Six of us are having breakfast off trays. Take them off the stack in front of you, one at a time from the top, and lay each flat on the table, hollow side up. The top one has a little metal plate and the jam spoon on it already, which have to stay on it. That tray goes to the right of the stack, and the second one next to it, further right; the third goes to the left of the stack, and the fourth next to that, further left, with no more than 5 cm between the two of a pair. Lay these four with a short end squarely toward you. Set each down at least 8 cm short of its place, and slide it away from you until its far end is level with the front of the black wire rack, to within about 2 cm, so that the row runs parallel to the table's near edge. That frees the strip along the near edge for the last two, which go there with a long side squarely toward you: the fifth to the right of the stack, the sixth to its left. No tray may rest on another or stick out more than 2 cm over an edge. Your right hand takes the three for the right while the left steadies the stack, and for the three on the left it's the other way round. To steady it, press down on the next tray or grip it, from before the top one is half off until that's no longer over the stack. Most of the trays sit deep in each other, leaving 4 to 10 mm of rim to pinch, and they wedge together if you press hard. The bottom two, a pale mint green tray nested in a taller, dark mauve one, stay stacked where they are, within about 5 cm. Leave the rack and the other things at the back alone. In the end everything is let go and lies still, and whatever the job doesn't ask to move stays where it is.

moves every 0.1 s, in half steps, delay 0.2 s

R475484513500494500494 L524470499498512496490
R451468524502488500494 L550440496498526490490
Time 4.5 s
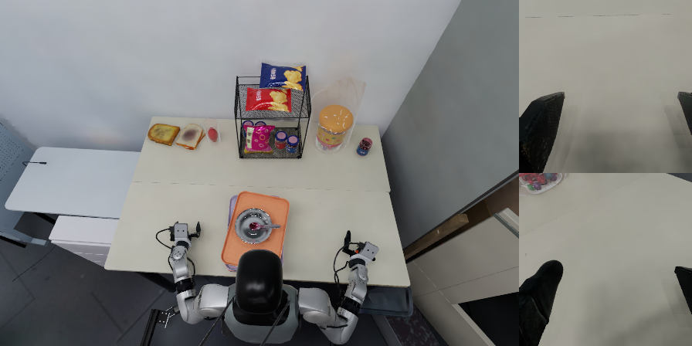C559 R597780341526532591589529464083e563762259 L422787360500536593600504498083e439766274

R412452536500478504485 L579414486487542479475
R388444542498472506488 L591406475479548471480
R370446537494468508481 L598410467470552463470
R365454525492470508486 L600416465468552458479
R362460507490470508481 L600444465470544463478
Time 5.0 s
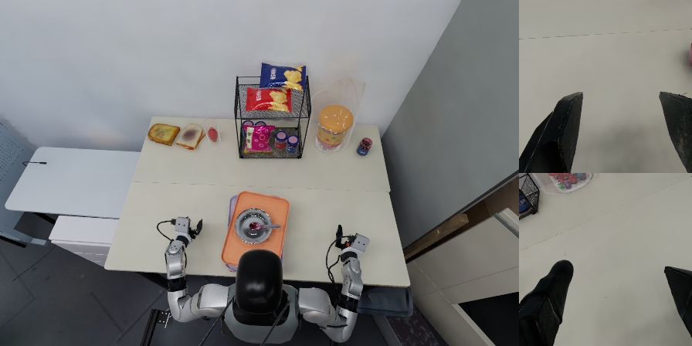C559 R583772347515532594592530475064e563762261 L435772358526542587596493474051e433761275

R359462493490470508487 L602468465474538469488
R361468475490472508483 L583492472483526479490
R362470465491472510488 L561504481489516487495
R362474461491474510485 L537512488492508492500
R360478461491476510490 L524508493494504496500e496496496
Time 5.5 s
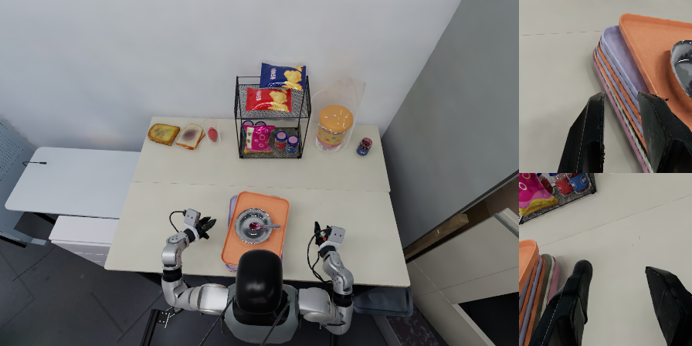C559 R556762347496537593594534491036e563763266 L455761353558545568581467452023e428755285

R374496468490482508492 L510504498e490488493
R391508477490488506500 L506500500
R419516488492494504500 L502498502
R442514495
R462506496
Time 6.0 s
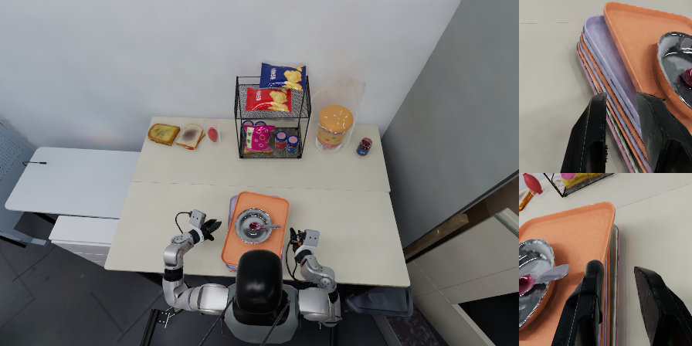C559 R530760341482542589592540499021e557767272 L459763351561546564579464451022e428755284

R472500495
R482496497 Le492490492
R486492497 Le492490492
R488492497
R488490497
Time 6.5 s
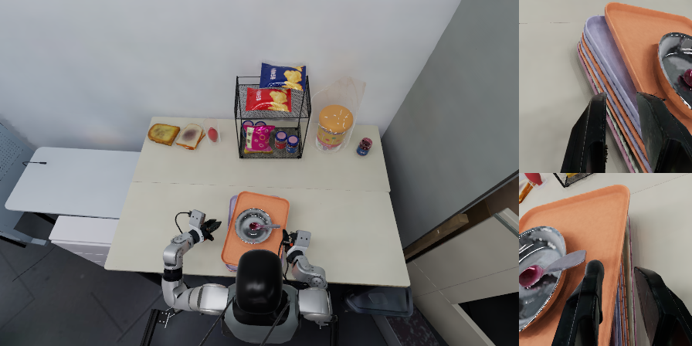C559 R525763341483545588592540498021e551769273 L459763351561546564579464451022e428755284

R490490497
R488490497
R490490497
R494490498
R498490498
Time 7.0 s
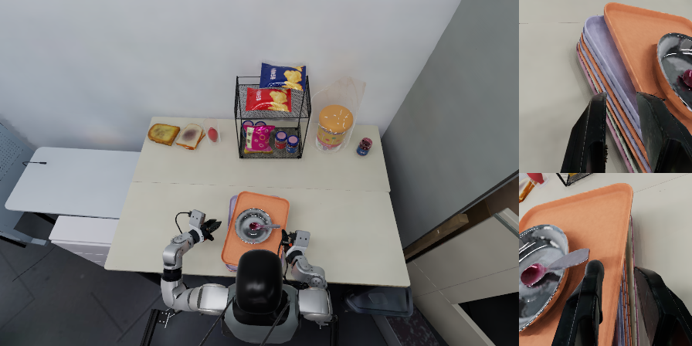C559 R524763340481545588592540499021e552769273 L459763351561546564579463451022e427754284

R498492498
R498492498
R498492498
R498492496
R498492498
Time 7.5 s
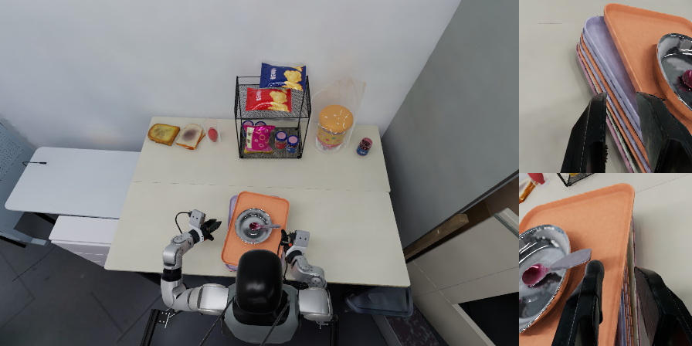C559 R524762341481544588592540499021e552769273 L459763351561546564579463451022e427754284

R498492498
R498492496
R498492496
R496492498
R498492498
R498492498
R498492498
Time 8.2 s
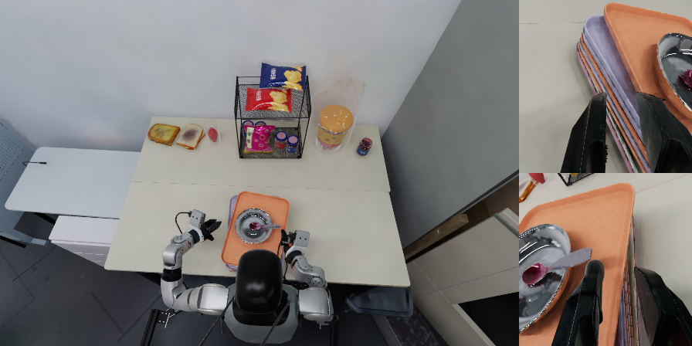C559 R524762340481544588592540500021e552769273 L459763351561546564579463451022e427754284

R498490498
R498490498
R496506500502516500500
R492522502502532500500
R492532502502534498500
R492534504504526494500
R494526504502514494500
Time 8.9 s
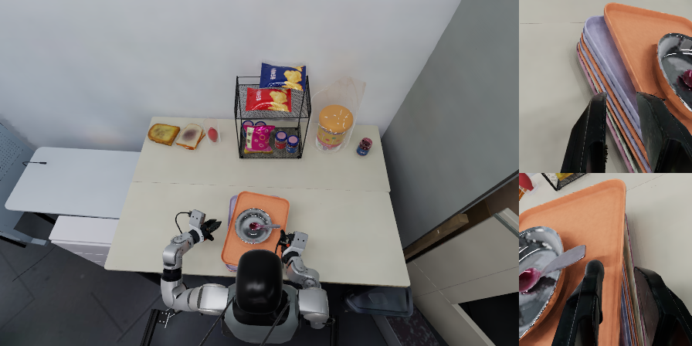C559 R523765341491545589590541488021e546770270 L459763351561546564579463451022e427754284

R492526504498506496500e506498496
R492530502492500496500e516500505
R492536502488498497500
R494542502484500497479
R494546500484498497479
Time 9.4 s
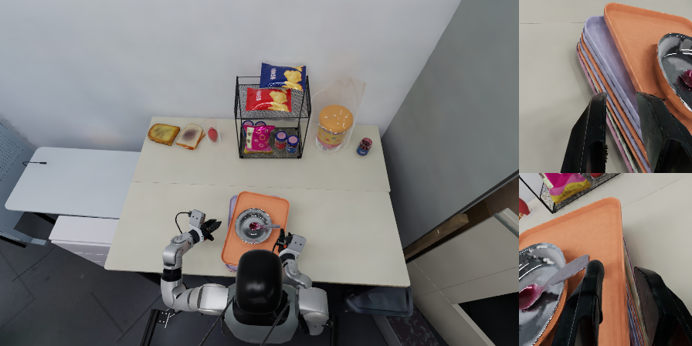C559 R523763341500537593589542483021e543770266 L459763351561546564579463451022e427754284

R494546500484498495491
R494546502484498495500
R494546502484498495500
R494546500484498495500
R496546502484500495500
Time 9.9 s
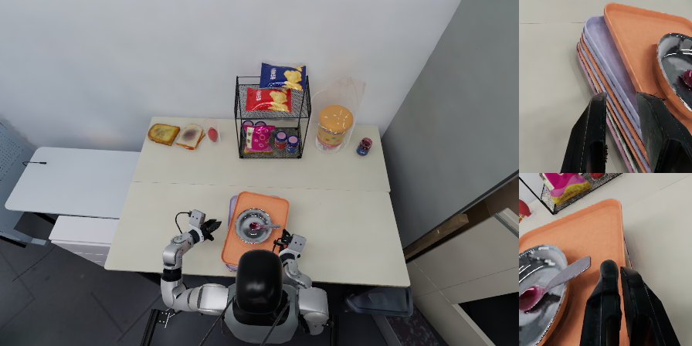C559 R523763341500536593589543483000e543770266 L459763351561546564579463451022e427754284

R498546502484500495500
R500538502488500495500
R500524500492500496500
R500514500
R500508500
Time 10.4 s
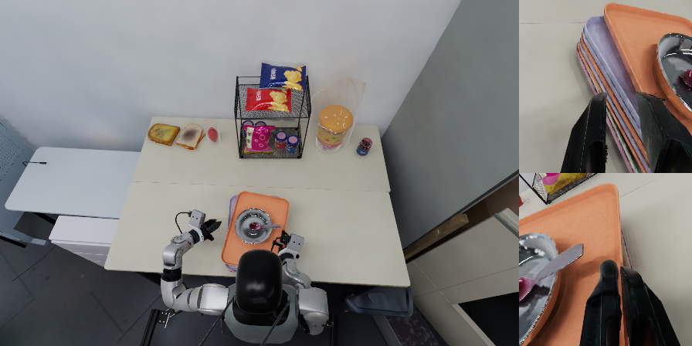C559 R522767341500541591590540482000e543770266 L459763351561546564579463451022e427754284

R500506500
hold
hold
hold
hold
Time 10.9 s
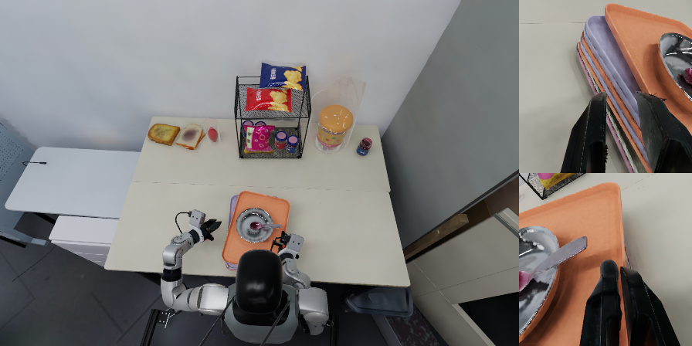C559 R522769341500543590590540481000e543770266 L459763351561546564579463451022e427754284

R500498500500500500517
R500498500500500500517
R500498500500500500512
hold
hold
hold
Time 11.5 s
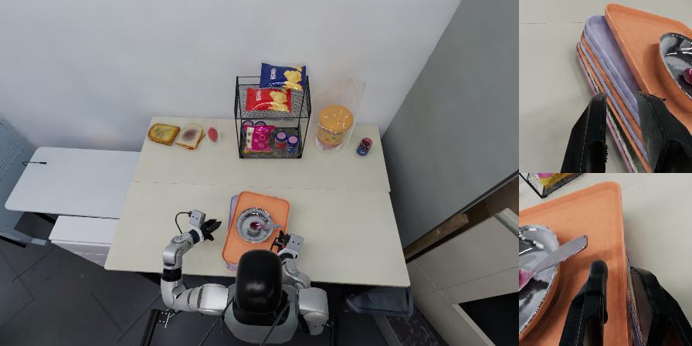C559 R522769341500543590590539481016e543770266 L459763351561546564579463451022e427754284

hold
R502508504496500506500
R502520506491500512500
R502516506493500512500
R500506502496500508500
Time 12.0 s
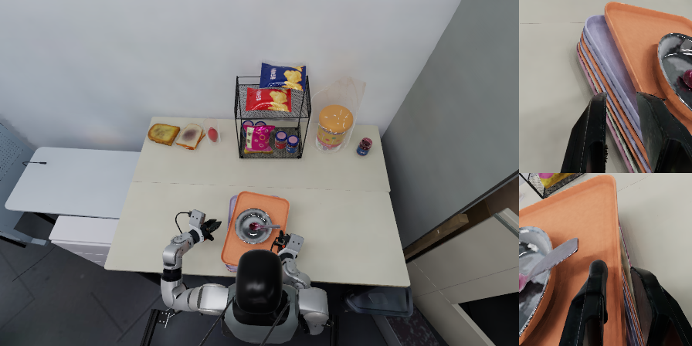C559 R522769341499544590589540481016e543770266 L459763351561546564579463451022e427754284

R500500502500500502484
R500500500500500502484e510500503
R500500500500500500495e510500503
hold
hold
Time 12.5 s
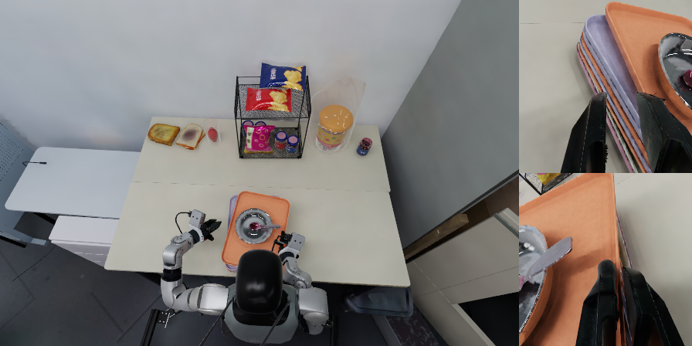C559 R523770342498546589588543480003e543771266 L459763351561546564579463451022e427754284

hold
hold
hold
hold
hold
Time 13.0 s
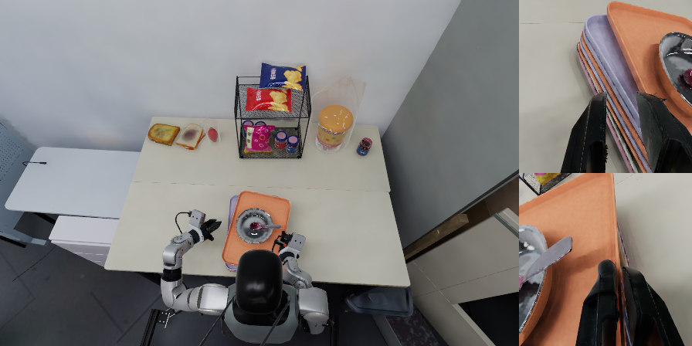C559 R523771342498546589588543479003e544770267 L459763351561546564579463451022e427754284

R500500500500498500514
R500500500500498500514
R502500500500500500510
hold
hold
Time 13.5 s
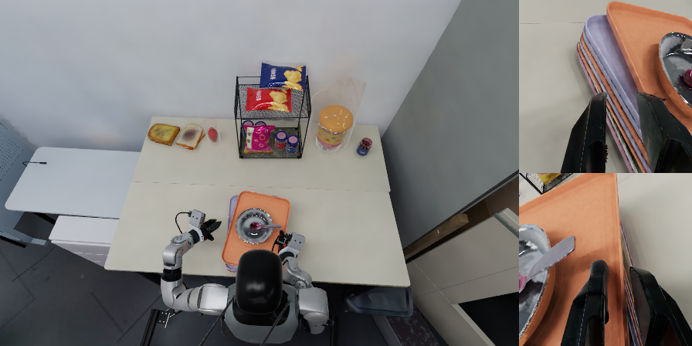C559 R522770342497546589587544480015e544770267 L459763351561546564579463451022e427754284

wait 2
R500492496506502494500
R500486492511502489500
R500488494510502492500
R500494498504502496500
R500498500502500500491
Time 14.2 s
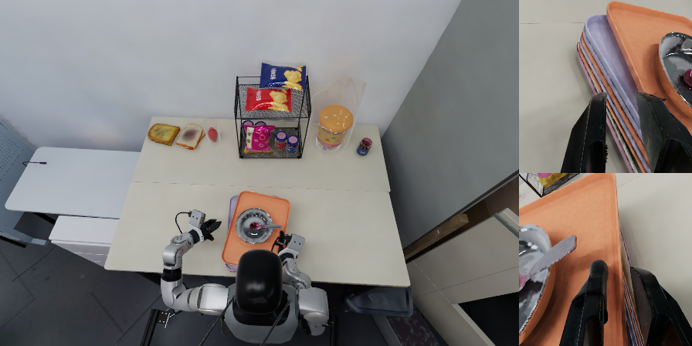C559 R522769341499544590589541481015e544770266 L459763351561546564579463451022e427754284

R500500500500500500491e508500504
hold
hold
hold
hold
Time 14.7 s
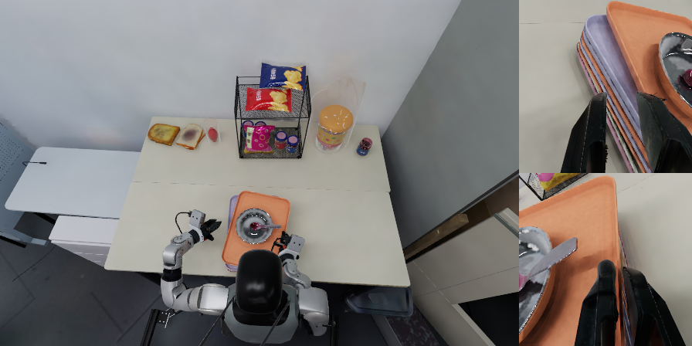C559 R523769341500542591590540481004e545770265 L459763351561546564579463451022e427754284

R496506500
R496508500
R498506500
R500502500
R502498500502502498496
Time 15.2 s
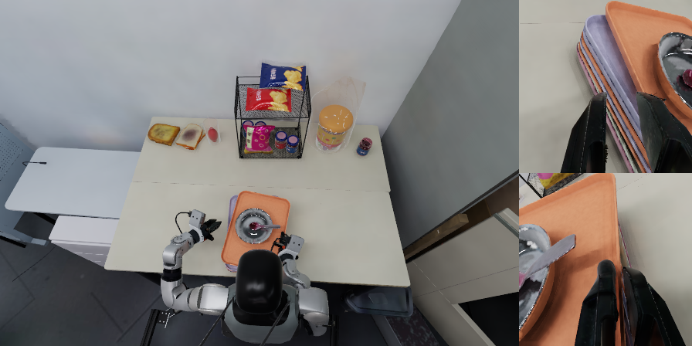C559 R522770341500543590589541481004e545770265 L459763351561546564579463451022e427754284

hold
Re510498503
Re510498505
hold
hold
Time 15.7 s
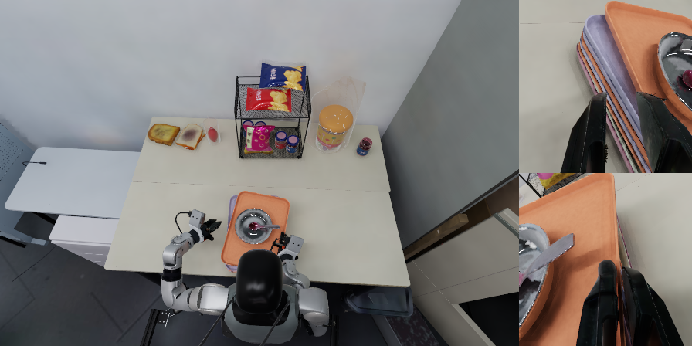C559 R522770341500542591589540481003e545770265 L459763351561546564579463451022e427754284

hold
hold
hold
hold
hold
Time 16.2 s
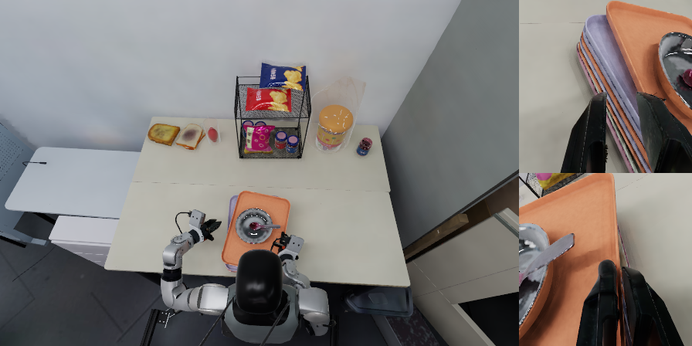C559 R522770341501542591589540480003e546770266 L459763351561546564579463451022e427754284

R498480500502498502498
R498460500504498504498
R496450498504498506498
R500450498502500506498
R522468497
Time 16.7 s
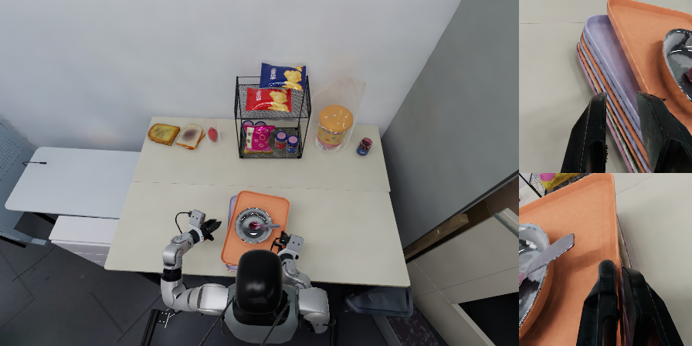C559 R522766341500542591589541481003e548769269 L459763351561546564579463451022e427754284

R540478496500498500498
R566482493502500500498 L524496491504490502500
R568482491502500510498 L545492484508482506500
R561486487501504514498 L549492482506480504500e525532487
R540482490503502518498e557380515 L533500484502480504500e509512478
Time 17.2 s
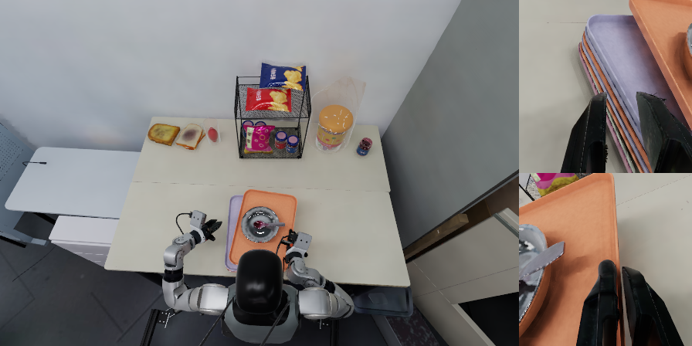C559 R532763340503542590593533482003e568759279 L461763351558545567581464454022e429756283

R518478495507498516498 L521506489498484498500
R510482496506498510498 L522500495500490494500
R496482500506496508498 L512500497500494496500
R494476504508496506498 L510500498
R490476506510496505498 L508500498
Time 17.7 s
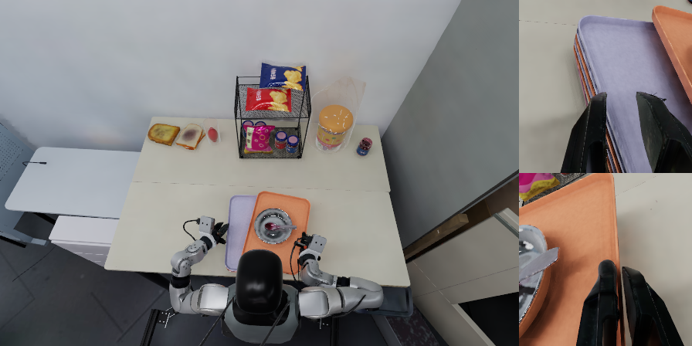C559 R542764338504546589591536478003e583736283 L466763349548545575587466465022e433760281

R492478504508496504498 L506502498
R490478504508496504498 L506502498
R492476504510496503498 L506500498
R490480502508496504498e500504494 L504500500
R490484500506496504498
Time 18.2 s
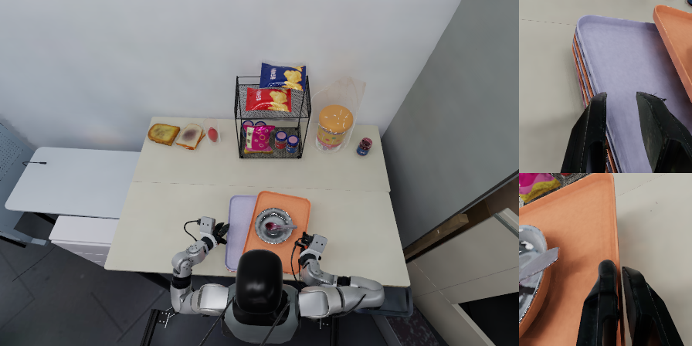C559 R542763339503545589590537478003e583734283 L467763349548545576587465466022e433761281

R490488500
R490490498
R492496496
R494496496
R494496496
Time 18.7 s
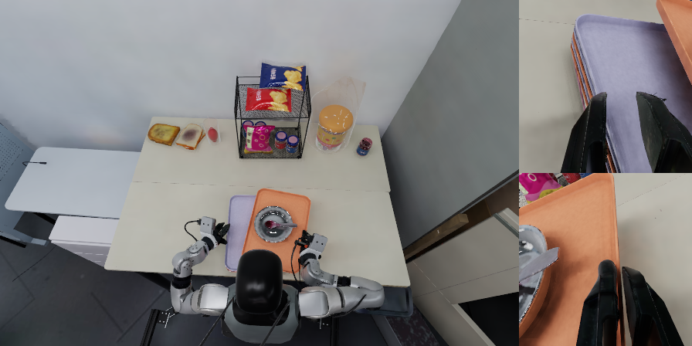C559 R542761339503541591590538480003e583734283 L467763349548545575587465466022e433761281

R494498494
R494498494
R492496496
R492494496
R492494496
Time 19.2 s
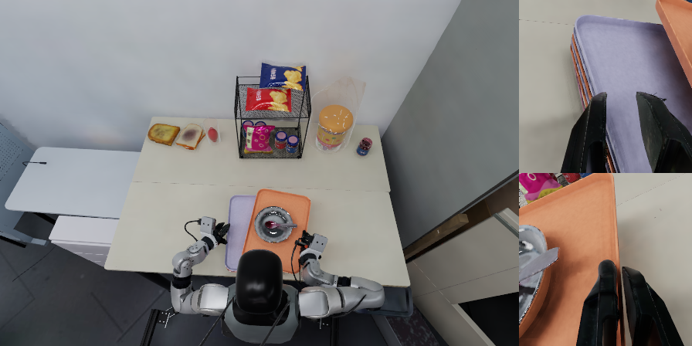C559 R542761339502542591590538480003e583734283 L467763349548545575587465465022e433761281

R492496496
R494496496
R494494496
R494494496
R492494496
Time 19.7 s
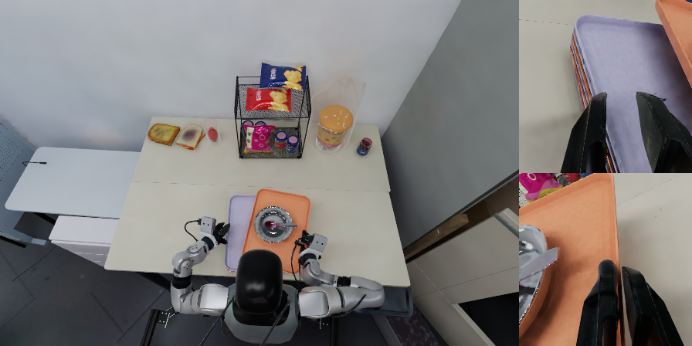C559 R542761339503542591590538480003e583734283 L467763349548545575587465465022e433761281

R492494496
R492494496 L499502488502482502500
R492494496 L501504476506464502500
R492494496 L501514472506456500500
R490494497 L493524478504454500500
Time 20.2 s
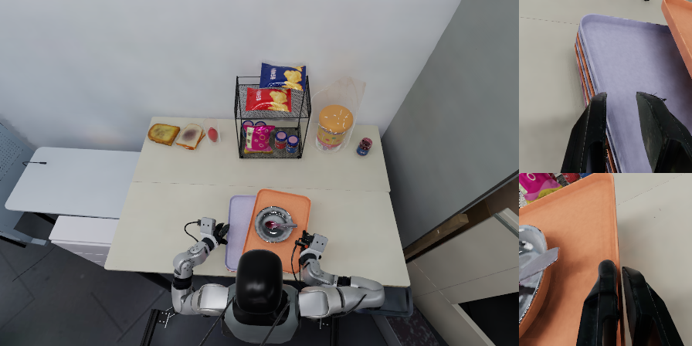C559 R542761339503542591590538480003e583734283 L467764348543545578589465472022e435762279

R490494497 L489536489500464502500
R492496496 L494542494498476504500
R492498496 L498532498498488506500
R492496496 L500522500498496504500
R492496496 L502508500e489494489
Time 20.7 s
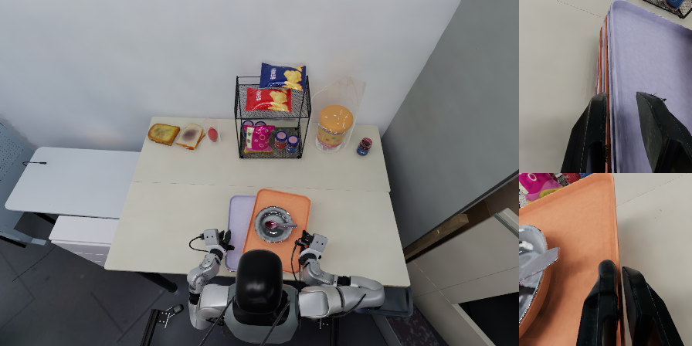C559 R542761339503541591590538480003e583734283 L466771344521544587593463496022e448770269

R492496496 L504504498e485492489
R492496496 L504504496500500500478
R492496496 L504502496500500500478
R492496498 L502502498500500500491
R494494498
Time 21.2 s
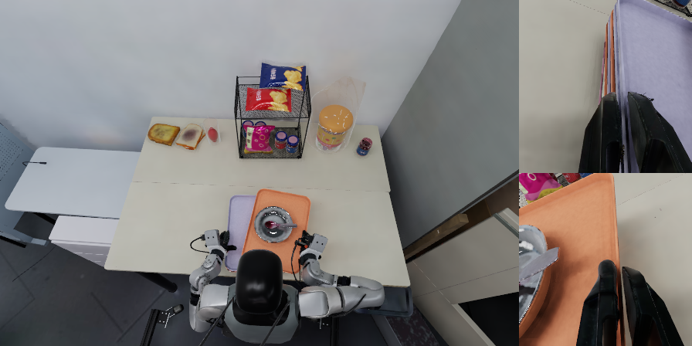C559 R542761339502542591590538480003e583734283 L467773344520544587593463497005e448769267

R494496496
R494496496
R494496496
R494496496
R494496496
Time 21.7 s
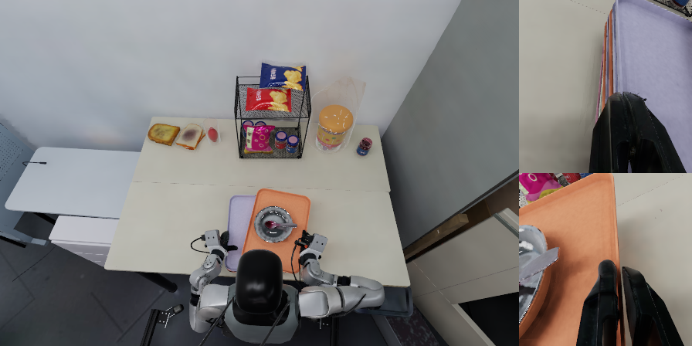C559 R542761339502541591590538480003e583734283 L467773344520544587593463497002e448769267

R494496496
R494498496
R494498496
R494496496
R494496496
R492496496
R492496496
R492496496
R492494498
R492496498
R511498519500500500498
R530502545500502498498
R560506575500506498498
R591518598500512494498
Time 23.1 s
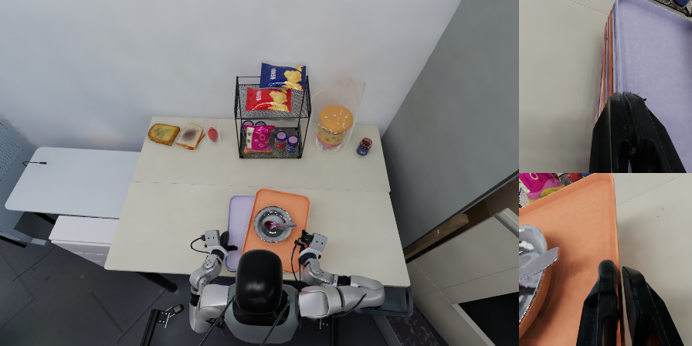C559 R541761340500542591590539482003e583733284 L467773344520544587593463497002e448769267

R638528611499520484498
R682538623501530476498
R712536612499532476498
R725526601501530480498
R738512584503528480498
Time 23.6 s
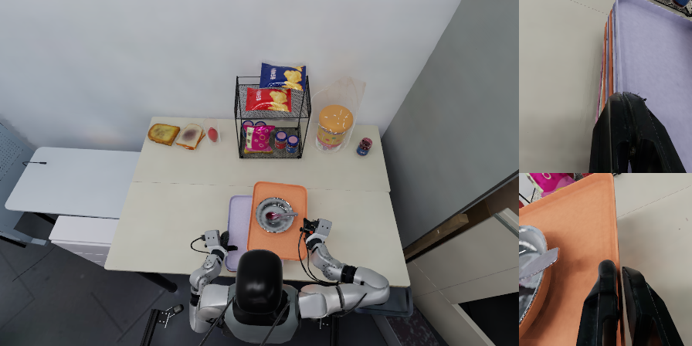C559 R545762353487543589589545491003e584724285 L467773344520544587593463497002e448769267

R736484580511524483498
R739486564509526486498
R735502546503526488498
R698528534502526490498e491542522
R663552520498526490498e487556523
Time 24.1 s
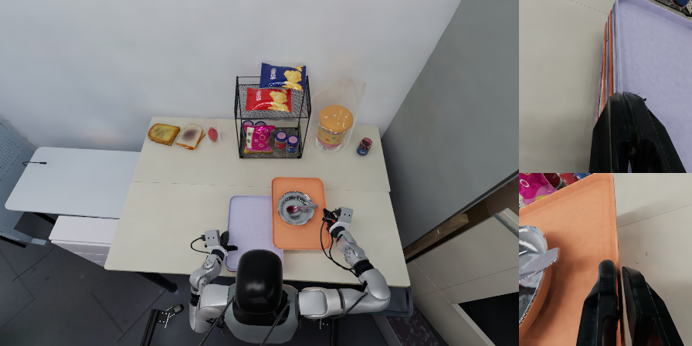C559 R566765364479542588590544500003e584729281 L467773344520544587593463497002e448769267

R629578508496528490498
R618588506497534488498
R608598503497536488498
R614608498493540486498
R612592494489538487498
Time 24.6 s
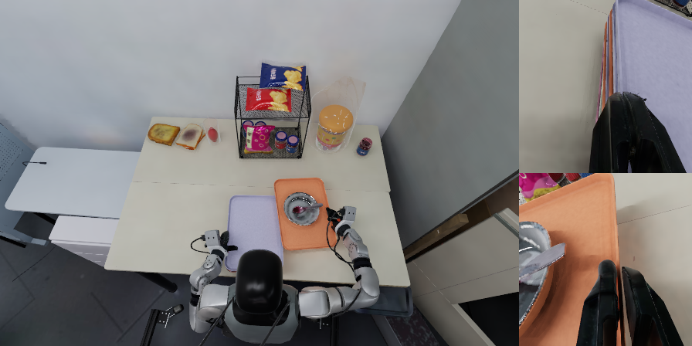C559 R569776369470538588589545510003e581740285 L467773344520544587593464497002e448769267

R606582491487536485498
R607568485485534485498
R605562485483534487498
R609556483481532487497
R609554483481532487497
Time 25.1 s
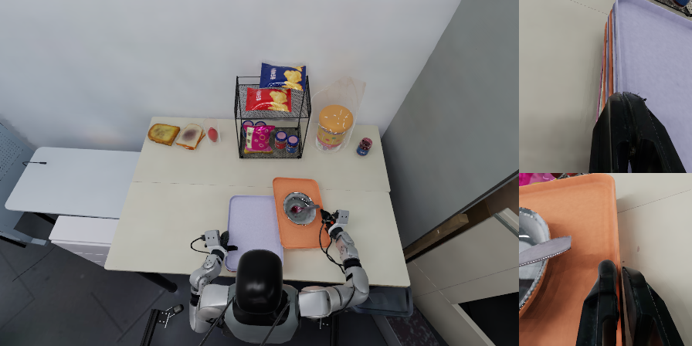C559 R565784371471534589588546512003e577748288 L467773344520544587593464497002e448769267

R613552482481534487527
R615552482481534487527
R617550484483534489519
R619550484481536489500
R611548482483534489500
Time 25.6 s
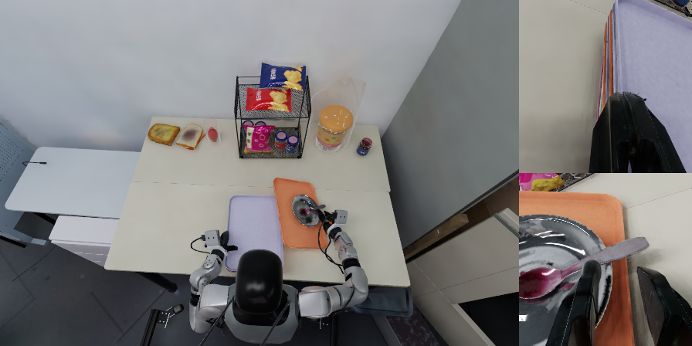C559 R565785371470534589588545513027e576748288 L467773344520544587593464497002e448769267

R599542483485530489500
R589534486488526491500
R577530486490522493500
R561524487492518492500
R548518490494514494500
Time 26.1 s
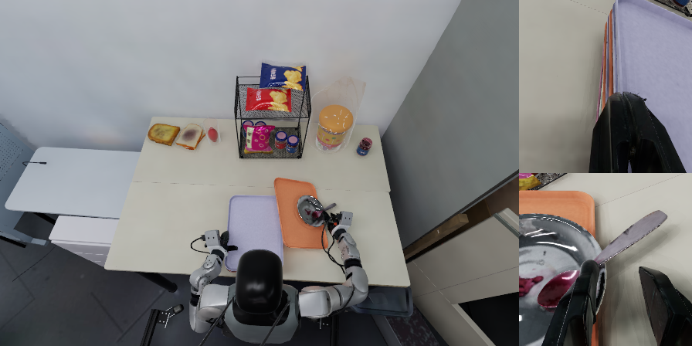C559 R572789370478538590590543504028e576748288 L467773344520544587593464497002e448769267

R534512492496510496500
R524510495496506498500
R512504497
R504502498
hold
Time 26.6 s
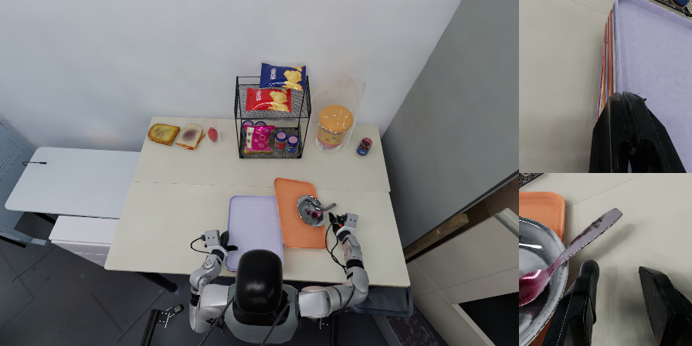C559 R579791369485542590591541497028e576748288 L467773344520544587593464497002e448769267

hold
R499484488500498500500
R501468476502494502500
R504458458506488500500
R506454454512482499500
R497450448522468493500
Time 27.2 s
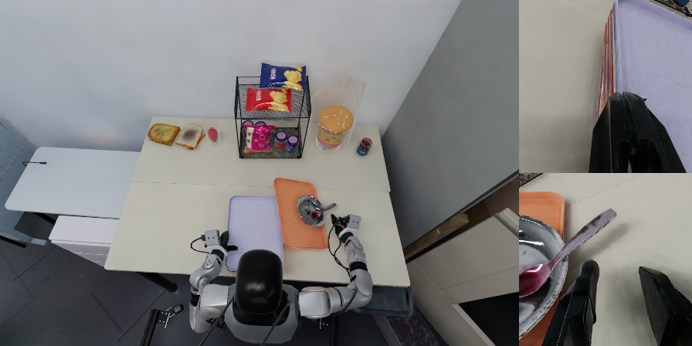C559 R580789365484542589592540498028e578745285 L467773344520544587593464497002e448769267

R485450447529456489500
R477448439537446480500
R473446433541440478500
R465448432541436476500
R459452432541434476500
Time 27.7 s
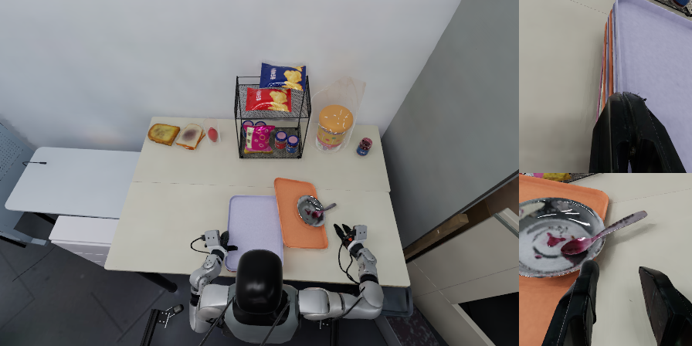C559 R579779352460528587590533530028e582740276 L467773344520544587593464497002e448769267

R445462435539432476496
R433470435539430478500
R417480438539428480495
R407486443541428480500
R403492445541430480500
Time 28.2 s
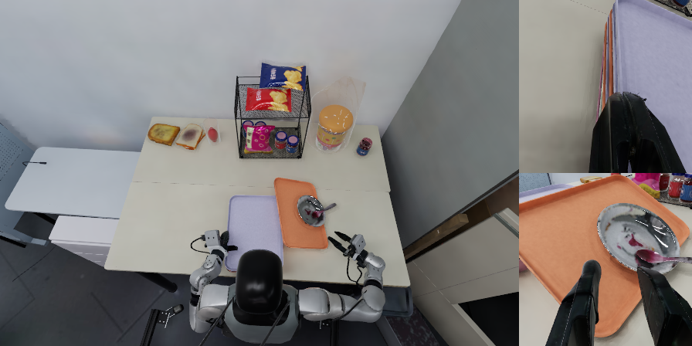C559 R566769338423513563564503577025e582741274 L467773344520544587593464497002e448769267

R399494443539430480500
R403500447535436482500
R405504451529444485500
R428510470517466489500
R449514485508484494500
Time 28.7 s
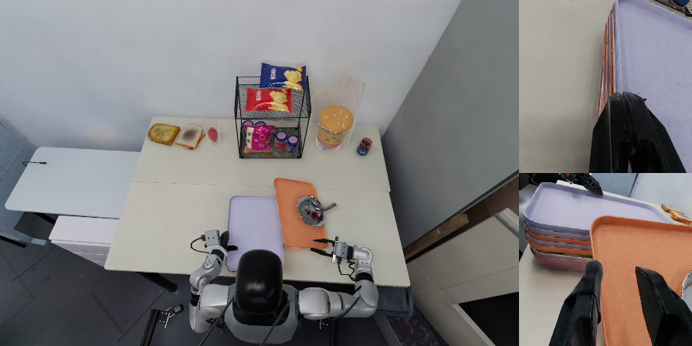C559 R546766328403511521517471594023e580745278 L467773344520544587593464497002e448769267

R470514495500498498500
R482514499
R490510498
R496508498
R498504498
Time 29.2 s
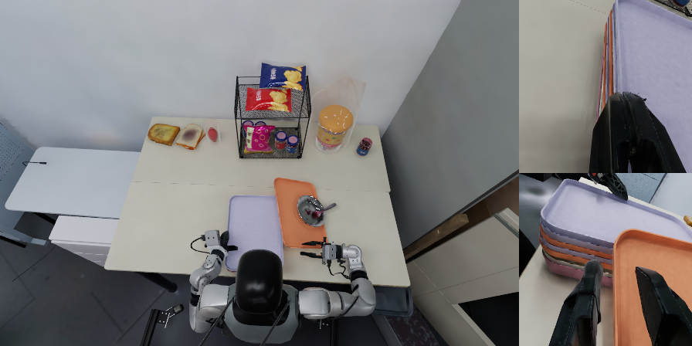C559 R537767325402514512507465593023e579746279 L467773344520544587593464497002e448769267

R498504498
R496504496
R496504496
R498504498
hold
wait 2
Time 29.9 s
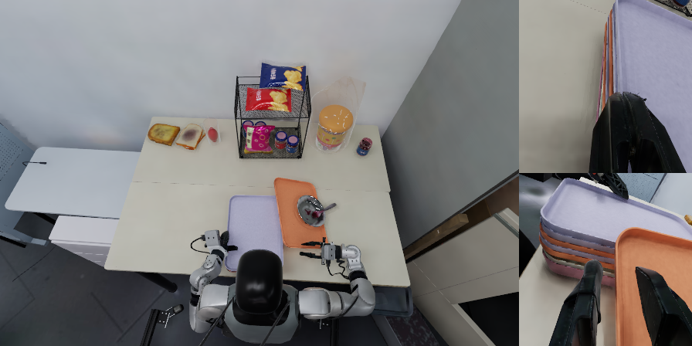C559 R537768325402514512507465594023e579747279 L467773344520544587593464497002e448769267

hold
R496512504498502500500
R491524510
R487530515496502500500
R487528515
R488518507
R490508502502498500500
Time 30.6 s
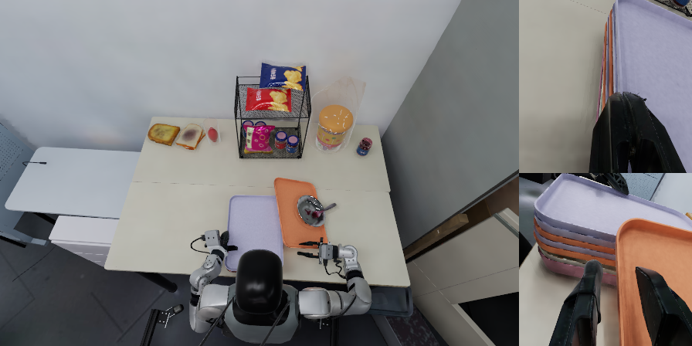C559 R535772327402513513508467594023e577749280 L467773344520544587593464497002e448769267

R494500500
R496498502
R498500500500498500477
R500500500500498500477e504492508
R500498500500500500489e504492506
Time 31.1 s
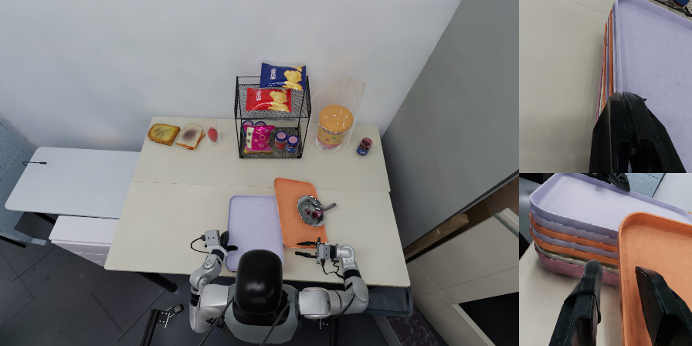C559 R534773327402513512507467594017e576751282 L467773344520544587593464497002e448769267

hold
hold
hold
hold
hold
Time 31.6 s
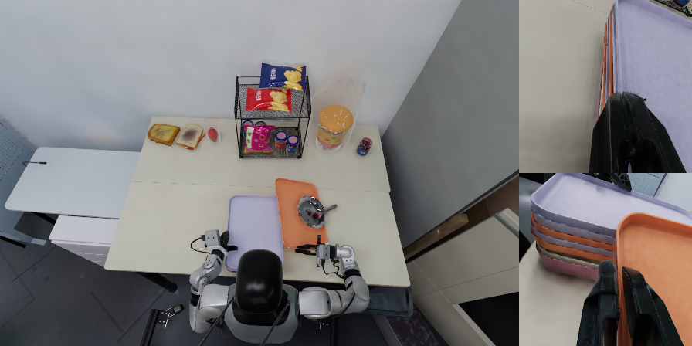C559 R533774327402514512507467594003e577750282 L467773344520544587593464497002e448769267

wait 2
R506498502498502500498
R512496503496504498498
R522500507496508496498
R528504509498510496498
R533506512498512496498
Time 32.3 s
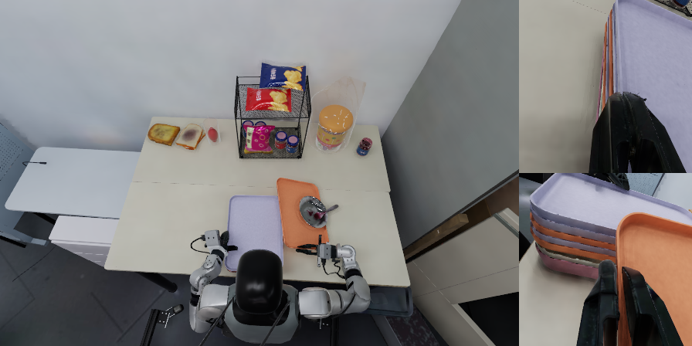C559 R535773327402514513508469595003e577749282 L467773344520544587593464497002e448769267

R535506512500514496498
R533504510500512496498
R531504510500512496498
R531502512500512496498
R531502512502512496498
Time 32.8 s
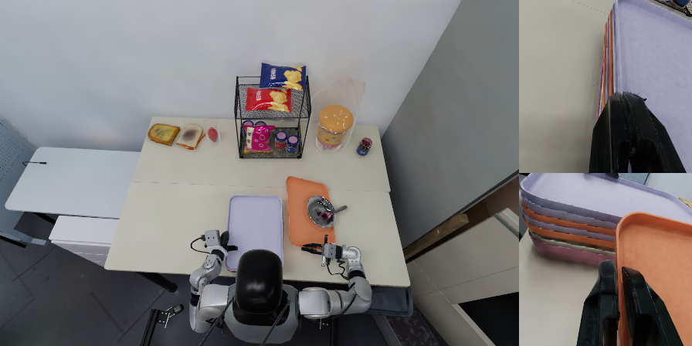C559 R540774329403517520514469594003e578749281 L467773344520544587593464497002e448769267

R526500509502508498498
R520498507502506498498
R510498505e504492506
R504498504
R504498504
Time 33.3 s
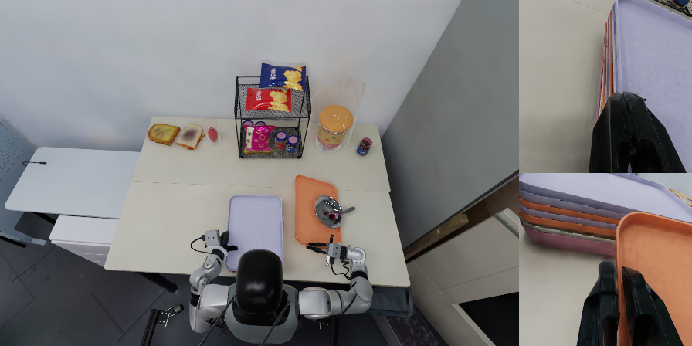C559 R545775331405519525519469593002e578748281 L467773344520544587593464498002e448769267

hold
hold
hold
hold
hold
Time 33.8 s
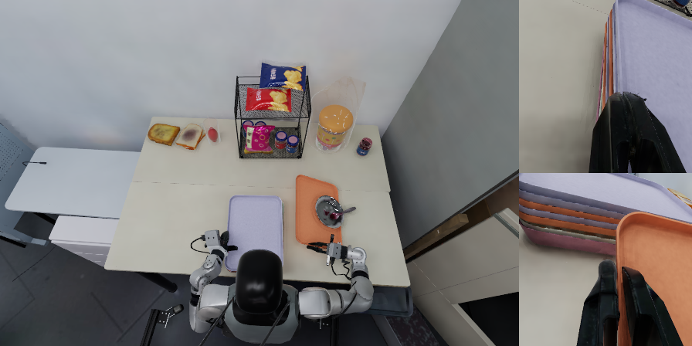C559 R545775331405519526519469593002e578747282 L467773344520544587593464498002e448769267

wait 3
R490508498502498492498
R480518499501498484498
R472528495501496476498
R472536493499496474498
R478540495497498472498
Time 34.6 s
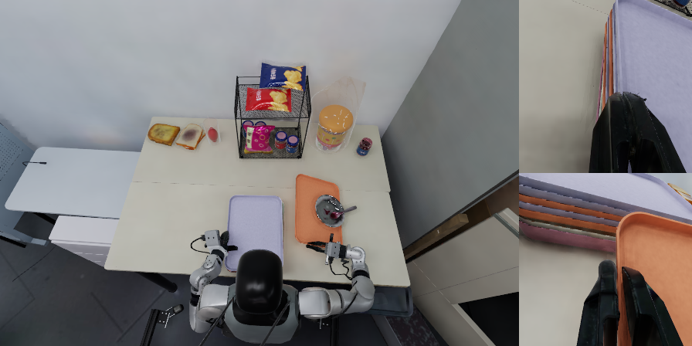C559 R544776332407524527518467592002e579746282 L467773344520544587593464498002e448769267

R480542495497498472498
R482542495497498472498
R484542497497498472498
R490538498497500474498
R492534500499500478498
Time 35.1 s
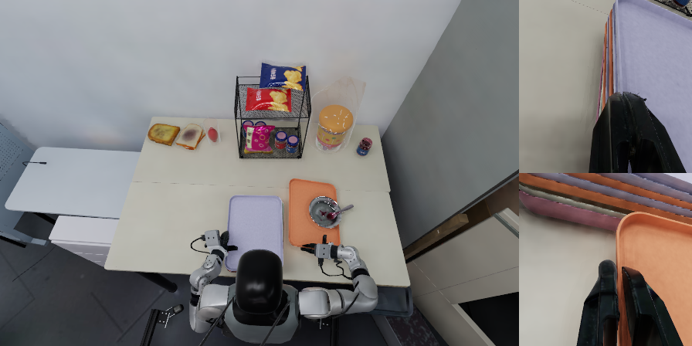C559 R540784331413543525510465593002e581743281 L467773344520544587593464498002e448769267

R496530500499500480498
R496526502499500482498
R500520502499502486498
R500518502499502488498
R502512502500502492498
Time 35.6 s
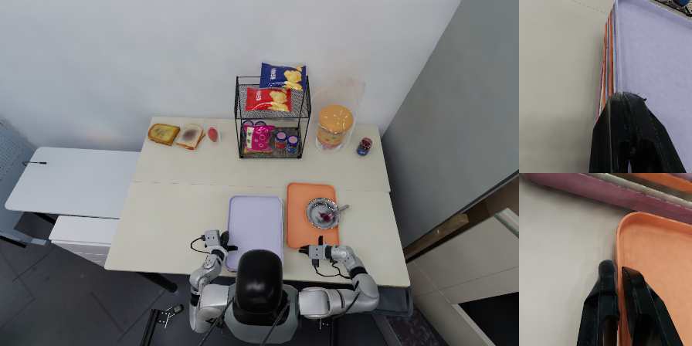C559 R539790331420556524505466594002e581741282 L467773344520544587593464498002e448769267

R502510500
R502506500500500498516
R502504500500500498516
R502506498500500498512
R502508496
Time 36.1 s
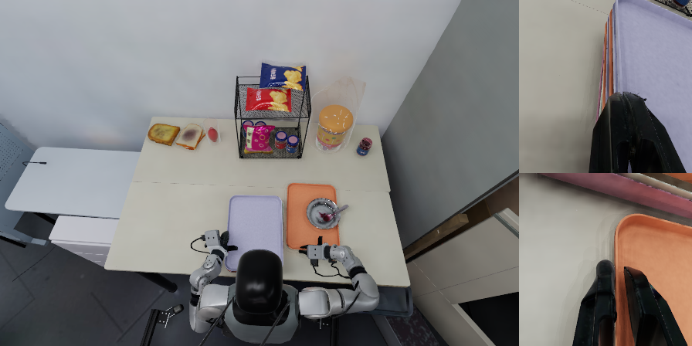C559 R539791332423558525504465594011e581741282 L467773344520544587593464498002e448769267

R502508496
R502506498
hold
hold
hold
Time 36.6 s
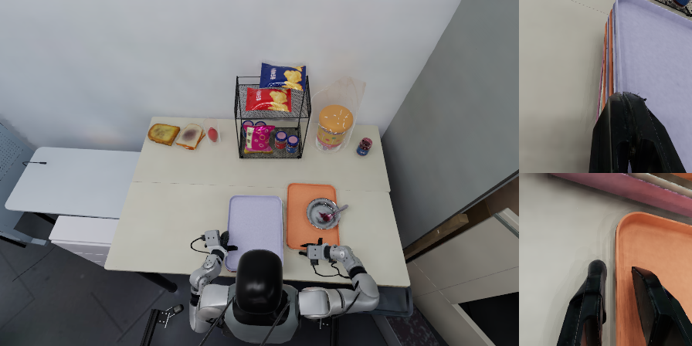C559 R539792332423559525504465594017e581741282 L467773344520544587593464498002e448769267

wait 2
R494474492500498502500
R489446485500496504500
R512440495496506504500
R537450514494520502500
R580474538484540499500
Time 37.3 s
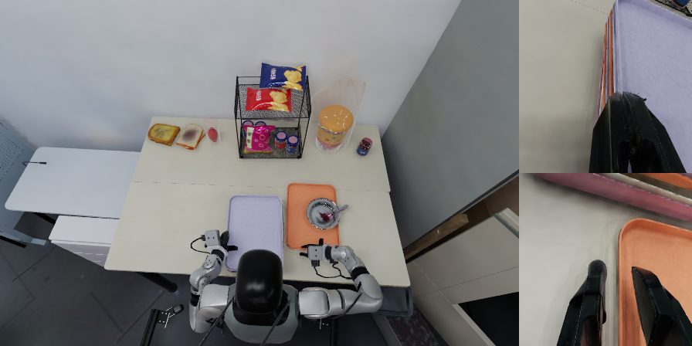C559 R540787330423560524503466594017e583737281 L467773344520544587593464498002e448769267

R609488553476554499500
R625492562472564499500
R629490562472568499500
R629488558472568501506
R631490554472568501506
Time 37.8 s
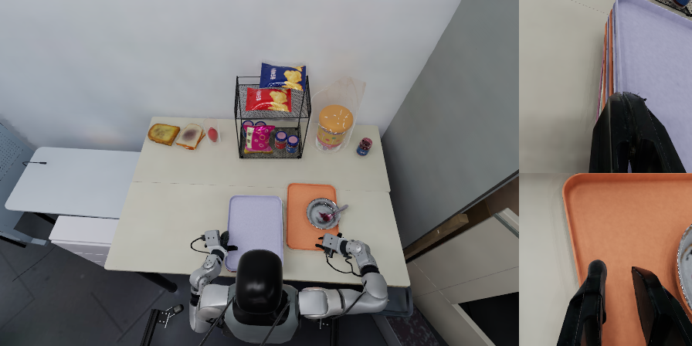C559 R559783338434566538533480592017e584732281 L467773344520544587593464498002e448769267

R623494548472566503505
R616498540472562503500
R573520528478542503500
R541540516482524499500
R501542514490506498500
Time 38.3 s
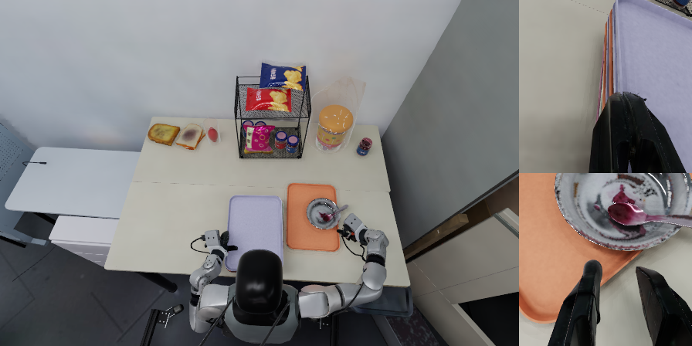C559 R582782352453573550571497570024e582733289 L467773344520544587593464498002e448769267

R479532521496498496500
R471516521500494498500
R469504524502494498500
R475496523
R477496523
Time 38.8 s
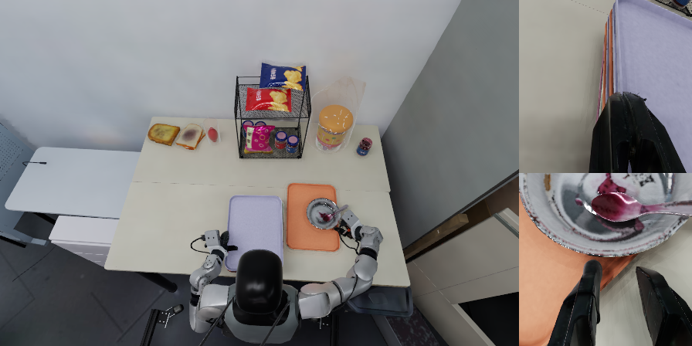C559 R580789356454575548573502568024e578738296 L467773344520544587593464498002e448769267

R479498525
R479498525
R481496525
R485496523
R483498523
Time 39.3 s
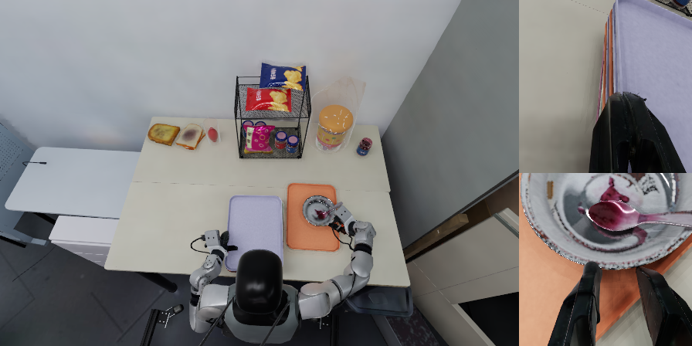C559 R574789360453575547572502569024e576738299 L467773344520544587593464498002e448769267

R483496523500502496500
R487496521
R489496517
R498496508
R508494498
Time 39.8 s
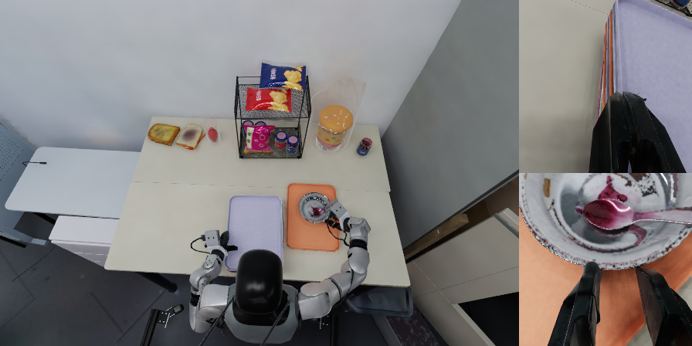C559 R571789364454575547573502568024e575738302 L467773344520544587593464498002e448769267

R510494498
R506494500
R502492504
R502494504
R502494504
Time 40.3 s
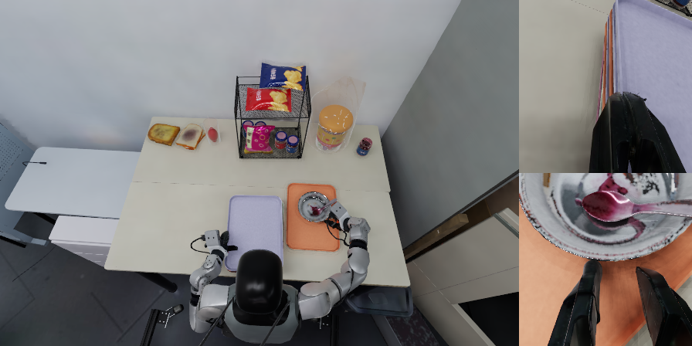C559 R571790364455576547573502568024e575738301 L467773344520544587593464498002e448769267

R502492506
R502494504
R502496504
hold
hold
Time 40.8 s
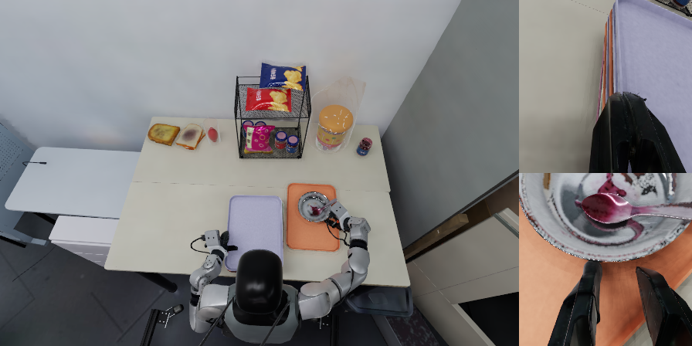C559 R571789364455576547573501568024e575738301 L467773344520544587593464498002e448769267

hold
hold
R492476492502494502500 L500500500500500500519
R483454487502488502500 L500500500500500500519
R465450472504492506505 L492480500500500500514
R452458460506500510505 L482462501
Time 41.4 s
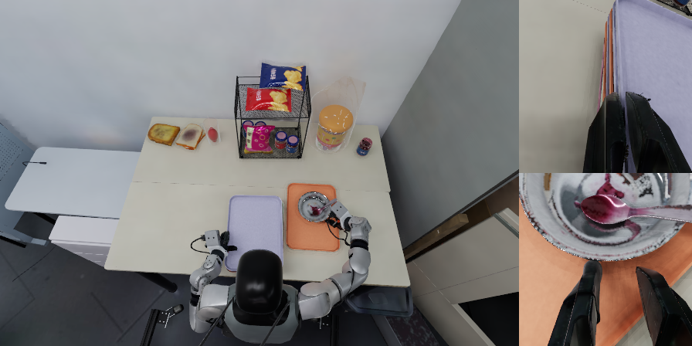C559 R572787364455576547572499569024e576737300 L467773344520545587593464497012e447769267

R446472453511514511510 L470460505498512498500
R442476455513524513508 L460472506496524494500
R439476451517532515514 L456486510496534492500
R439474447519538517511 L460488510498540490500
R435470441523544519517 L470490507502534496500
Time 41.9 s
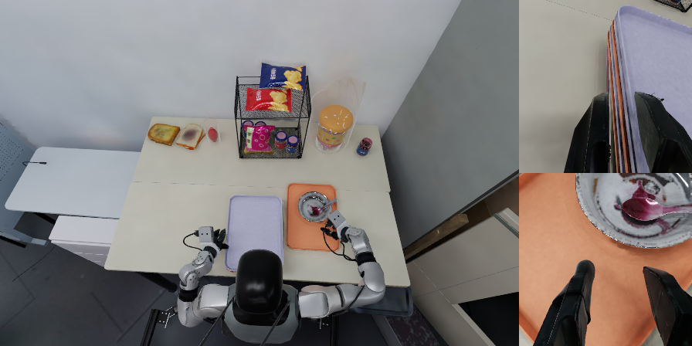C559 R565782352457573554578500562037e583729285 L461768345528547584593465489019e438765271

R435464441527552521513 L476488507504526500500
R439464441531558518520 L488488505506516500500
R449466440533564516515e497532438 L488488507506510502500
R465484446533562510518e490582424 L492488504
R485506447528558501512 L492490506
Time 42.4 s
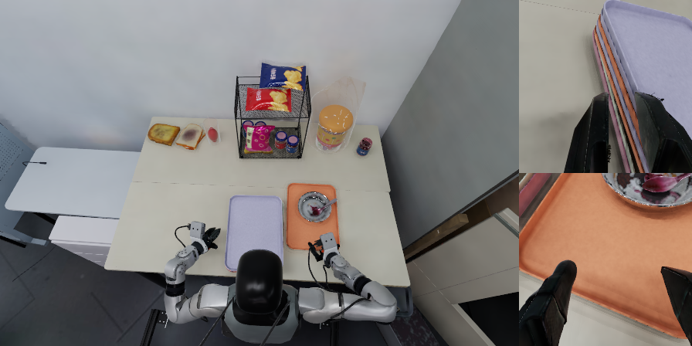C559 R555780336478561576596502527065e584722271 L458767345548546574587462468019e431759273

R504546462515538489509 L494490504
R512582465503522486500 L492490504
R509578480497508488500 L492490504
R497556484498500496500 L492490504
R486526491 L494492504
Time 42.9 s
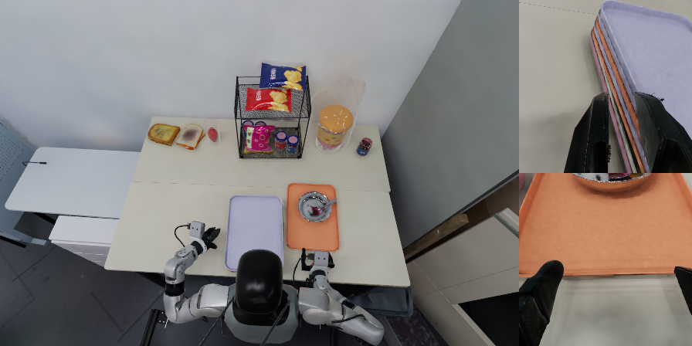C559 R554787328507549587600500492082e579741258 L458767345549546574586462466019e430758273

R484514493500496504500 L496492504
R486506493 L496494504
R490504491 L498496502
R492502490
R492502490
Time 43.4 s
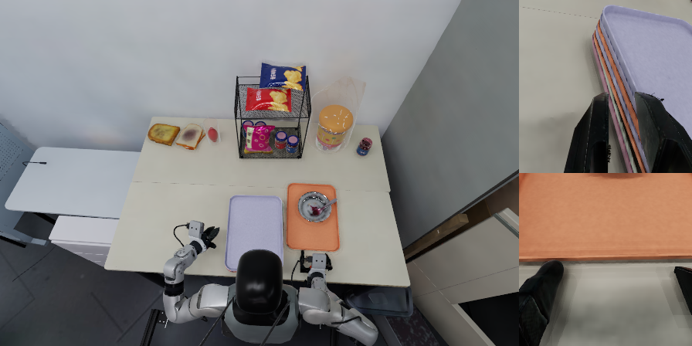C559 R553792328507548588600500493082e577746258 L457766346549545575586463466019e430758273

R492502490
R492502490
R492502492
R494502494
R498502496
hold
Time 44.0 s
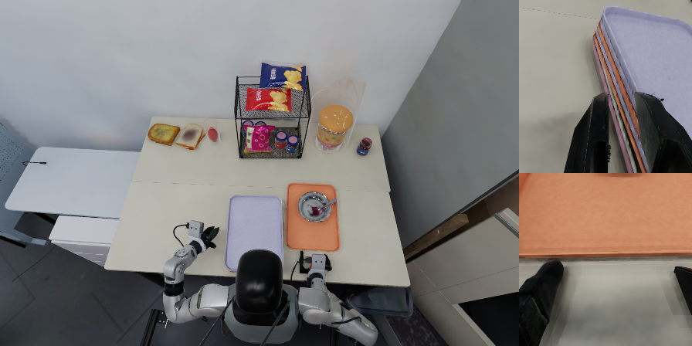C559 R552792328506548587600500493082e577746257 L457766346549545575586463466019e430758273

hold
hold
R503502516
R503504530498502498500
R508508548
R515512553494504498500
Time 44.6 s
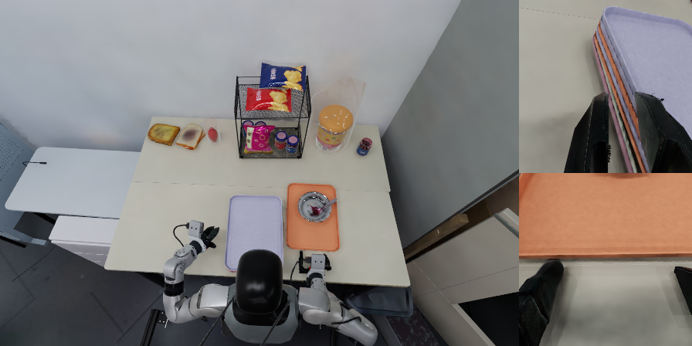C559 R552792329505548588600501494082e576747258 L457766346549545575586463466019e430758273

R519510563496504498500
R517510569496504498500
R520508573496506498500
R520508575496506498500
R522508575496504498500
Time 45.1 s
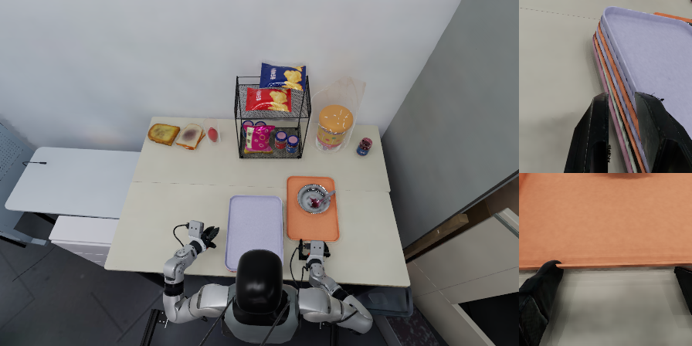C559 R553793342506549587600499494082e576751268 L457766346549545575587463466019e430758273

R522508573496504498500
R519506565
R515504557
R508502542496502500500
R505500530498500502500
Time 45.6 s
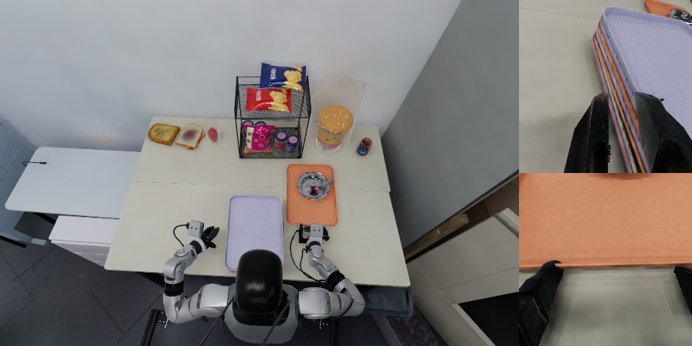C559 R554793359506549587600499493082e573754280 L457766346549545575587463466019e430758273

R501498516
R498496510
R500496498
R500496490
R502496492
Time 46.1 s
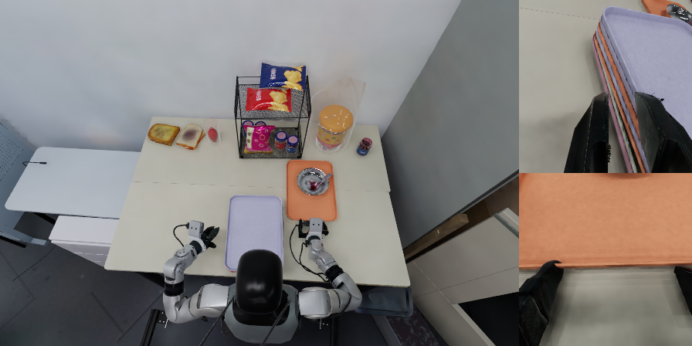C559 R554793363506549587600499494082e572755284 L457766346549545575587463466019e430758273

R506496498
R506494504
R506494504
R506496504
R508496506
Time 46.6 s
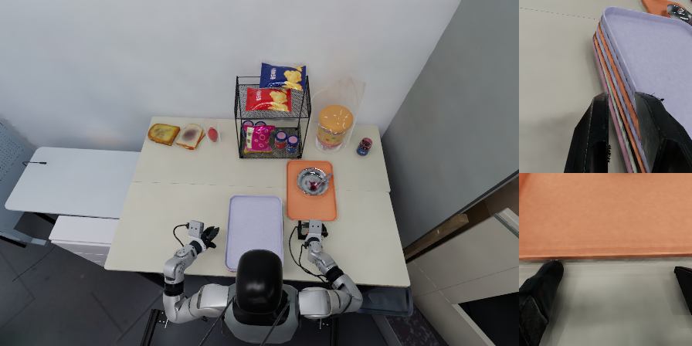C559 R553793361505550587600500494082e573755283 L457766346549545575587463466019e430758273

R506496506
R506496504
R504496504
R502496504
R500496502
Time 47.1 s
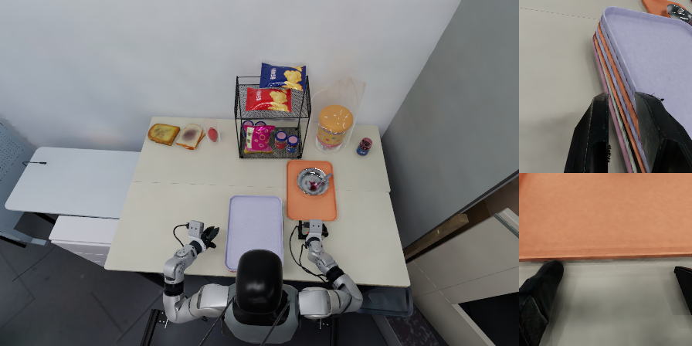C559 R553793361506550586600500494082e573755283 L457766346549545575587463466019e430758273

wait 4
R483472485504494506500
R468446468506490508500
R450426454505478526476
R439418451502470540476
R430408451501466552460
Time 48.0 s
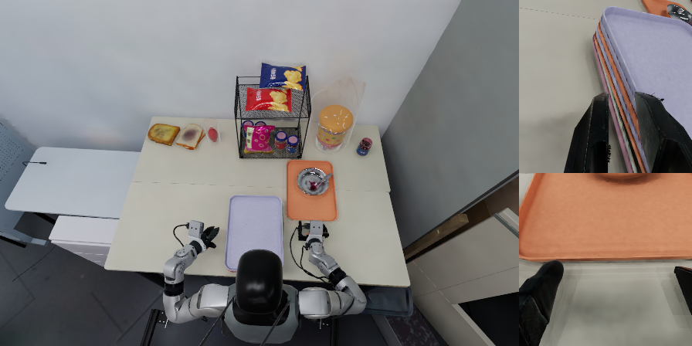C559 R551787358501548588600503497077e575752280 L457766346549545575587463466019e430758273

R420394456503464558471
R414396456502472548474
R412404456502480534488
R416442464501492520492
R427480474498498510500
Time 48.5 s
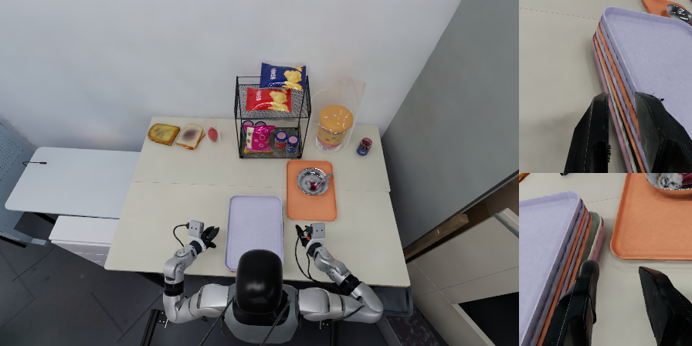C559 R537767348467542584592534519026e582741274 L457766346549545575587463466019e430758273

R445510485496504502500
R463524490494504496500e473550515
R480524491494502496500
R488520493
R494512496
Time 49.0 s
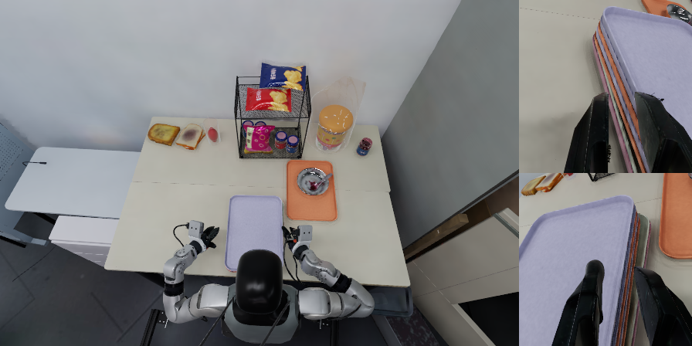C559 R524762344463540584589541519021e579748278 L457766346549545575587463466019e430758273

R496508498
R498508498
R500506498
R500506498
R500506498
R500506498
R500504498
hold
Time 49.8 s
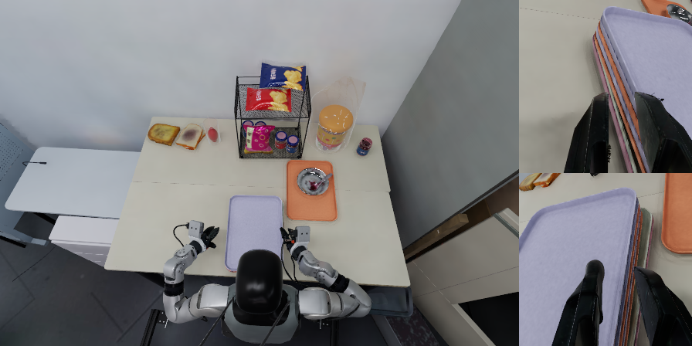C559 R523764344464541584590540519021e577750278 L457766346549545575587463466019e430758273

hold
hold
R496520500500520498500
R494540502500538498500
R494550502500540498500
R500554500500532492500
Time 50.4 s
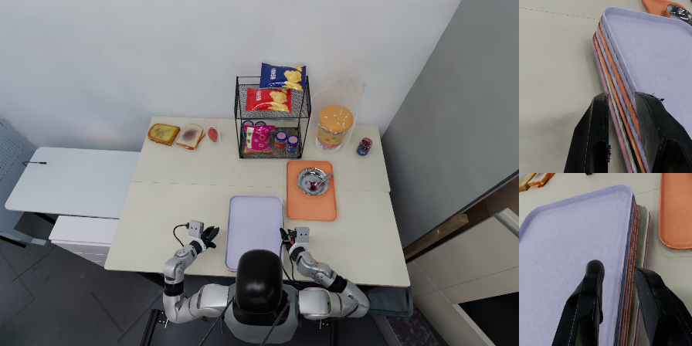C559 R522766344469542585590541513021e575753278 L457766346549545575586463466019e430758273

R498534500500516494500
R494514498502506498500
R494500498
R494496496
R496498498502498500479
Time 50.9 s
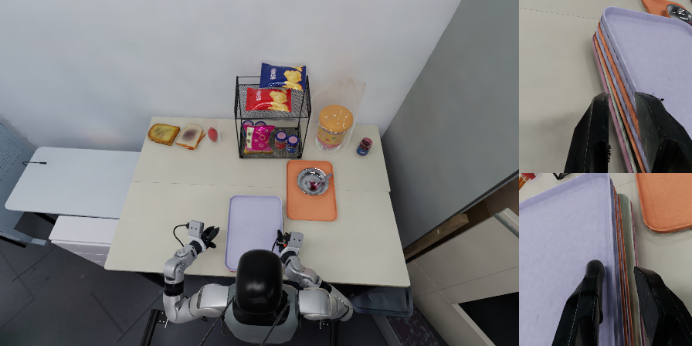C559 R521774344485542589592539498021e565762276 L457766346549545575586463466019e430758273

R496496498502498502479
R496496498502498502491
hold
hold
hold
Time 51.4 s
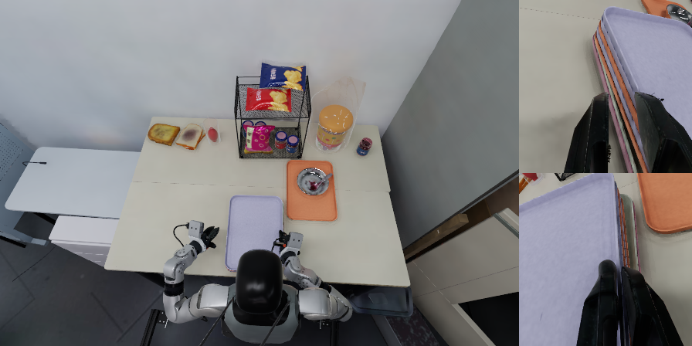C559 R520773344484541590592539498003e565763276 L457766346549545575586463466019e430758273

hold
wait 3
R496480498
R494462498502498504498
R498454498502498506498
R504456502
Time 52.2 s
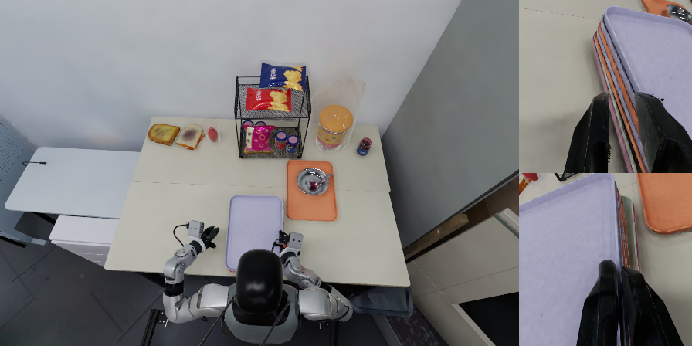C559 R520772343484541590592539499003e566762276 L457766346549545575586463466019e430758273

R530472507498500502498
R555484509498502500498
R577494514498504498498 L522500495504494502500
R581490516 L545498488506490504500
R569488517 L551500485506488504500
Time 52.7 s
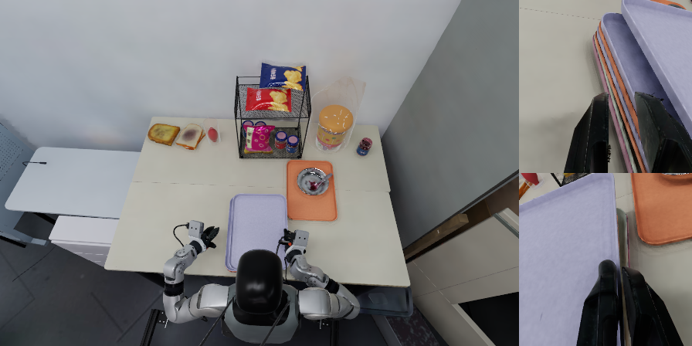C559 R526767343484543589593538499003e571757277 L457766346548545576587463467019e431759273

R555486517502504504498 L539506488502488502500
R531480516504502504498 L524512493498490500500
R525486511 L514512495496492498500
R514490509 L510508498
R512492509 L508506498
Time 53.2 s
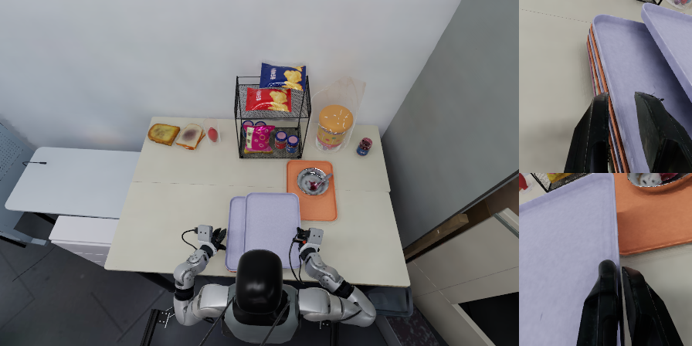C559 R537766344484544588592538498003e579747271 L464766344539543582590465475019e437764272

R508492510 L506504498
R508492508 L506502498
R508492508 L506502498
R508492508 L506502498
R506494506 L504502498
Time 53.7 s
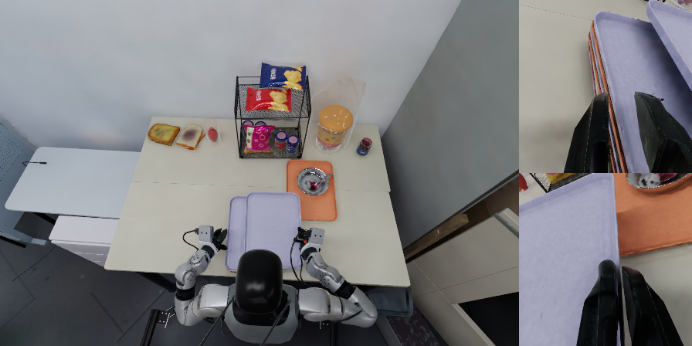C559 R538766344484544588592538498003e579747271 L464767344538544582591465477019e438764272

R504496504
R502498504
R500498502
hold
hold
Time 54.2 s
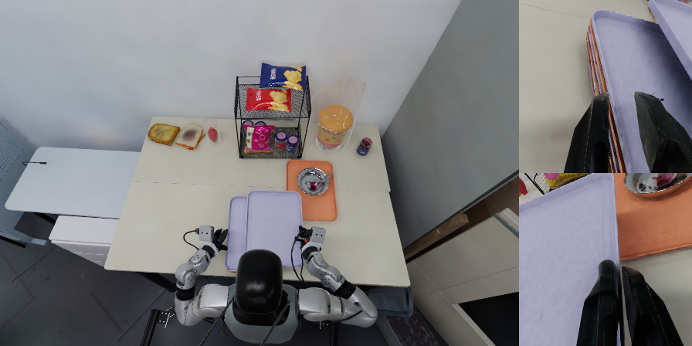C559 R539765345485543589592539497003e579746271 L465767344538544581590464476019e438765271

hold
L506510496502484502500
L514518493506466502500
L512530495502462504500
L504538500500468506500
L498534502496484504500
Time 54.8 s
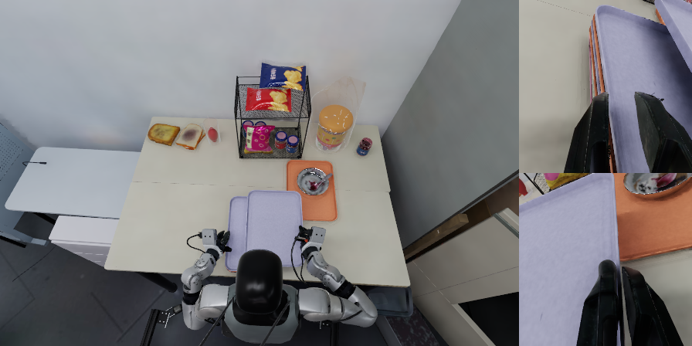C559 R539765345485543589592539497003e579746271 L467769343530542585592462487019e444768268

L500522502498494502500e503496484
L502508502e486494493
L504506500
L504502500500500500480
L500502500500500502480
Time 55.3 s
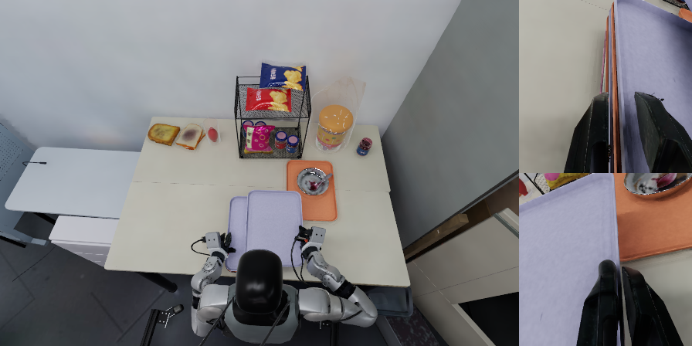C559 R539765345485543589592539497003e579746271 L467775343520544588593464497019e450769264

L500502500500498502492
hold
hold
hold
hold
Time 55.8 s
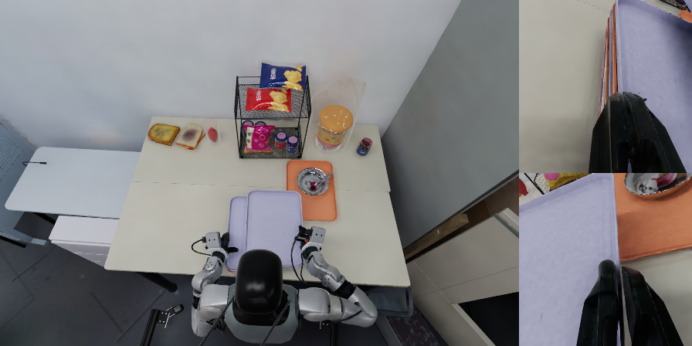C559 R539765345485543589592539497003e580746270 L467775343519544588593465497002e450769264

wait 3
R528502495500504500498
R556502489502508498498
R597498483502514496498
R623488486506518496498
R639486485508520496498
R642480487512520495498
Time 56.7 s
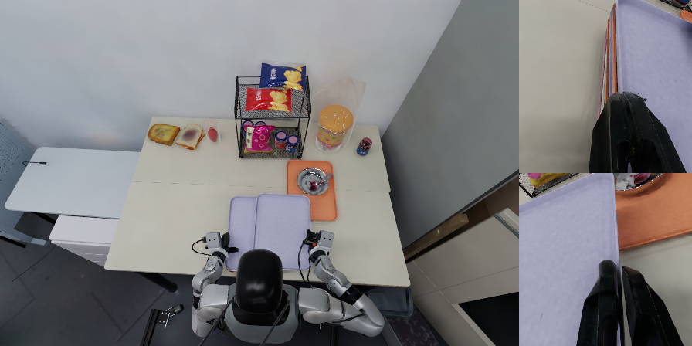C559 R550768341490546588592537491003e581740263 L467775343519544588594465498002e450769264

R644486487512522495498
R645494485510524494498
R645508481506526496498
R645522475502528496498
R643534471500528496498e492530492
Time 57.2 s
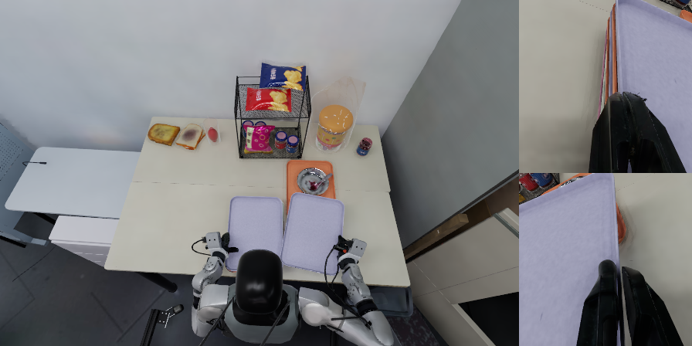C559 R579769336505543590591536478003e580730252 L467775343519544588594465498002e450769264

R641542467500530496498e492540500
R640548461498530496498
R640550457494528494498
R638552451494530496498
R638552447494532496498
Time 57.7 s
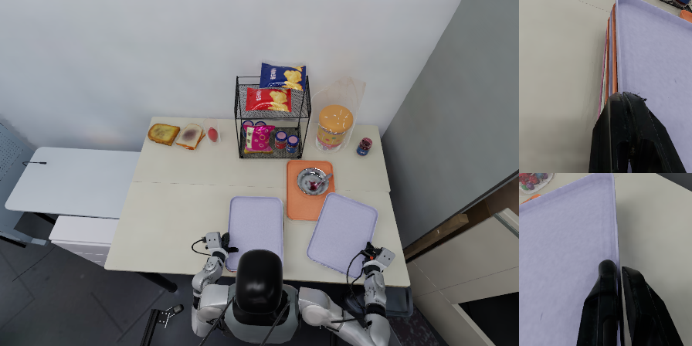C559 R608776331524541588585536461003e579736253 L467775343519544588594465498002e450769264

R620558448492528498498
R600562451490524500498
R551556471494510500498
R515550487496500500498
R494532500498494500498
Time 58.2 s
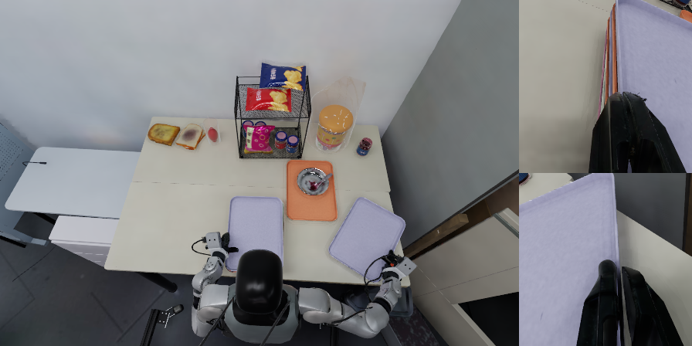C559 R630787326538540583576537447003e580744264 L467775343519544588594465498002e450769264

R494516504498494498498
R496508498
R496506498498498500498
R500506494498498500528
R504506492496500500528
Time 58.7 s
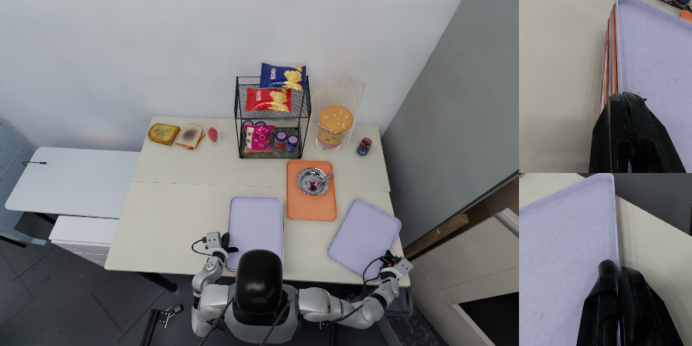C559 R629792328535539585578538450003e578748270 L467775343519544588594465498002e450769264

R507506488494502500520
R507510484492504500500
R507510484492504500500
R507510482492504500500
R507510486494502500500
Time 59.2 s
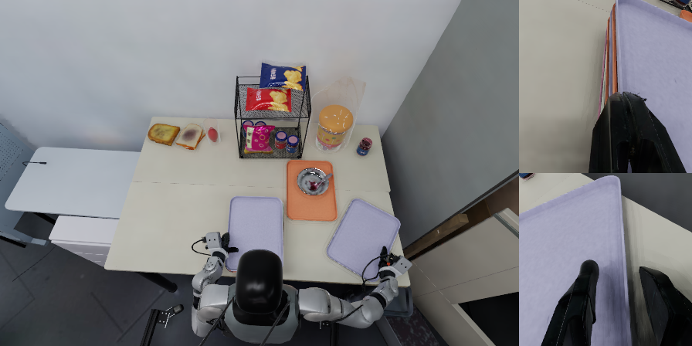C559 R628791330534538586579539452029e578748270 L467775343519544588594465498002e450769264

R505508488
R503508490
R500506494
R500506496
R498506496
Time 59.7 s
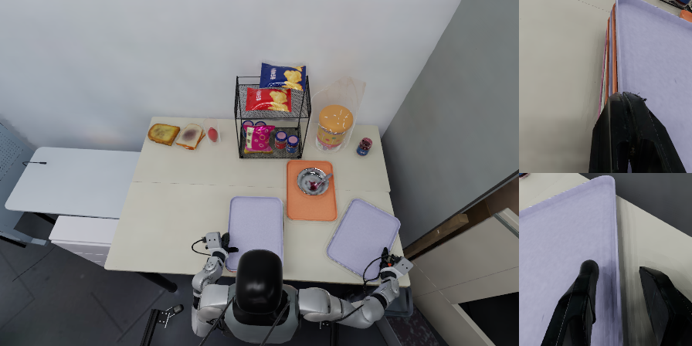C559 R629791329534539586579538451029e579748270 L467775343519544588594465498002e450769264

R500506496
R500504496
R500504498
R500504498
R500504498
R500504498
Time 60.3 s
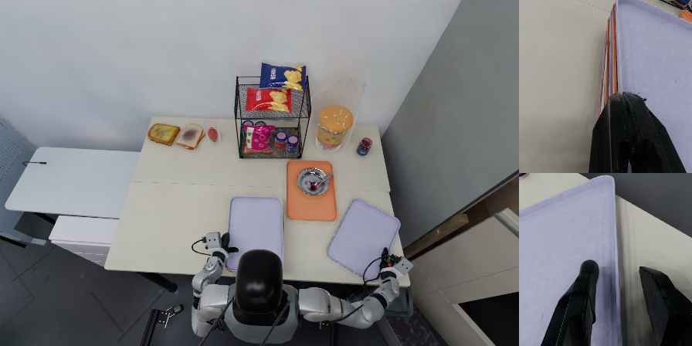C559 R629791329534539586579537452029e579747269 L467775343519544588594465498002e450769264

R500504498
R500504498
R500504498
R500504498
R500504498
R490476508502496502500
R481448519504492502500
R473426523506490502500
R474406533512490499500
R444406551511490489500
R411426560509488486500
R373438566503488478500
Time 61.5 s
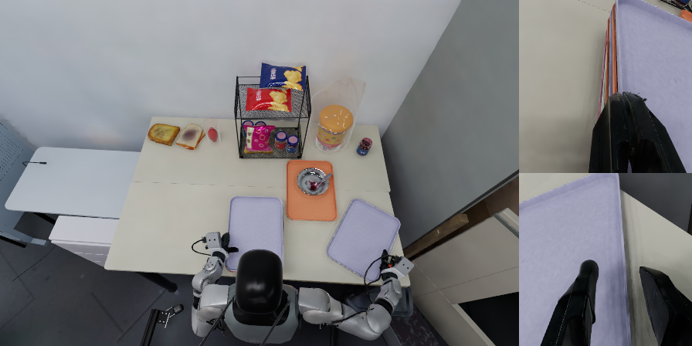C559 R625786326532547582580534450029e580741261 L467775343519544588594465498002e450769264

R361444563499492470500
R362456553490496462500e496510496
R372466546488500461500e499526520
R384482538482504459500
R386494534478504459500
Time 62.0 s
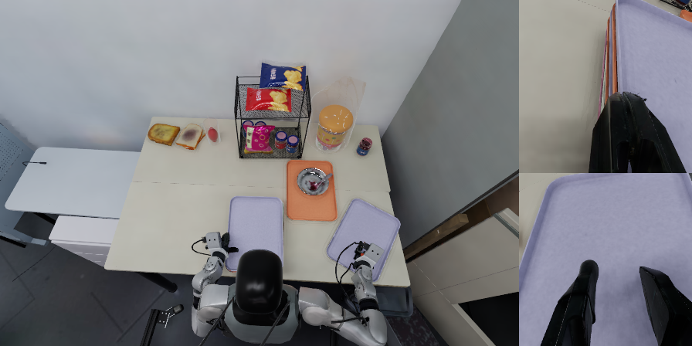C559 R600781333538551577585513449029e579739256 L467775343519544588594465498002e450769264

R393506529476504463496
R399514525476502467500
R423512518483500475500
R443506515489500481500
R465498512495500488500
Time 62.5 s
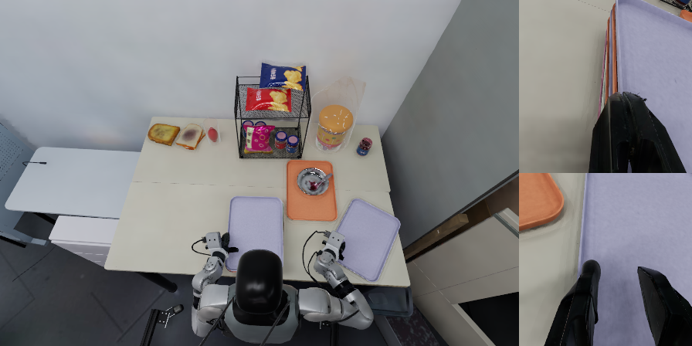C559 R577784339556553564582478447026e577751270 L467775343519544588594465498002e450769264

R471490517
R483484517506496500500e486514509
R489484517508496502500e490512502
R495480518510498503500
R493476520512498503500
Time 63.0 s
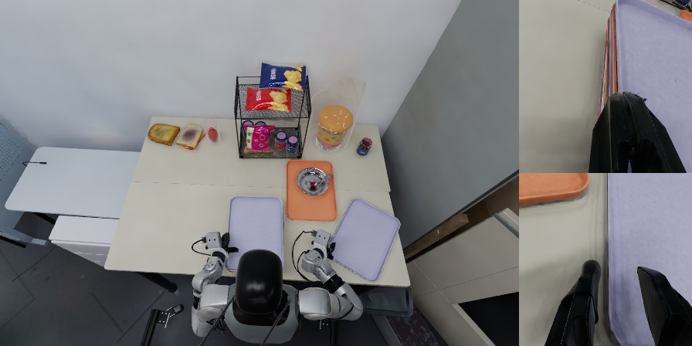C559 R571787339560553559580466450026e572756276 L467775343519544588594465498002e450769264

R491478520512498505500
R491478520512498505500
R493484514510498505500
R495490510506498504500
R498494506
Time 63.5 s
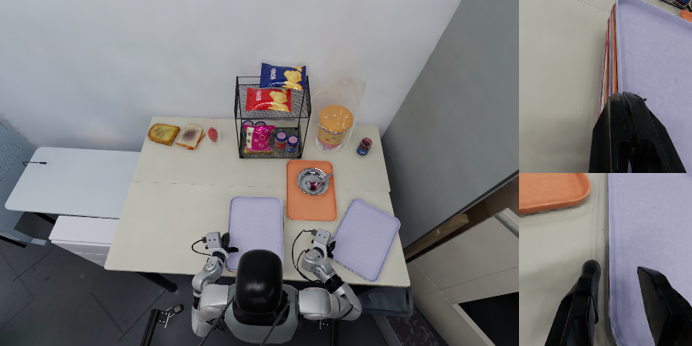C559 R571786340560552561580467450026e572757276 L467775343519544588594465498002e450769264

hold
hold
hold
R504516496500502498500
R508530492498504496500
R509540490498504496500
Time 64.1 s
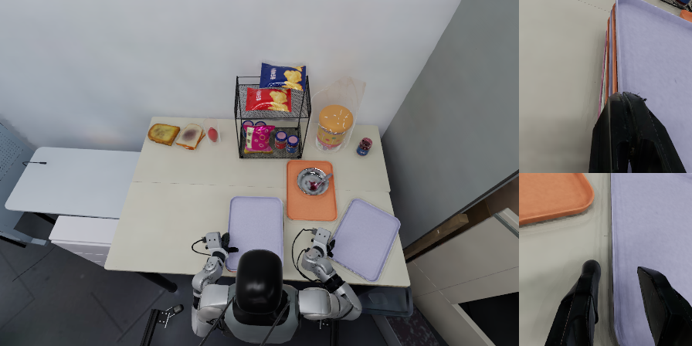C559 R570785341559551563581470449026e572757276 L467775343519544588594465498002e450769264

R505540490
R502528492
R498516496e485514487
R496508498e485514487
R500504496500498500500
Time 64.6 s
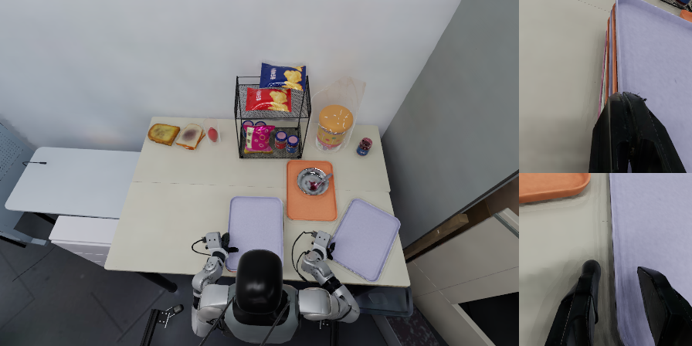C559 R571790340560550562579469448026e570759274 L467775343519544588594465498002e450769264

R504500498500498498474
R500502498500498500474
R500502498500500500487
hold
hold
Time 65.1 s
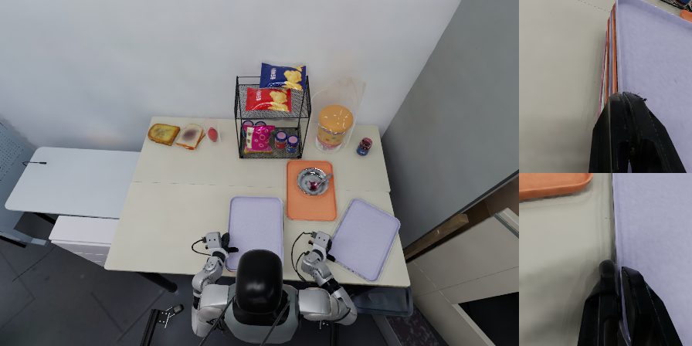C559 R571791340560551562580469448002e568760273 L467775343519544588594465498002e450769264

hold
R498478500504496498499
R496454504510494498499
R523458511508480496499
R553478513504470496499e542452468
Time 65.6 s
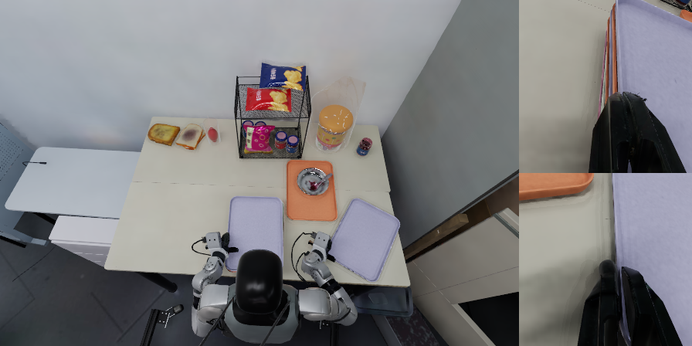C559 R571790340559549564581469449002e569759272 L467775343519544588594465498002e450769264

R587496518500456496499e552428455
R599500525500448498499
R596492531502450496499
R578488532504452500499
R537498526500466500499
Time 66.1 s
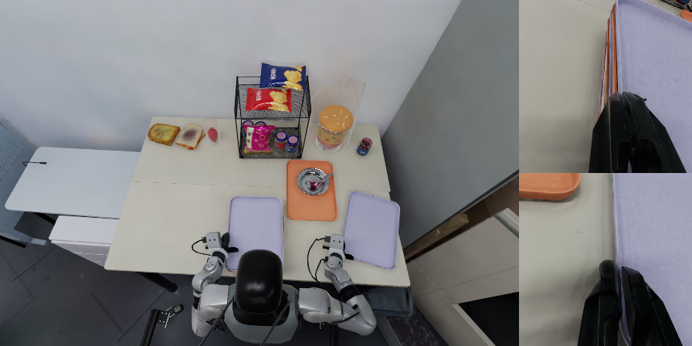C559 R584789341538550577591468476002e578747266 L467775343519544588594465498002e450769264

R509510518496480500499
R493512512494490500499
R494512504494496500499
R501510518494498500499
R508510536
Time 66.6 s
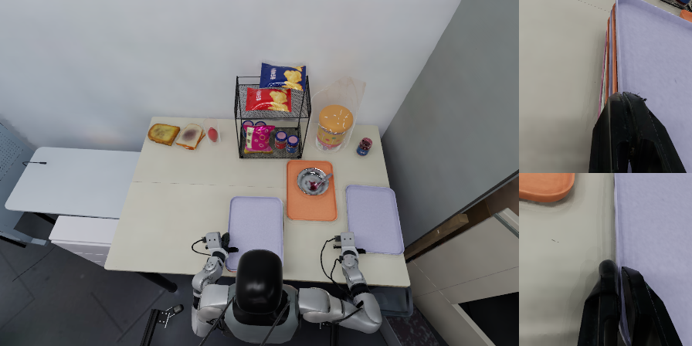C559 R590790346523551583594467494002e580743267 L467775343519544588594465498002e450769264

R510510548494500502498
R513510551
R513512551494502500498
R513512553
R510512550494502500498
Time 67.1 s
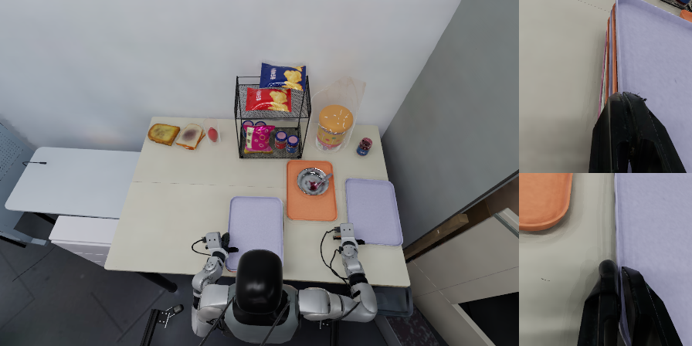C559 R592790356523552582594467494002e579746276 L467775343519544588594465498002e450769264

R510510548494502502498
R508510544494500502498
R508508542
R504506536
R500504532500498502498
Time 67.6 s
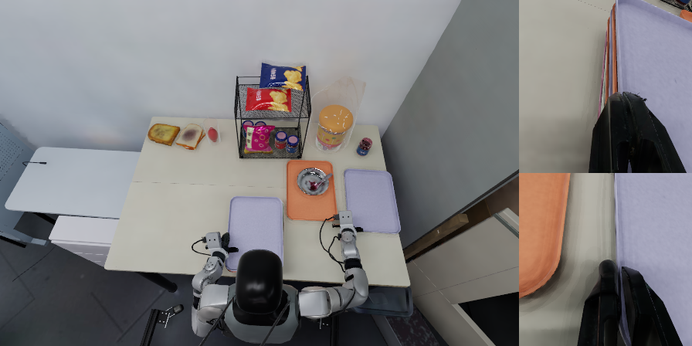C559 R593791369524552582594467494002e576749288 L467775343519544588594465498002e450769264

R491502526502496504498
R483496525504494504498
R483498515502494504498
R483498511500494504498
R484498509500494504498
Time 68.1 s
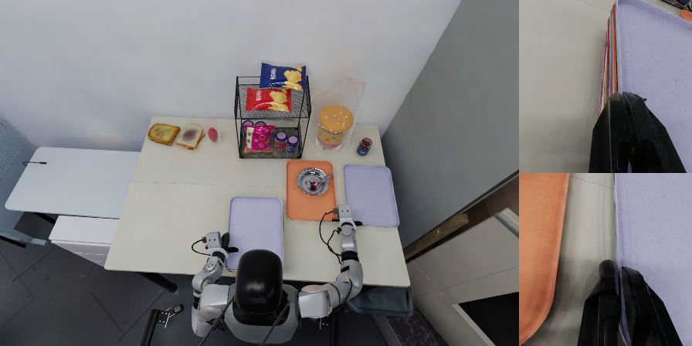C559 R593791374524552582594467494002e573749294 L467775343519544588594465498002e450769264

R484498509500494504498
R484498509500494504498
R484498509500494504498
R484498507502496504498
R486498507502496504498
R488498507
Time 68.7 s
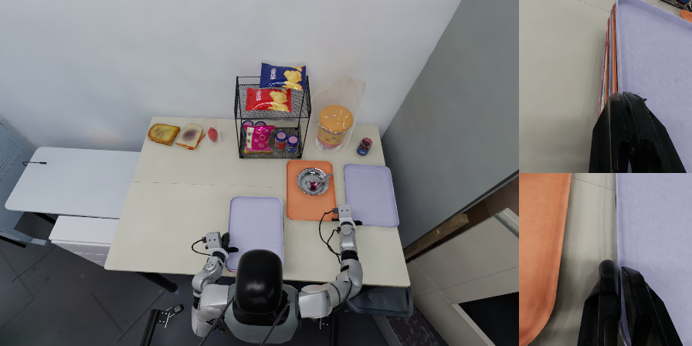C559 R593791374523552582594466495002e573749294 L467775343519544588594465498002e450769264

R488498505
R490498504
R490498504
R494498502
R494498502
R496498502
hold
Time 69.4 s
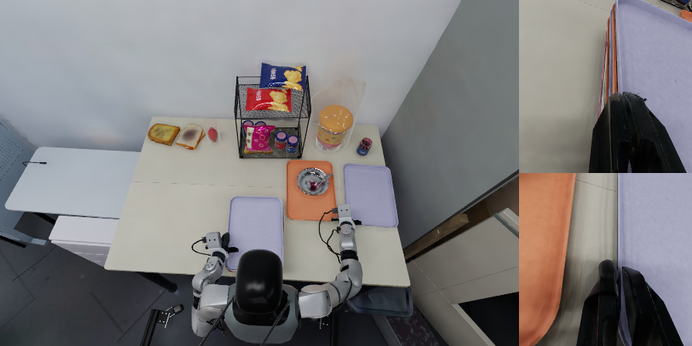C559 R592791375522552583594467496003e573749295 L467775343519544588594465498002e450769264

R536500490498514494498
R539500488498514492499
R528498491498510494499
R518498495498506496499
R510500498
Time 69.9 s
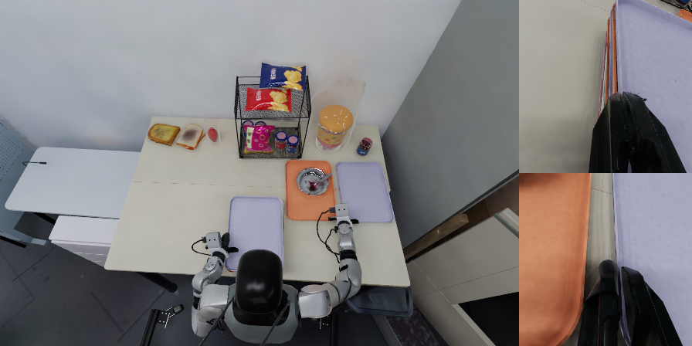C559 R589791376518552584595469498002e572749295 L467775343519544588594465498002e450769264

R504500500
hold
hold
hold
R500500500500498500514 L500486500500502498498
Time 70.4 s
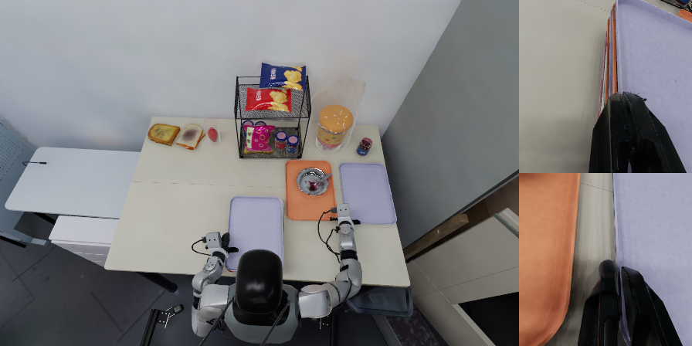C559 R590791375520552583595468496002e573749295 L467775343519544588594465498002e450769264

R500500500500498500512 L502470498
R490476506502496502508 L498460498500502496498
R481452515504494502500 L494454502502500494498
R475436511504492504500 L468472508500498492498
R472432507504494506500 L446488511498498490498
R454444494503490522500 L421500514498496490498
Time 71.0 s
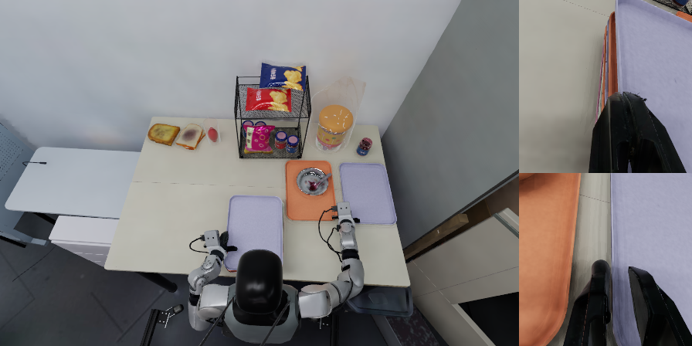C559 R590786376519551584595468498012e574747294 L466770343520545587594465497002e446769268

R433462483502488538500 L415496518502496490498
R407472473503482560505 L429490516506496492498
R386468470506478574505 L443486515508496496498e474480491
R368460464508476576505 L464484510508498498498e480484493
R358452463508476572500 L472482509508498500498
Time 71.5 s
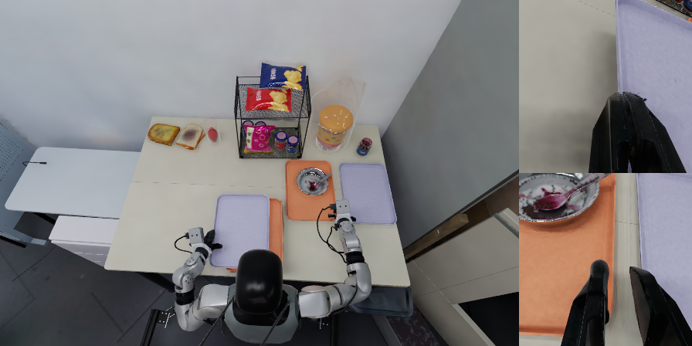C559 R578777373500553585599491505015e578744289 L452771345522547586592460499002e439765267

R350446459509480556500 L484480509508498498498
R352446457508486542500 L488482509508498500498
R355454453505490528500 L492484506506498500498
R363464453503494520500e462552494 L492484506506498500498
R384488454501500514500e456554496 L492486506506496500498
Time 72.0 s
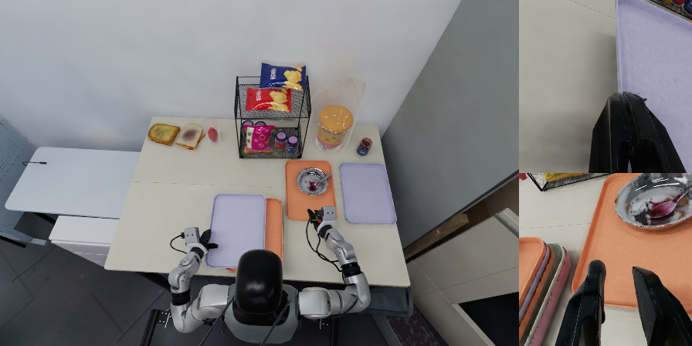C559 R548768364469542585593532518019e577750282 L449770345522546586592460497002e436763266

R400508455496502508500 L492486506506496498498
R432518465 L492486506506498498498
R453522476496502500500 L494486506
R473520485496504498500 L498492504
R479516489 L498496502
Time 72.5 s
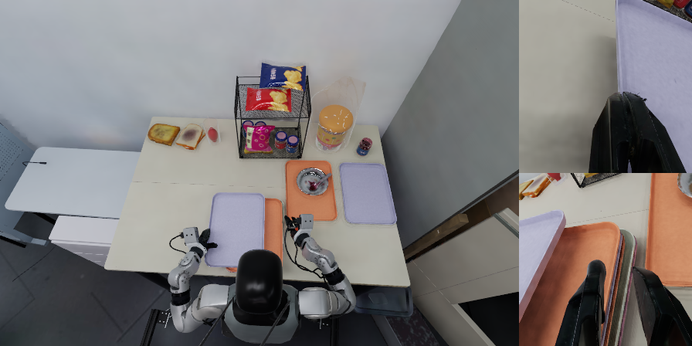C559 R527767356466540585590540518019e569759282 L449769346521545587592461498002e436763266

R488508493
R490502495
R492502494
R492502494
R492500494
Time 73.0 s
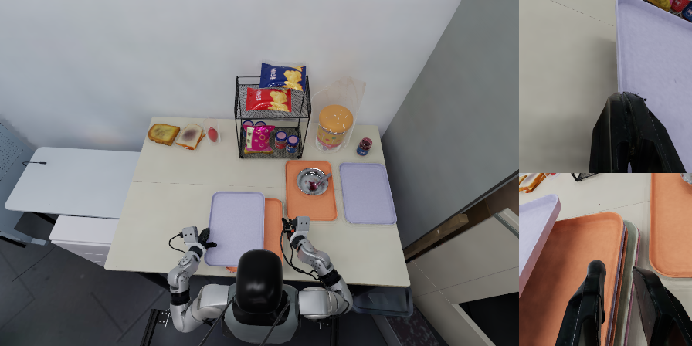C559 R525769355468542585591538515019e567761282 L448768346522544587592460497002e436763267

R492500494
R494500496
R496502496
hold
hold
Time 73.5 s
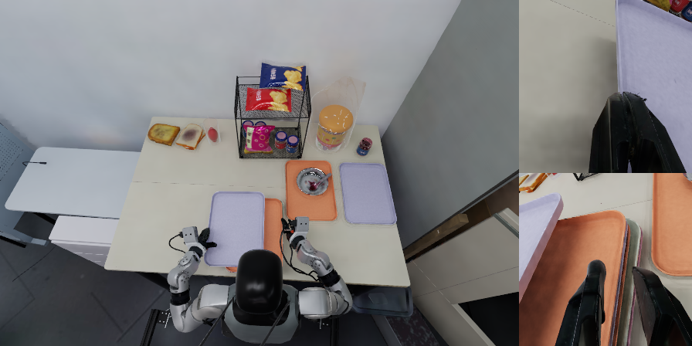C559 R524769355467542585591539516019e566761281 L448768346522544587592460497002e436763267

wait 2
R494518498498516502500
R486536497498532502500
R486548499498534498500
R492552500500528494500
R494536500500514494500
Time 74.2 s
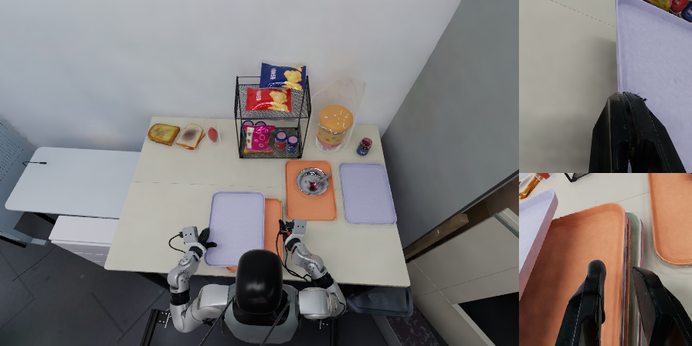C559 R522773354475542587591542506019e561765280 L448768346522544587592460497002e436763267

R494518498502506496500
R494502498
R494500498
R496502498500498500481
R496502498500498500481
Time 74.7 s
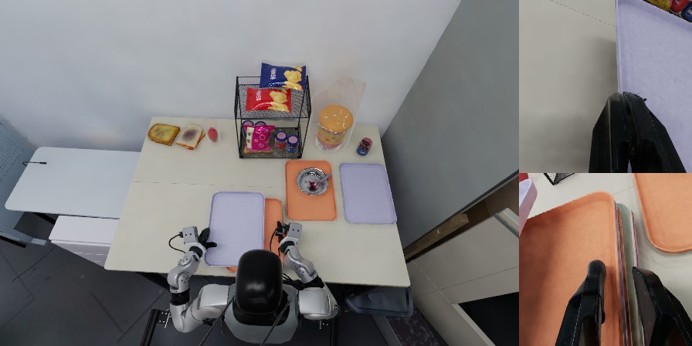C559 R520778354485542590592540497019e556768277 L448768346522544587592460497002e436763267

R496502498500498500492
hold
hold
hold
hold
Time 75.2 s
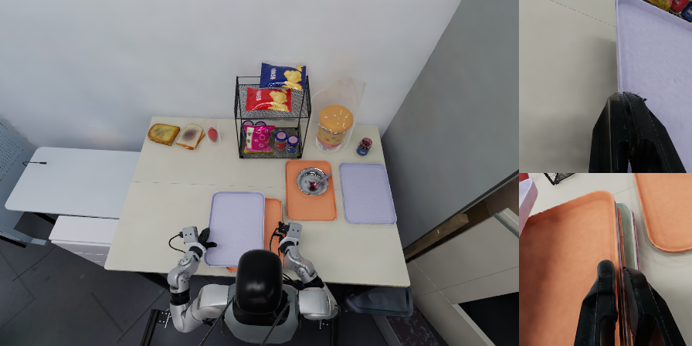C559 R520778354485541590592540497005e555768277 L448768346522544587592460497002e436763267

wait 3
R500500498500500500514
R500500500500500500513
R502500500500502500509
R504498502
R504498502
R504498502
R504496502500500502500
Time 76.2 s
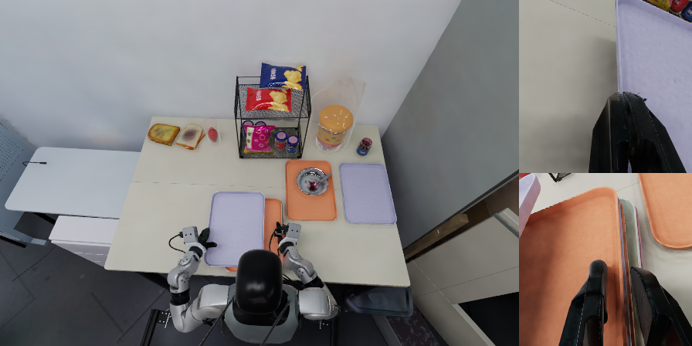C559 R520778354484542589592540498016e555768277 L448768346522544587592460497002e436763267

R502494502
R500496500
hold
R500498500500498502491
R500498500500498502491
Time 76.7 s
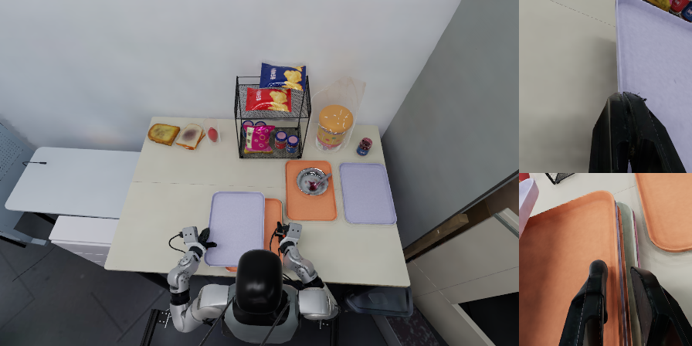C559 R520778354484541590592540498016e556768277 L448768346522544587592460497002e436763267

R498498500500500502495
hold
hold
hold
hold
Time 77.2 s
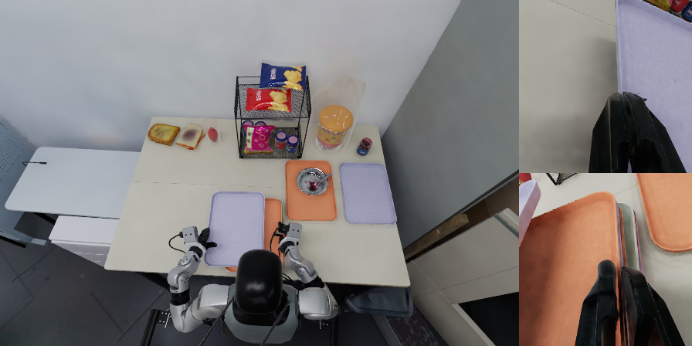C559 R520777354484541590591541498004e556768277 L448768346522544587592460497002e436763267

R500504500
R498508500
R498506500
R500504500
R500502500500500500496
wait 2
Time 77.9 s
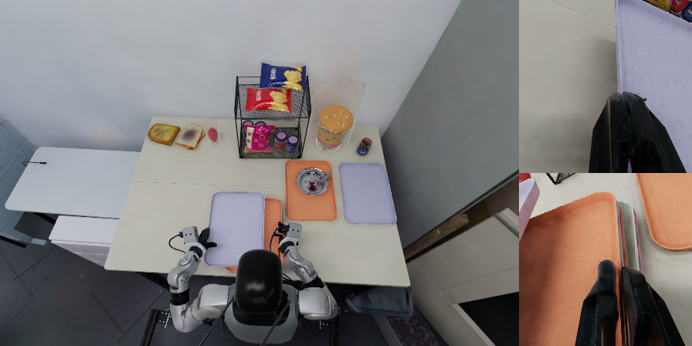C559 R520778354484541590591541498003e555768277 L448768346522544587592460497002e436763267

hold
hold
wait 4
L470506507498496498498
L441512517496494496498
L401516527494492498498
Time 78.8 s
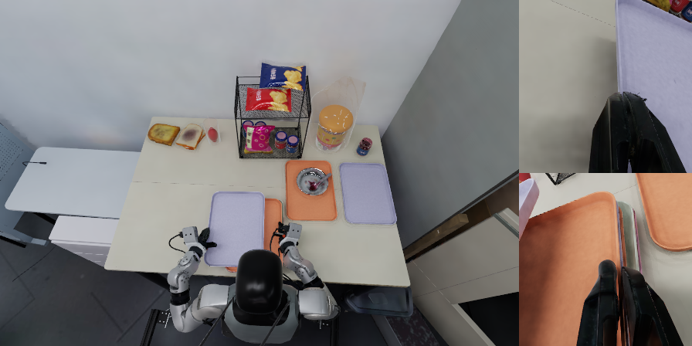C559 R520778354484541590591541498003e555768277 L448768346522543587591460497002e435762267

L381514532496492498498
L369512533496494498498
L363512533498492498498
L363512531498492498498
L367516527498494498498
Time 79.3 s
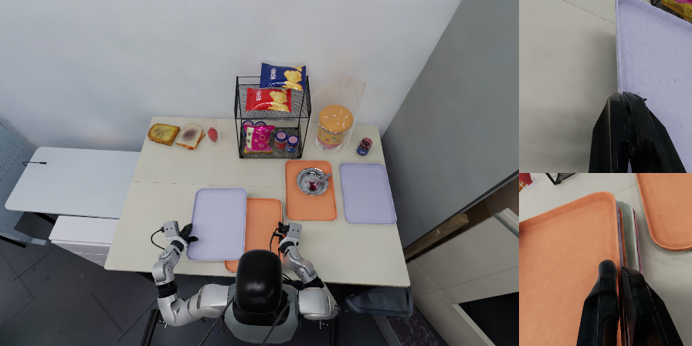C559 R520778354484541590591541498003e555768277 L427771352521546586591458501002e428755272

L379518522496494500498
L395522519
L441538525498502504498
L475554527496506506498
L511574529496508508498
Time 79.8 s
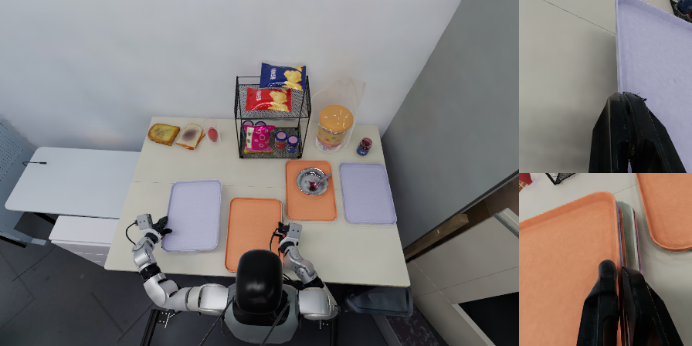C559 R520778354484541590591541498003e555768277 L403772360519544588590456502002e423745285

L526588531494504508498
L533590524494504506498
L531578522498502506498
L531544518502506508498
L533518518507510512498
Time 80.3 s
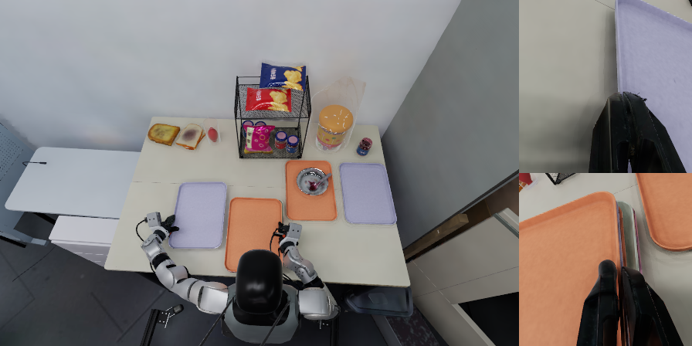C559 R520778354484541590591541498003e555768277 L407788368522544587591458499002e428748297

L525506513502508510498
L516508509500504506498
L508510502
L504510500
L504510498496500500528
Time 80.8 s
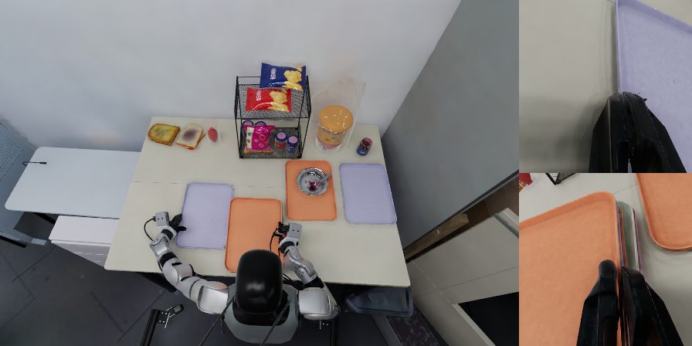C559 R520778354484541590591541498003e555768277 L412791371523542588592462494002e431751299

L504510498496500500528
L504508498496500500520
L502504500
L502504500
L502504500
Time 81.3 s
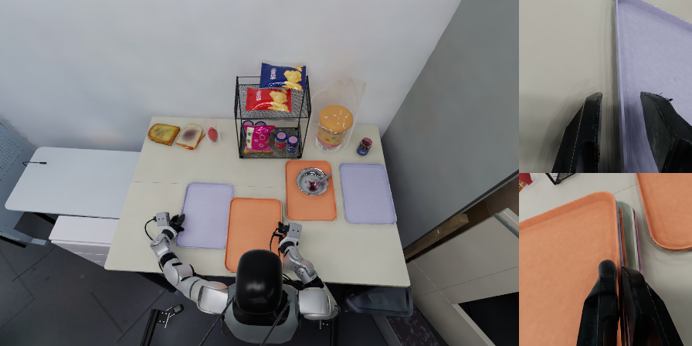C559 R520778354484541590591541498003e555768277 L412792371523542588592462494028e431751299

L502504498
L500504498
L500504498
L500504498
L500504498
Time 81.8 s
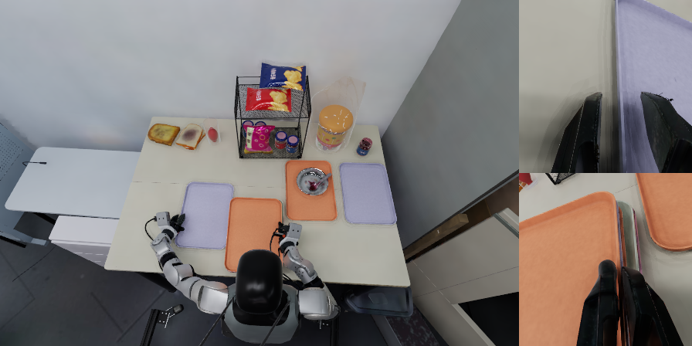C559 R520778354484541590591541498003e555768277 L413792371523543587592462494028e431751298

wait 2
R500500500500498500519 L508464506504506502500
R500500500500498500519 L515424515508510506500
R506474500502498500513 L521402511510510505500
R516448499504500502500 L518392509514508505500
R530450501502488502500 L545412474513508511512
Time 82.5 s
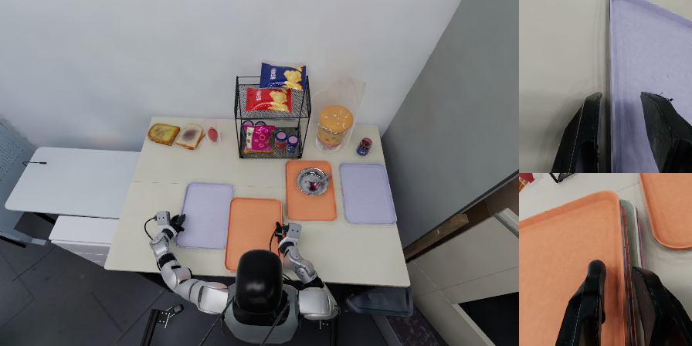C559 R520778354482541589591541499019e556767277 L414788370525545586593464492028e429752294

R540468502498476500500 L570426448515510517512
R546488506496466500500 L590434419517510525521
R545496510496460502500 L591436405519506527515
R534496508498468504500 L577452394517500529522
R522490507502476504500 L565462395516496531515
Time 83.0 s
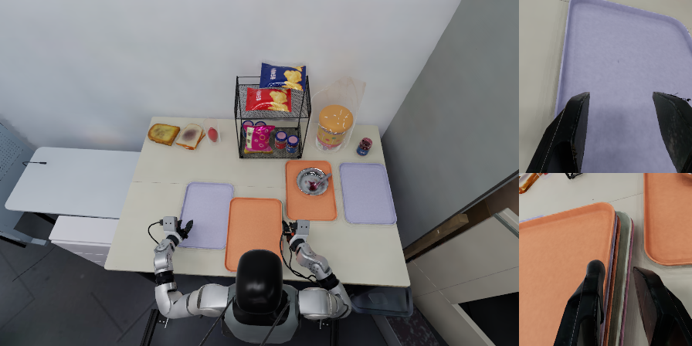C559 R526772354468543585591540514020e566761279 L425780356524548585596475487049e427753274

R510484505504486506500 L545480404512492531519
R512486507504490502500 L534494410510490532513
R510486507 L507536438503488524510
R510488507 L492576456497488516505
R508488508 L485574483497494510500
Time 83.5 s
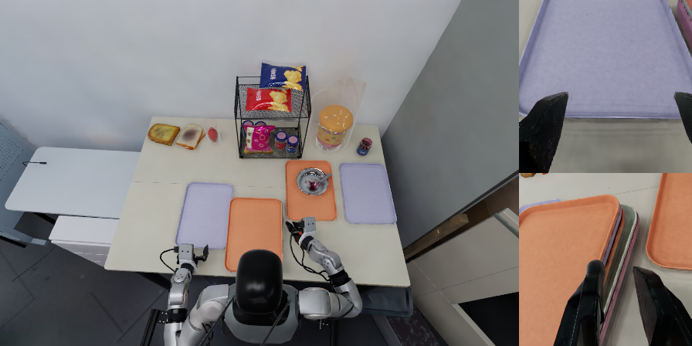C559 R529772353453542578586542529020e573756279 L437781332511550586599493492079e437752248

R510488507 L492562490496500506500
R510488507 L502526504504504506500
R510488507 L506506506506504504500
R510490507 L504494504506502502500
R508492508 L500492502
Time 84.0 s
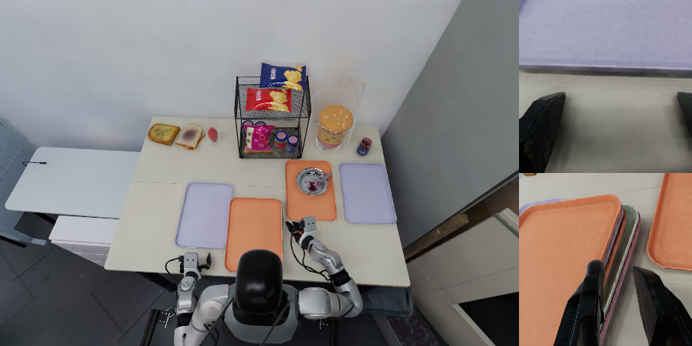C559 R529772353453542577586542530020e573755279 L436794329505552585600498495082e443755245

R506494506 L498492500
R504496504 L498494500
L496494500
L496492500
L496494498
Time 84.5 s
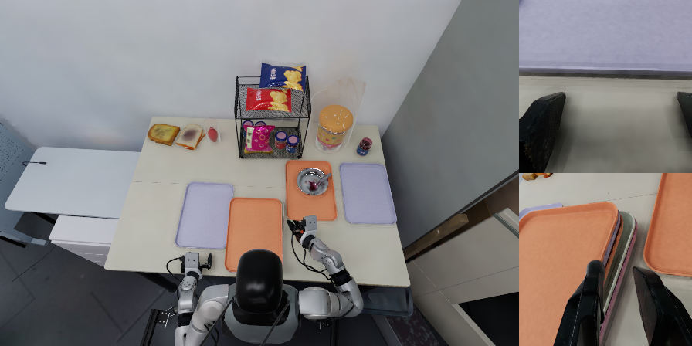C559 R530771354453541578586542529020e573755279 L437794329506551586600498494082e443756245

L496494498
L498494500
hold
hold
hold
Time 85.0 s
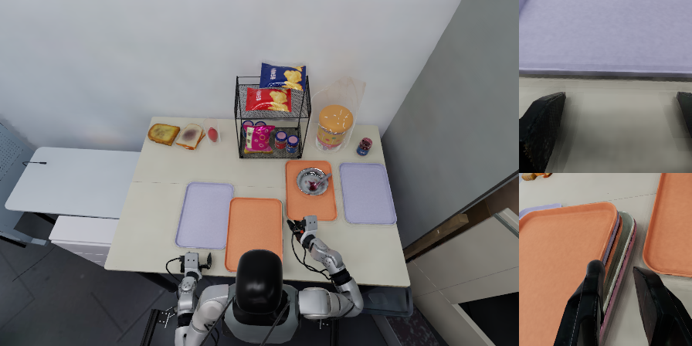C559 R530771354454541578586542529020e573755279 L437793329506550586600498494082e443756245

hold
L497504514498502502500
L493506528498506502500
L494510546496506500500
L495514554494504498500
L499512568
L502514576494498498500
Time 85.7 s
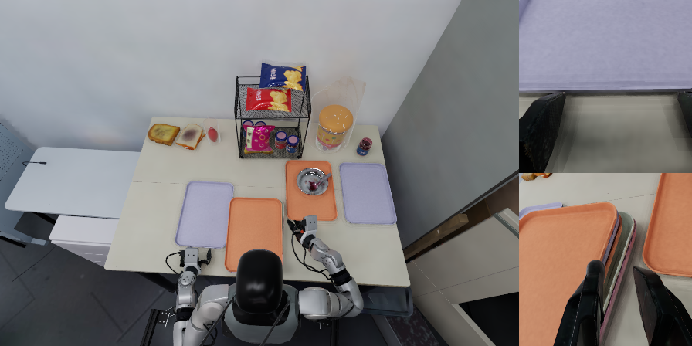C559 R530771354454541578586542529020e573755279 L436793335508550586600500491082e440758251

L502516578494496498500
L502518578492496498500
L502520576492498498500
L502518578492498498500
L503514570
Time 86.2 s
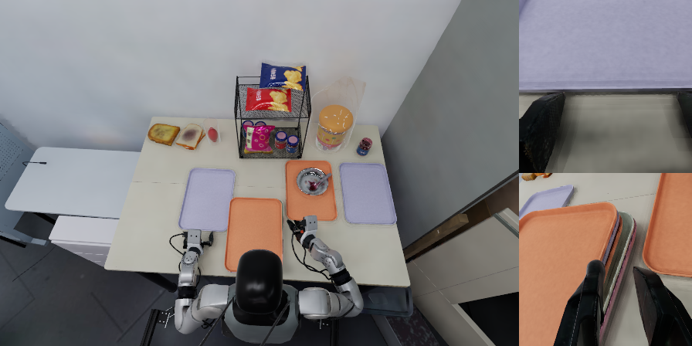C559 R530771354454541578586542529020e573755279 L437794354508550586600499491082e437763268

L505510562496500502500
L504506544
L506500532498502502500
L507498518
L509494512500502502500
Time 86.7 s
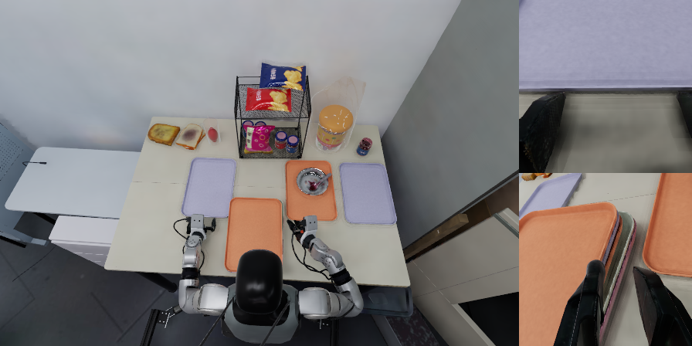C559 R530771354454541578586542529020e573755279 L438794368508551586600499491082e438765282

L506494500
L505494490
L506494494
L502494500
L498494504
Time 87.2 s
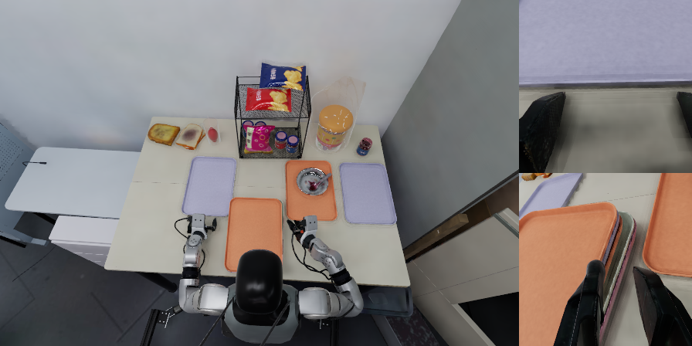C559 R530771354454541578586542529020e573755279 L439794367509551586600499490082e438765282

L500494504
L500494506
L500494506
L500494506
L500496504
hold
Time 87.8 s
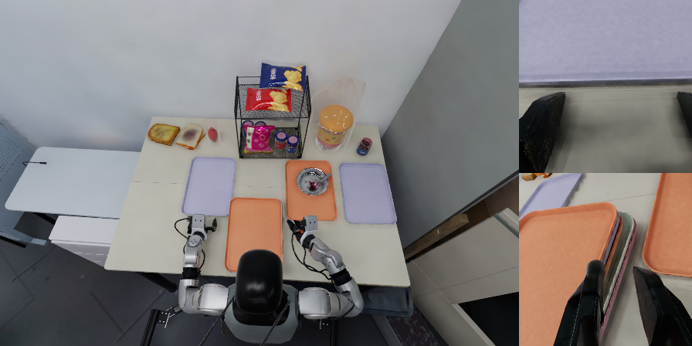C559 R530771354454541578586542529020e573755279 L439794367509551585600500490082e438764282

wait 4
L511466483506504500500
L520430469512508499500
L541396444511516487480
L557382431507518478480
L564390421500518468466
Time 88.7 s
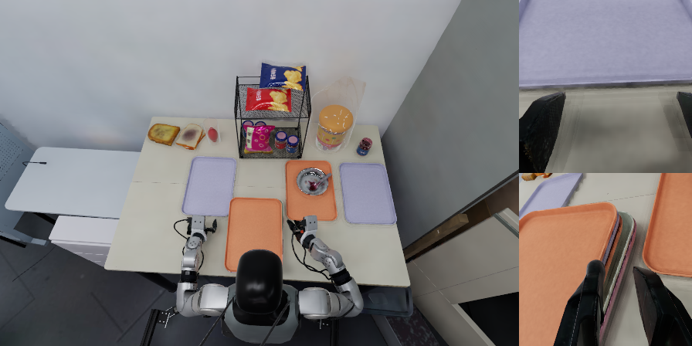C559 R530771354454541578586542529020e573755279 L441787364511548587599499488078e436764279

L566400419496518462476
L568440425494514464473
L577470432492512468484
L566498453493506478488
L552510467493504484495
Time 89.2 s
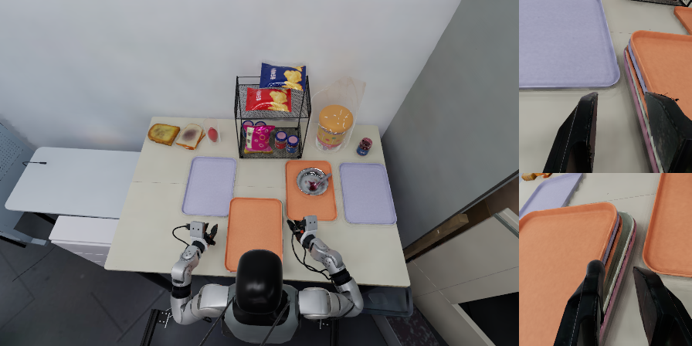C559 R530771354454541578586542529020e573755279 L454767349531542585594476477031e435763272

L531516480494502490500
L523518487494502492500
L514512491496502496500
L510510494e498496490
L504508496e494494490
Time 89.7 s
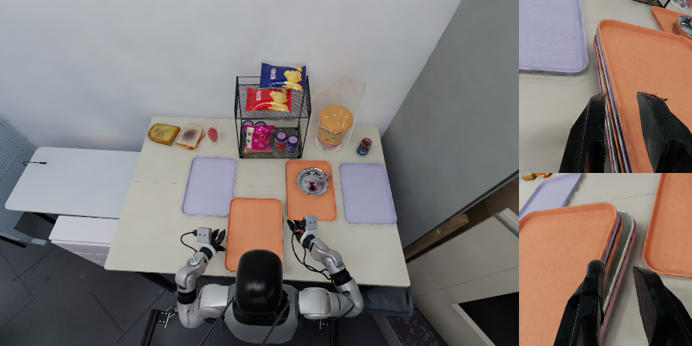C559 R530771354454541578586542529020e573755279 L462767344537541583591466477023e440766270

L504506496
L502506496
L502508496
L502506498
hold
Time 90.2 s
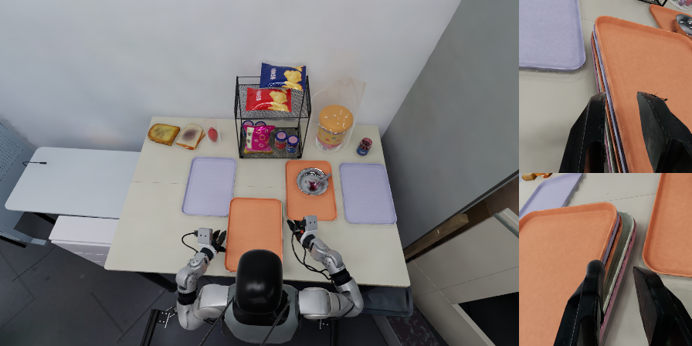C559 R530771354454541578586542529020e573755279 L463768343537542583591466477023e440765268

hold
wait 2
L506514498500486500500
L514526495500470500500
L514538497500468500500
L512544501498474502500
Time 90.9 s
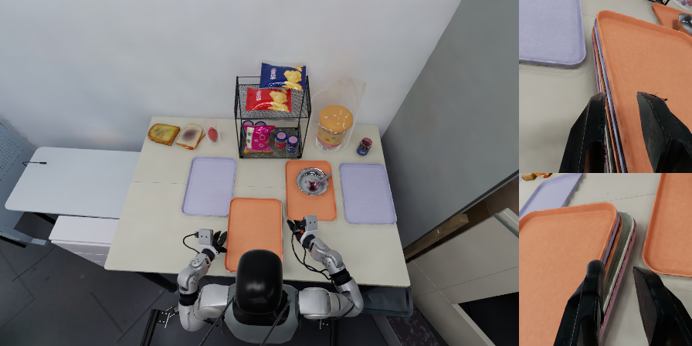C559 R530771354454541578586542529020e573755279 L464770343534542584591464482023e442766267

L506534502498486504500
L508518502e499496488
L504506502e484492493
L504500502
L506496502500500498477
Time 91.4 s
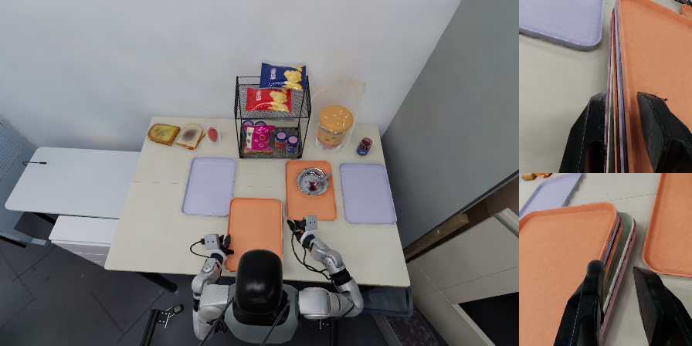C559 R530771354454541578586542529020e573755279 L465778342520544587594465496023e452769261

L506496500500500500477
L504498500500500500490
hold
hold
hold
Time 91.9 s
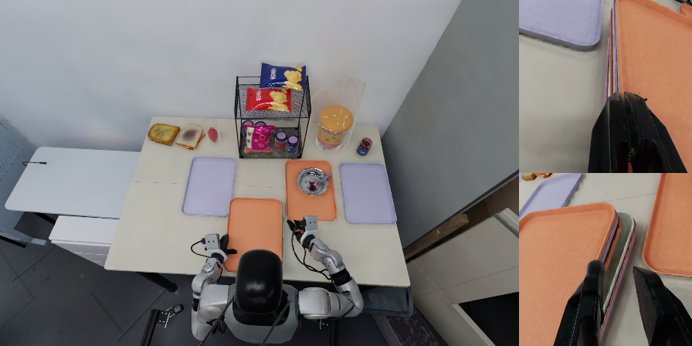C559 R530771354454541578586542529020e573755279 L466778343520544587593464496002e450769261

hold
hold
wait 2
L502482500502502500498
L504464500
L498456500502502496498
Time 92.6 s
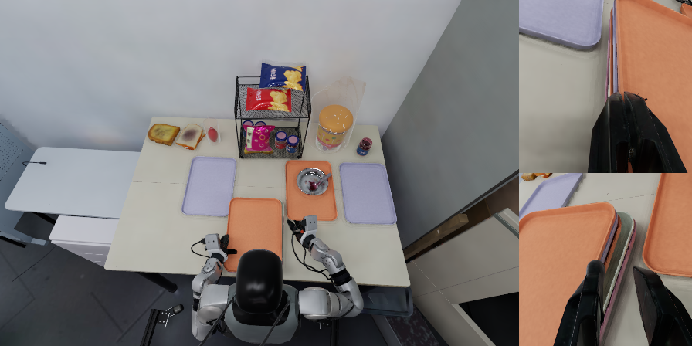C559 R530771354454541578586542529020e573755279 L466778343520544587594465496002e450769262

L494460500500502494498
L466482504496500492498
L446496509496498490498e452476498
R487506517500510500500 L423508514496496490498e449470490
R476510533500520498500 L415502518498496490498
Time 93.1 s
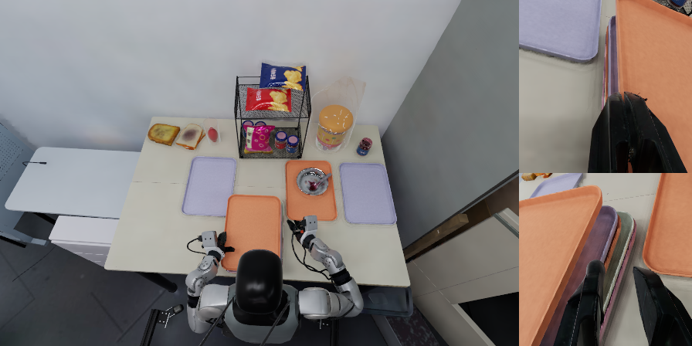C559 R530771354454541578586542529020e573755280 L463771343521545587593464496002e446768266

R470514538500524498500 L429492518502496492498
R478518531500522494500 L445488513504498494498
R483514521500514496500 L468486508506500496498
R485506513502508496500 L474486507506500500498
R490504506 L482488505506498500498
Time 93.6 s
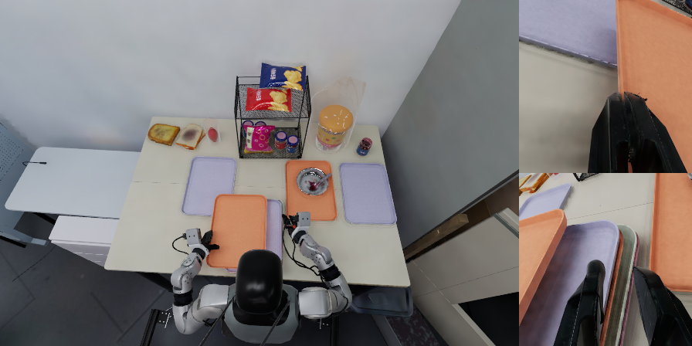C559 R525772361464541584589541518020e566760285 L450773345523546586592460497002e438763265

R494502502 L486490505
R496502500 L488490505
R496502498 L490492504
R494502498 L490492504
R494500498 L490492504
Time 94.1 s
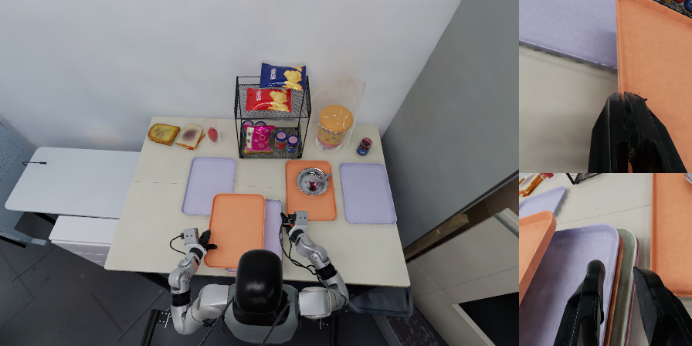C559 R524772362468541585590540515020e564761286 L449772345523545586592460496002e437763265

R496500498 L492494502
L496494502
hold
hold
hold
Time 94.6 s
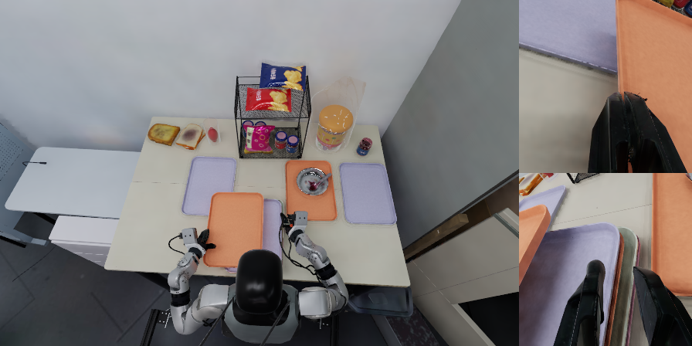C559 R524773362467541585590540515020e564762286 L447771346522544587592460497002e437763265

hold
hold
R492514500500516500500
R484526501500532500500
R484536501500534498500
R492542502498528494500
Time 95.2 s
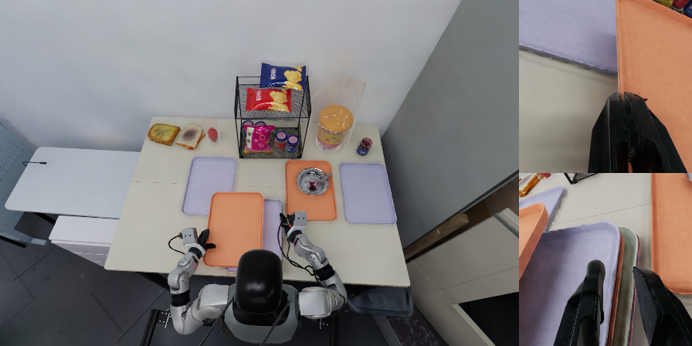C559 R522774362471541587591540511020e562763286 L447771346523544587591460496002e437763265

R496532500498516494500
R496516498500506498500
R498506498
R496504498
R496504498500500500480
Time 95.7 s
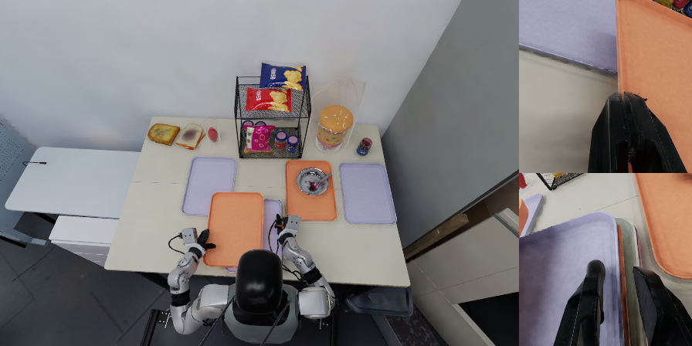C559 R520779363485541590592539497020e554767284 L447771346523544587591460497002e437763265

R496502498500500500480
R498502498500500500492
R498504496
R498504498
R498504498
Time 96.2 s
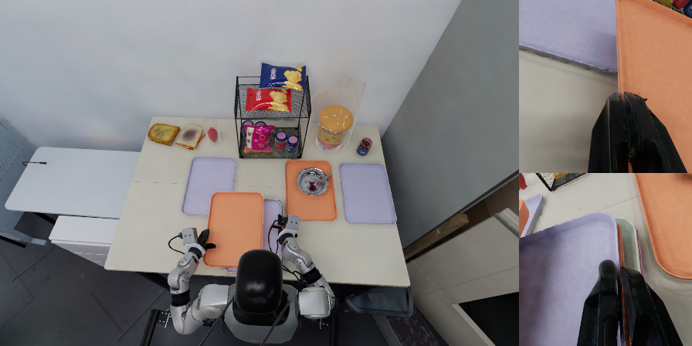C559 R520779363486541590592539497002e554767284 L447771346523544587591460497002e437762265

R498502498
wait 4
L470502497498496500498
L442504495498490500498
L401506491496482498498
L375502488498478500498
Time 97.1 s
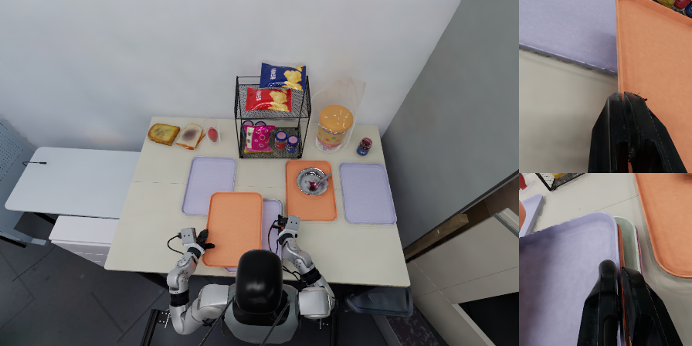C559 R520779363486541590592539497002e554767284 L444771345521545587592460498002e435761265

L359496487500476500498
L357494485502474502498
L359498481502474502498
L359502477502472502498
L362514471500470502498
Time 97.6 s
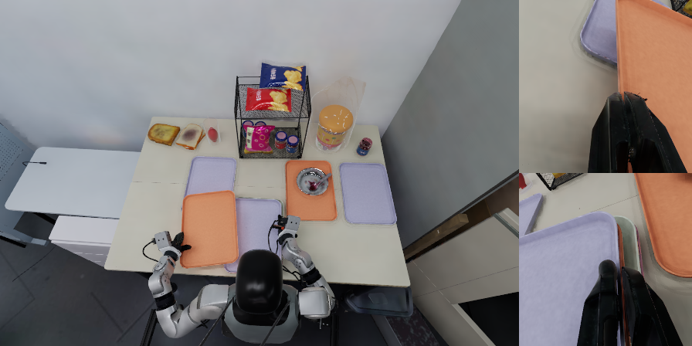C559 R520779362486541590592538497002e554767284 L419772343509546588591459512002e430756262

L366524465500468502498
L374542456498464502498
L377552452498462504498
L383560448498460502498
L387572442494458500498
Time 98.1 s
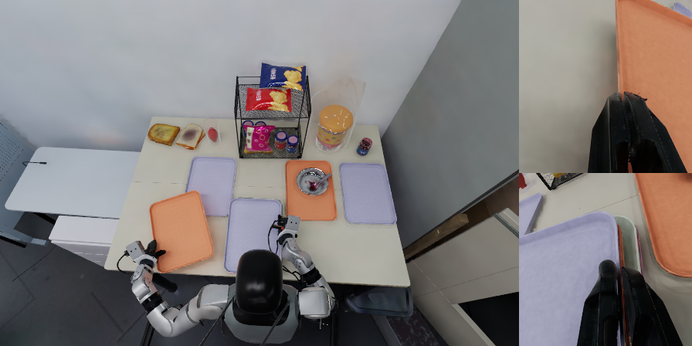C559 R520779362486541590592538497002e554767284 L391778336488546588585459533002e427752264

L407572449494466500498
L424568458494474502498
L457550480496488506498
L482534495498498510498
L500524500496504508498
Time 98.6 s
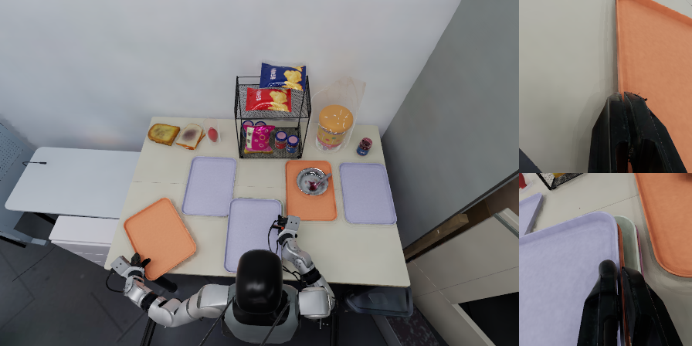C559 R520779362486541590592538497002e554767284 L372791328467546582573458553002e427753270

L504516502494506506498
L506514500494506502498
L506512500494504500498
L506512498494504500528
L506512496494502498528
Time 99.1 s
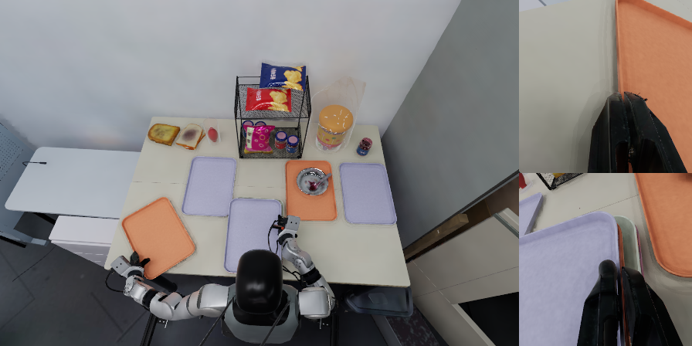C559 R520779362486541590592538497002e554767284 L370792330465542584576461551002e426754275

L506510496494502498519
L504512494494500498500
L504512494492500498500
L502512492494500500500
L504512494
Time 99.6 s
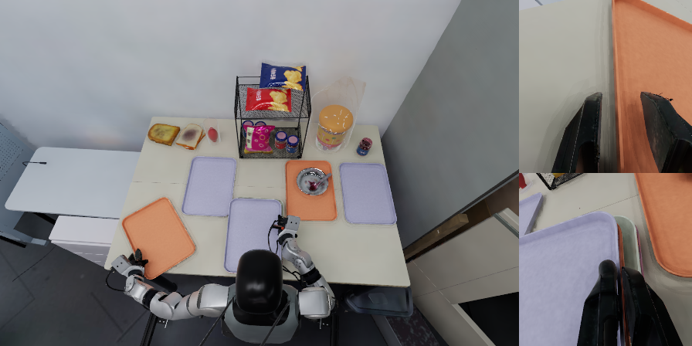C559 R520779362486541590592538497002e554767284 L370792331466542584577461550028e426754275

L504510494
L502510494
L502508496
L502508496
L502508496
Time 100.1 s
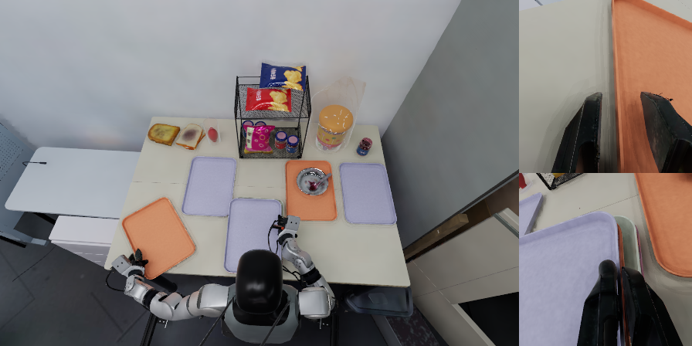C559 R520779362486541590592538497002e554767284 L371792330466542584578462550028e427754274

L500506496
L502506496
L500506496
L500504498
L502506498
L500504498
L500504498
L500504498
hold
L500504498
L500504498
L500504498
L500504498
L502468506500504502500
L505434514502508504500
L511412517504508506500
L511388529513508511500
L544388544511510523500
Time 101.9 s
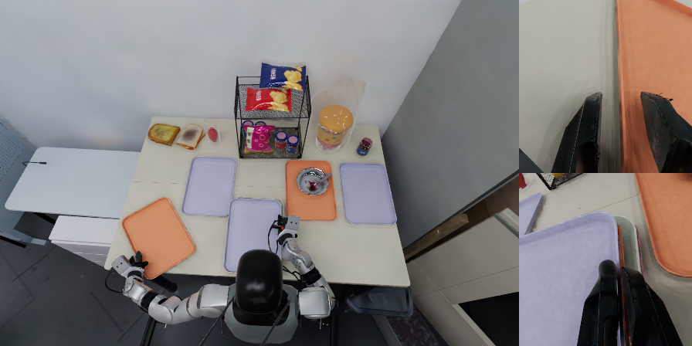C559 R520779362486541590592538497002e554767284 L372792328467548581577464552028e427753271

L579406550507512530500
L617418556502512538500
L633428551496508542500
L638450543488502541500
L634468535486500539500
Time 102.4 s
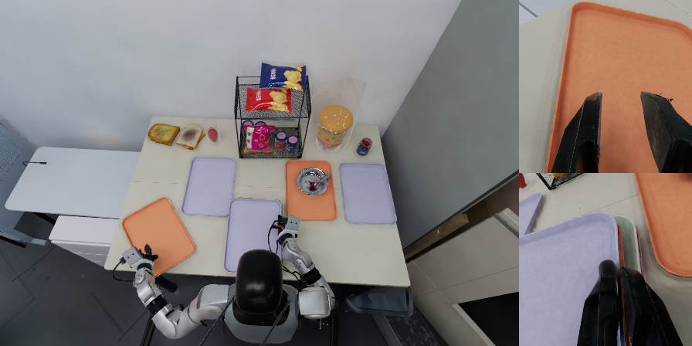C559 R520779362486541590592538497002e554767284 L386780333463547580583479551028e431756262

L628490530482496535500
L628500530478496533500
L618508528478498533500
L609516525476498531500
L583512520481500523496
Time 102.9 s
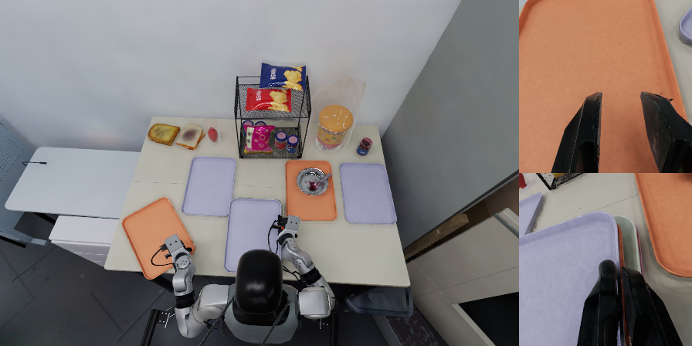C559 R520779362486541590592538497002e554767284 L414782337449552568583510555028e441765264

L563504519489502519500
L539496512497502512500
L529490515502502506500
L517486515506502502500
L509486514508502500500
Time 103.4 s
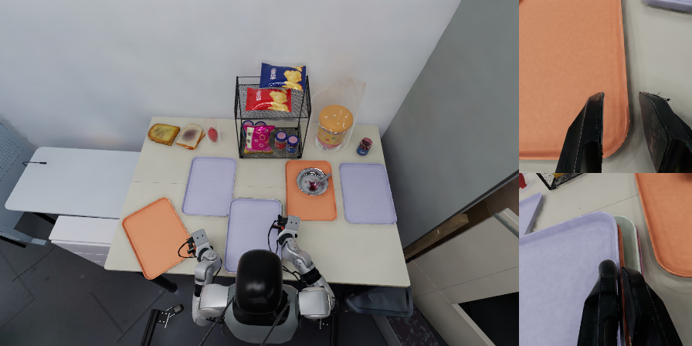C559 R520779362486541590592538497002e554767284 L429786339440554559580531552025e449771272

L505486514508502500500
L505484514508502498500
L505484514510502498500
L505484514510502498500
L503484512510500498500
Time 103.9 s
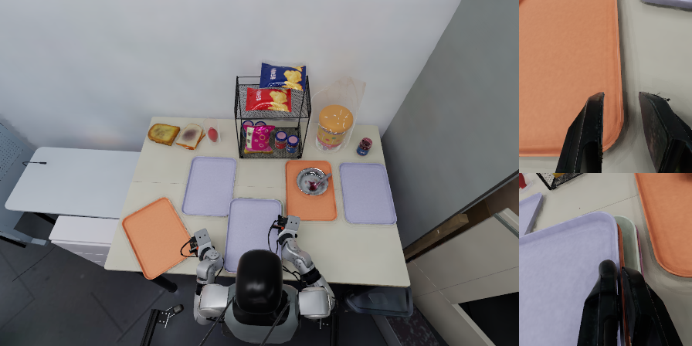C559 R520779362486541590592538497002e554767284 L430787339440554559579533551025e450771273

L504490508
L502494504
hold
hold
hold
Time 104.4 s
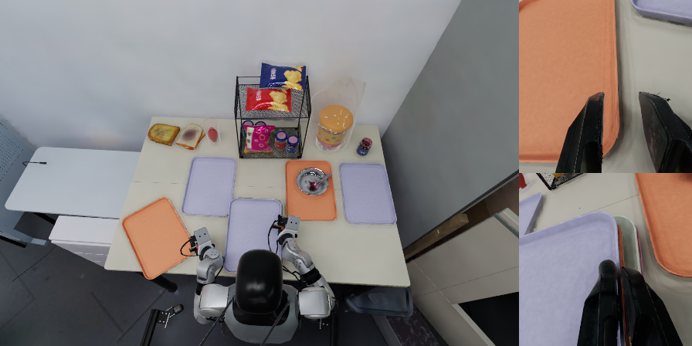C559 R520779362486541590592538497002e554767284 L430785341440552561580530553025e450771274

hold
L490520500496500500500
L482542503494498500500
L478550501494496502500
L482542501
L490522502500500502500
L496508502502502502500
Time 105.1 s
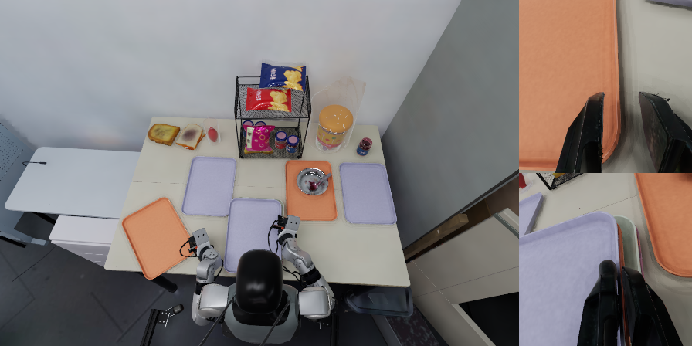C559 R520779362486541590592538497002e554767284 L428791341440554559579530553025e449770273

L498500502
hold
L498500500500500502474
L498500498500500502474
L498500498500500502488
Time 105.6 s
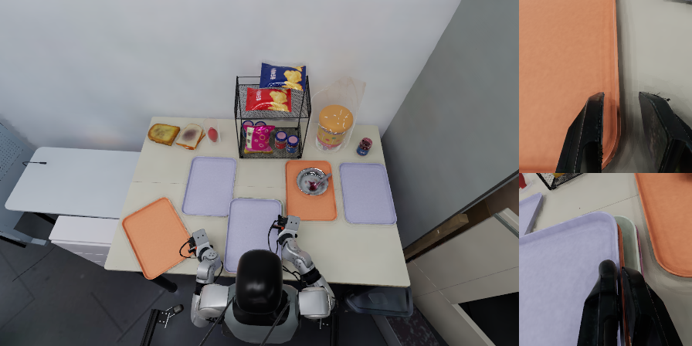C559 R520779362486541590592538497002e554767284 L427792342440553560580529553019e448770271

hold
hold
hold
L500478502504502504498
L498454504510504505498
L475460511508516504498
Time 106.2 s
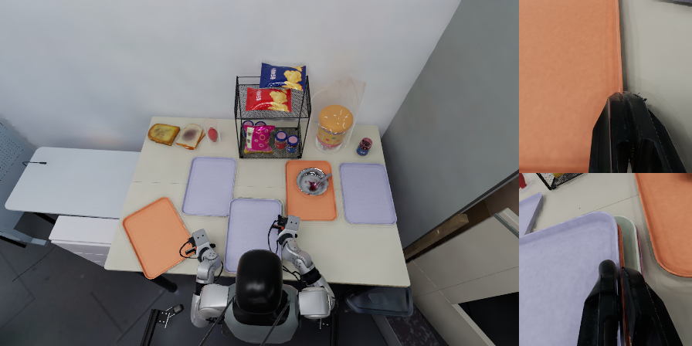C559 R520779362486541590592538497002e554767284 L427792342440552561579530553002e447769271

L445478517504522504498
L413504524498536500498
L393516529498544496498
L386506534502548496498
L394500537504550494498
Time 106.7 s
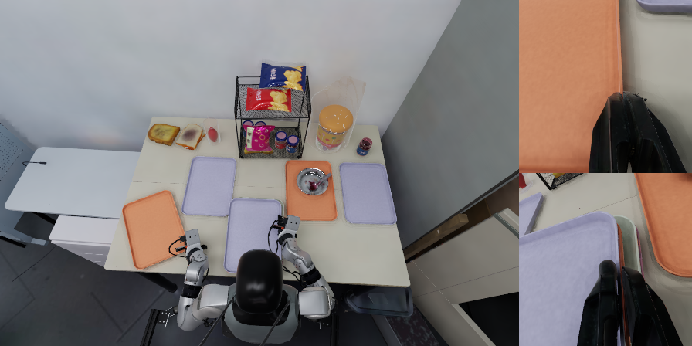C559 R520779362486541590592538497002e554767284 L418790344453553571588532535002e437763269

L422496536504548496498
L446496533504544496498
L481496527500532500498
L507500522498522504498
L513502511496512504498
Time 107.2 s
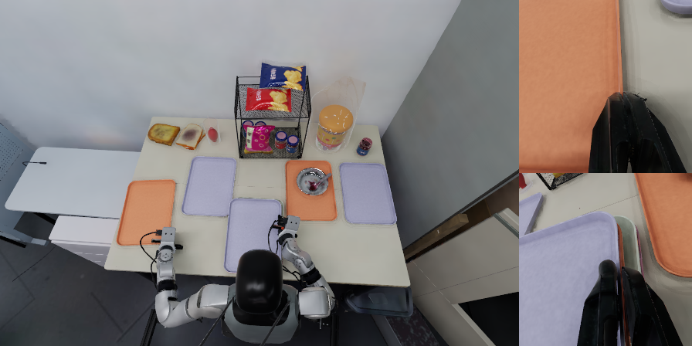C559 R520779362486541590592538497002e554767284 L402792352483553583596529501002e426753271

L506504506496506502498
L493508518496498500498
L486512535494494500498
L482514547494492500498
L482516549492492500498
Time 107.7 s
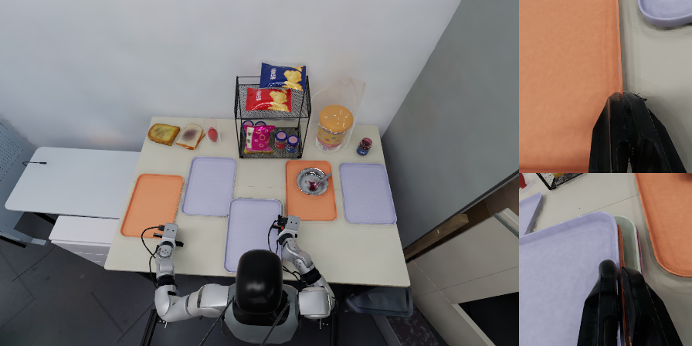C559 R520779362486541590592538497002e554767284 L404792357489553584595531492002e426752276

L486518547492494498498
L490518545492494498498
L492520536492496498498
L496518534494496498498
L497520526494498498498
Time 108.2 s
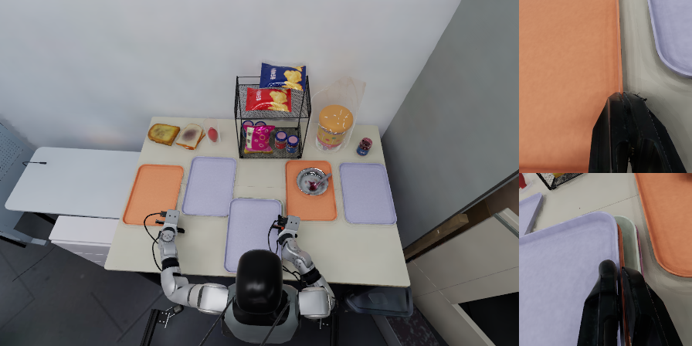C559 R520779362486541590592538497002e554767284 L403792371487554583595531494002e428753291

L497520522494498496498
L499520518494498496498
L501520514494498496498
L502520510496498496498
L502520506496498496498
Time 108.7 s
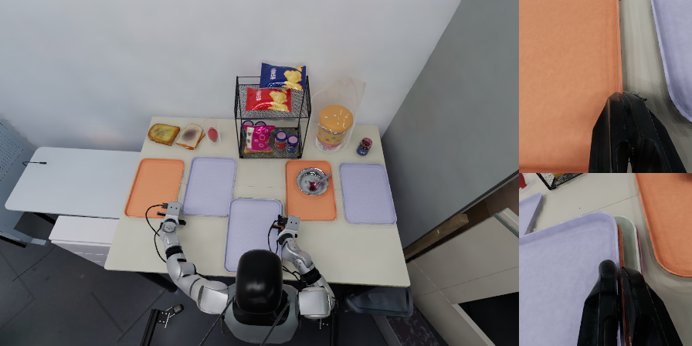C559 R520779362486541590592538497002e554767284 L403792379487554583595531494002e433750302

L511510511498502496498
L519500519502506498498
L517500515
L514502509
L506502504
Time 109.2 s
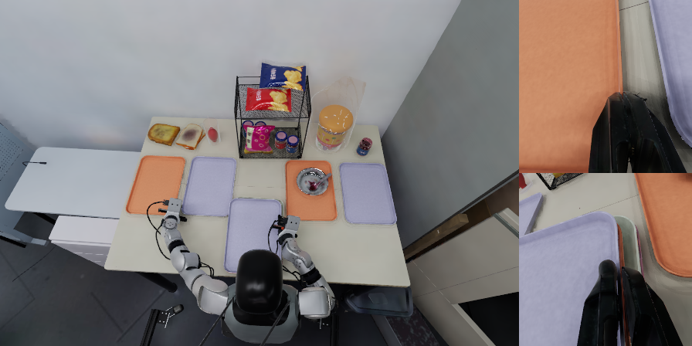C559 R520779362486541590592538497002e554767284 L404792383488553584595531494002e436748309

L504502502
L506502502e500504496
L504500504e498504496
L504500502
L504502502
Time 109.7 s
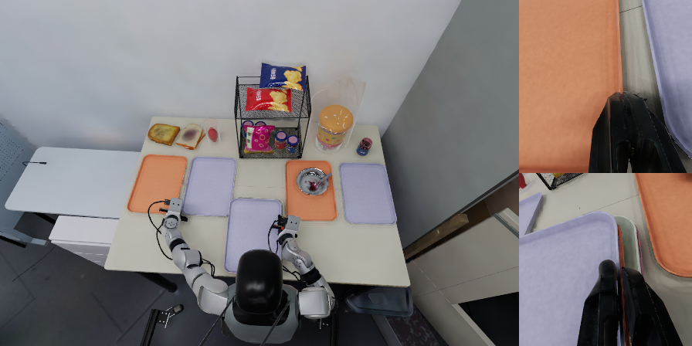C559 R520779362486541590592538497002e554767284 L405792383489553584595532492002e437747311

hold
hold
hold
hold
hold
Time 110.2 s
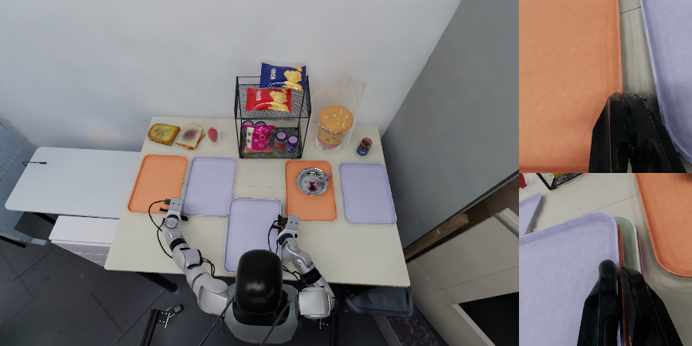C559 R520779362486541590592538497002e554767284 L405792384489553584595531492002e437747311

hold
R498482500500498502498 L500502500498500500514
R496464498502498504498 L500502500498500500512
R498452500502498506498 L504478510504502502508
R506450502504500506498 L507448524512504505500
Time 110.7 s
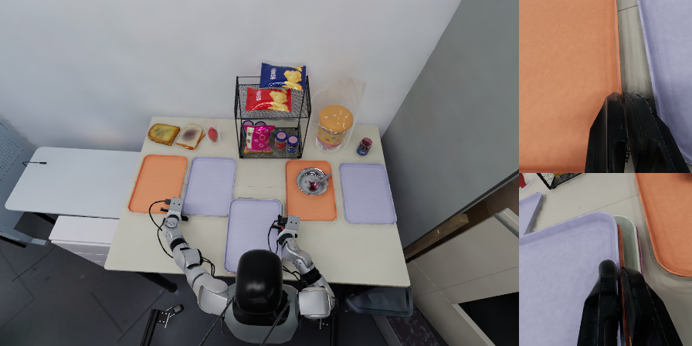C559 R520778362485541590592538498002e554767284 L406793383490554583595530491008e437747310

R532468504500502502498 L505448520510504505500e487516475
R554484507 L499452516508500502500
R577494510496502498498 L499436514508500502500
R583496512 L503418512510502503500
R571498511 L524412505512506499500
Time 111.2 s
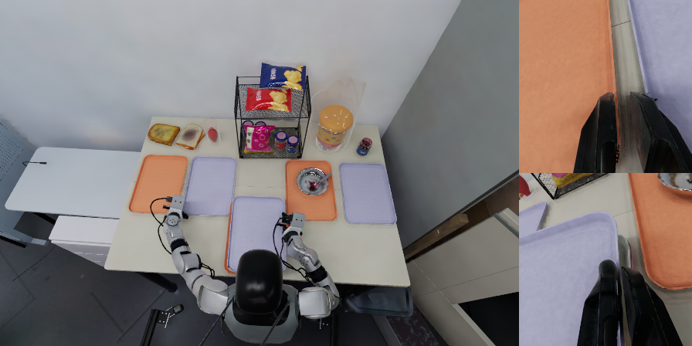C559 R525772362485541590592539498002e558765285 L408789385492554584595531489013e436750307

R554496507 L538418494512506491500
R536492506 L555436479509506480500
R528492507 L567446471507506474500
R516492505 L582452460506508468500
R512494503 L592452453506510464500
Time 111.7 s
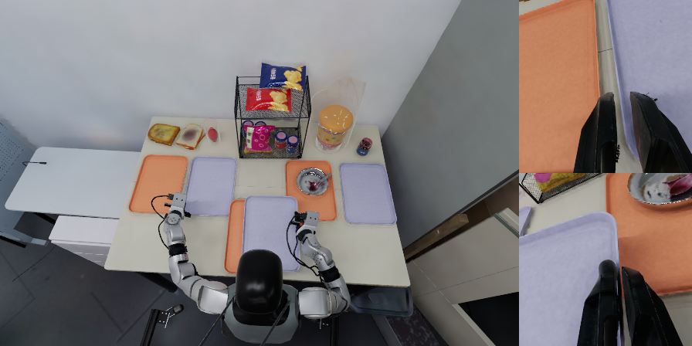C559 R537772363484543589592539498002e565761283 L416778382500553585596524485013e433753299

R508494504 L603450447508510458505
R508494504 L609448443508510454505
R508494504 L613454436506508452505
R508494504 L611460432504508454500
R508494504 L601476435502506462500
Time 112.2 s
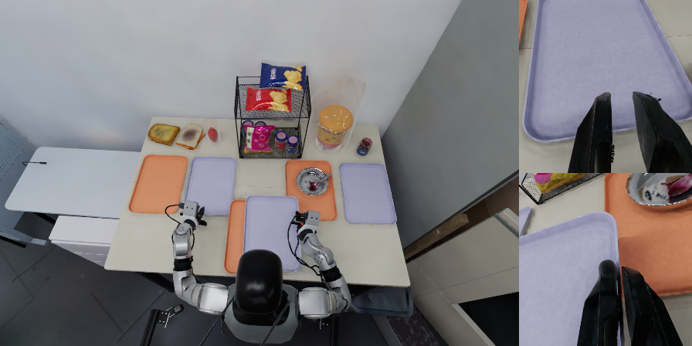C559 R538772364484543589592539498002e566761283 L441773370524549584597491477017e436761290

R506496504 L589492440501504472500
R504498502 L562506455497500482500
L541512470496498490500
L517512483496498496500
L509510490498498498500
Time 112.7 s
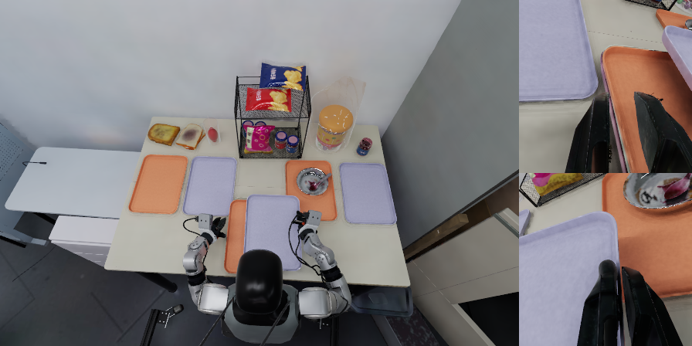C559 R539772364485543589592539497002e566761283 L463772357540541582590465474018e448770285

L504504496
Le492498490
Le490496493
hold
hold
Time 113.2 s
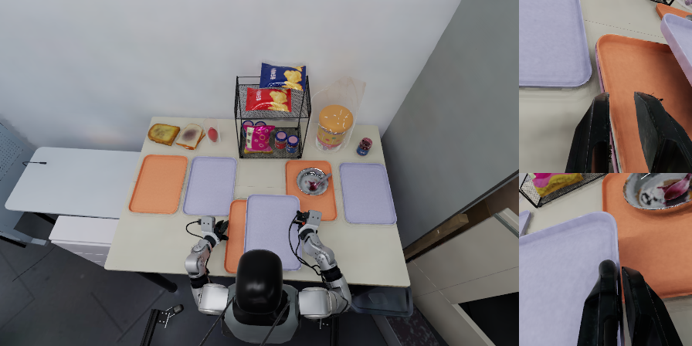C559 R539772364485542589592540497002e566761283 L464774356540543581590463476018e450771283

hold
hold
hold
hold
L500514494500482500500
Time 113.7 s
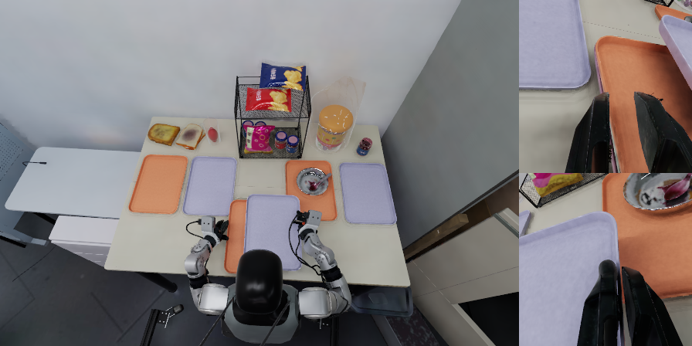C559 R539772364485542589592540497002e566761283 L465773356540542582590463475018e450771282

L501530488502464500500
L503542488500462500500
L500546494498470502500
L504528502500486502500
L504516502500494502500
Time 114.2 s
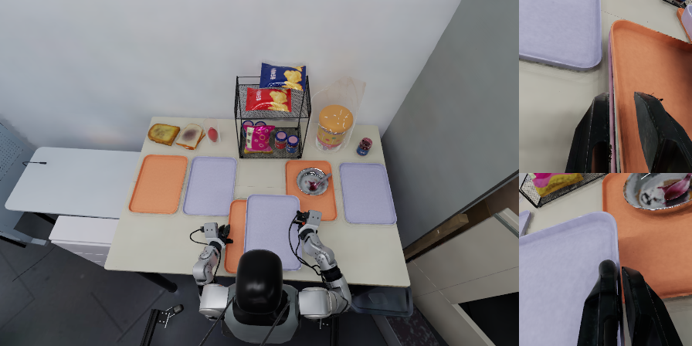C559 R539772364485542589592540497002e566761283 L465780353526543586592461492018e457773276

L502502504
hold
L502502500500500500481
L504500500502500500481
L502500500502500500492
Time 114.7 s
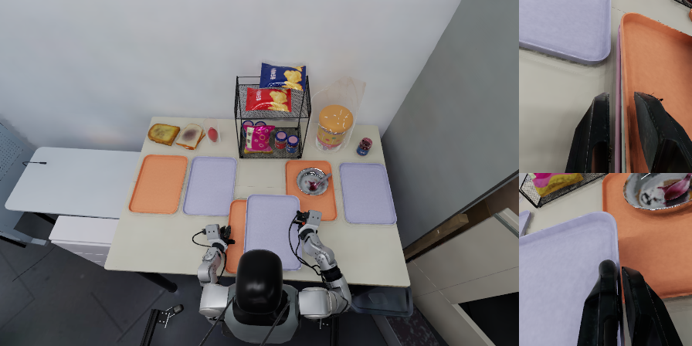C559 R539772364485542589592540497002e566761283 L465782354521543588592462496013e460773273

hold
hold
hold
hold
hold
hold
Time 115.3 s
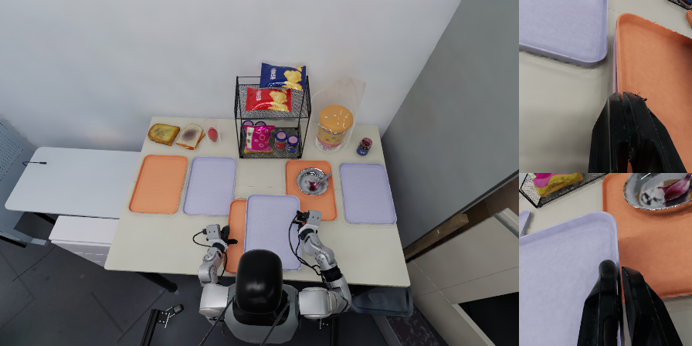C559 R539772364485542589592540497002e566761283 L466782354522542588592462496002e460773272

hold
R517492485502508500498
R535486472504518500498
R568486453504532500498
R587486444504542500498
R607488437502548500498
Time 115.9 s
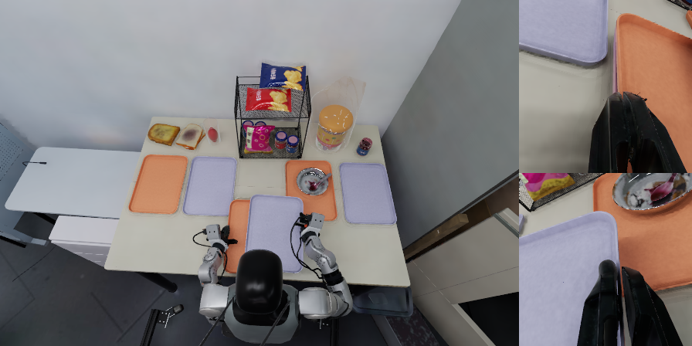C559 R543771360491542590592539491002e567761278 L466782354522542588592462496002e460773272

R613490436502550498498
R617492436502552498498
R617494434502552498498
R615496428502556498498
R614498422502558498498
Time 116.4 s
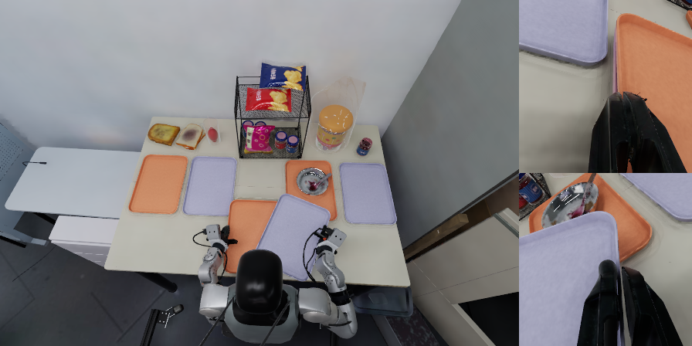C559 R566771346524543587582538458002e567760262 L466782354522542588592462496002e460773272

R602504413500564498498
R595508405500568498498
R577514396500572498498
R567520391498574496498
R552526385496574496498
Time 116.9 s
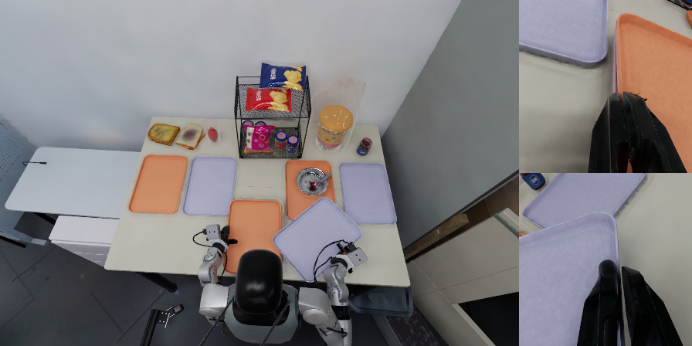C559 R589773328561543566554539425002e560760251 L466782354522542588592462496002e460773272

R542532384496574496498
R531540392494568498498
R527538403492560498498
R519548437490538498498
R514560461490524498498
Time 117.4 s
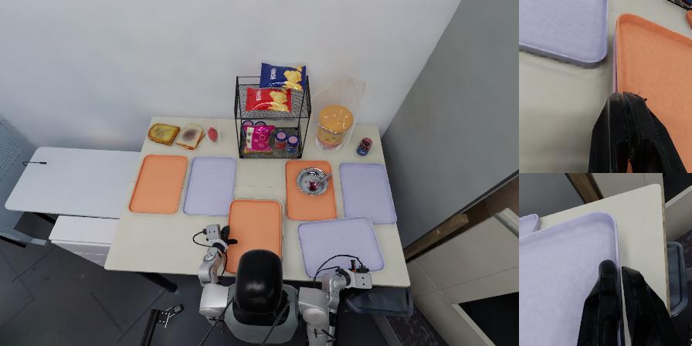C559 R599779305586544524506538408002e546764249 L466782354522542588592462496002e460773272

R507558486494510498498
R504548496
R500528500500498496498
R498514502
R496502502
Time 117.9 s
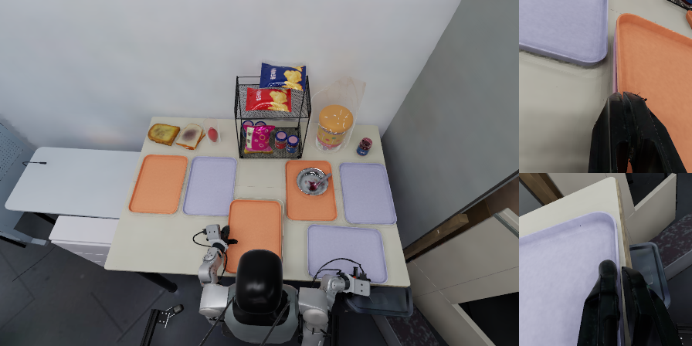C559 R602790299589544510492536407002e541766252 L466782354522542588592462496002e460773272

R496500502500498498498
R496500500500498498528
R496500500498498498528
R494504498496498500520
R494506496
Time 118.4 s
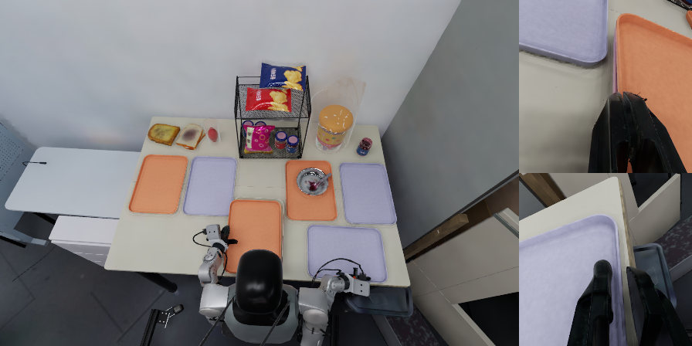C559 R602790300590542511493539408018e541767253 L466782354522542588592462496002e460773272

R494506496
R494506498
R494504498
R496504498
hold
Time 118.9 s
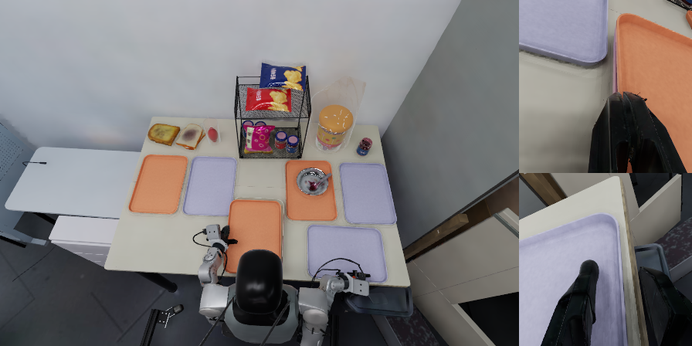C559 R602790300590542512494538408029e540767253 L466782354522542588592462496002e460773272

hold
hold
R498466500504498498500 L502480500
R498432502508498496500 L502462500502500500498
R492418504508494498500 L498454498
R486424507506492502500 L494448502506500496498
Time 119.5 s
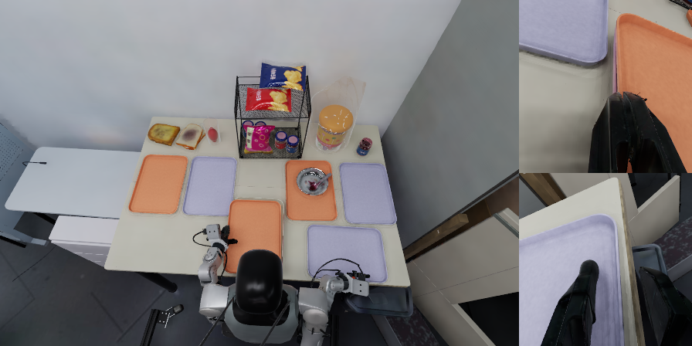C559 R602787300590542512494538408029e541766252 L466782354521544587592462496002e460773273

R467454518500476502500 L474464509504502494498
R448476533498462502500 L453484512500502492498e453492520
R421494554498442502500 L431496515500500494498e432486507
R403492573500428500500 L427492520504500492498
R392492579500420500500 L439480521508500494498
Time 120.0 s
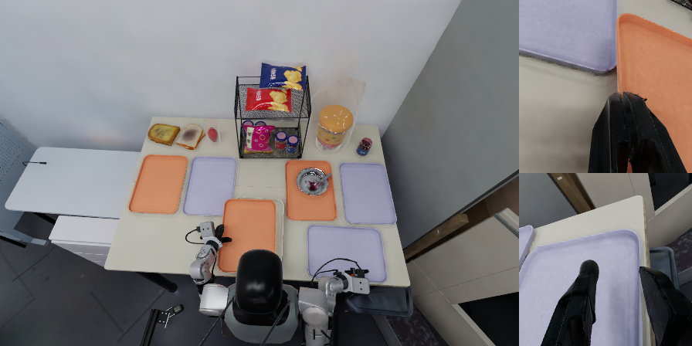C559 R595776303587541526509539408029e543762246 L459779353521548585592462498002e456773279

R386492582500418500500 L455476518510500496498
R384496580500416500496 L473472515512500497498
R384498578498418500500 L481470513514500499498
R384500574498418502500e571490522 L489472511512500499498
R382502574496418504500e580496542 L493474510512500499498
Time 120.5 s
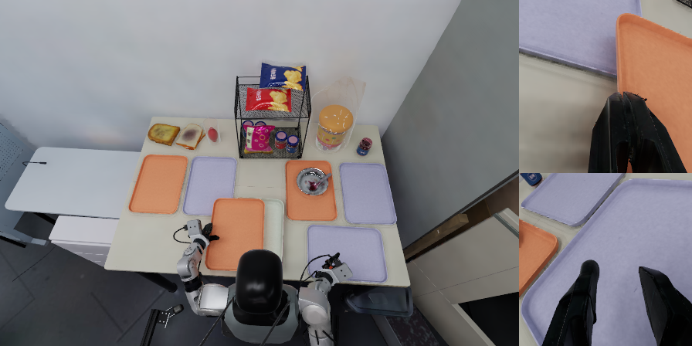C559 R573774319558540571560537429027e548757241 L448779355522548585592460499002e447770279

R385506570494420504500 L495474510510500500498e488494499
R387510568492422506500 L497476510510500500498e488494499
R391518571490426504495 L500478510510500500498
R394524575488430505495 L502478510510502498498
R406528575490448502500 L500478510508500500498
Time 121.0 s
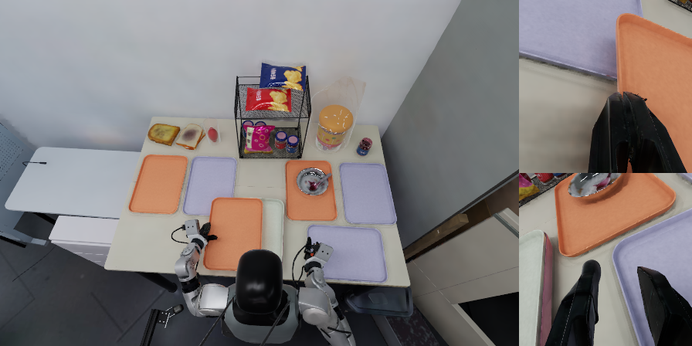C559 R548773337506541591591536478025e563758253 L447778355522547586592461498002e445769279

R419532570490462502500 L500482508506502500498
R439522553494478502500 L498488504
R454510536496484502500 L498494502
R469498522500490502500 L498496500
R477490515502492504500
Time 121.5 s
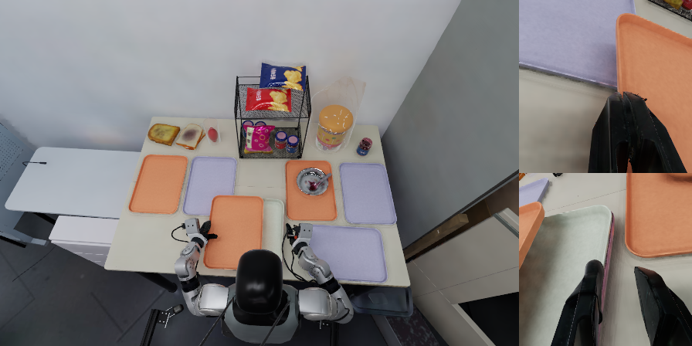C559 R529776352475543587593536509022e566762275 L447776357522544587592460497002e444769279

R486492509502496504500
R494492506
R498494506
R498492506
R500492506
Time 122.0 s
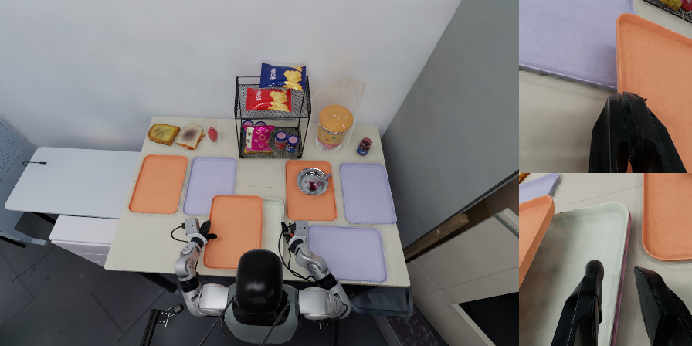C559 R525776354471543585592537512022e565763278 L447775357522544587592460496002e444769279

R500492506
R500492506
R502494506
R500496504
hold
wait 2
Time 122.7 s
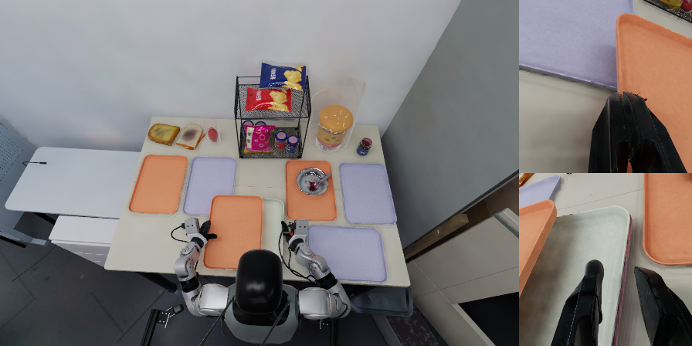C559 R525776355471542586592537513022e564763278 L447775356522544587592460496002e444769279

hold
R498520500498516500500
R496540500498532500500
R494552500498534496500
R496552498498528492500
R496532498500514494500
R492514496502504496500
R494502496
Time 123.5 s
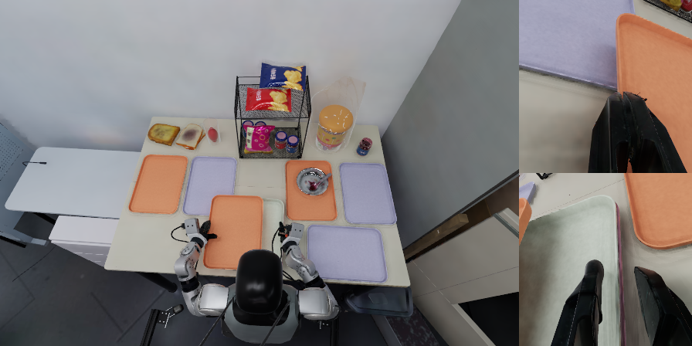C559 R523783355487544589592539495022e556768277 L447775356522544587592460496002e444769279

R492500496
R494500496502498500478
R494500496502498500478
R494500496502498500491
R496502494
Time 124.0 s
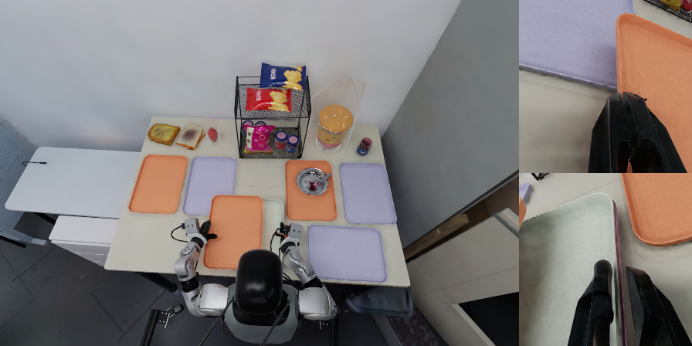C559 R523783356489543590592538494005e555768276 L447775356522544587592460496002e444769279

R496502496
R496502496
hold
hold
hold
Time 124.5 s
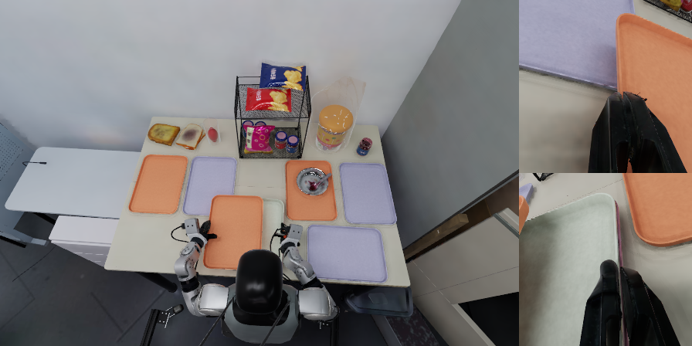C559 R523783355489542590592538494000e555768276 L447775356522544587592460496002e444769279

hold
R498502500498500500517
R500502500498500500517
R500500500500500500512
R504498502
R504498502
hold
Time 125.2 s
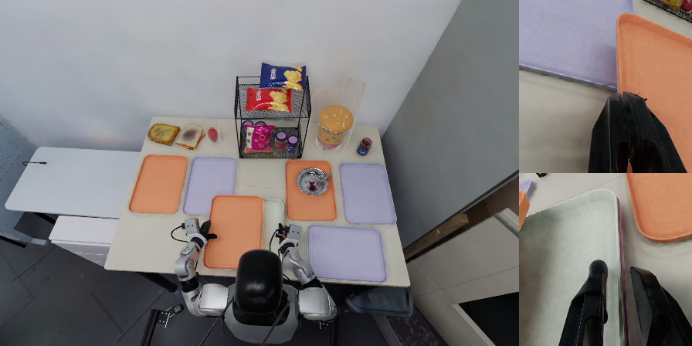C559 R522784355488543590593537495016e554768276 L447775356522544587592460496002e444769279

hold
R500502502
R500504502498500498500
hold
hold
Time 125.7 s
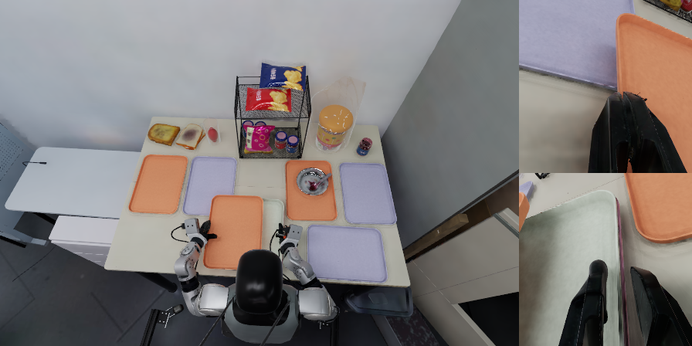C559 R522784355488542590592538494016e554768276 L447775356522544587592460496002e444769279

R498500500500500500484
R500500500500500500484
R498500500500500500494
hold
hold
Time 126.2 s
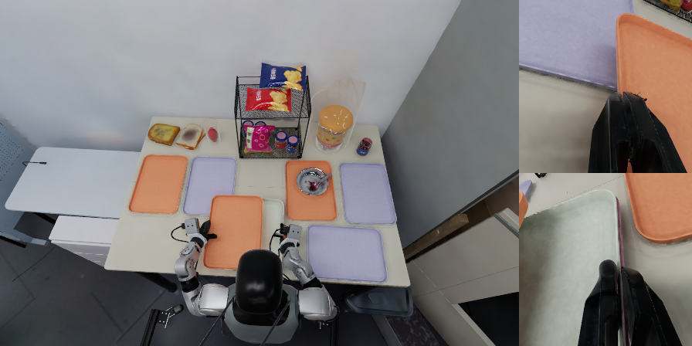C559 R522784355488543590593537494002e554768276 L447775356522544587592460496002e444769279

hold
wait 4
L477498489502488500498
L453494478502476502498
L416494462504458502498
L393494451504450500498
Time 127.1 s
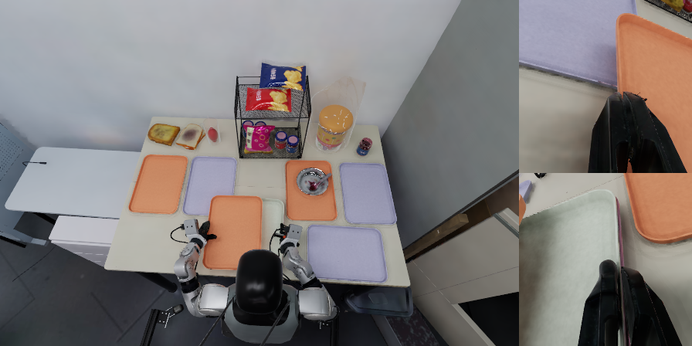C559 R522784355488543590593537494002e554768276 L445776355519544588592460499002e445769278

L377500444502444498498
L371498444502440500498
L373502438502438500498
L373506434500436498498
L376508426500430498498
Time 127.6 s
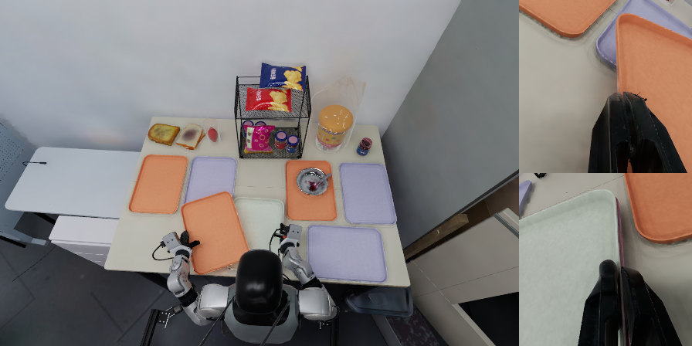C559 R522784355488543590593537494002e554768276 L422775345485542589585460534002e448770271

L380510420500424500498
L398516417498422500498
L408516416498422500498
L422522414496422498498
L428524413496422498498
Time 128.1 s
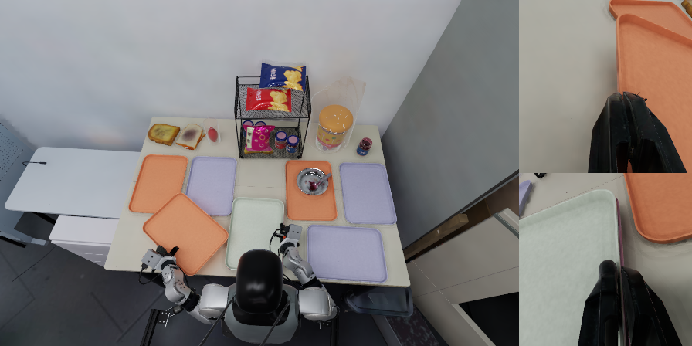C559 R522784355488543590593537494002e554768276 L397777330441542569556459572002e454772272

L440532421494430498498
L448534430494438498498
L468550458494460498498
L481564481494476498498
L492560498496492500498
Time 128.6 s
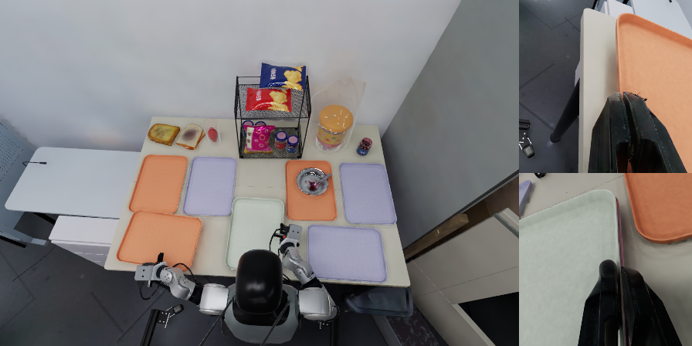C559 R522784355488543590593537494002e554768276 L384784314416545530511459591002e461774279

L497544510
L501522514498502504498
L505516512498502502498
L506510510
L506508510496504500498
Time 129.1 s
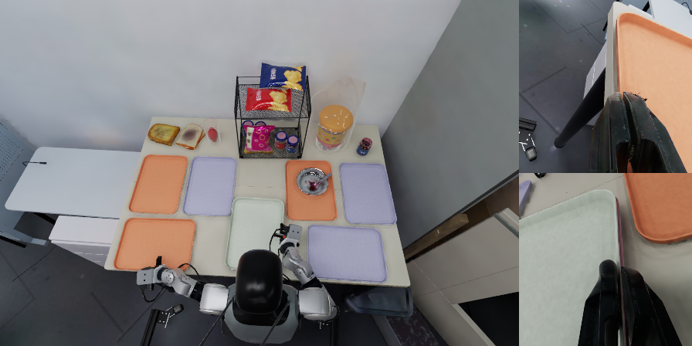C559 R522784355488543590593537494002e554768276 L381792312413543523503459591002e463774281

L508508510496504500528
L508508510496504500528
L506506508496504498520
L504504508496504498500
L506504508496504498500
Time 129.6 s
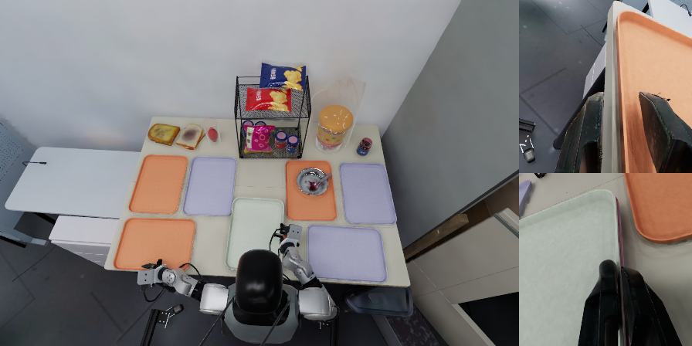C559 R522784355488543590593537494002e554768276 L381792312412542523504458591027e463774281

L504502506
hold
hold
hold
hold
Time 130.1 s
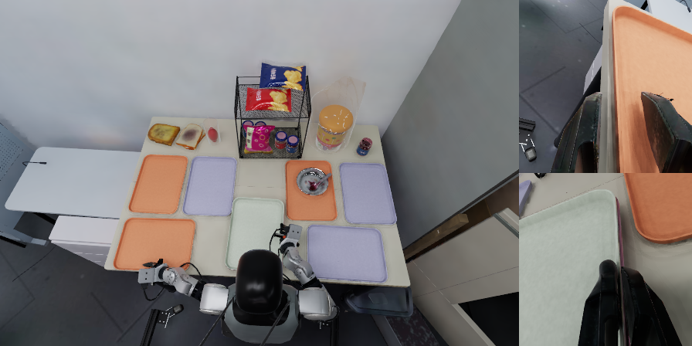C559 R522784355488543590593537494001e554768276 L381793313413543524505460591029e463774281

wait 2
R500500500500500500520 L498468496502500504500
R500500500500500500520 L496436492502500508500
R508466500504500502515 L500414492504500508500
R514430499508498504500 L503410490
R544422502504498504517 L515416489502500502513
R570432507500500502517 L528422493502500500513
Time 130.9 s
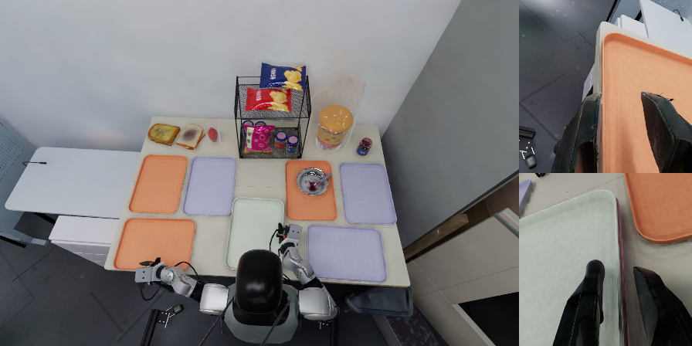C559 R523782355488543590593537495021e556768276 L381782312411539523506460591029e462774281

R575458508498502500519 L528452497500502496513
R563470509498504502511 L520474499500502494507
R540480508500504502508 L512494501500502492506
R528486505 L508500502500502494500
R516490503 L504502502
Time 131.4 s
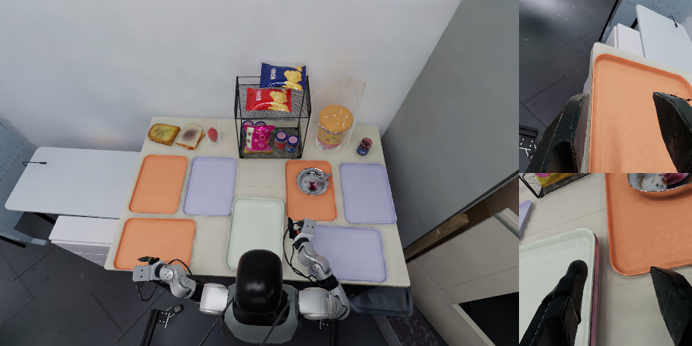C559 R535772356488543590593536495047e565763277 L385770311412541523506460592047e459773283

R512494503
R508496504
R510496503
R510496503
R510494502
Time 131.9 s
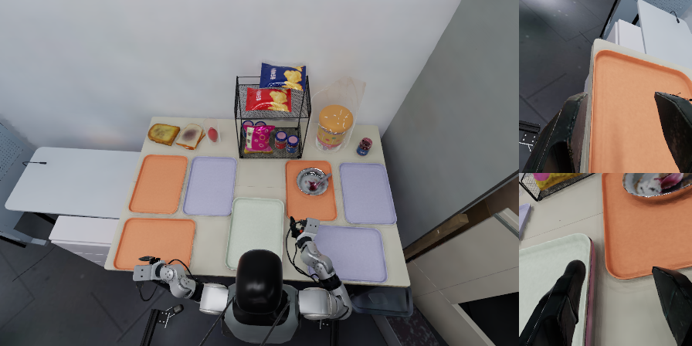C559 R537771356488543589593537495049e566762277 L386770311412542523506461592049e459773284

R506496502
R504498500
hold
hold
hold
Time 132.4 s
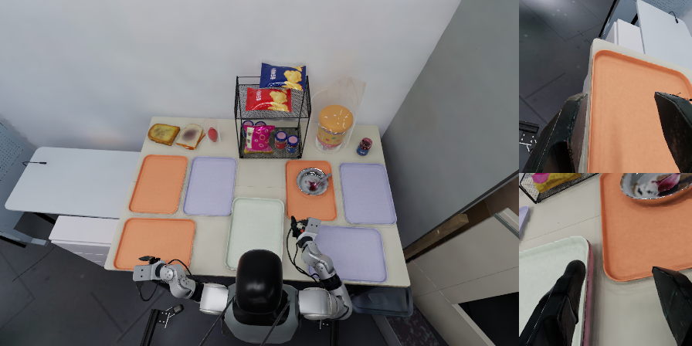C559 R538771356489543590593537494049e566762277 L386770311413542524506460592049e459773284

hold
hold
hold
hold
hold
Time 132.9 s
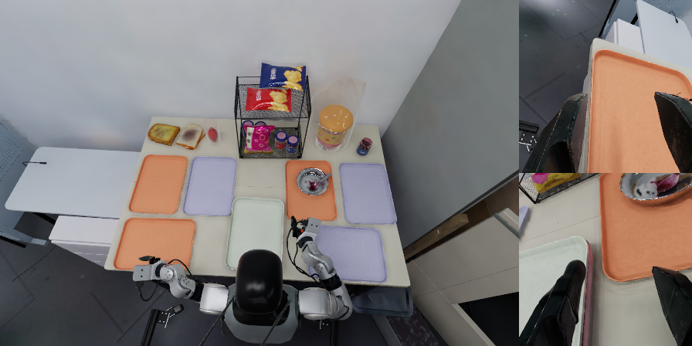C559 R538771356489543590593537494049e566762277 L386770311413542524506460592049e459773284

hold
hold
hold
hold
hold
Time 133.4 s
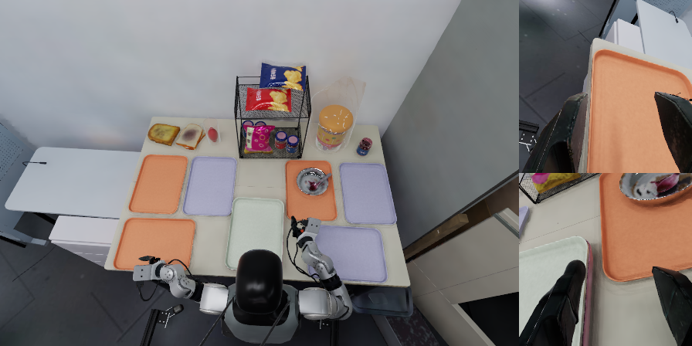C559 R538771356489543590593537494049e566762277 L386770311413542524506460592049e459773284

done
